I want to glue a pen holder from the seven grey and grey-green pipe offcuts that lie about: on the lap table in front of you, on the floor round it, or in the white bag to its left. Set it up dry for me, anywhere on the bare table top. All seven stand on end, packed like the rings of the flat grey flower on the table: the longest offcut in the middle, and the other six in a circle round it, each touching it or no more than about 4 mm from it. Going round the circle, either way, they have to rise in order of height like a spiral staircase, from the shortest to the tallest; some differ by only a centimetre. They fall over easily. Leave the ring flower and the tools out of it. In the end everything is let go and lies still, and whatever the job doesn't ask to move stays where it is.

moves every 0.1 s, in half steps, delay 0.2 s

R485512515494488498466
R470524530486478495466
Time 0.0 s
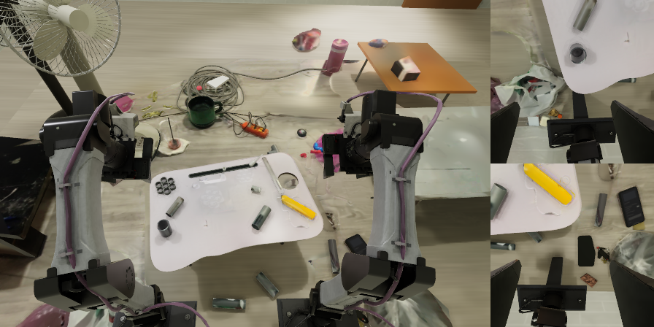C552 R568638350499588547600500503087 L431637345501589545600499501087

R445552555478460493481
R426566572475446489500
R407582585477436487500
R399592590481432485500
R393596590485430485500
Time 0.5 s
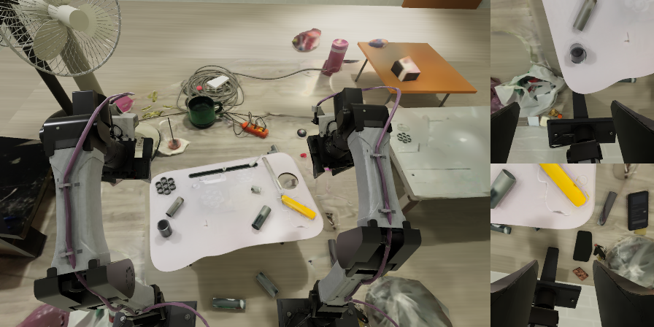C552 R558648359491595531597500525054 L431637345501589545600499501087

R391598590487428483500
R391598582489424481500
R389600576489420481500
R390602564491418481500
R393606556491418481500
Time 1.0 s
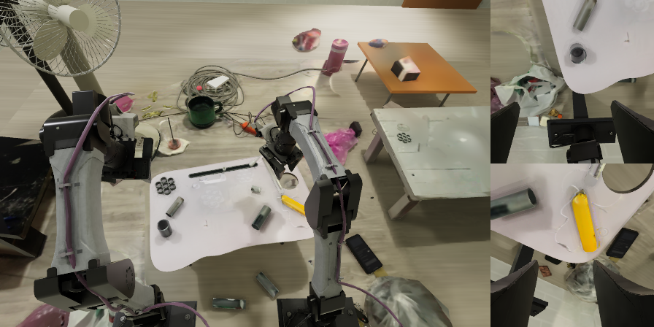C552 R534672376491599509573500568054 L431637345501589545600499501087

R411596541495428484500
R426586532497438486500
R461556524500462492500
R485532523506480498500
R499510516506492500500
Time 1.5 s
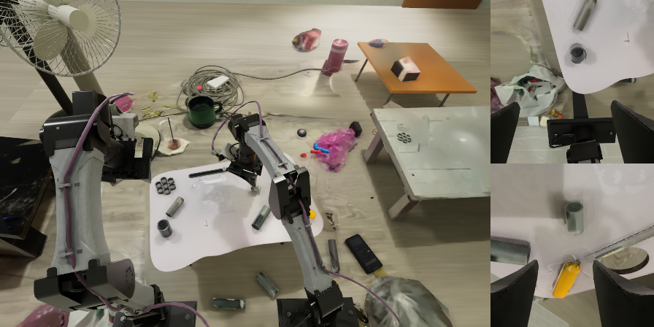C552 R513695383499600497534503594054 L431637345501589545600499501087

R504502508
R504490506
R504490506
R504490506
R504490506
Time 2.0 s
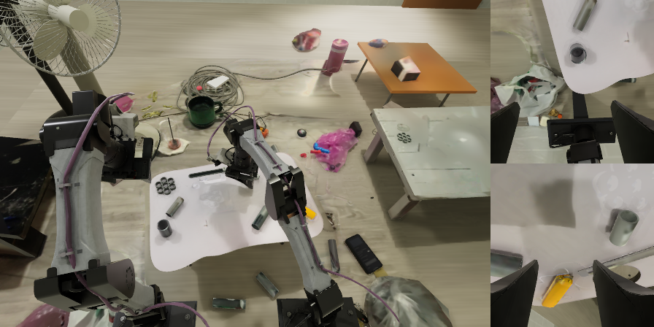C552 R512699385500600498528502596054 L431637345501589545600499501087

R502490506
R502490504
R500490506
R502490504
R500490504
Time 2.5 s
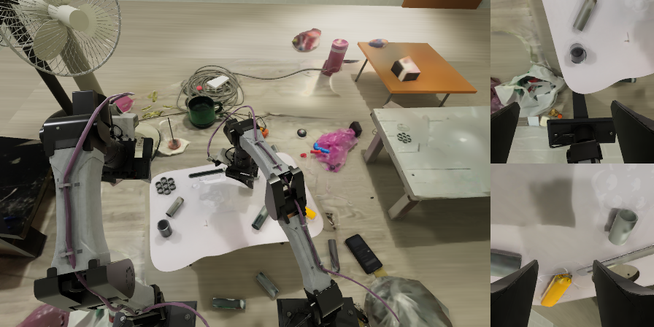C552 R512699385500600498528502596054 L431637345501589545600499501087

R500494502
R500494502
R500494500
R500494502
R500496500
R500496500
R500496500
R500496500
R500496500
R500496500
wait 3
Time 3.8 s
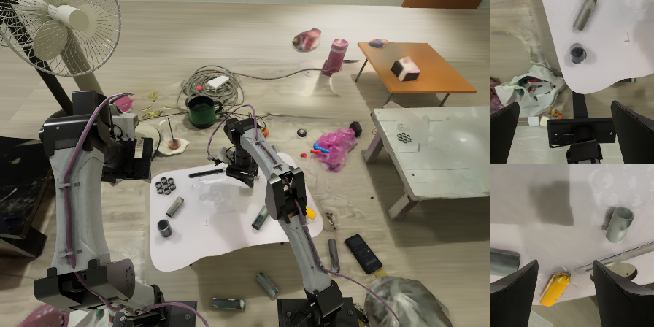C552 R512698385500600499528501596054 L431637345501589545600499501087

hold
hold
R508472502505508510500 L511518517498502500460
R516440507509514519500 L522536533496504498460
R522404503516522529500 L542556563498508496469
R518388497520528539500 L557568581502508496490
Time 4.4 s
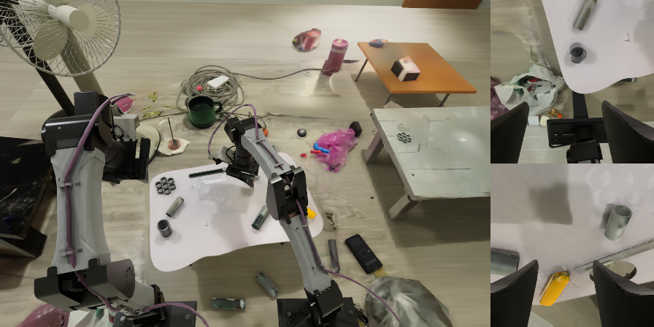C552 R513696386498600501529500596054 L432639346501590544600499500059

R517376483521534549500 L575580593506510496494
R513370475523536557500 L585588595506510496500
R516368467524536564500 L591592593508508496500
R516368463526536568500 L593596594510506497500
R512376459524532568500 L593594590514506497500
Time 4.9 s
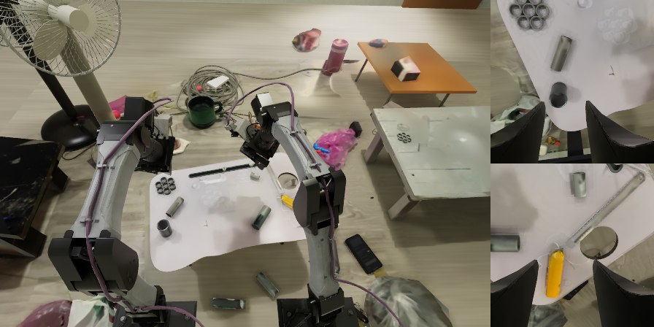C552 R521669387475593527549488587054 L446655365508587549599497490038

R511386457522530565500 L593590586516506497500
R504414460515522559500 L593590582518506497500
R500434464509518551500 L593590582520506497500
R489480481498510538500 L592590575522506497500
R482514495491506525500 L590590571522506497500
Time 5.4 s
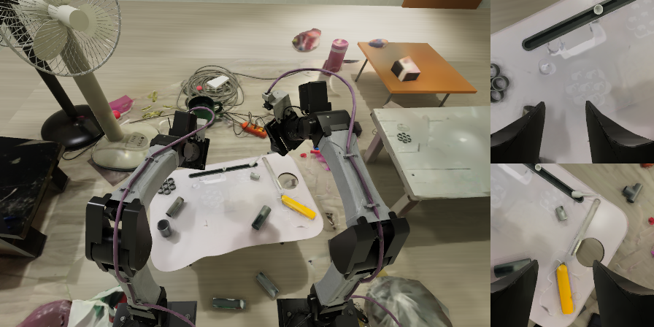C552 R528639381452565559570488570054 L467674387514578561598497481038

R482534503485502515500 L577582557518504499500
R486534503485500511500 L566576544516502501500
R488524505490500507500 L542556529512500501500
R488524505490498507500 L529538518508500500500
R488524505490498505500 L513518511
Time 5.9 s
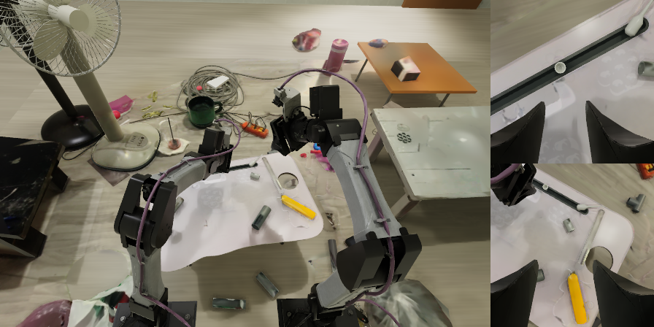C552 R528636379448558562574495567054 L485692401520566572597498475038

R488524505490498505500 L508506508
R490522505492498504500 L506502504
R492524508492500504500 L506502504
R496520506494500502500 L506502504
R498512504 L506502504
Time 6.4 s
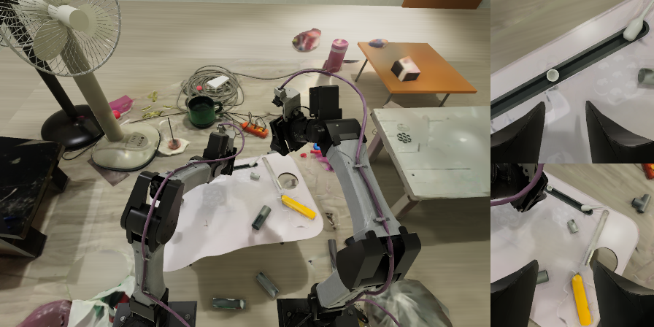C552 R527637379446558561574498567054 L487695402519565573597499475038

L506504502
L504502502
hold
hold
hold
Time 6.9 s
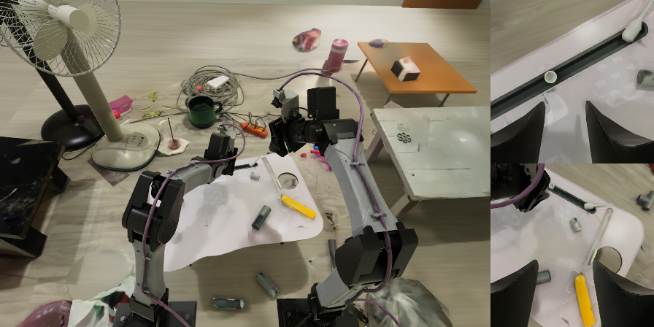C552 R527639380446559560574500567054 L488696402519565574597499475038

hold
R495528514496494500500 L480466497502502500500
R490556527494488500500 L460434492502504498500
R484588539494478502500 L439384482504510496500
R479606543496470504500 L421328481512514495500
R475618545502462508500 L407292473518520493500
R469626544505456510500 L408286461520524493500
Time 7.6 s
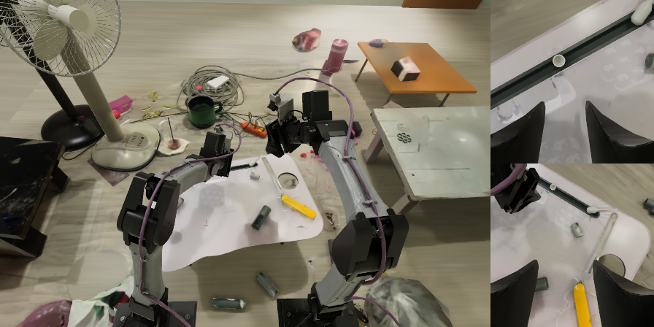C552 R524648385442560555570503571054 L482693398519570569597499475038

R466636540507450514500 L409296445522528495500
R462640538511448517500 L412308435524528497500
R464632530513452519500 L418320427526528498500
R467624520515456519500 L422324423528528500500
R475600509511468515500 L436342426528526500500
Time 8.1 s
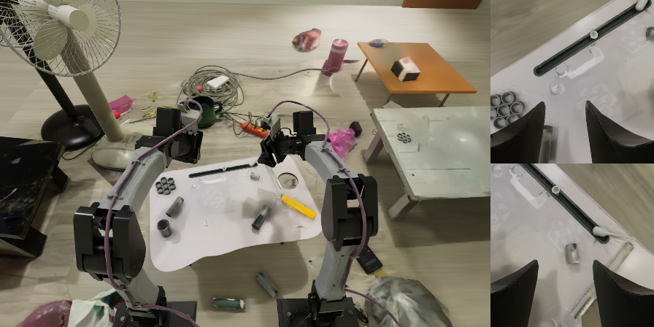C552 R518677397425552540549505587054 L460661387526568569595496468038

R486584503507478510500 L450358433530524502500
R494540502510488507500 L473414454520520501500
R498506502510492505500 L486462473510516501500
R502490500508496504500 L497482484504512500500
R504490502506496502500 L499482488504508500500
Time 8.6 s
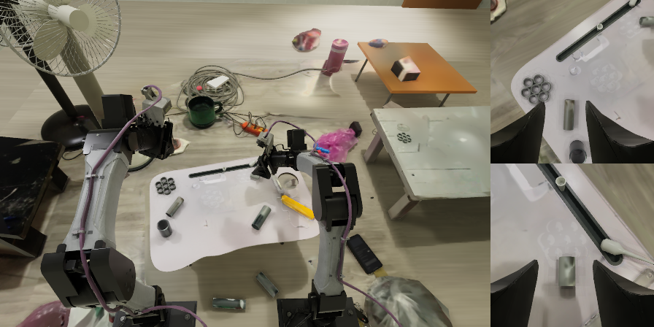C552 R514696400416544531535502594054 L447641376532561572592499460038

R504494500 L498480492506506500500
R504494498 L498480492506506498500
R504494498 L498480492504506498500
R504494500 L498480492504506498500
R504494500 L498480494506504500500
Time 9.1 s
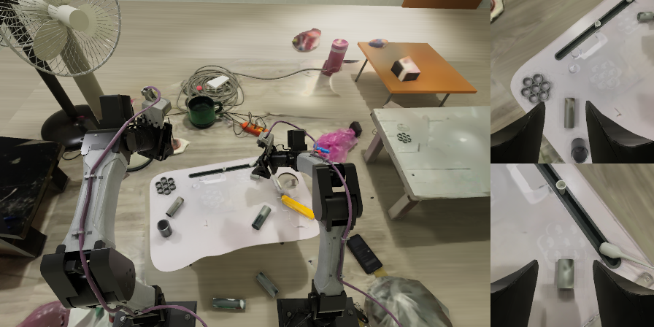C552 R514695401415542531534501594054 L447641376534562571591499458038

R502496500 L500482498506502500500
R502494500 L500486496
R500494500 L500486496
R500496502 L500488498
R500494502 L500492496
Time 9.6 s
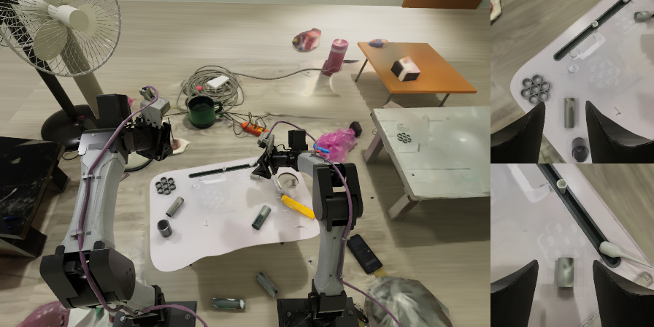C552 R514695400414542530533500594054 L447640375536561571590499456038

R500494502 L500494496
R500494502 L500496498
R500494502
R500494502
R500494502
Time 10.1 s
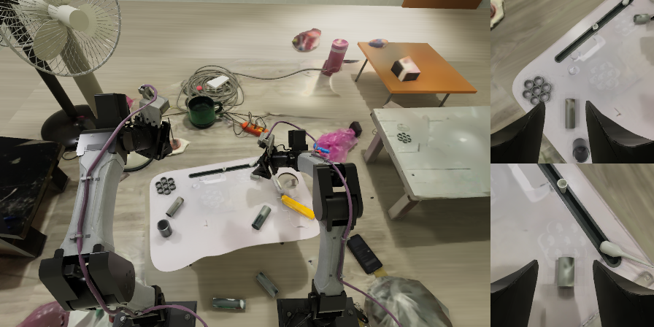C552 R514696400414542530533501594054 L447639375535560572590500456038

R500494502
R500496502
R500496502
R500496502
R500496502
R500496502
R500496502
R500496502
R500518502
R500540502
R500562500
R501590488492500500500
R501602480486500499500
R501600476482500499500
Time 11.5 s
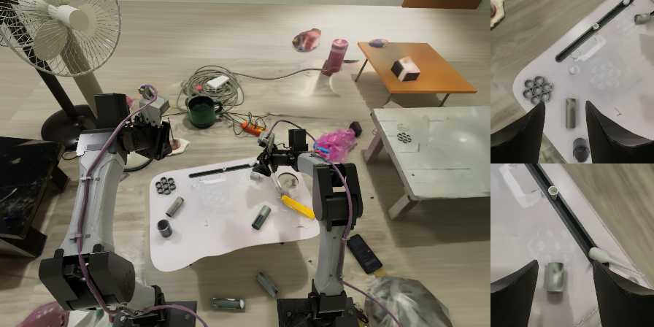C552 R514695403414539533533494594054 L447639375535560572590500456038

R501574478486500499500
R501556482488500499500
R501548482488500499500
R501548482488500499500
R501548482488500499500
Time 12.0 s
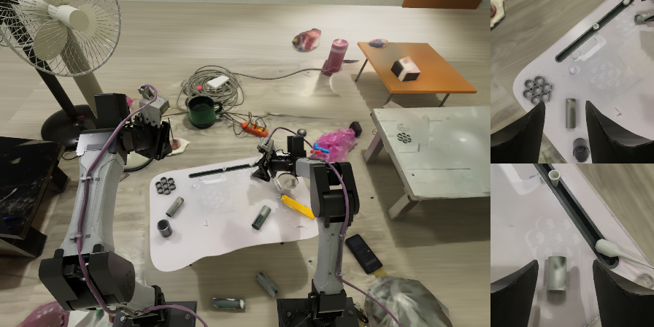C552 R514702402414540532533495594054 L447639375535560572590500456038

R501548482488500499500
R501542484490500499500
R501528490494500500500
R500510498
hold
hold
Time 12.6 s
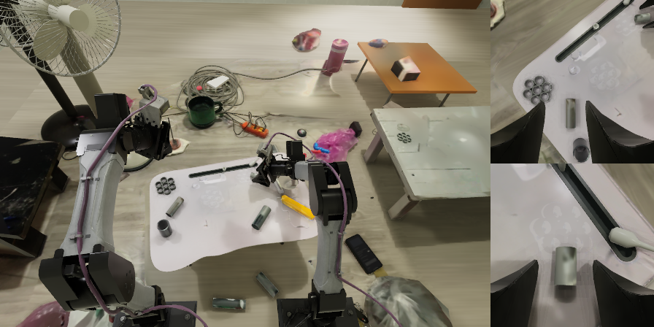C552 R514708400414542530533500594054 L447639375535560572590500456038

hold
R500500500500500500460
R500500500500500500460
R500500500500500500464
R500500500500500500480
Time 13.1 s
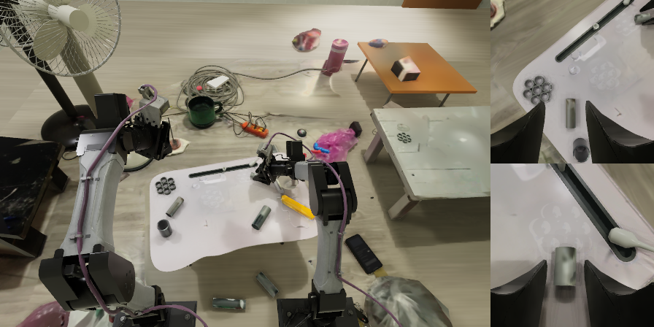C552 R514708400414542530533500594029 L447639375535560572590500456038

R500500500500500500480
R500500500500500500480
R499456510506500500490
R499412518512500501490
R489382513512498501490
R481352513518498499490
R469360514527492476490
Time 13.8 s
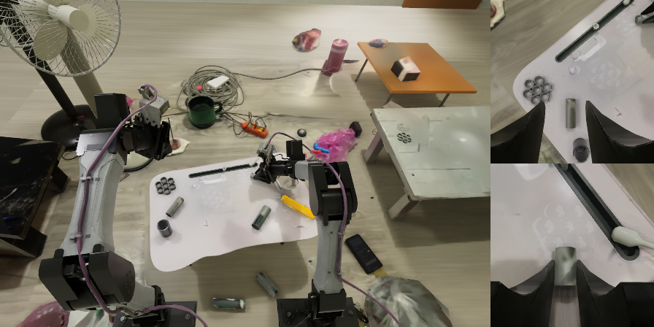C552 R514707399414543529533503594021 L447639375535560572590500456038

R461388512533488452490
R454450503536474426490
R460498498537464412490
R478502499542456406490
R490500503544452404490
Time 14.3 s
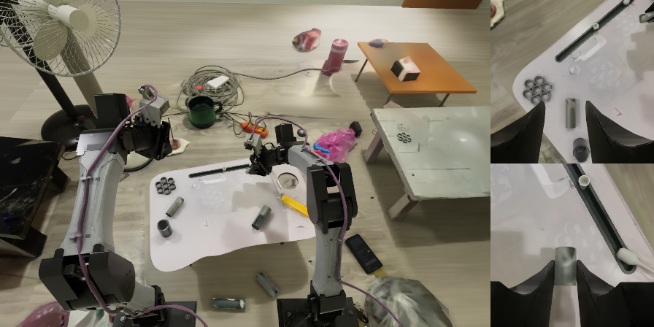C552 R508695395424561520523496597021 L447639375535560572590500456038

R496502502538452400490
R494498502536452400490
R492498504534454400490
R496498502532456400490
R502494504530458404490
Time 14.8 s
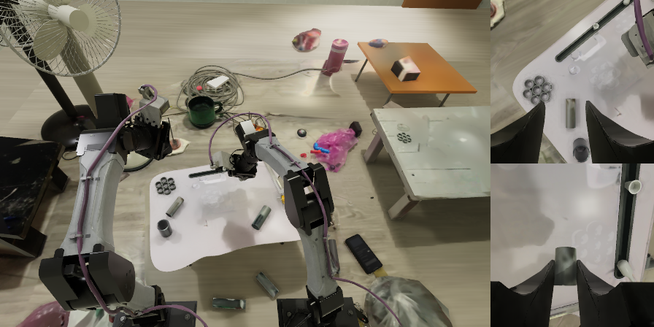C552 R501697388465593511481481596021 L447639375535560572590500456038

R506488506527460409490
R507482512527464421490
R507480516526466431490
R513488525521474447490
R518498531518478459490
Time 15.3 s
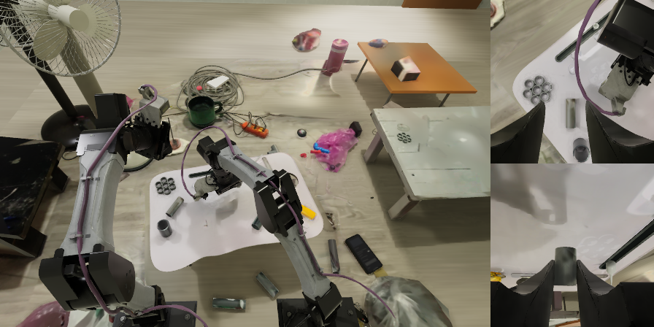C552 R498701384514598516446494584021 L447639375535560572590500456038

R526506538514486473490
R534510538511492481490
R528512528507494486490
R533514522505498486490
R525508513503498488490
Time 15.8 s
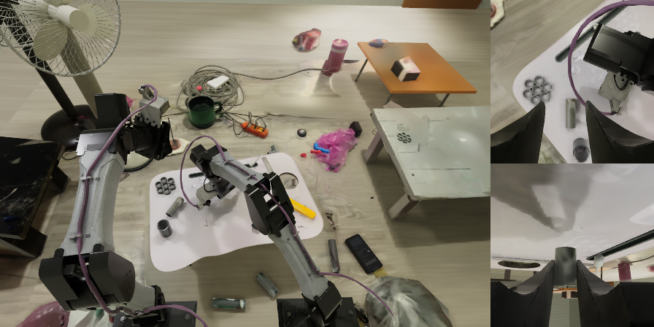C552 R499705387527593524437498578021 L447639375535560572590500456038

R516502509503496488490
R512496505505496490490
R510496507505498490490
R510492505505498490490
R510488507505498490490
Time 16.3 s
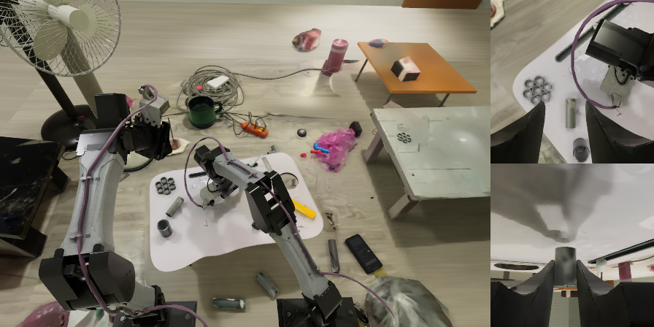C552 R502707389529593524437499578021 L447639375535560572590500456038

R508490504504498492490
R504492504
R502496502
hold
hold
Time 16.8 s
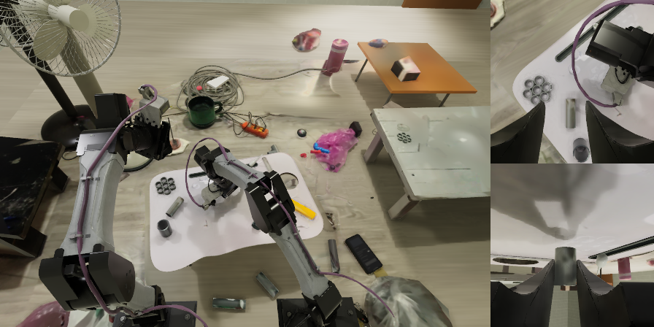C552 R503706390532591527436500577021 L447639375535560572590500456038

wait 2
R500506500
R504510504
R504514504
R508518504
R510522505
R512522505
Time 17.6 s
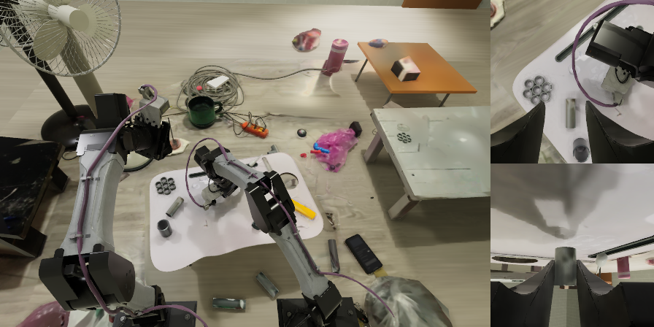C552 R503706390533591527436500577021 L447639375535560572590500456038

R516522503
R512518503
R510514501
R508512500
R508510500
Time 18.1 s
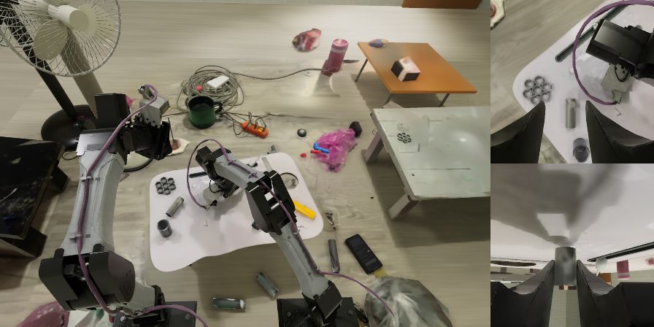C552 R504708391532591527436500577021 L447639375535560572590500456038

R508512500
R506508500
R504506500
hold
hold
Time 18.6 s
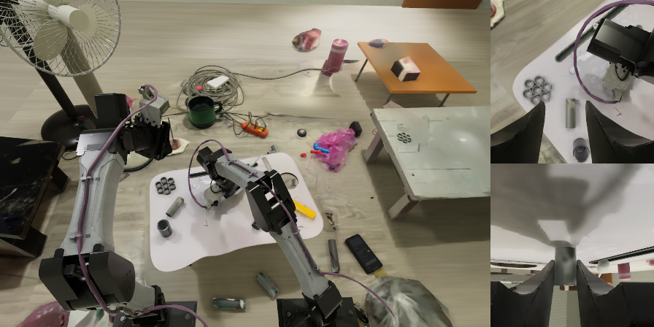C552 R505709391533591527436500577021 L447639375535560572590500456038

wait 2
R498502498498500502533
R500502500498500502533
R500502500498500502527
R498500500
hold
R496498498
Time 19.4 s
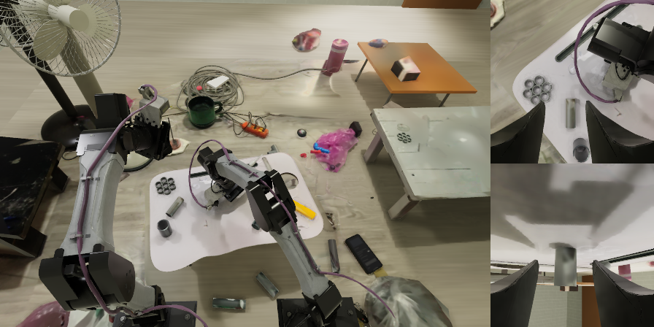C552 R505710391533591526436501577053 L447639375535560572590500456038

R496496500
R478482493504498500500
R457466485508496500500
R453458481510498501500
R447452477510500503500
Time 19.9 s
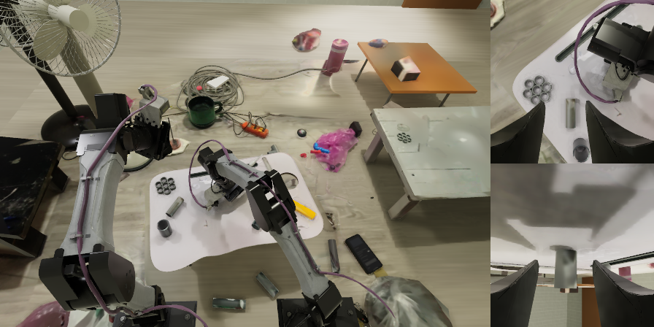C552 R505710391532591526436501577053 L447639375535560572590500456038

R452432471509506513500
R454410469509510525500
R472428472505526550500
R483436475504538574500
R476436463503542590500
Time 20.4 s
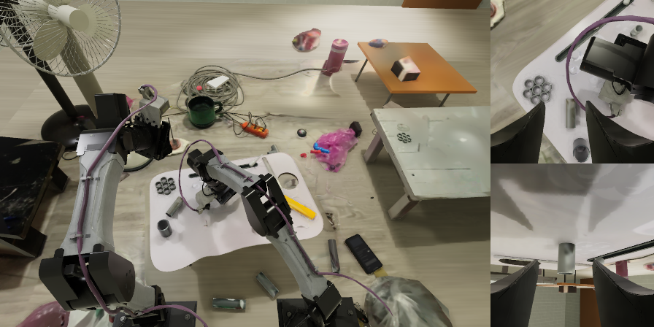C552 R498705385530592524436500577053 L447639375535560572590500456038

R473444450498544596500
R437448420497540594520
R404452392493534594520
R385452377491534592511
R378454367489534589500
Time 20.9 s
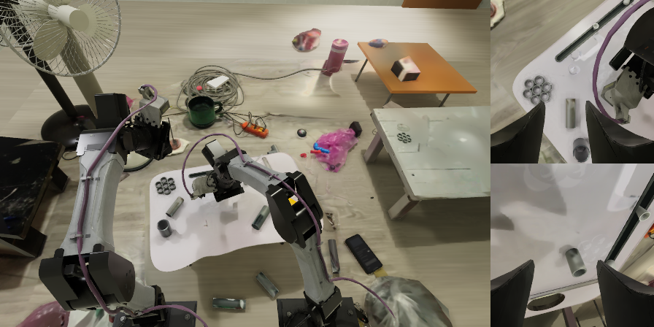C552 R492699379484594529466467588067 L447639375535560572590500456038

R381460369487536585500
R393466376485540583500
R405478384481540581500
R414488391475540581500
R432494400471538580500
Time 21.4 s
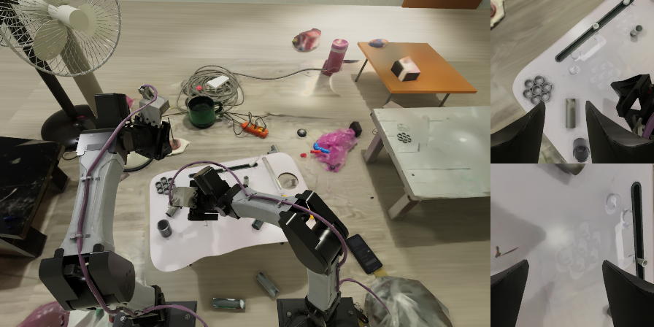C552 R467695358440570538505456589073 L447639375535560572590500456038

R445498409469536578500
R461488420467532578500
R470486426465528578500
R471508454467522556500
R465524478468518538500
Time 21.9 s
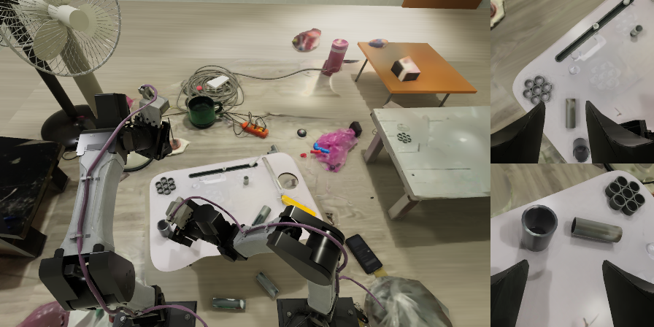C552 R450692340415529545539477589073 L447639375535560572590500456038

R468522504477514521500
R467504516487512515500
R469478516495508516500
R477468511499506514500
R486470507499504512500
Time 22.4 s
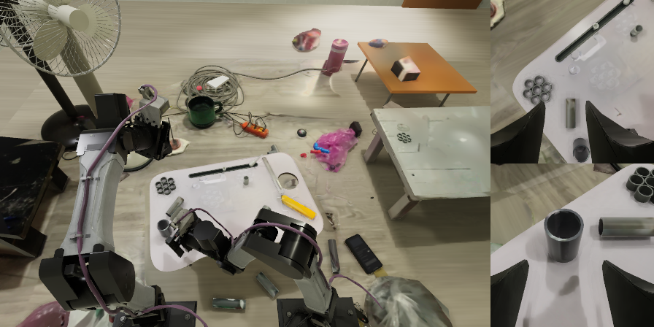C552 R445699337415521548548497587073 L447639375535560572590500456038

R488472505499504510500
R488472505499504510500
R488472505499504510500
R490476503500504508500
R494482502500502506500
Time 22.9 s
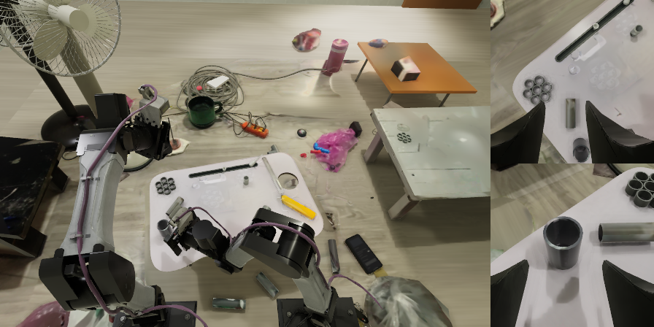C552 R444698338415520549549498587073 L447639375535560572590500456038

R496486500
R496488498
R496490498
R498490498
R498490498
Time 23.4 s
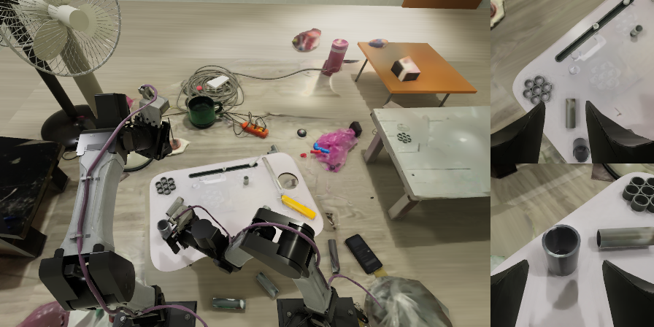C552 R443697338415518550551500586073 L447639375535560572590500456038

R500492500
R500492500
R500492500
R500492500
R500492500
R500494500
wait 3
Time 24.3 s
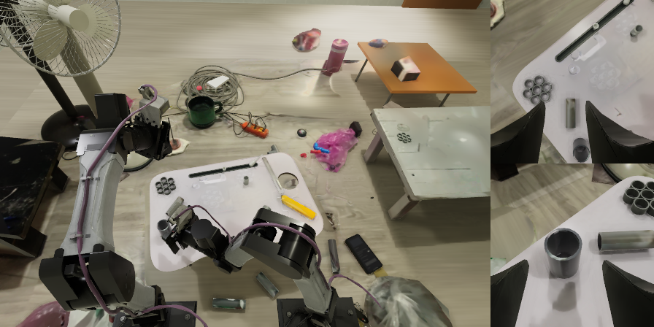C552 R443696338415517550551500586073 L447639375535560572590500456038

R490506499
R478510499
R475516511
R481532523
R484556527496502492500
R485564523497502490500
R485560515496500492500
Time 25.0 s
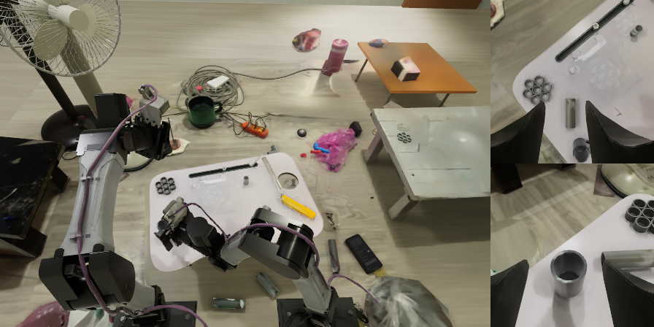C552 R438692339414512550550500587073 L447639375535560572590500456038

R485554509496500492500
R492548506496500492500
R498544504496500492500
R504544504496500492500
R504546504496500492500
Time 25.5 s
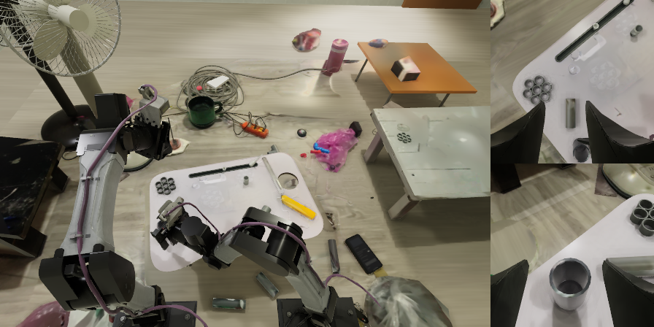C552 R435695341414513550550500587073 L447639375535560572590500456038

R504546504496500492500
R504538500496500492500
R502518500
R500506502
R500504502
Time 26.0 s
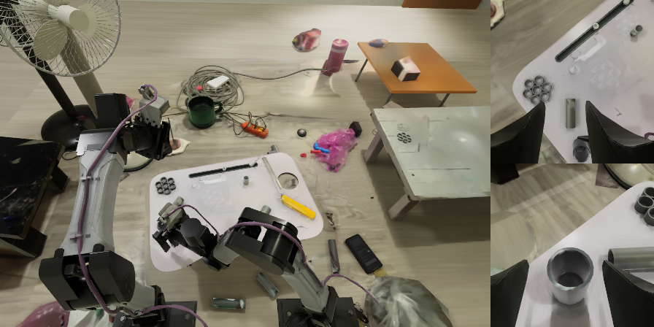C552 R435700341415516549550500587073 L447639375535560572590500456038

R502504502
R502506500
R502506500
R502504502
R502504502
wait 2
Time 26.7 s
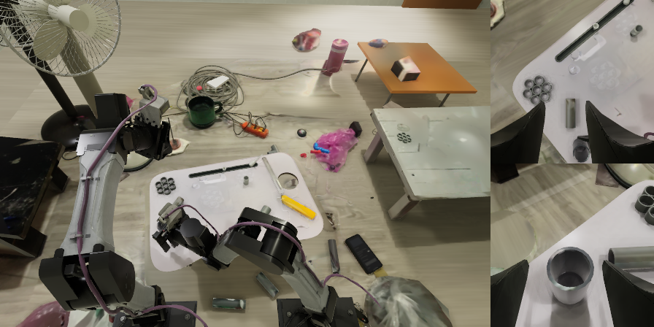C552 R435700341415517549550500587073 L447639375535560572590500456038

hold
hold
R504500504
R506500506
R506500504
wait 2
R500500496
R500500496
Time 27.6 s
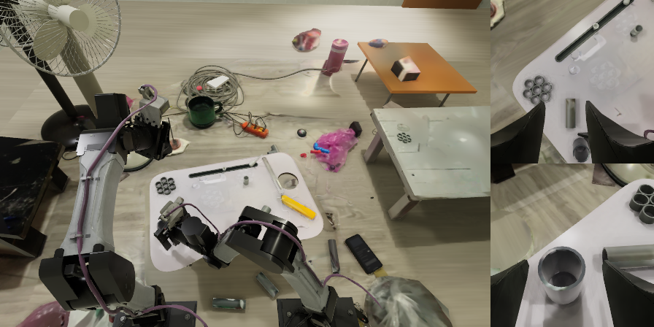C552 R436700342415517550551500586073 L447639375535560572590500456038

hold
hold
R502500498500500500460
R502500498500500500460
R502500498500500500460
R502500498500500500460
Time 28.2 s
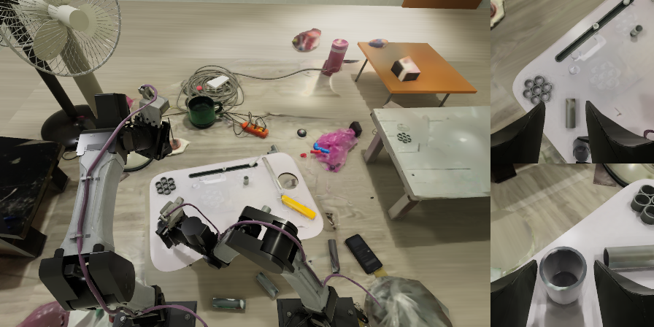C552 R435700342415517550551500586048 L447639375535560572590500456038

R502500498500500500460
R502500498500500500460
R494466504502500504490
R486430507504500506490
R490396507504500506490
R493364510505500510490
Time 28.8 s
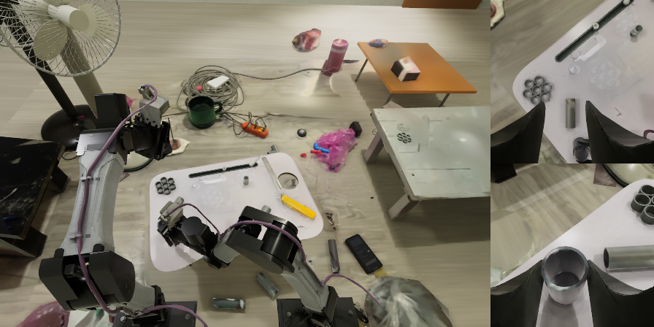C552 R436700342415518550551500586041 L447639375535560572590500456038

R536374540505498512490
R582404569504494508490
R627452590502492502490
R641488584498488498490
R638492564498482498490
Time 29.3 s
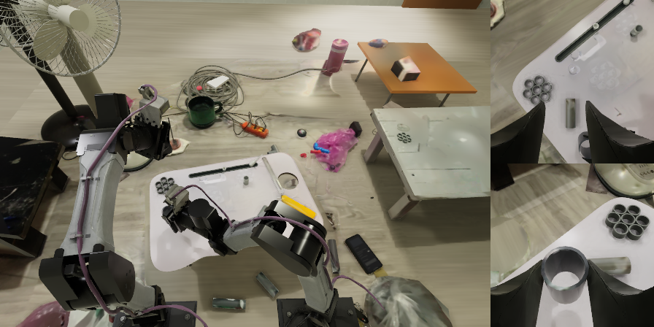C552 R445686350416518551551500586041 L447639375535560572590500456038

R635478550500478502490
R638464542502478504490
R638458538504480504490
R638450544510482507490
R635440550516482507490
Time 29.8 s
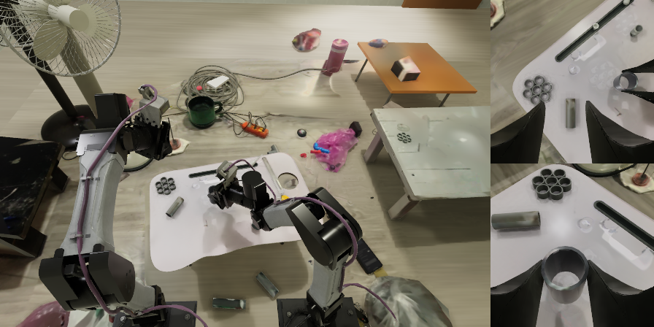C552 R479688370416523550552503585041 L447639375535560572590500456038

R625470549512482505490
R615492551510484505490
R589506553512484505490
R575528550508486502490
R540532542508486500490
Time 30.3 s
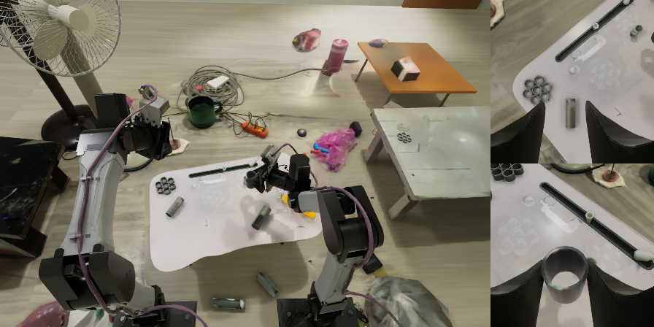C552 R511685384416519550552502586041 L447639375535560572590500456038

R514526539510488501490
R484522531508490500490
R468524528506492500490
R471516524506494500490
R471512520504496500490
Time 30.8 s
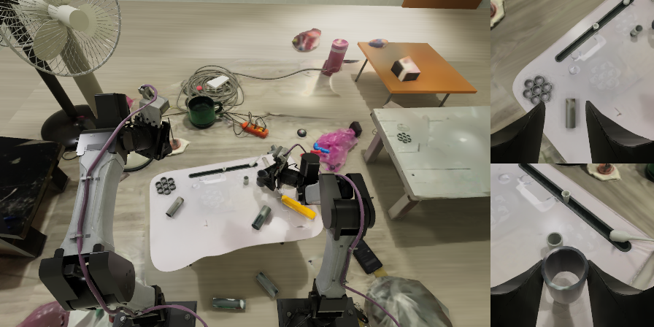C552 R519695391414518548549501587041 L447639375535560572590500456038

R479502517
R485494515
R491490516
R491490516
R491490516
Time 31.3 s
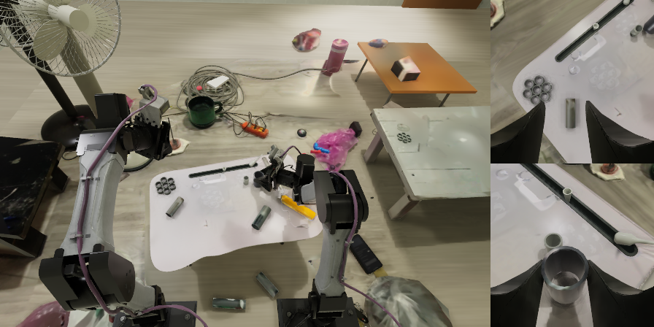C552 R516698392413518546547501588041 L447639375535560572590500456038

R491490516
R493494512
R496498506
hold
hold
hold
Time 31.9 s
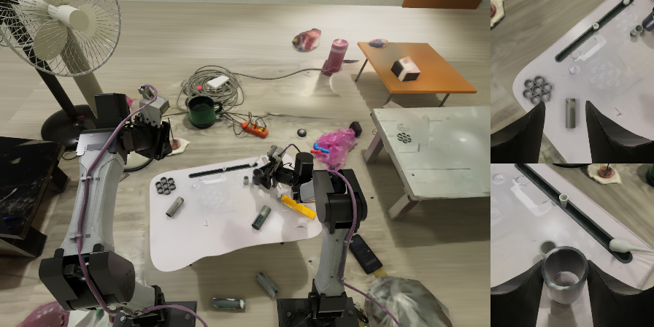C552 R515697394413517546547499588041 L447639375535560572590500456038

hold
hold
R496506502
R494512504
R494514502
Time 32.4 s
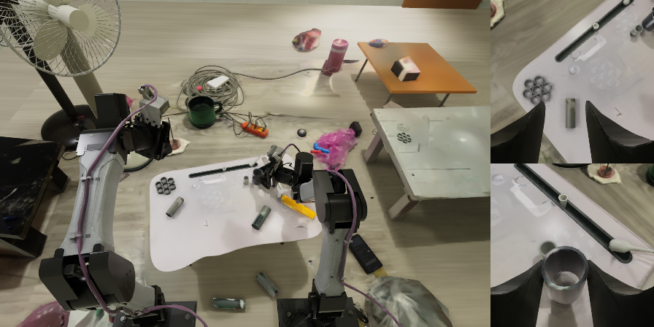C552 R515697394413517546547499588041 L447639375535560572590500456038

R492514502
R492510504
R494508504
R496506504500500502490
R496504504
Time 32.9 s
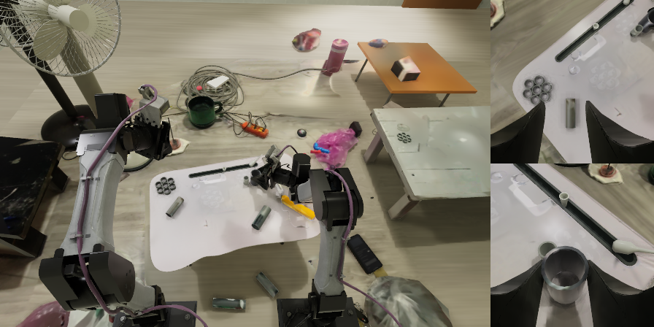C552 R513700395413517546546499589041 L447639375535560572590500456038

R498504502
R498504498
hold
hold
hold
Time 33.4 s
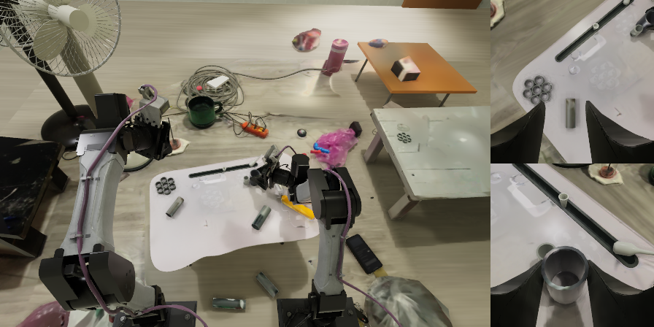C552 R512700396413516546547500589041 L447639375535560572590500456038

hold
R500502498500500500527 L504530506488500505520
R500502498500500500527 L507560512473500508520
R510476501502502500523 L503596510455500519512
R522450503504504500500 L500610506446500527500
R522434499504502500500 L492622502438502538500
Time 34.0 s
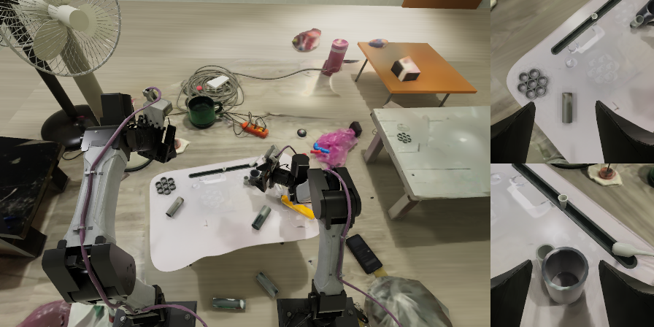C552 R512700396413516546547499588066 L447645375534568565590496456057

R516416497510500501500 L484630499433502546500
R531416484510498501500 L480636497429502550500
R544430469504498500500 L478636493427502552500
R585442485494516498500 L477626491433504552500
R620448507484532493500 L477620489439504553500
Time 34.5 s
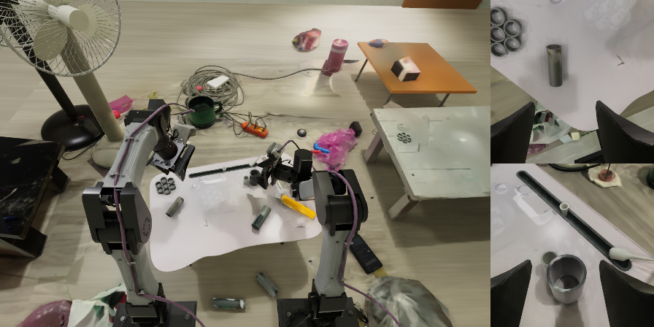C552 R514693395413517546547501588067 L449673372517597517590492457058

R653470517473550488500 L479608491458504542500
R673480524469560482500 L480602497474502531500
R683488519467564478500 L482552507495500516500
R688492513467564474500 L483514511506498506500
R686518501464562470500 L488500505506498502500
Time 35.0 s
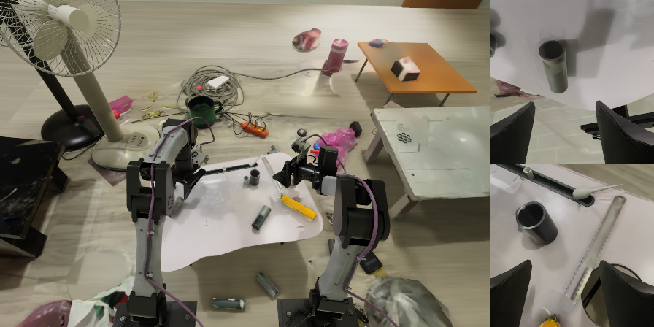C552 R540693393429537560569523569067 L447697370494598481589497454058

R685540491460558468500 L492498500
R679556480456552465500 L492498496
R678576474452546465500 L492496494
R663600457446540465500 L492496494
R649610449444534465500 L492496496
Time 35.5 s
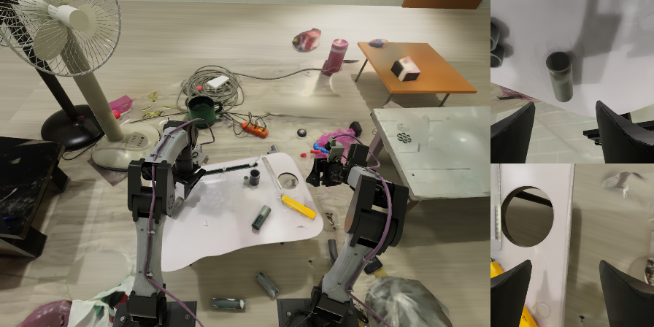C552 R574701390462568563592528526067 L447699371493598483589499454058

R620622435440524468500 L494492498
R601630424436518470500 L494490500
R575634410433512474500 L494490500
R558634399429508474500 L496490502
R540628394431502476500 L498494502
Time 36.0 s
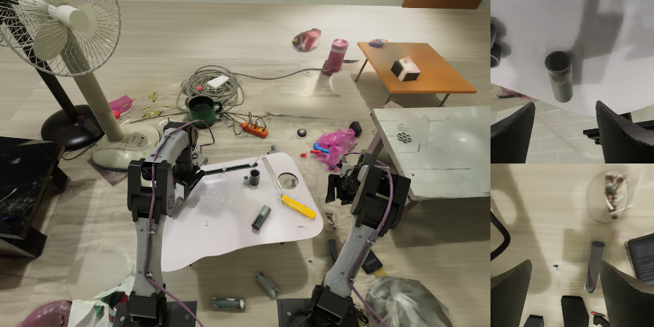C552 R596727378485594531599517497067 L447699370492598483589499454058

R530620396433496478500
R523604421449494483500
R521592447467494486500
R515562475482496491500
R513542491492496494500
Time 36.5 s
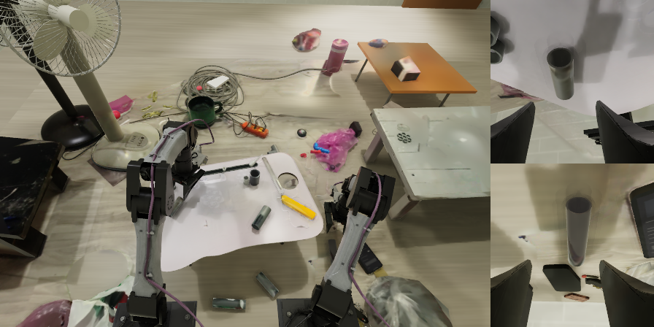C552 R601755359495599489600504491067 L446698370492598484589500454058

R510518503
R508506504
R504500500
hold
hold
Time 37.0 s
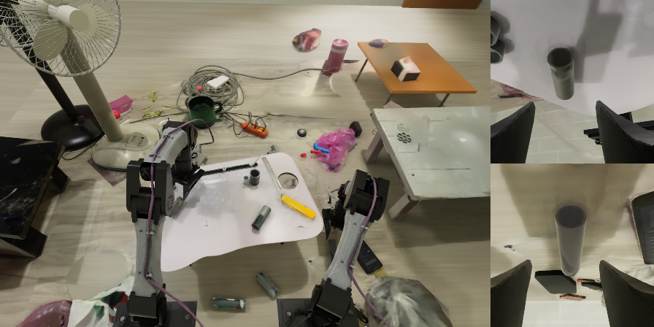C552 R602762357498599484600501492067 L446698370492598484589500454058

hold
L492514502500496500500
L486526503
L484546501498494500500
L486560493494496500500
L493562490492496500500
L497562488492498500500
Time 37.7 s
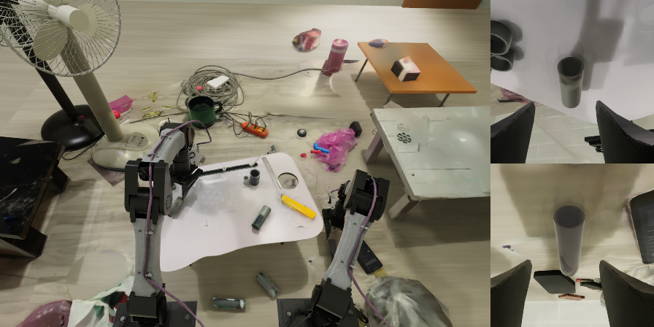C552 R602762357498599483600500492067 L444701372492599487590501457058

L505556486490500499500
L511550483488502501500
L511542485488502501500
L511540485488502501500
L507540484488502501500
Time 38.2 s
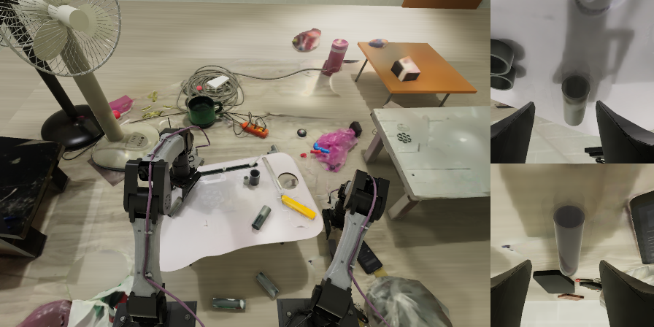C552 R602762357498599483600500493067 L443706373493599489591502458058

L507540484488502501500
L507538484488504501500
L507538484488504501500
L505532486490502499500
L507522490492502500500
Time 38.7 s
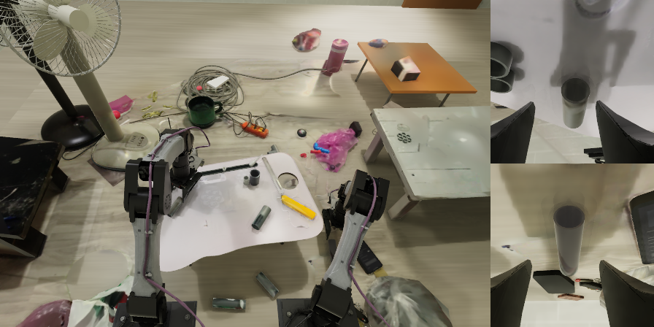C552 R602762357498599483600500493067 L443707372493599488591502458058

L506508496
L504500500
hold
hold
hold
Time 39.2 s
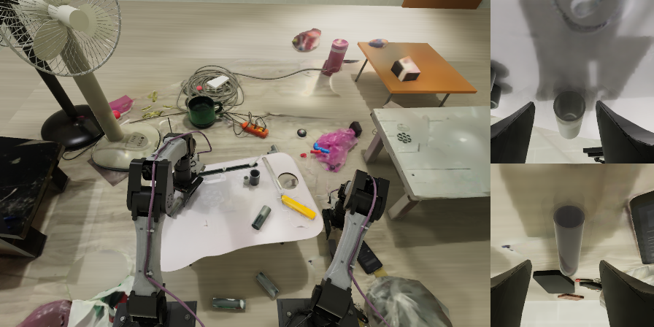C552 R602762357498599483600500493067 L444711371492598483591500458058

hold
hold
L500498504
L500498504
L500498504
L500498504
L500498504
L500498504
L500498504
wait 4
L500500500500500500460
L500500500500500500460
L500500500500500500460
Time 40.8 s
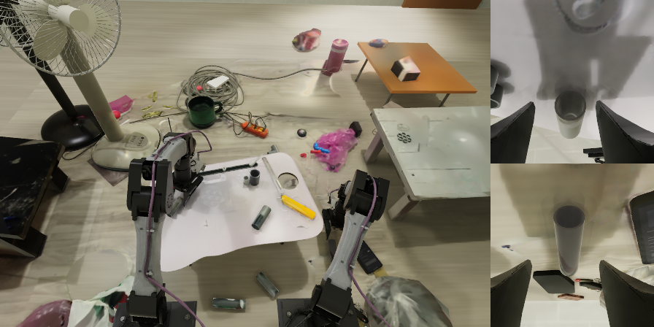C552 R602762357498599483600500493067 L444711371492598484591500458049

L500500500500500500473
L500500500500500500473
L500500500500500500473
L500464508506500500490
L501426516510500499490
L507400510510502499490
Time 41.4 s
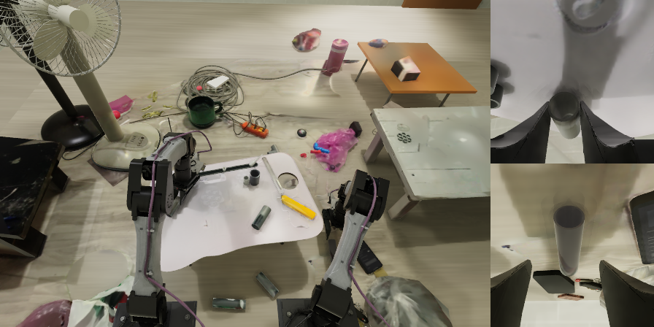C552 R602762357498599483600500493067 L444711371492598484591500458027

L512388505512504499490
L549402511530502500490
L587414523552500499490
L617428525568496496490
L624444511569492492490
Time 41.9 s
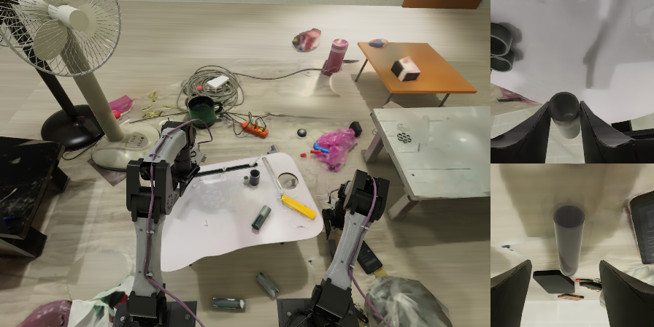C552 R602762357498599483600500493067 L448699375492599492590503456027

L614456497565484488490
L607460488563480486490
L603456482563478482490
L599450480565478480490
L595450480568478476490
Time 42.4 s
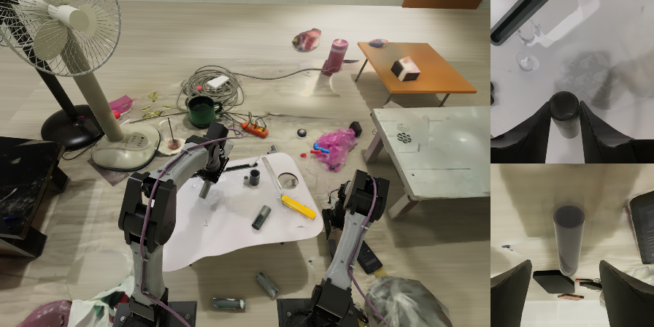C552 R602762357498599483600500493067 L476691382501590544591517462027

L589454481568476474490
L581478479562478476490
L574500476557478479490
L554506471549478481490
L540508468543478480490
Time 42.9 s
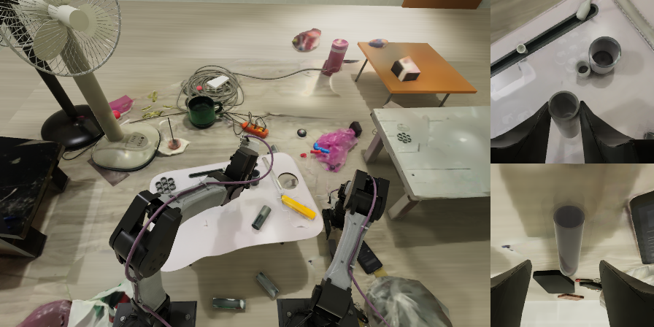C552 R602762357498599483600500493067 L504683383514554583596512476027

L518522469533480486490
L508530470527482490490
L497538484516484493490
L494544496510486497490
L487550511502488502490
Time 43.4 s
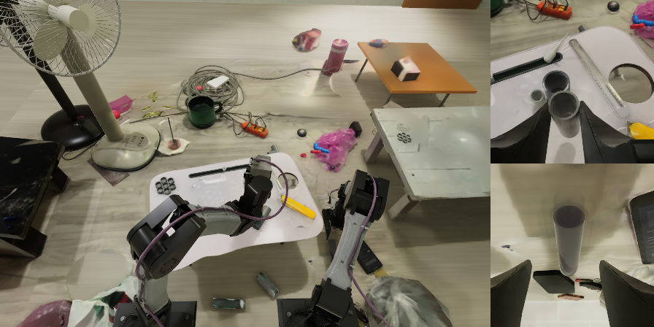C552 R602762357498599483600500493067 L517681380515520597599499485027

L485552519498492506490
L487538519498494504490
L495516520
L493496518
L493490514
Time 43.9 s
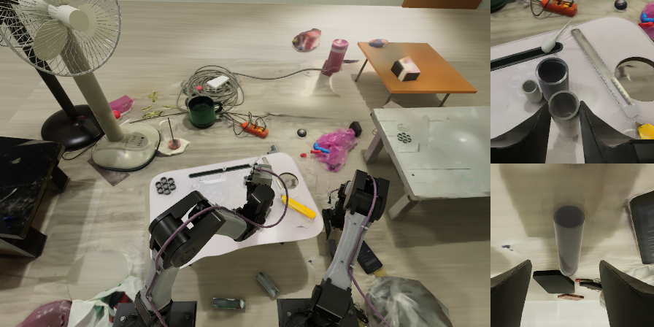C552 R602762357498599483600500493067 L518691382511520597599500489027

L491490510
L492490508
L492492508
L492492508
L492492506
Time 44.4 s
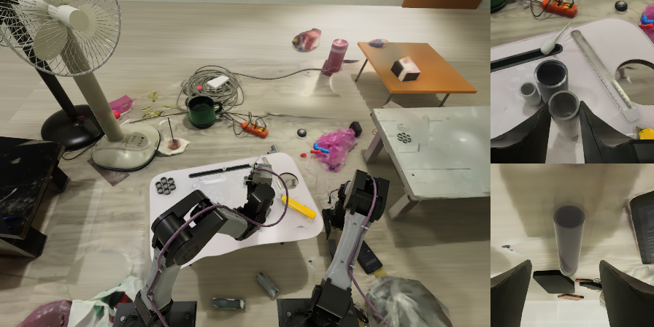C552 R602762357498599483600500493067 L518691383510519598599499490027

L494494504
L498494502
L498494500
L498496500
L498496500
L498496500
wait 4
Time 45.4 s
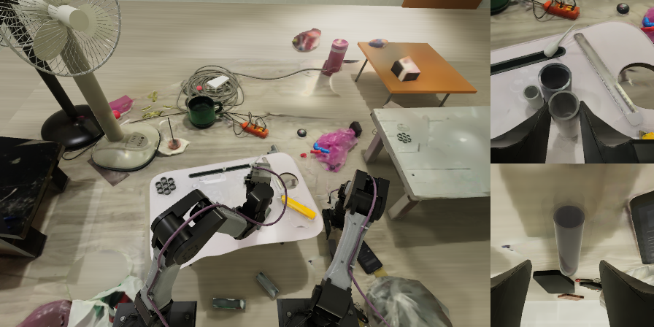C552 R602762357498599483600500493067 L517691384509518598600499491027

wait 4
L500504504
L502512508
L502512508
L503520510
L507528510
L507530512
L507534510
L509532513498502504490
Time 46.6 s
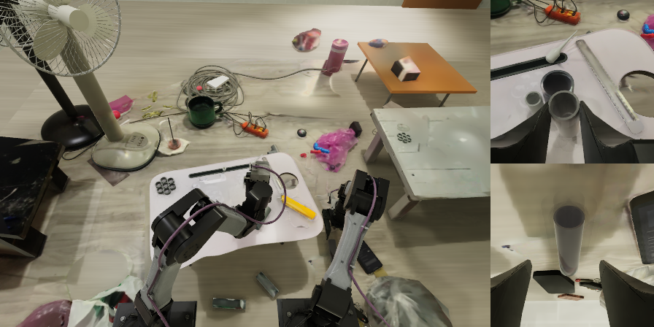C552 R602762357498599483600500493067 L517690385509516598600497492026

L509530513
L509530511
L508528506
L508524504
L510524501
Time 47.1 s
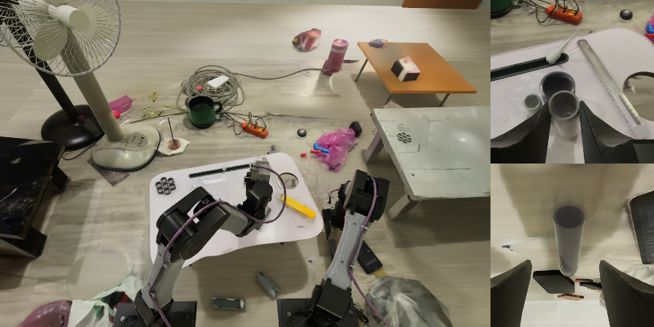C552 R602762357498599483600500493067 L517692387507516598600498493026

L510524501
L510524501498504502490
L510524501498504502490
L506522500496504504490
L506512498
L504502500
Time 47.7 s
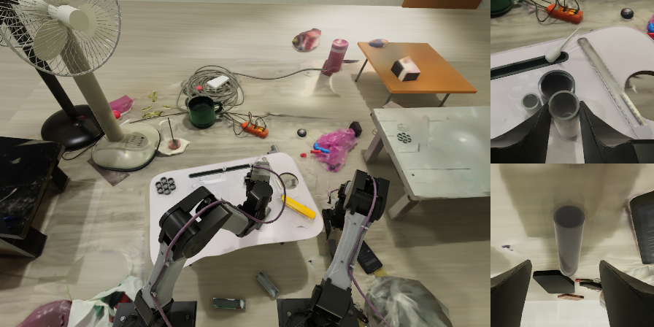C552 R602762357498599483600500493067 L517694388508516598600499493026

hold
L500504498
L500504498
hold
hold
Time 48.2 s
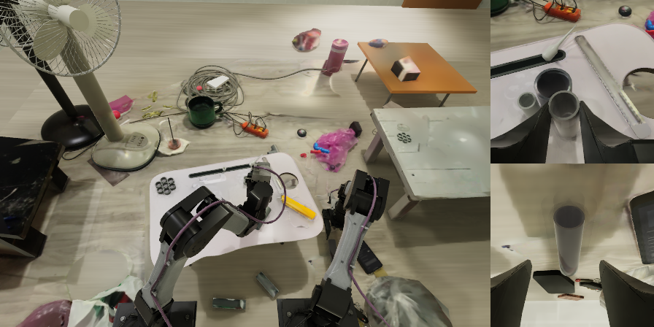C552 R602762357498599483600500493067 L518695388509517598600499491026

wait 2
R502514500 L500500500500500500533
R502528500 L500500500500500500533
R502546502 L506472492502502498527
R504556504 L515442485504502496500
R506550508 L513424483506502494500
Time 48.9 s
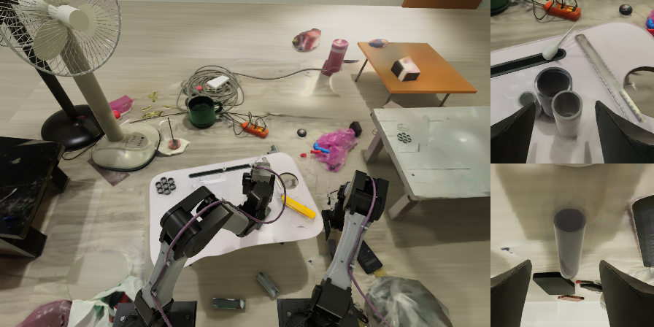C552 R602764356498598483600501493067 L517695388509518598600500491057

R506544508 L509402484509500490500
R505530510 L498404466507500490500
R505522510 L487418449504498494500
R505510510 L453416483492502498500
R505504510 L422420524482506503500
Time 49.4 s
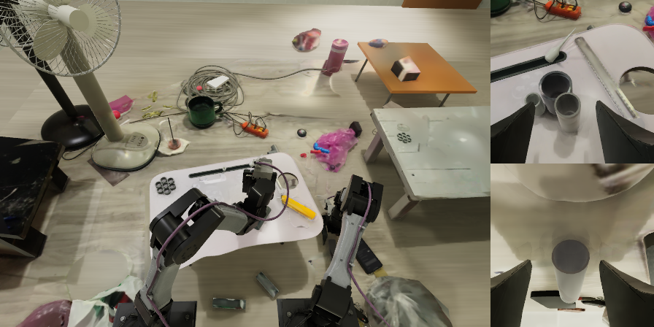C552 R602774355498598482600501493067 L518688385509519598600501490058

R505502510 L395416550472510498500
R505502510 L388404560470514494500
R505502510 L399398542471522490500
R505502510 L410398529473528488500
R504502506 L425408516479530489500
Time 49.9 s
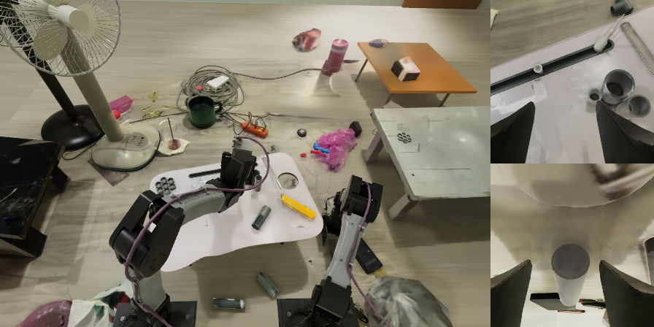C552 R602775356498598482600501493067 L495680390506545589599509489058

R502500502 L435412508487528489500
R502502500 L462426502495524490500
L478436499500520492500
L496446496504516492500
L502454496508512494500
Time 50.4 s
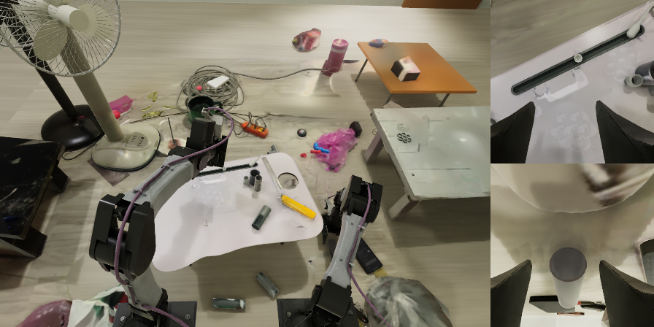C552 R602775357498599483600500493067 L477670393515562577598502479058

L504458496508508494500
L502460496508504496500
L500460498510502497500
L498460500510500497500
L498466500508500496500
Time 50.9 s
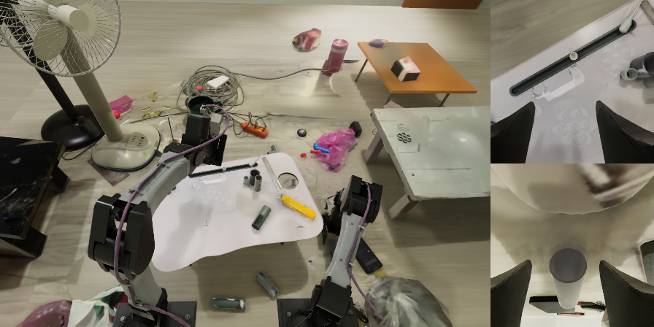C552 R602775357498599483600500493067 L477669393521563574596500473058

L498476500506500498500
L500488502
hold
hold
hold
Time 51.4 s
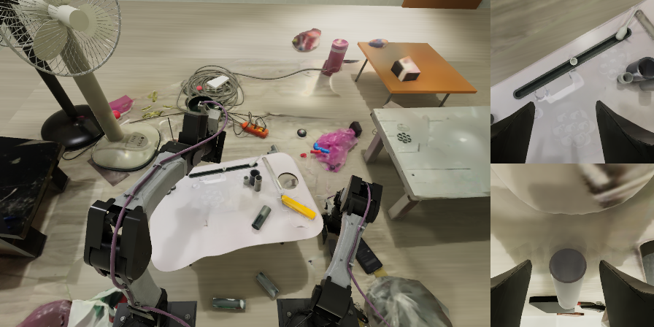C552 R603775357498599483600500493067 L477664393522560577596500473058

hold
R500498500500500500460
R500498500500500500460
R500498500500500500460
R498498500500500500468
R500498500500500500468
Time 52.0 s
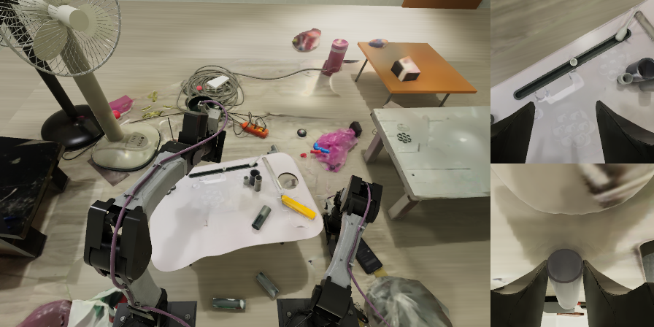C552 R603775357498599483600500493033 L477663393522560577596500473058

R500498500500500500468
R498472496
R496442492498500502490 L500504500
R496412494 L500504500
R501386510504500498490
R513362553523496487490
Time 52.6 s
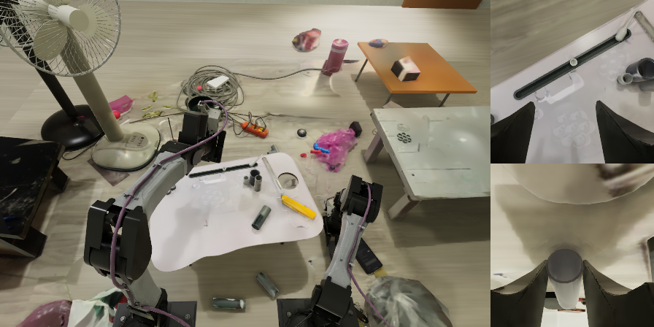C552 R601773354497598480600502493033 L477663393522560577596500473058

R520350575535494480490
R513340591544490474490
R506334599546488471490
R491332590546488471490
R483332581548490471490
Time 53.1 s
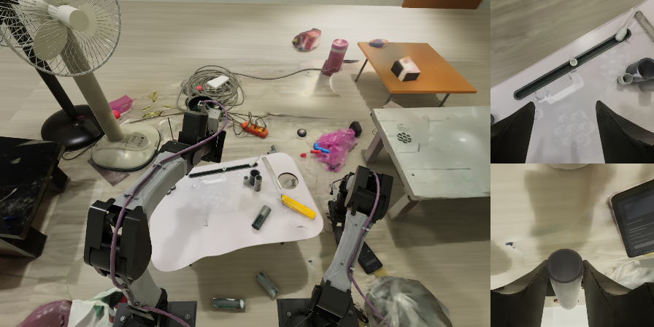C552 R603749364506600497600494496033 L477663393522560577596500473058

R472332568550490473490
R462330562550492475490
R447330549549494477490
R437332542551494479490
R422338528553494485490
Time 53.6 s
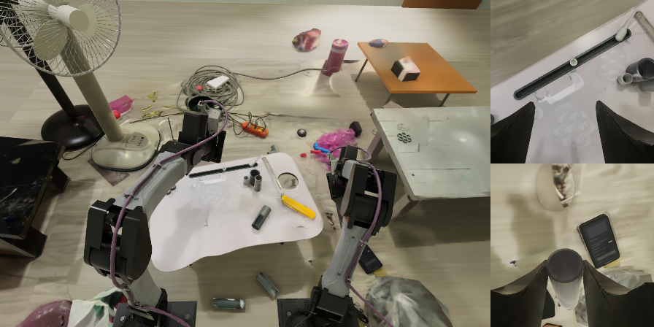C552 R598717382522592531597477502033 L477663393522560577596500473058

R413344519553494489490
R398356502552494495490
R388366491552494499490
R377382477550494505490
R374392469547494511490
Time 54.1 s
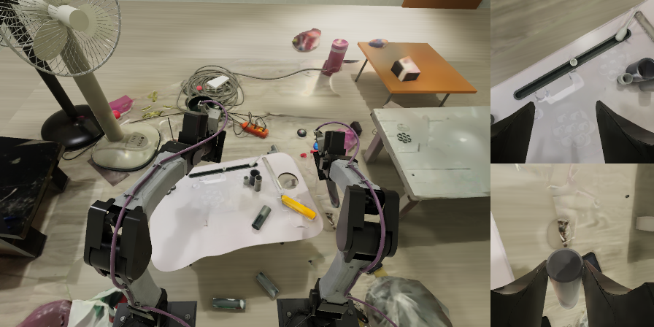C552 R580687389524572565594467501033 L477663393522560577596500473058

R366410456545492519490
R365422448543490525490
R361440440538486530490
R360452436536484534490
R354472433530476540490
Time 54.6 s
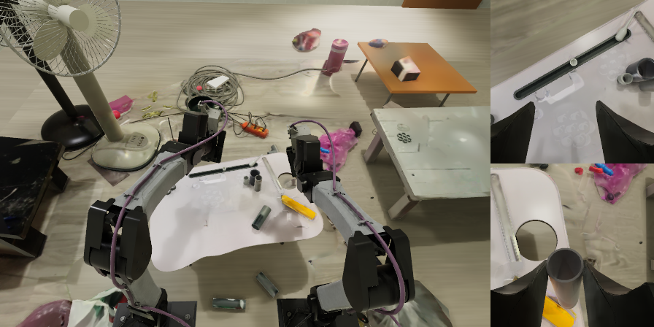C552 R550668384509549587596474505033 L477663393522560577596500473058

R350486433525468546490
R358516454520464541490
R365542472514460535490
R400556496509464523490
R429570512503468512490
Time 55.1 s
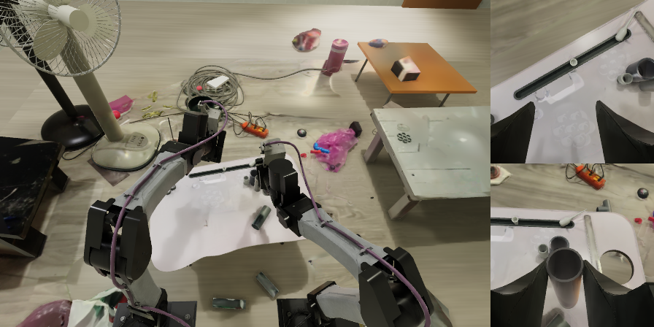C552 R517662375478525594597494524033 L477663393522560577596500473058

R461556522504476506490
R476544527504480504490
R498540528502488500490
R508538527498492498490
R511526521
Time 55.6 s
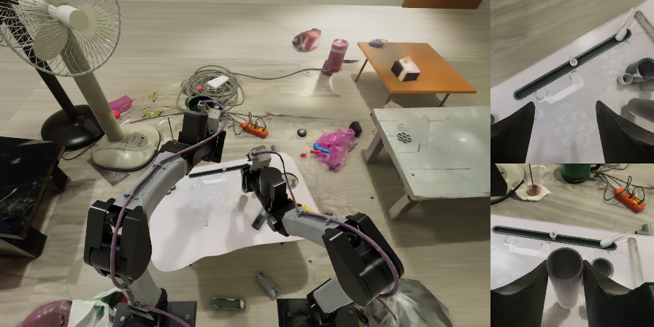C552 R505672381461516591592500539033 L477663393522560577596500473058

R507512518
R501496512504496504490
R498490508506496504490
R498484506506498504490
R500486504
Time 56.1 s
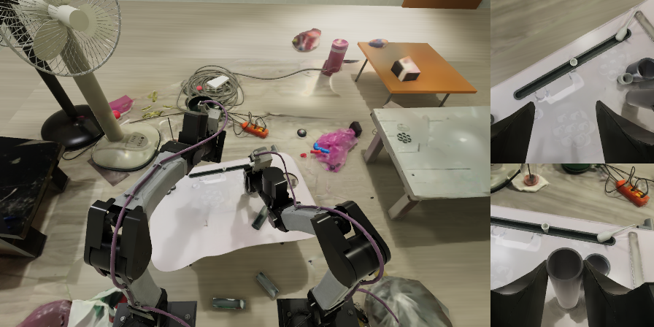C552 R507679384460519590591500541033 L477663393522560577596500473058

R502488504
R502488502
R500488502
R500490502
R500492502
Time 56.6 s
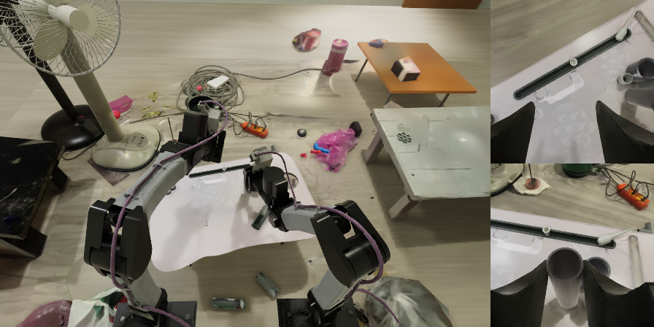C552 R507678385459517590591500541033 L477664393522560577596500473058

R500492502
R500494500
R500494500
R500494500
R500496500
R500496500
R500496500
R500496500
R500496500
hold
R500496500
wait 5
R502502504
R504508508
R504510506
R504520508
R503528510494498498490
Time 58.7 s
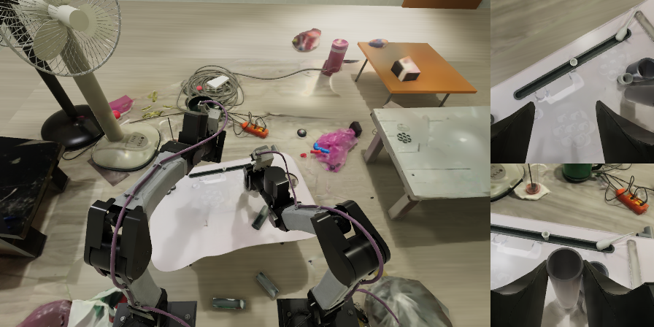C552 R507676385459515590591500541033 L477664393522560577596500473058

R504530508494498498490
R504534508492498498490
R502534508492498498490
R501532510494498498490
R500532508494498498490
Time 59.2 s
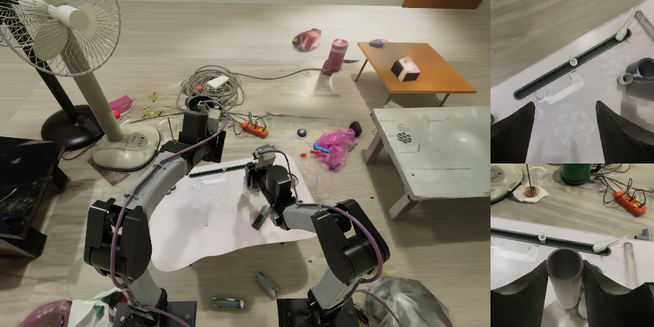C552 R509676387459514590591500541033 L477664393522560577596500473058

R498530506494498498490
R498528504494498498490
R498526504494498498490
R498526504494500498490
R498526504494500498490
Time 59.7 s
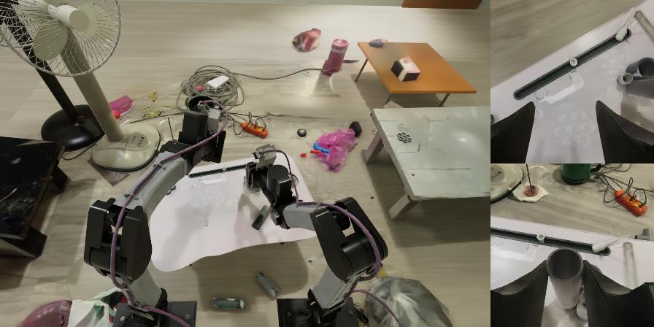C552 R509677388459514590591501542033 L477664393522560577596500473058

R500522502
R500512500
R500506500
hold
hold
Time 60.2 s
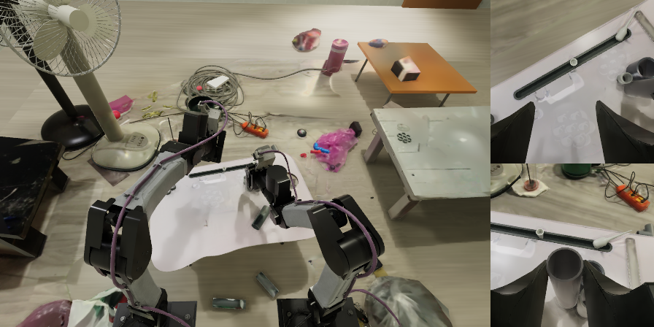C552 R509680388459516590591501542033 L477664393522560577596500473058

hold
hold
hold
hold
R502500502
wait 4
R500500500500498500523
R500500500500498500523
R500500500500498500520
hold
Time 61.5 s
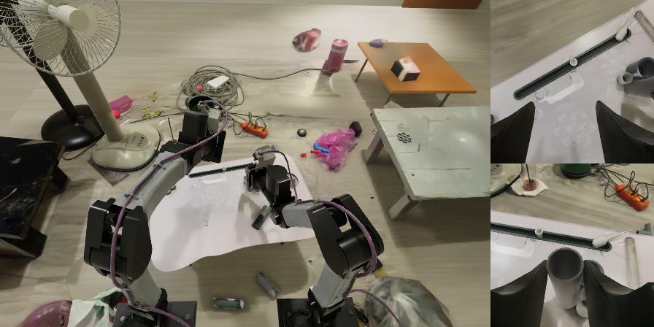C552 R509680388459517590591501542044 L477664393522560577596500473058

hold
hold
hold
R502474496502504500500
R504446492506506502500
R507430488508506502500
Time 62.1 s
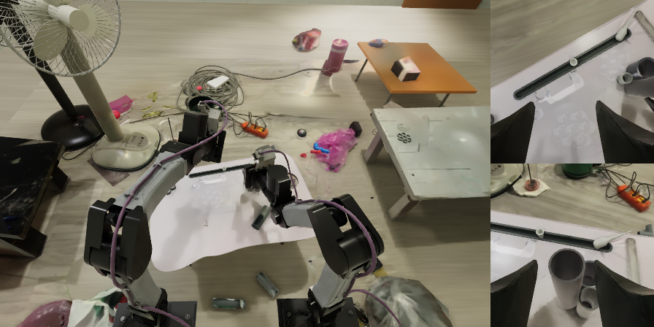C552 R509680388458517589590501543055 L477664393522560577596500473058

R507414488510504503500
R508432464506500496500
R508452438501494490500
R500462432504480466500
R490478431505468442500
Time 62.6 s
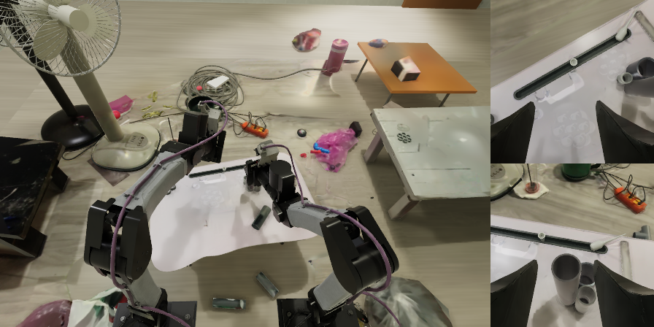C552 R511671385459517589591500542055 L477664393522560577596500473058

R484500433507454420500
R480500437511442412500
R481494441517434413500
R483494443519428415500
R489514445511426412510
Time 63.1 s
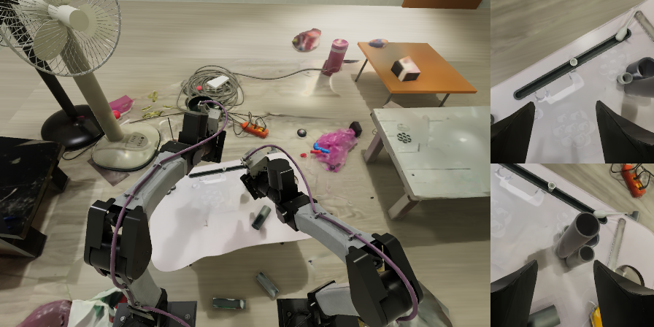C552 R511674371452544576572470563055 L477664393522560577596500473058

R493530450505424410510
R497530454503422412506
R501534456501422414500
R506530458501420416500
R510522463499420418500
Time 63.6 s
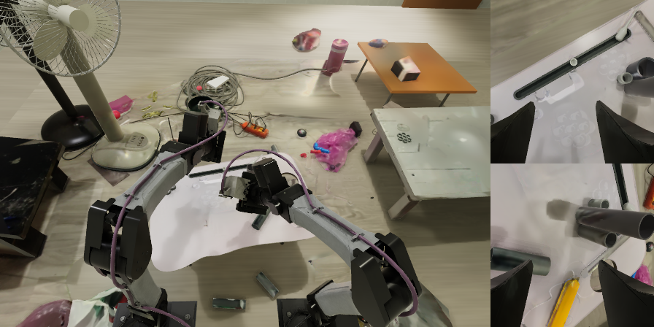C552 R511682358456576548510451587064 L477664393522560577596500473058

R516516465497420420500
R518514467494418424500
R518512471494418428500
R518512473490418429500
R513528485493432444500
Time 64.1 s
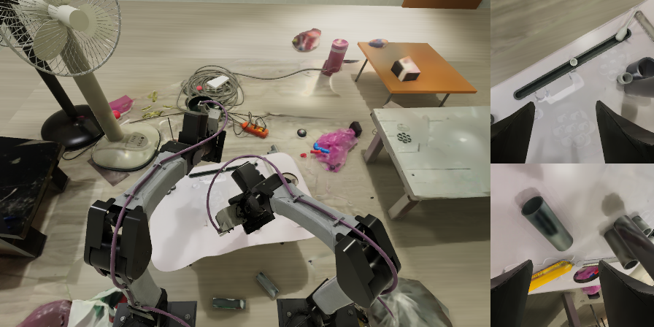C552 R514687348484596521445473579064 L477664393522560577596500473058

R506546496496446458500
R506550498500466472500
R506548496499480482500
R513536489497488486500
R515526485497492488500
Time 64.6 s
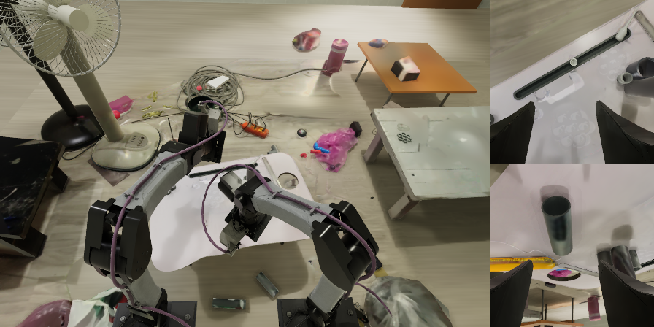C552 R514693347504599515417495556064 L477664393522560577596500473058

R515518485497494490500
R515516485499494490500
R515516483497494490500
R515516483497496490500
R511510487498496492500
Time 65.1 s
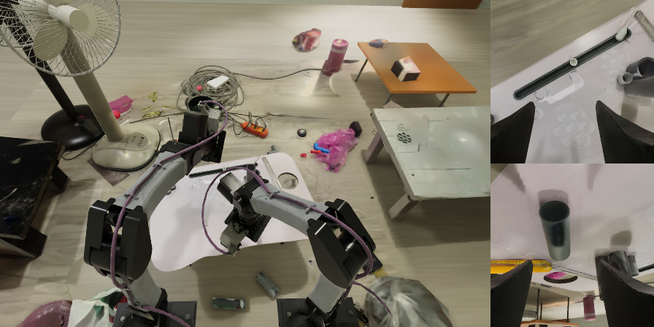C552 R514696347505599515416496554064 L477664393522560577596500473058

R507506490498498494500
R506504494
hold
hold
R500514500
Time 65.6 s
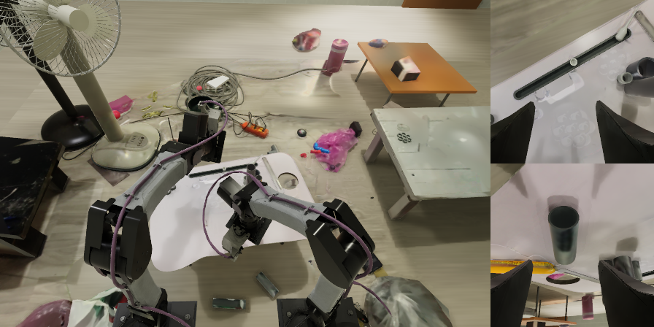C552 R515697346508599515415499552064 L477664393522560577596500473058

R500528502
R500546500
R498554502
R500550498
R502544498
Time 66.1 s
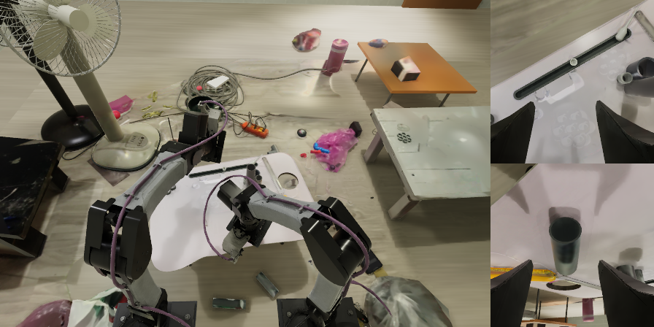C552 R515702346509599514415500552064 L477664393522560577596500473058

R500530500
R500520500
R498510502
R498504504
R496502504
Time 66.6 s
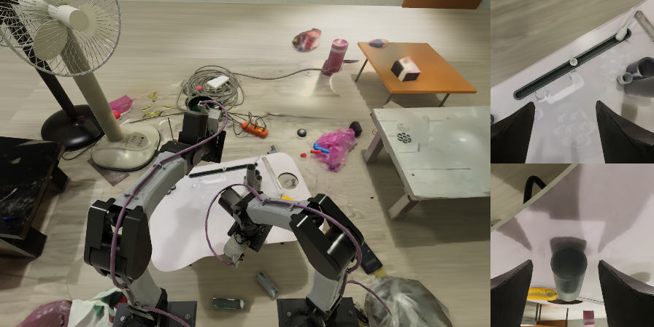C552 R516710345510599513415501552064 L477664393522560577596500473058

R496502504
R496502504
R496502504
hold
hold
hold
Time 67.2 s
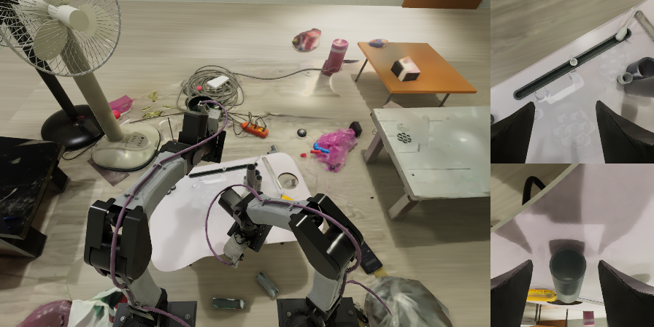C552 R516710345509599514415501552064 L477664393522560577596500473058

hold
R500500500500500500460
R500500500500500500460
R500500500500500500460
R500500500500500500468
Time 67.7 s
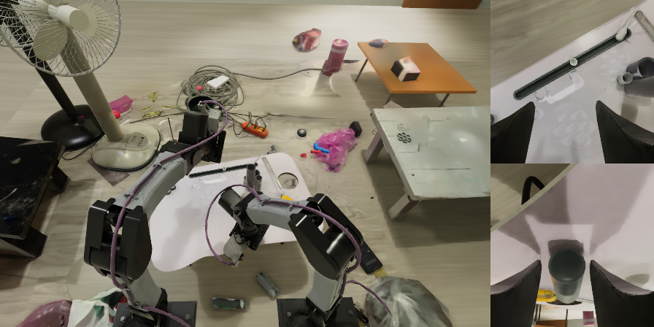C552 R516710345509599514415501552040 L477664393522560577596500473058

R500500500500500500468
R500500500500500500468
R492464508504500504490
R483426513508500508490
R487396517509504511490
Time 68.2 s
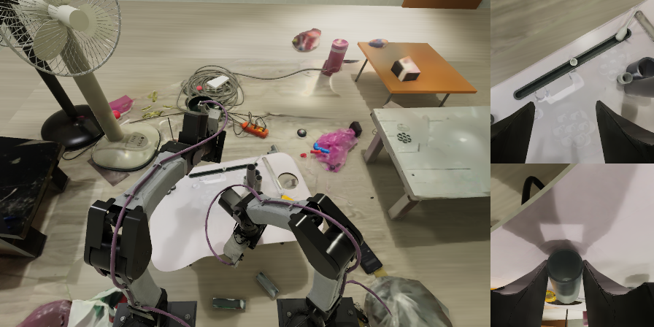C552 R516710345509599514415501552033 L477664393522560577596500473058

R487372523513506517490
R489394525522528531490
R489426525529550546490
R490452529533568558490
R499470524528578564490
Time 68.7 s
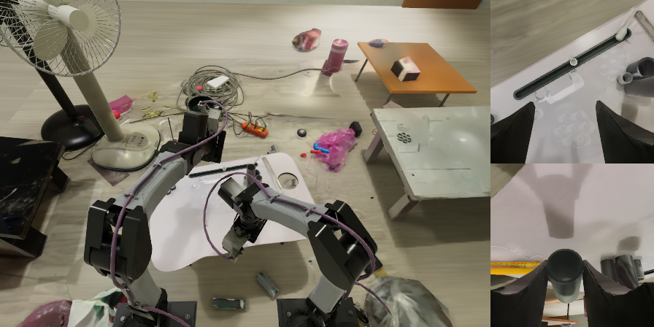C552 R515696347504598519417493556033 L477664393522560577596500473058

R499476522524580568490
R499476522522582573490
R501470522522580577490
R505464522519578579490
R509458523519576581490
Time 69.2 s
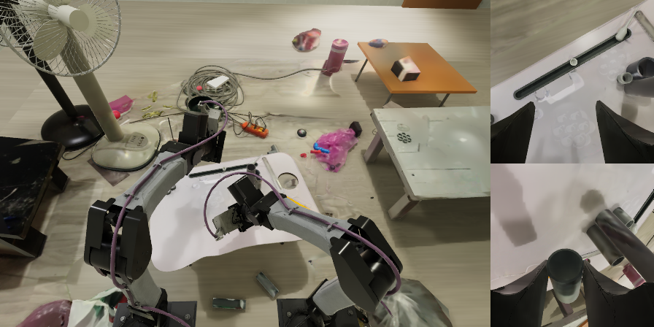C552 R511692355478586547461449576033 L477664393522560577596500473058

R509454523519574585490
R517454523519574585490
R521456525517576585490
R521472525513574583490
R517488525509572581490
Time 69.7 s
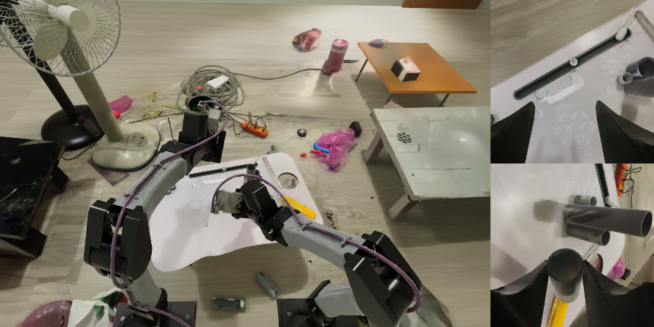C552 R509685360464559572526432568033 L477664393522560577596500473058

R521494523507570583490
R523498523507570585490
R527496522507566585490
R525494521509560583490
R527496522510552575490
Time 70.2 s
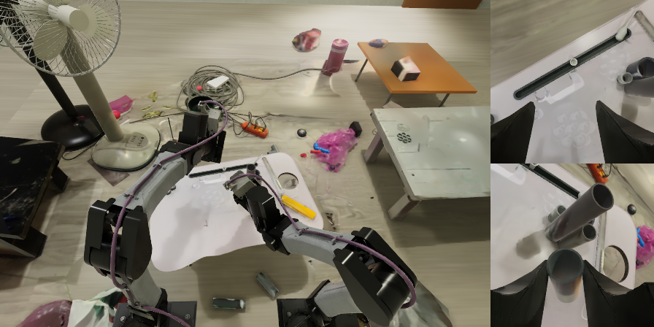C552 R511682366475533591581455538033 L477664393522560577596500473058

R529500522510548569490
R523510525507536552490
R516516529506528540490
R510524533502518526490
R510526537501512516490
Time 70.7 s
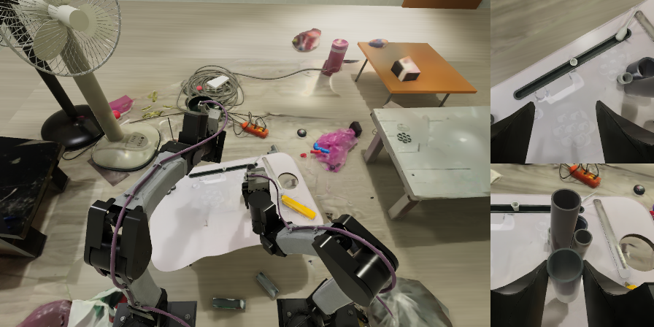C552 R512682371490518598599491511033 L477664393522560577596500473058

R506516534501508512490
R500502532503506510490
R494482526507502510490
R493474524507502510490
R495472520507502510490
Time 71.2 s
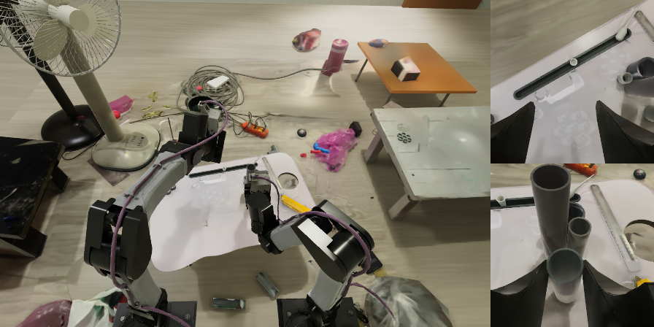C552 R514691374496520598600496505033 L477664393522560577596500473058

R495472520505502510490
R495474520505502510490
R495474520505502510490
R495480514506500506490
R496488506
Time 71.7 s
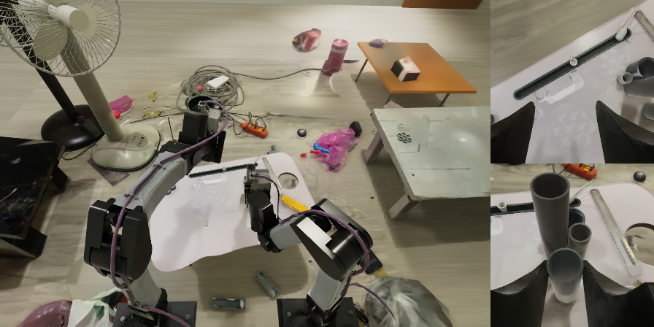C552 R514690376496518598600498504033 L477664393522560577596500473058

R498492502
R498494502
R498494502
R498494502
hold
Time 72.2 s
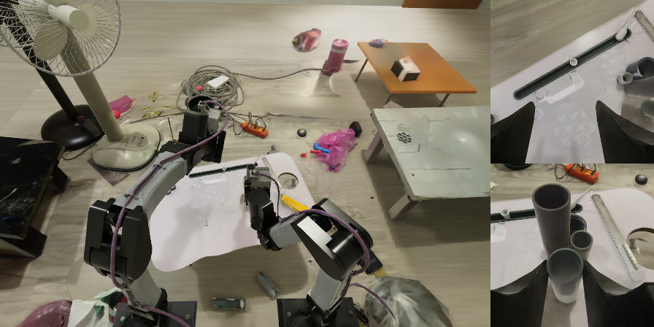C552 R514688377496517598600499505033 L477664393522560577596500473058

hold
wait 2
R502506504
R502512506
R502520508
R502528508496500498490
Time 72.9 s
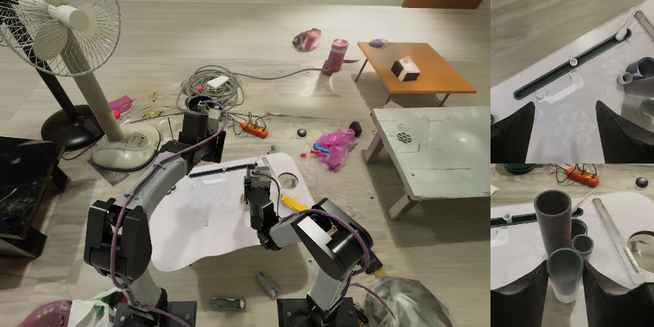C552 R513687378495515599600501504033 L477664393522560577596500473058

R502524508
R501520510
R501520510
R502520508
R502518506
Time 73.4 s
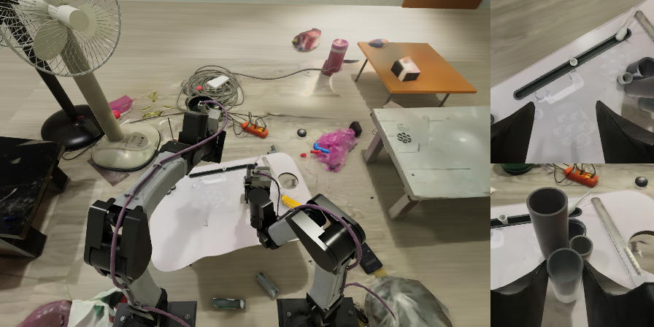C552 R514690380496515599600501504033 L477664393522560577596500473058

R500514504
R500510502
R500510500
R500510500
R502510500
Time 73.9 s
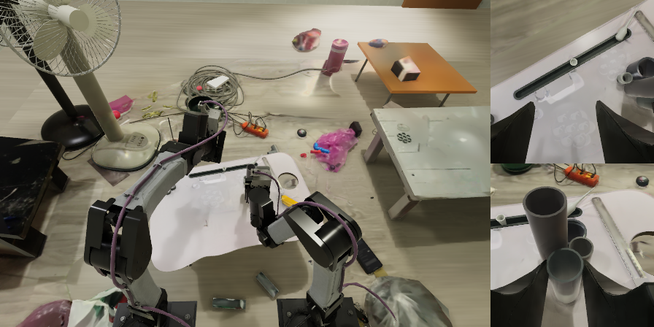C552 R514691381496515599600501504033 L477664393522560577596500473058

R502510498
R502506498
R500504498
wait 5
R500502498500500500527
R500502498500500500527
R500502498500500500523
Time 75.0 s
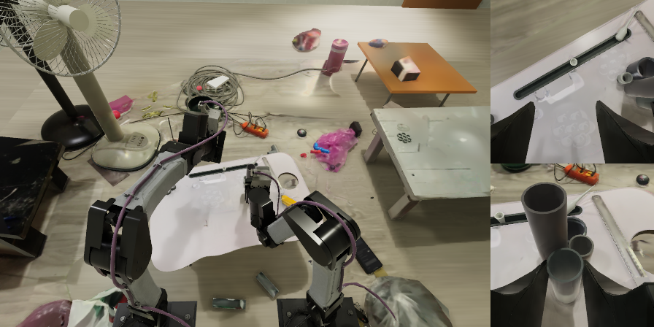C552 R514692381496516599600501504034 L477664393522560577596500473058

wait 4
R494476494502498502500
R487450489504496502500
R493436486504498502500
R495420486508500506500
R504430466504500504500
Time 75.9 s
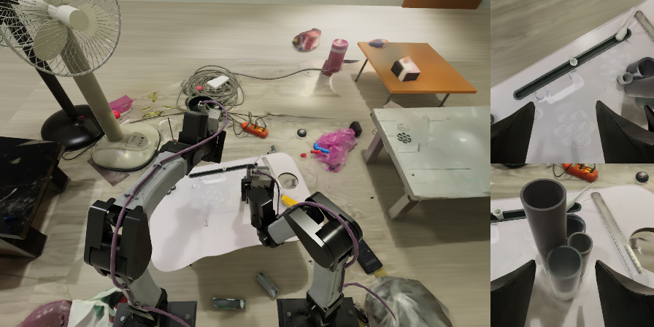C552 R514691380496518598600499504058 L477664393522560577596500473058

R511444449500500502500
R518442465490494501500
R527442490480488501500
R526436506472478502500 L515524477492502498491
R519418515471474508500 L529548454484504497491
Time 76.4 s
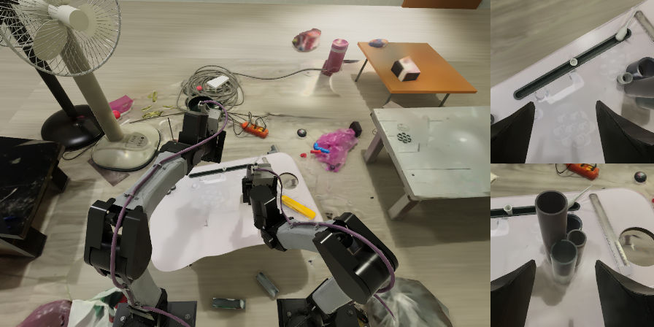C552 R516683373493526596600495508058 L477664393522560577596500473058

R515406511471472508500 L541564420474506494495
R516402507474470506500 L552558397470506492500
R516404505480472505500 L559550373467504490500
R514408501486474505500 L564540362467504488500
R506424496494478506500 L562536357467502486500
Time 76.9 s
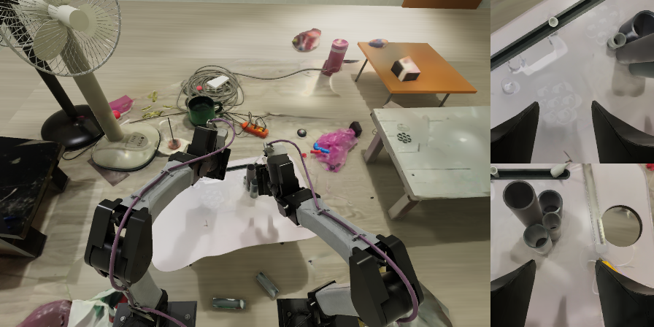C552 R526675373486555582598496519058 L482678380523573564595496470050

R502438496500482506500 L556538359467502486500
R498456496502488504500 L550538365469500486500
R500462498504492504500 L548538367469500486500
R500466500506496502500 L544542364467500488500
R502468500506498502500 L542544360467502488500
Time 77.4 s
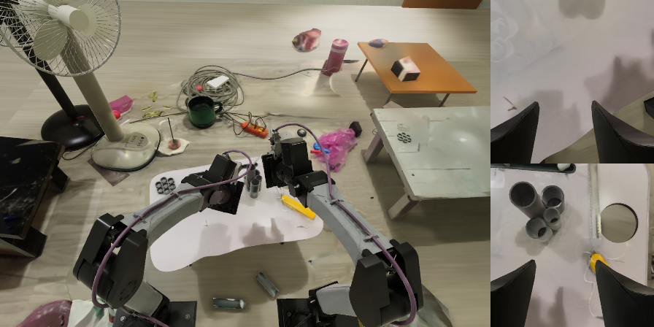C552 R528668372477562575596500529058 L493690351528586543593486467050

R502470500506498502500 L536548360466502494500
R502468500506498502500 L532548364466504498500
R502472500508500502500 L528556367466504504500
R502478500506500502500 L522566367465506508500
R502488500 L514576359465508508500
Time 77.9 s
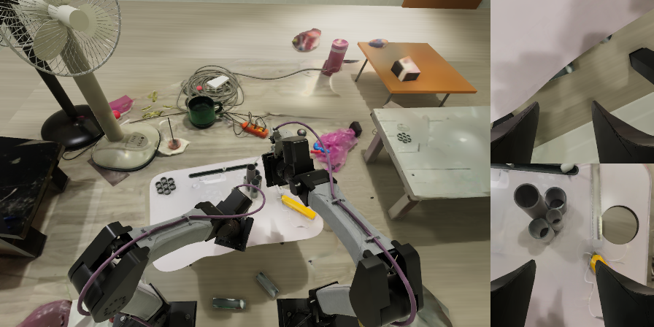C552 R528666372476561575595500531058 L500703323530593521591478466050

L511584352465510508500
L503586348466512506500
L497586350464510504500
L486588361462502506500
L479586375459494508500
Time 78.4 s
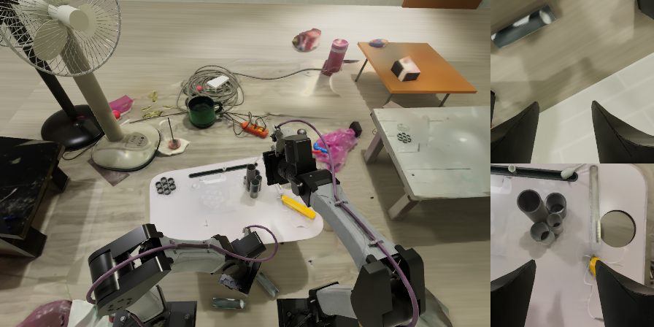C552 R528664373475559576595500531058 L502720294526597499588476458050

L485588411457472512500
L491592441455454517500
L519588487463434518500
L543582519473424516500
L571564556487414513500
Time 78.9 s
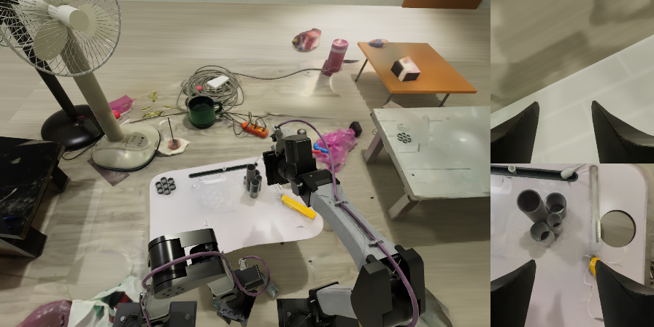C552 R528664373475559577595500531058 L500741276522595480592473472050

L588550577497410510500
L589534593505406510500
L586526605513402511500
L589512617520402507500
L587504623522404503500
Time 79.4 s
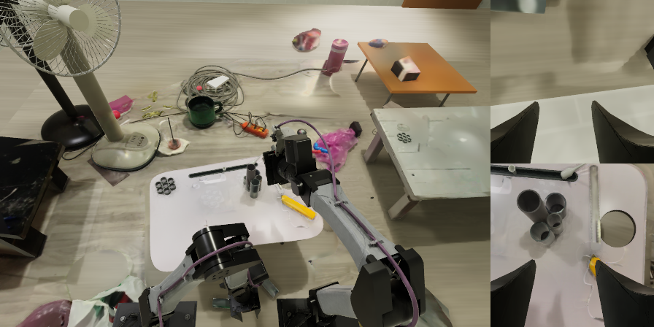C552 R528664373475559577595500531058 L512753285523596486596481522050

L576518613520420503500
L559536596516436503500
L532546566510458505500
L516542543506474504500
L508524529504484502500
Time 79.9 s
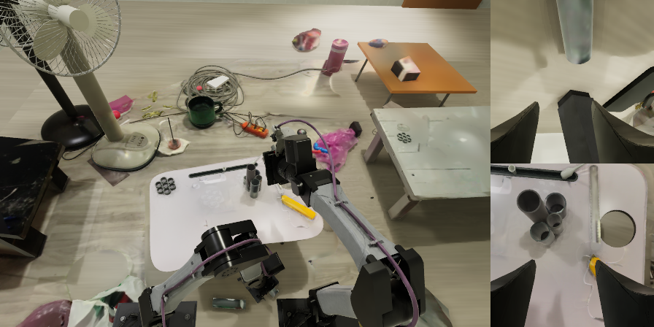C552 R528664373475559577595500531058 L529757303524597508576476560050

L509510523504490500500
L511502521504492498500
L511500521504494498500
L511500519504494498500
L509500519504494498500
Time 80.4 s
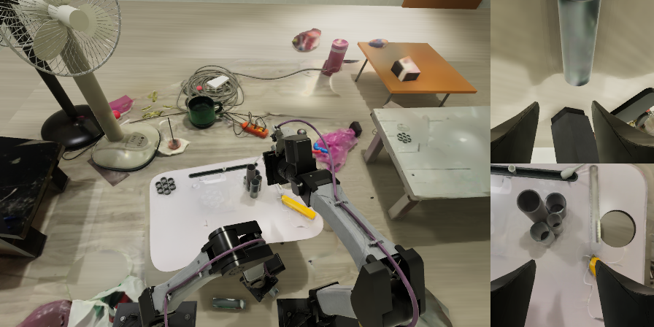C552 R528664373475559577595500531058 L529762305521597510573478565050

L507500514502494498500
L503502510
L502502504
hold
hold
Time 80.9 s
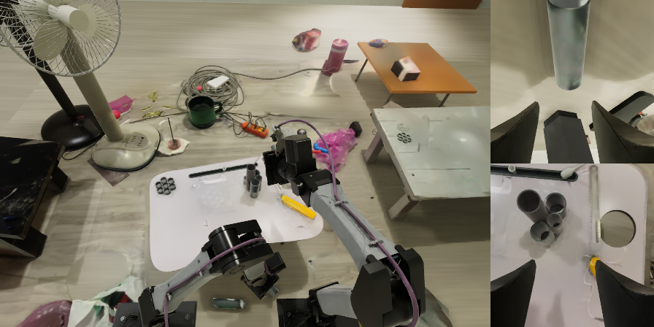C552 R528664373475559577595500531058 L530762307521597512571476566050

hold
L504512502500502500500
L508524506502504500500
L510542509
L507550510502506502500
L505548510502506502500
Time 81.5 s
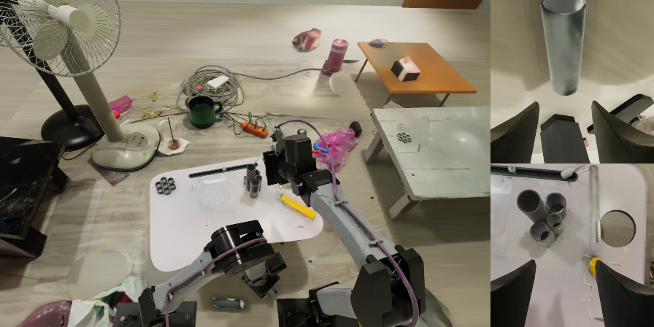C552 R528664373475559577595500531058 L531764308522597513570475567050

L504540508502508502500
L504528508
L504520506502504500500
L502510504
L500504500
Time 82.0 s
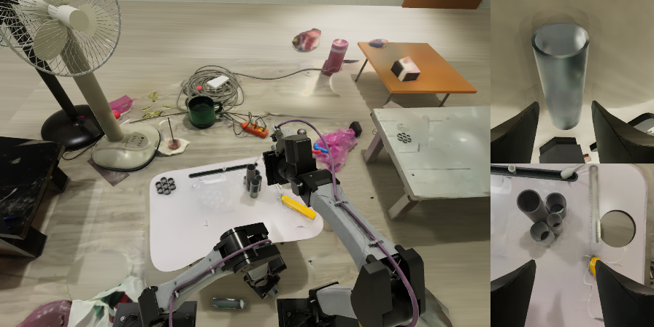C552 R528664373475559577595500531058 L533773310521597513571475566050

hold
hold
L498500500500504502460
L498500500500504502460
L498500500500502500468
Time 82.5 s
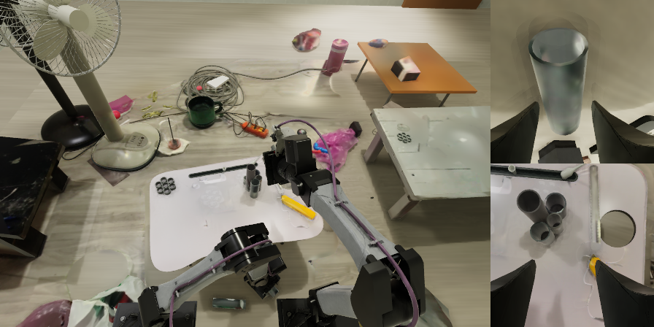C552 R528664373475559576595500531058 L533774310521597513571475566041

L496502498500502502468
L496502498500502502468
L495476484
L492450469
L490422459
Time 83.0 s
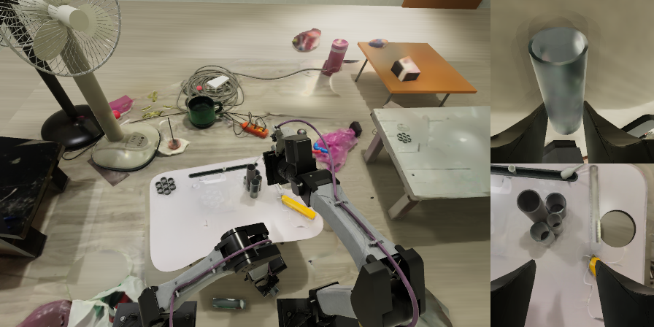C552 R528664373475559576595500531058 L533774310522597514572475565032

L504394462
L497396448501524486490
L474412428497550482490
L447444413497570484490
L441458404497584484490
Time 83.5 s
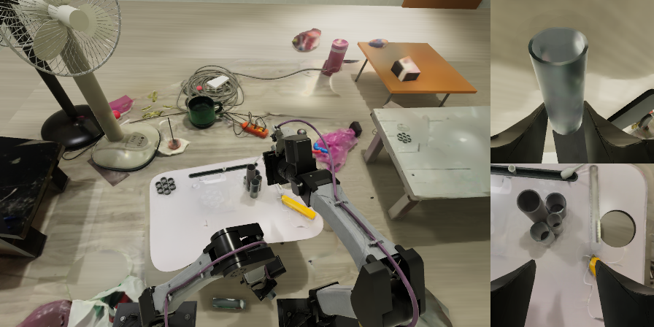C552 R528664373475559576595500531058 L528762304522597512576475561032

L446458403501592480490
L452450403503596476490
L459440405508596472490
L463432408510594469490
L470420422516590465490
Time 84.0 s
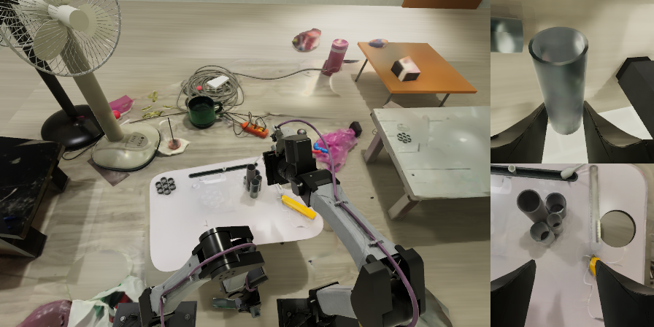C552 R528664373475559576595500531058 L514756288532595499593468519032

L476414436522586461490
L493398480533572456490
L505390516539558450490
L517382549545544449490
L516384569547534449490
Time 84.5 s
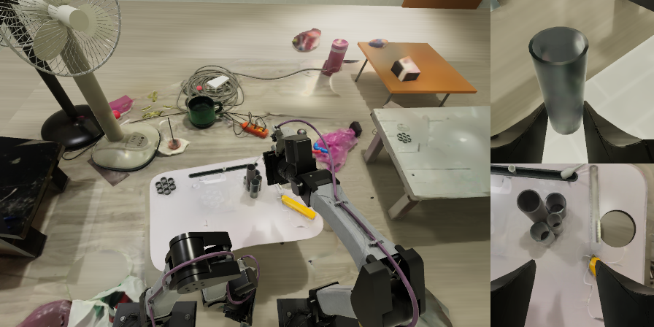C552 R528664373475559576595500531058 L509740280549587491581451468032

L514384577549530449490
L507386579551530451490
L513382587553528451490
L522376595557526449490
L520394597551524457490
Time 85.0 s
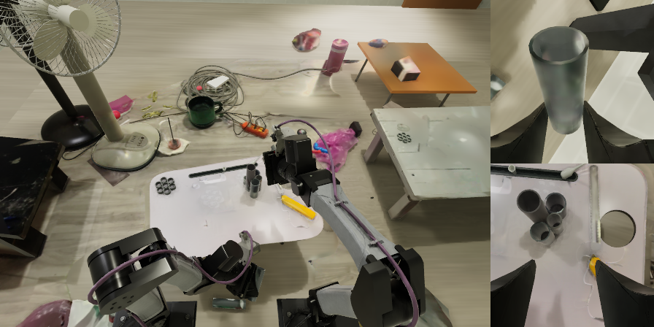C552 R528664373475559576595500531058 L514717299576565509556442441032

L520404601546520463490
L510412605544518467490
L502420604544516470490
L490434610546512475490
L483442613547512477490
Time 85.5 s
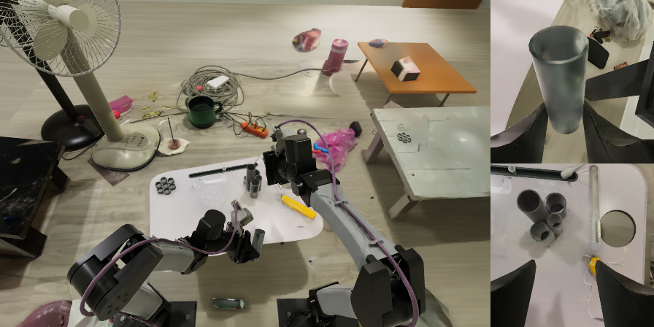C552 R528664373475559576595500531058 L515700324589540523542452423032

L469462620549508483490
L459476622549508487490
L453486617549506491490
L453490611549504493490
L460492596546504495490
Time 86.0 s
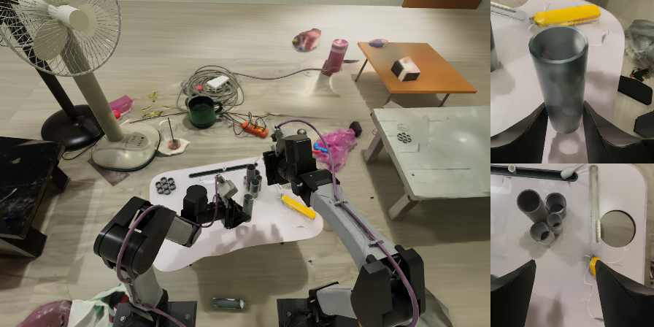C552 R528664373475559576595500531058 L507694354591520536541473413032

L467498586540504496490
L492508564530506498490
L513516547522506499490
L531522526512508499490
L537520516508508498490
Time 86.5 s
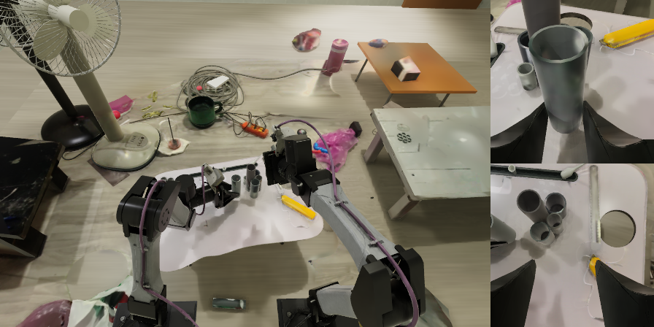C552 R528664373475559576595500531058 L499697376589507544544495411032

L536514508506506498490
L536508504504506498490
L528498502504504498490
L520490501504504498490
L516486499506504498490
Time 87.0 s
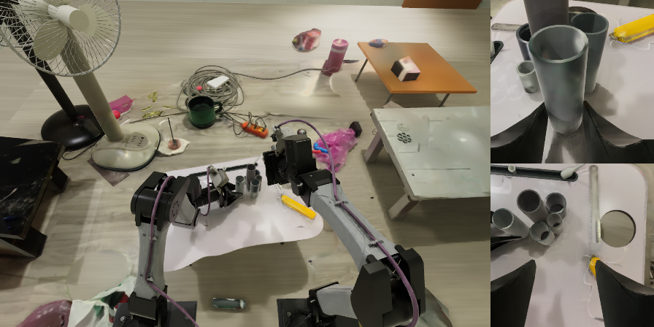C552 R528664373475559576595500531058 L502703379590506543543497410032

L516486497506504498490
L516486497506506498490
L516488497504506498490
L512490497
L508494496
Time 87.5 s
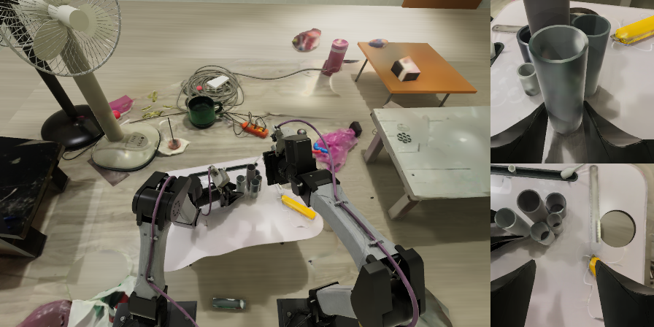C552 R528664373475559576595500531058 L503703380590506543543498410032

L504494496
L504496498
L502496498
L502496498
hold
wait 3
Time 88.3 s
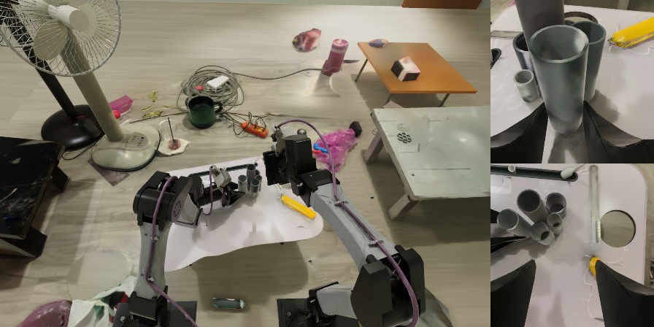C552 R528664373475559576595500531058 L504702380591505542542499409032

hold
L504504500
L506510502
L506514502
L506522502
L508528502
L506524504
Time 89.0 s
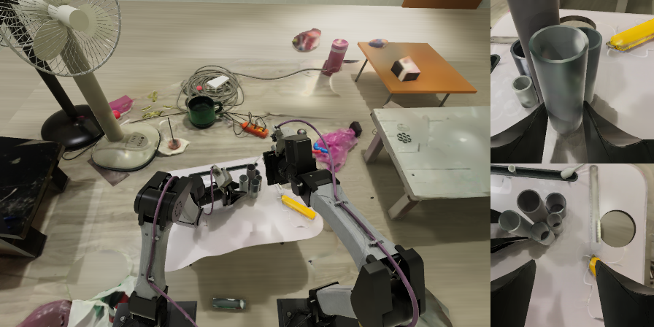C552 R528664373475559576595500531058 L505701380591504541541501409032

L504520504498496500490
L502518506
L500518506
L498516506496496502490
L496514506496496502490
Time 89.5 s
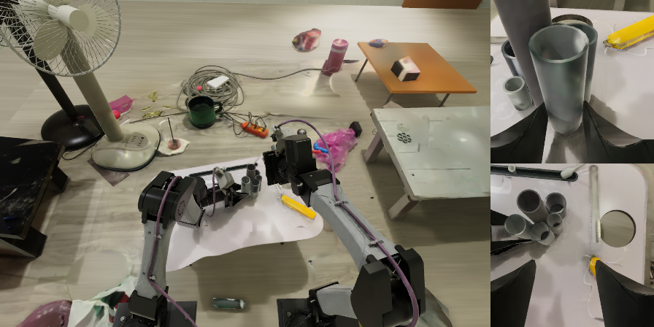C552 R528664373475559576595500531058 L507703379592503539539501408032

L496514506496496502490
L496514504496496502490
L496512504
L498508502
L498504500
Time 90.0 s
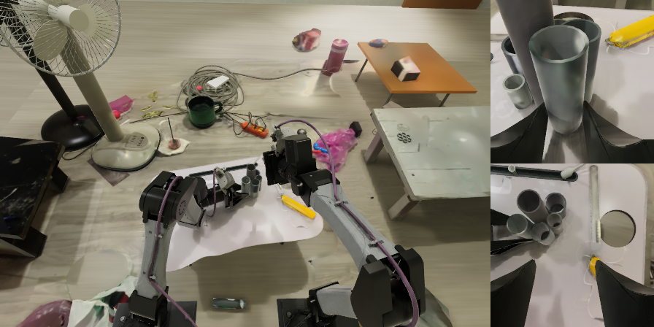C552 R528664373475559576595500531058 L507704380591504540540501409032

hold
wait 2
L500500500500500500533
L500500500500500500533
L500500500500500500528
hold
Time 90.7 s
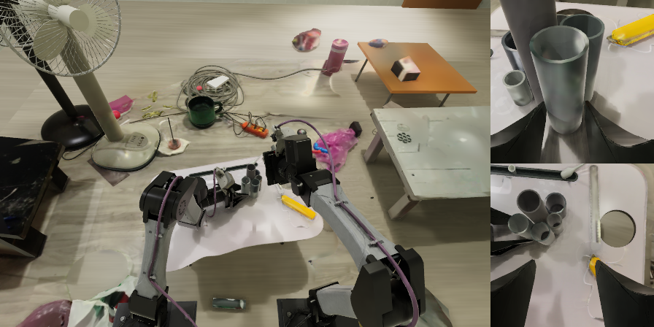C552 R528664373475559576595500531058 L507705380591504541541500409049

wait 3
L480488491
L461478482
L453472473
L449460475506502500500
L453444473508504500500
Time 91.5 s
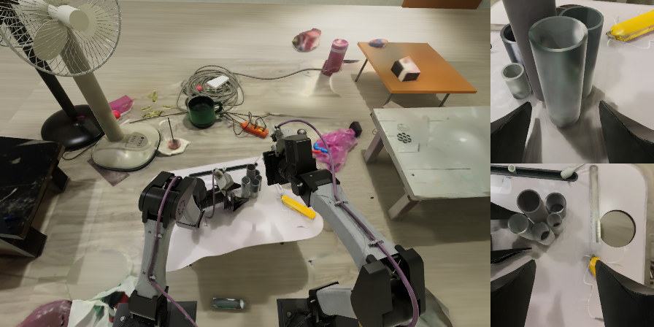C552 R528664373475559576595500531058 L505706379591506542542498409064

L454438465506506500500
L476446426500510504500
L499460388494516508500
L528480363491520514500
L546488360493522518500
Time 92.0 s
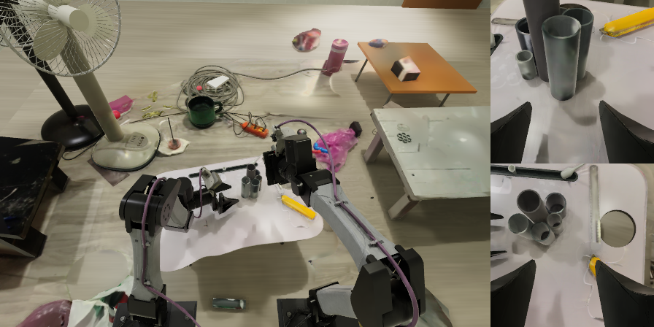C552 R528664373475559576595500531058 L496699372590509542542494410064

L560488359497526520489
L560486367501524520489
L556482369505524518493
L552486365503524516500
L540500364499522520500
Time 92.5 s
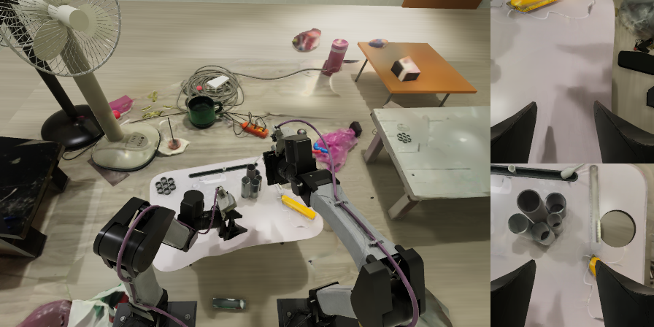C552 R528664373475559576595500531058 L507699342594526523527486405054

L530512364495520524500
L523532385494516532500
L521544407496510538500
L503586422493506550500
L492608433495506558500
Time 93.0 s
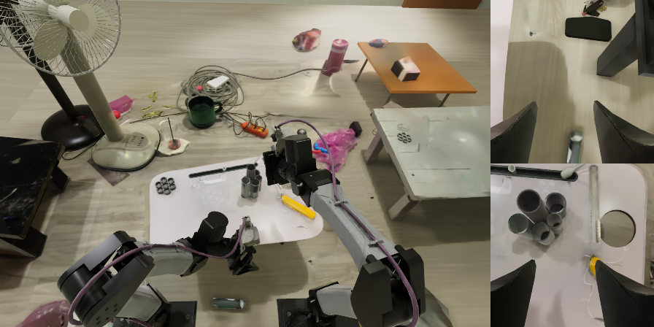C552 R528664373475559576595500531058 L515702312589545500510481402053

L481624453496504564500
L472628462500504566500
L473622490504500564500
L471622508504498564500
L475612525506502560500
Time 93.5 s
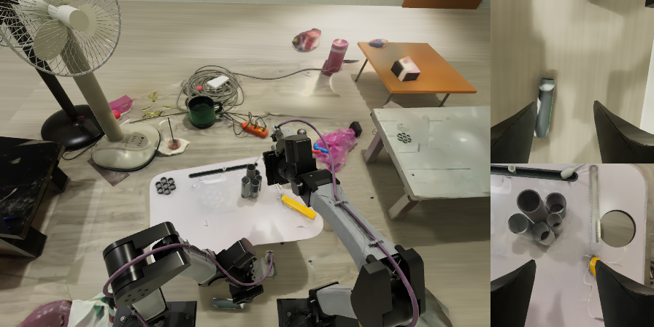C552 R528664373475559576595500531058 L511728295559580488511477403053

L476602531507508558500
L487576525509526553500
L495556518507542549500
L507554510506544530500
L518564507505538516500
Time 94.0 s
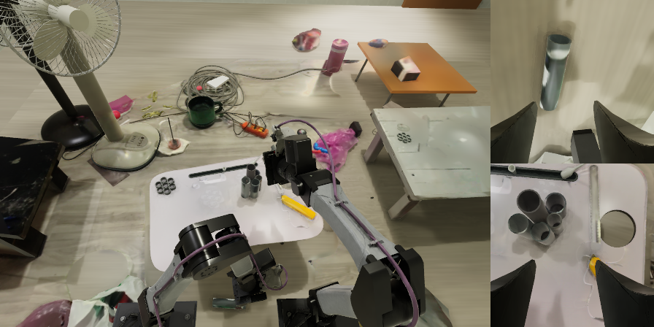C552 R528664373475559576595500531058 L504750297514598484515482403053

L508558500503524510500
L500546496502514506500
L500524498502508502500
L502510498
L506504500
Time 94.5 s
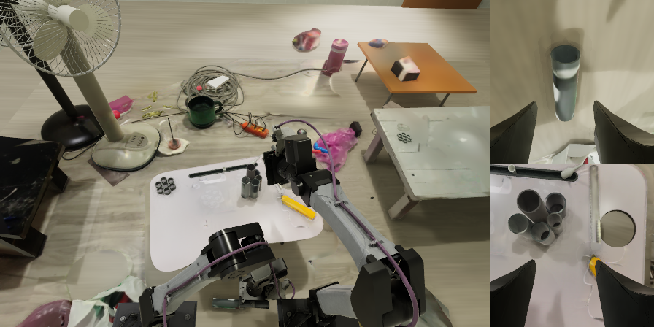C552 R528664373475559576595500531058 L505761297499599484499484401053

L506502498
L504502500
L504502500
L504502500
hold
hold
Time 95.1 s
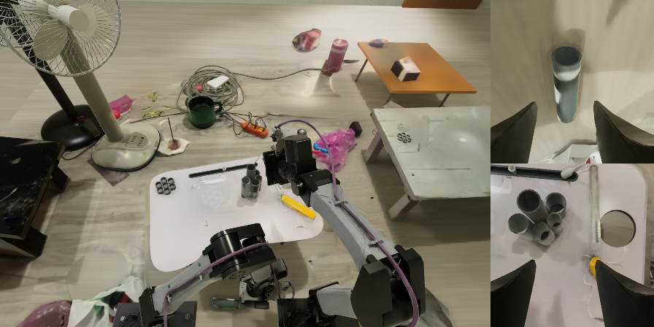C552 R528664373475559576595500531058 L505761298498599485498485401053

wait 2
L506512496500502500500
L512524495
L513542489498504500500
L509550486
L503548488
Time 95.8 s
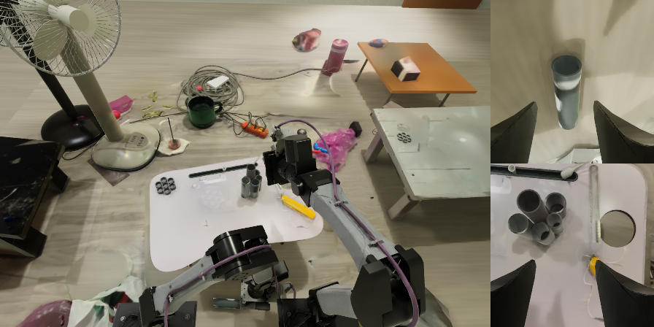C552 R528664373475559576595500531058 L507764297499599485496485401053

L501542488
L500528492
L502520494
L502508496
L502504496
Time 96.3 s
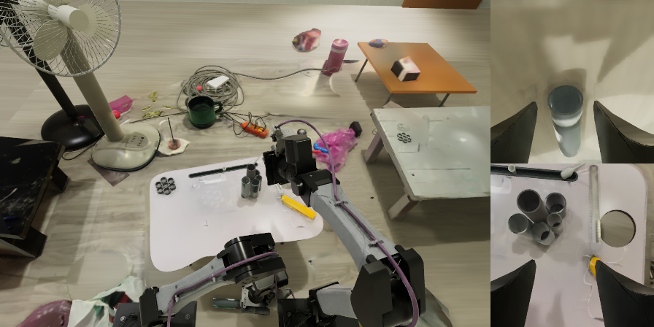C552 R528664373475559576595500531058 L507774296498599485494485401053

L502500496
L502500496
hold
L500500496
hold
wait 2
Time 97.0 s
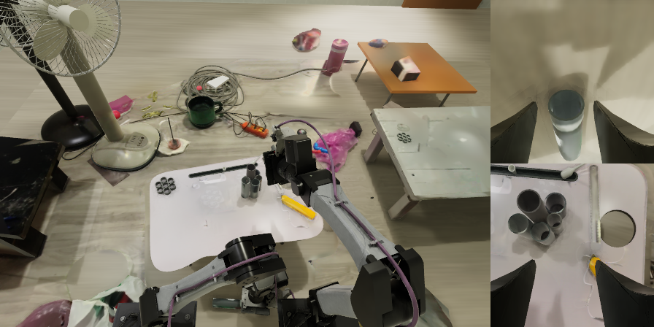C552 R528664373475559576595500531058 L507775296498599485494485401053

hold
hold
hold
hold
hold
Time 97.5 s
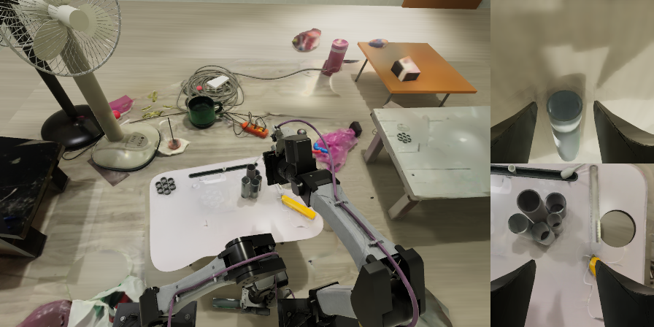C552 R528664373475559576595500531058 L508775295499599484495484401053

L498500500500502500460
L500500500500502500460
L498500500500500500464
L498500500500500500469
L498500500500500500469
L498500500500500500469
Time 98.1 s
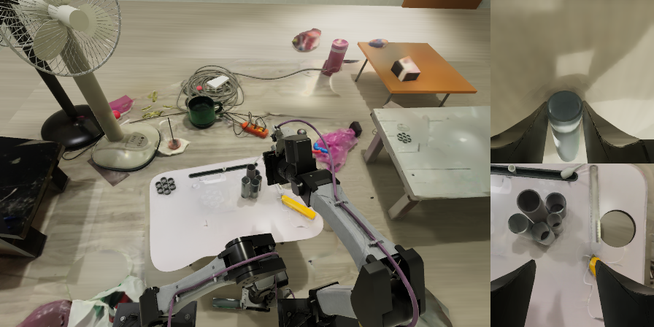C552 R528664373475559576595500531058 L508775295499599484495484401031

L494472506
L487444511498496500490
L489412515
L507386524500498494490
L506376528503478480490
L492376526504460474490
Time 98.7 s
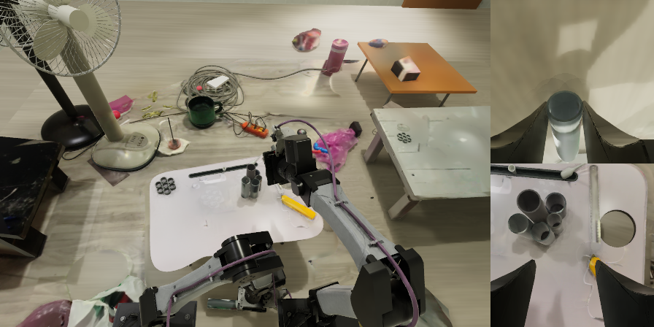C552 R528664373475559576595500531058 L504768294495598482496482402031

L479374509504448470490
L488374499504444466490
L502364496504452464490
L510360501504458462490
L516358529505458456490
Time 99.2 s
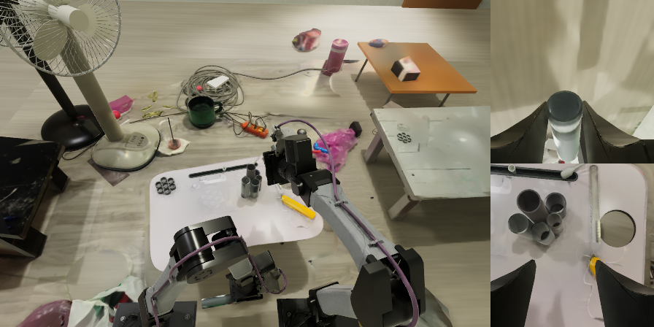C552 R528664373475559576595500531058 L501744296516598487516484403031

L511362549505458454490
L504366572505456448490
L501364580505458444490
L501350590510462438490
L503338592512468433490
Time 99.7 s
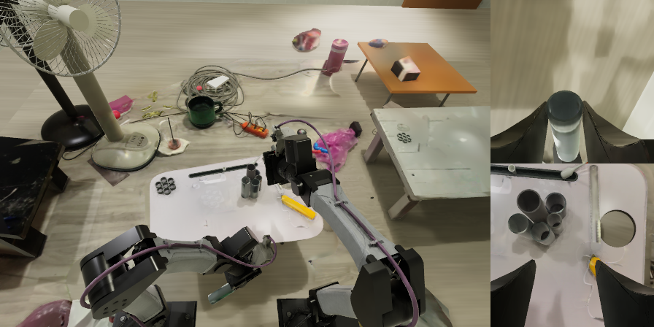C552 R528664373475559576595500531058 L505715306549587503537481409031

L501342588514474439490
L501348584515478443490
L505366592515484453490
L500382602514486459490
L487404617524490467490
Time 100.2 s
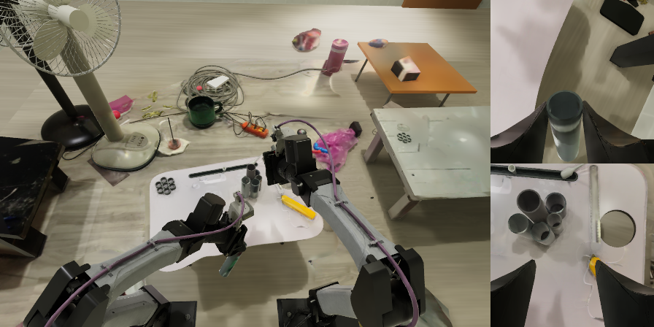C552 R528664373475559576595500531058 L504689325575561525550472418032

L475422627532494472490
L458440632541498478490
L448450635551502485490
L444460631555506487490
L445464627555508487490
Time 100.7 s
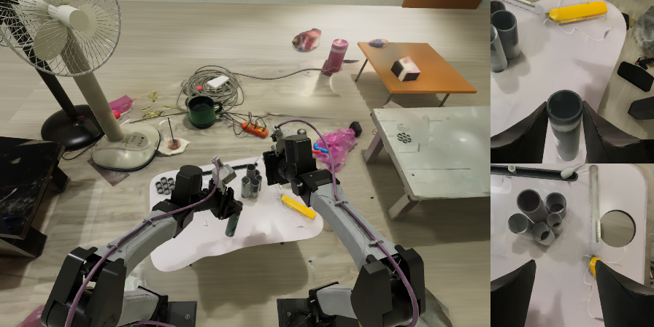C552 R528664373475559576595500531058 L499676352582538542553476419032

L461466614547512485490
L478466605537514480490
L499474582527518480490
L510482565515518479490
L526498542505516482490
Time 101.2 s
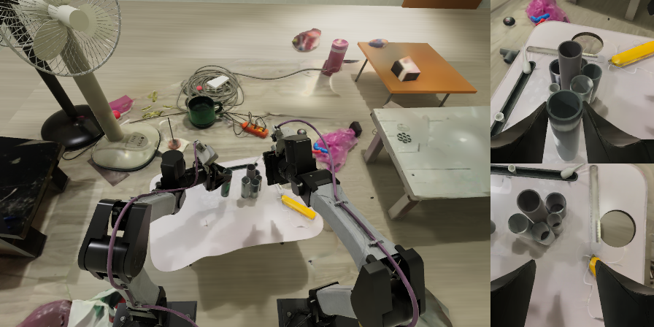C552 R528664373475559576595500531058 L492673380587512549549500413032

L534508528501512486490
L537516516499506490490
L537518512498502494490
L531512512
L521502517
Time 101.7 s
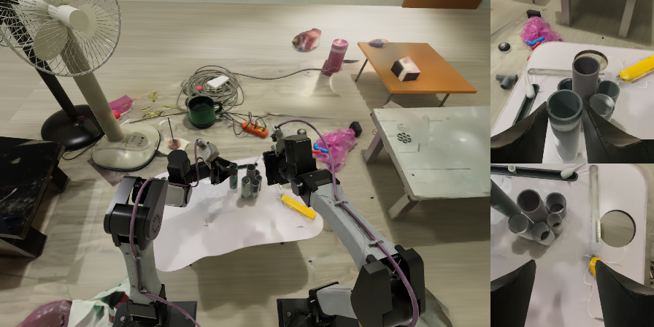C552 R528664373475559576595500531058 L497677386591501541541500409032

L509490521506494498490
L501482520506494498490
L499480518506494498490
L499480518506494498490
L499480518506494498490
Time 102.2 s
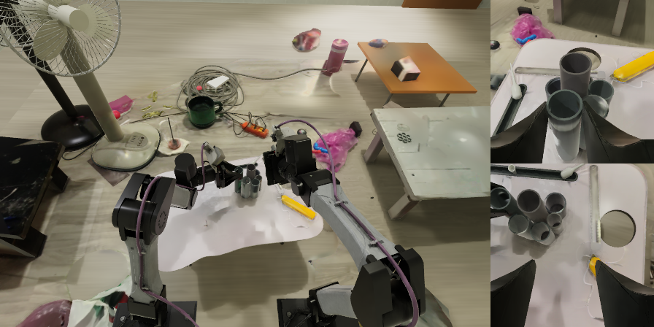C552 R528664373475559576595500531058 L501681386592501539540498408032

L499480518506496498490
L499484514504496498490
L500490508
L498496504
hold
hold
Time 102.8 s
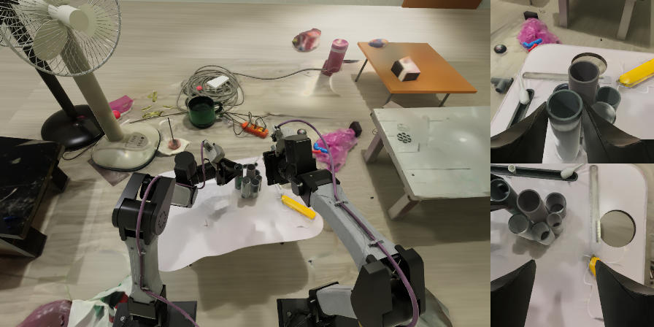C552 R528664373475559576595500531058 L501679388591500541541499409032

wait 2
L504504500
L506510500
L508512500
L510518499
L510518499
L510516499
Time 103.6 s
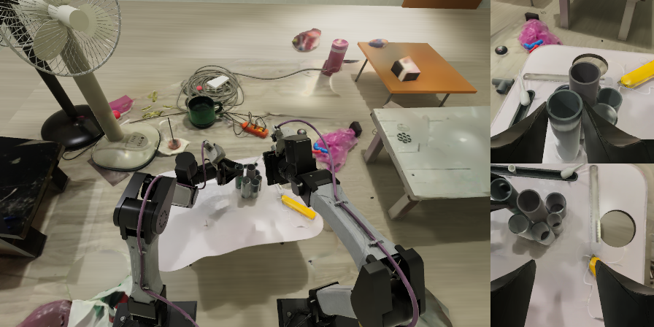C552 R528664373475559576595500531058 L501679388591499542542500409032

L510516499
L506512498
L504508500
L502506500
L502506500
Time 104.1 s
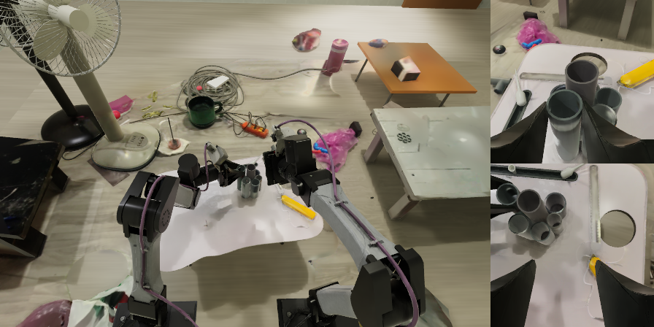C552 R528664373475559576595500531058 L503681388591499542542500409032

L502506498
L502506498
L502504498
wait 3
L500502500500500502523
L500502500500500502523
L500502500500500500519
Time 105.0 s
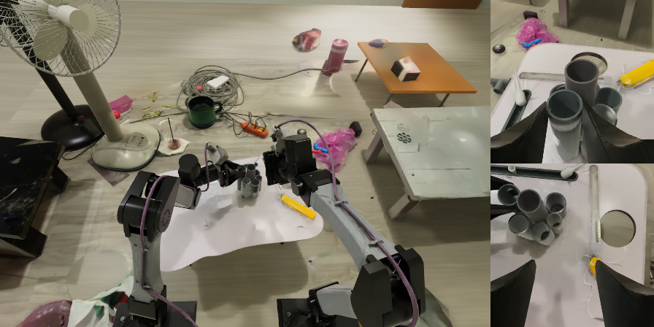C552 R528664373475559576595500531058 L503682388591499542542500409032

hold
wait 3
L490472501502500500500
L480440503506498498500
L474430492506500498500
L473416484508502496500
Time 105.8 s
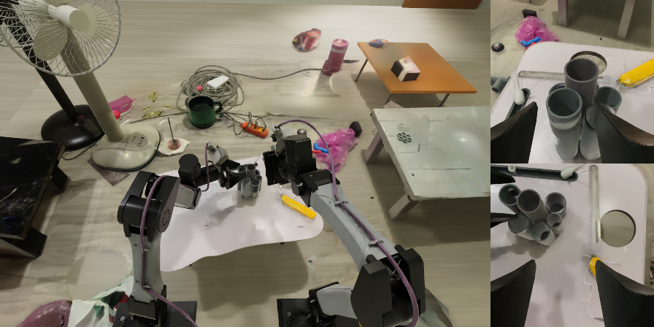C552 R528664373475559576595500531058 L503683388591501542542498409053

L455418485504494500500
L443430485496486504500
L448436501485468511500
L459440518479452517500
L448452525476436529500
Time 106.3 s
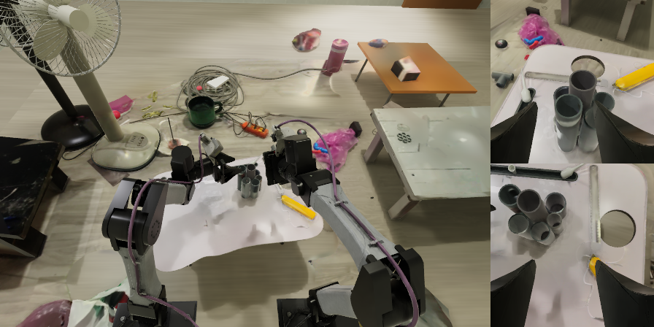C552 R528664373475559576595500531058 L498673387589505545545493411053

L434452532478426537500
L419446523479422543507
L407440521483420545507
L407436515488426541500
L413436509492434536500
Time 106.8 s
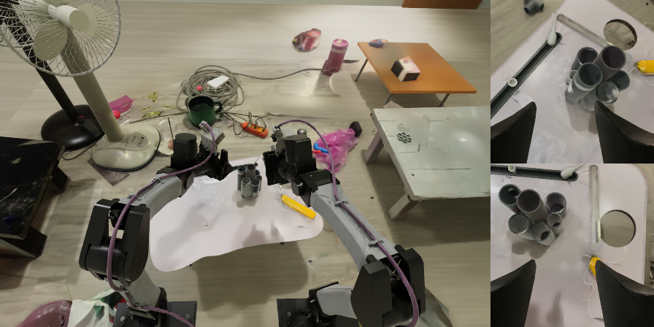C552 R528664373475559576595500531058 L488673386561544566578483440057

L432442506499448524500
L446448503503460516500
L466456500506474508500
L480458499508484502500
L490460499510490499500
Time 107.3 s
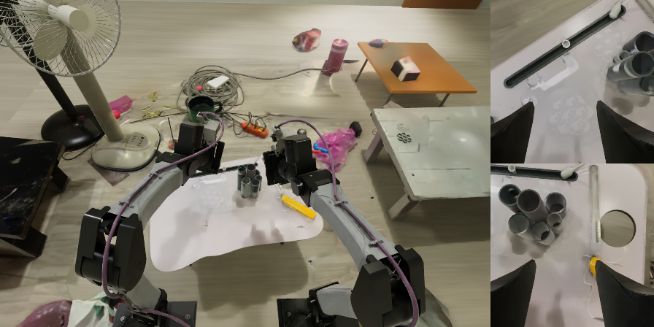C552 R528664373475559576595500531058 L476669386526563574595498468059

L494460498508494496500
L498462496508496494500
L498460496508498494500
L500466498508498496500
L500478500
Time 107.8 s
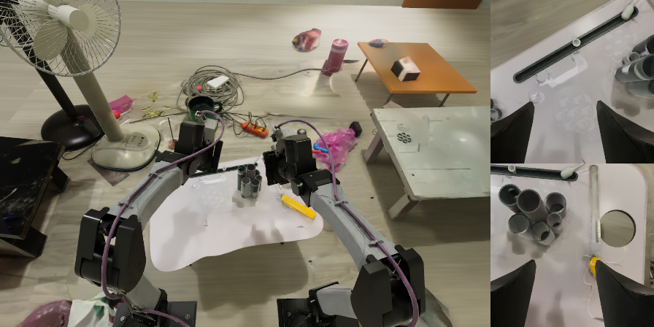C552 R528664373475559576595500531058 L474667386521562575596500473059

L500494500
hold
hold
hold
hold
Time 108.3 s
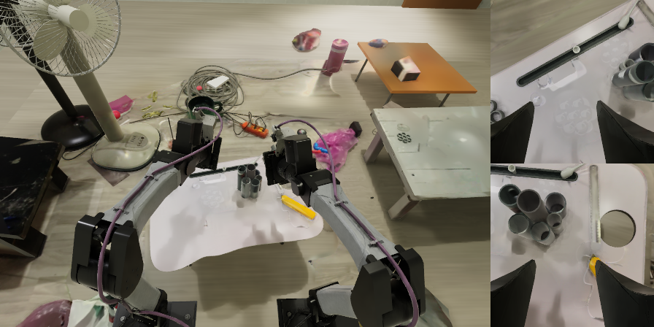C552 R528664372475559576595500531058 L474663386521559578596500474059

hold
hold
hold
hold
hold
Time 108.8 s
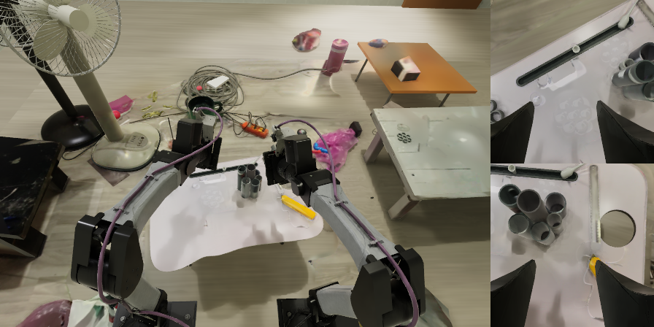C552 R528664372475559576595500531058 L474664386521559578596500474059

hold
hold
hold
hold
hold
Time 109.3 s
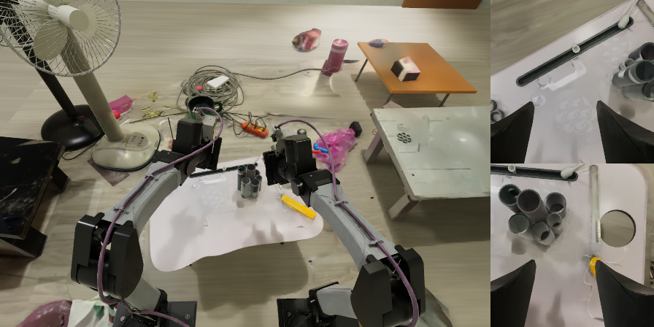C552 R528664372475559576595500531058 L474664386521559578596500474059

done
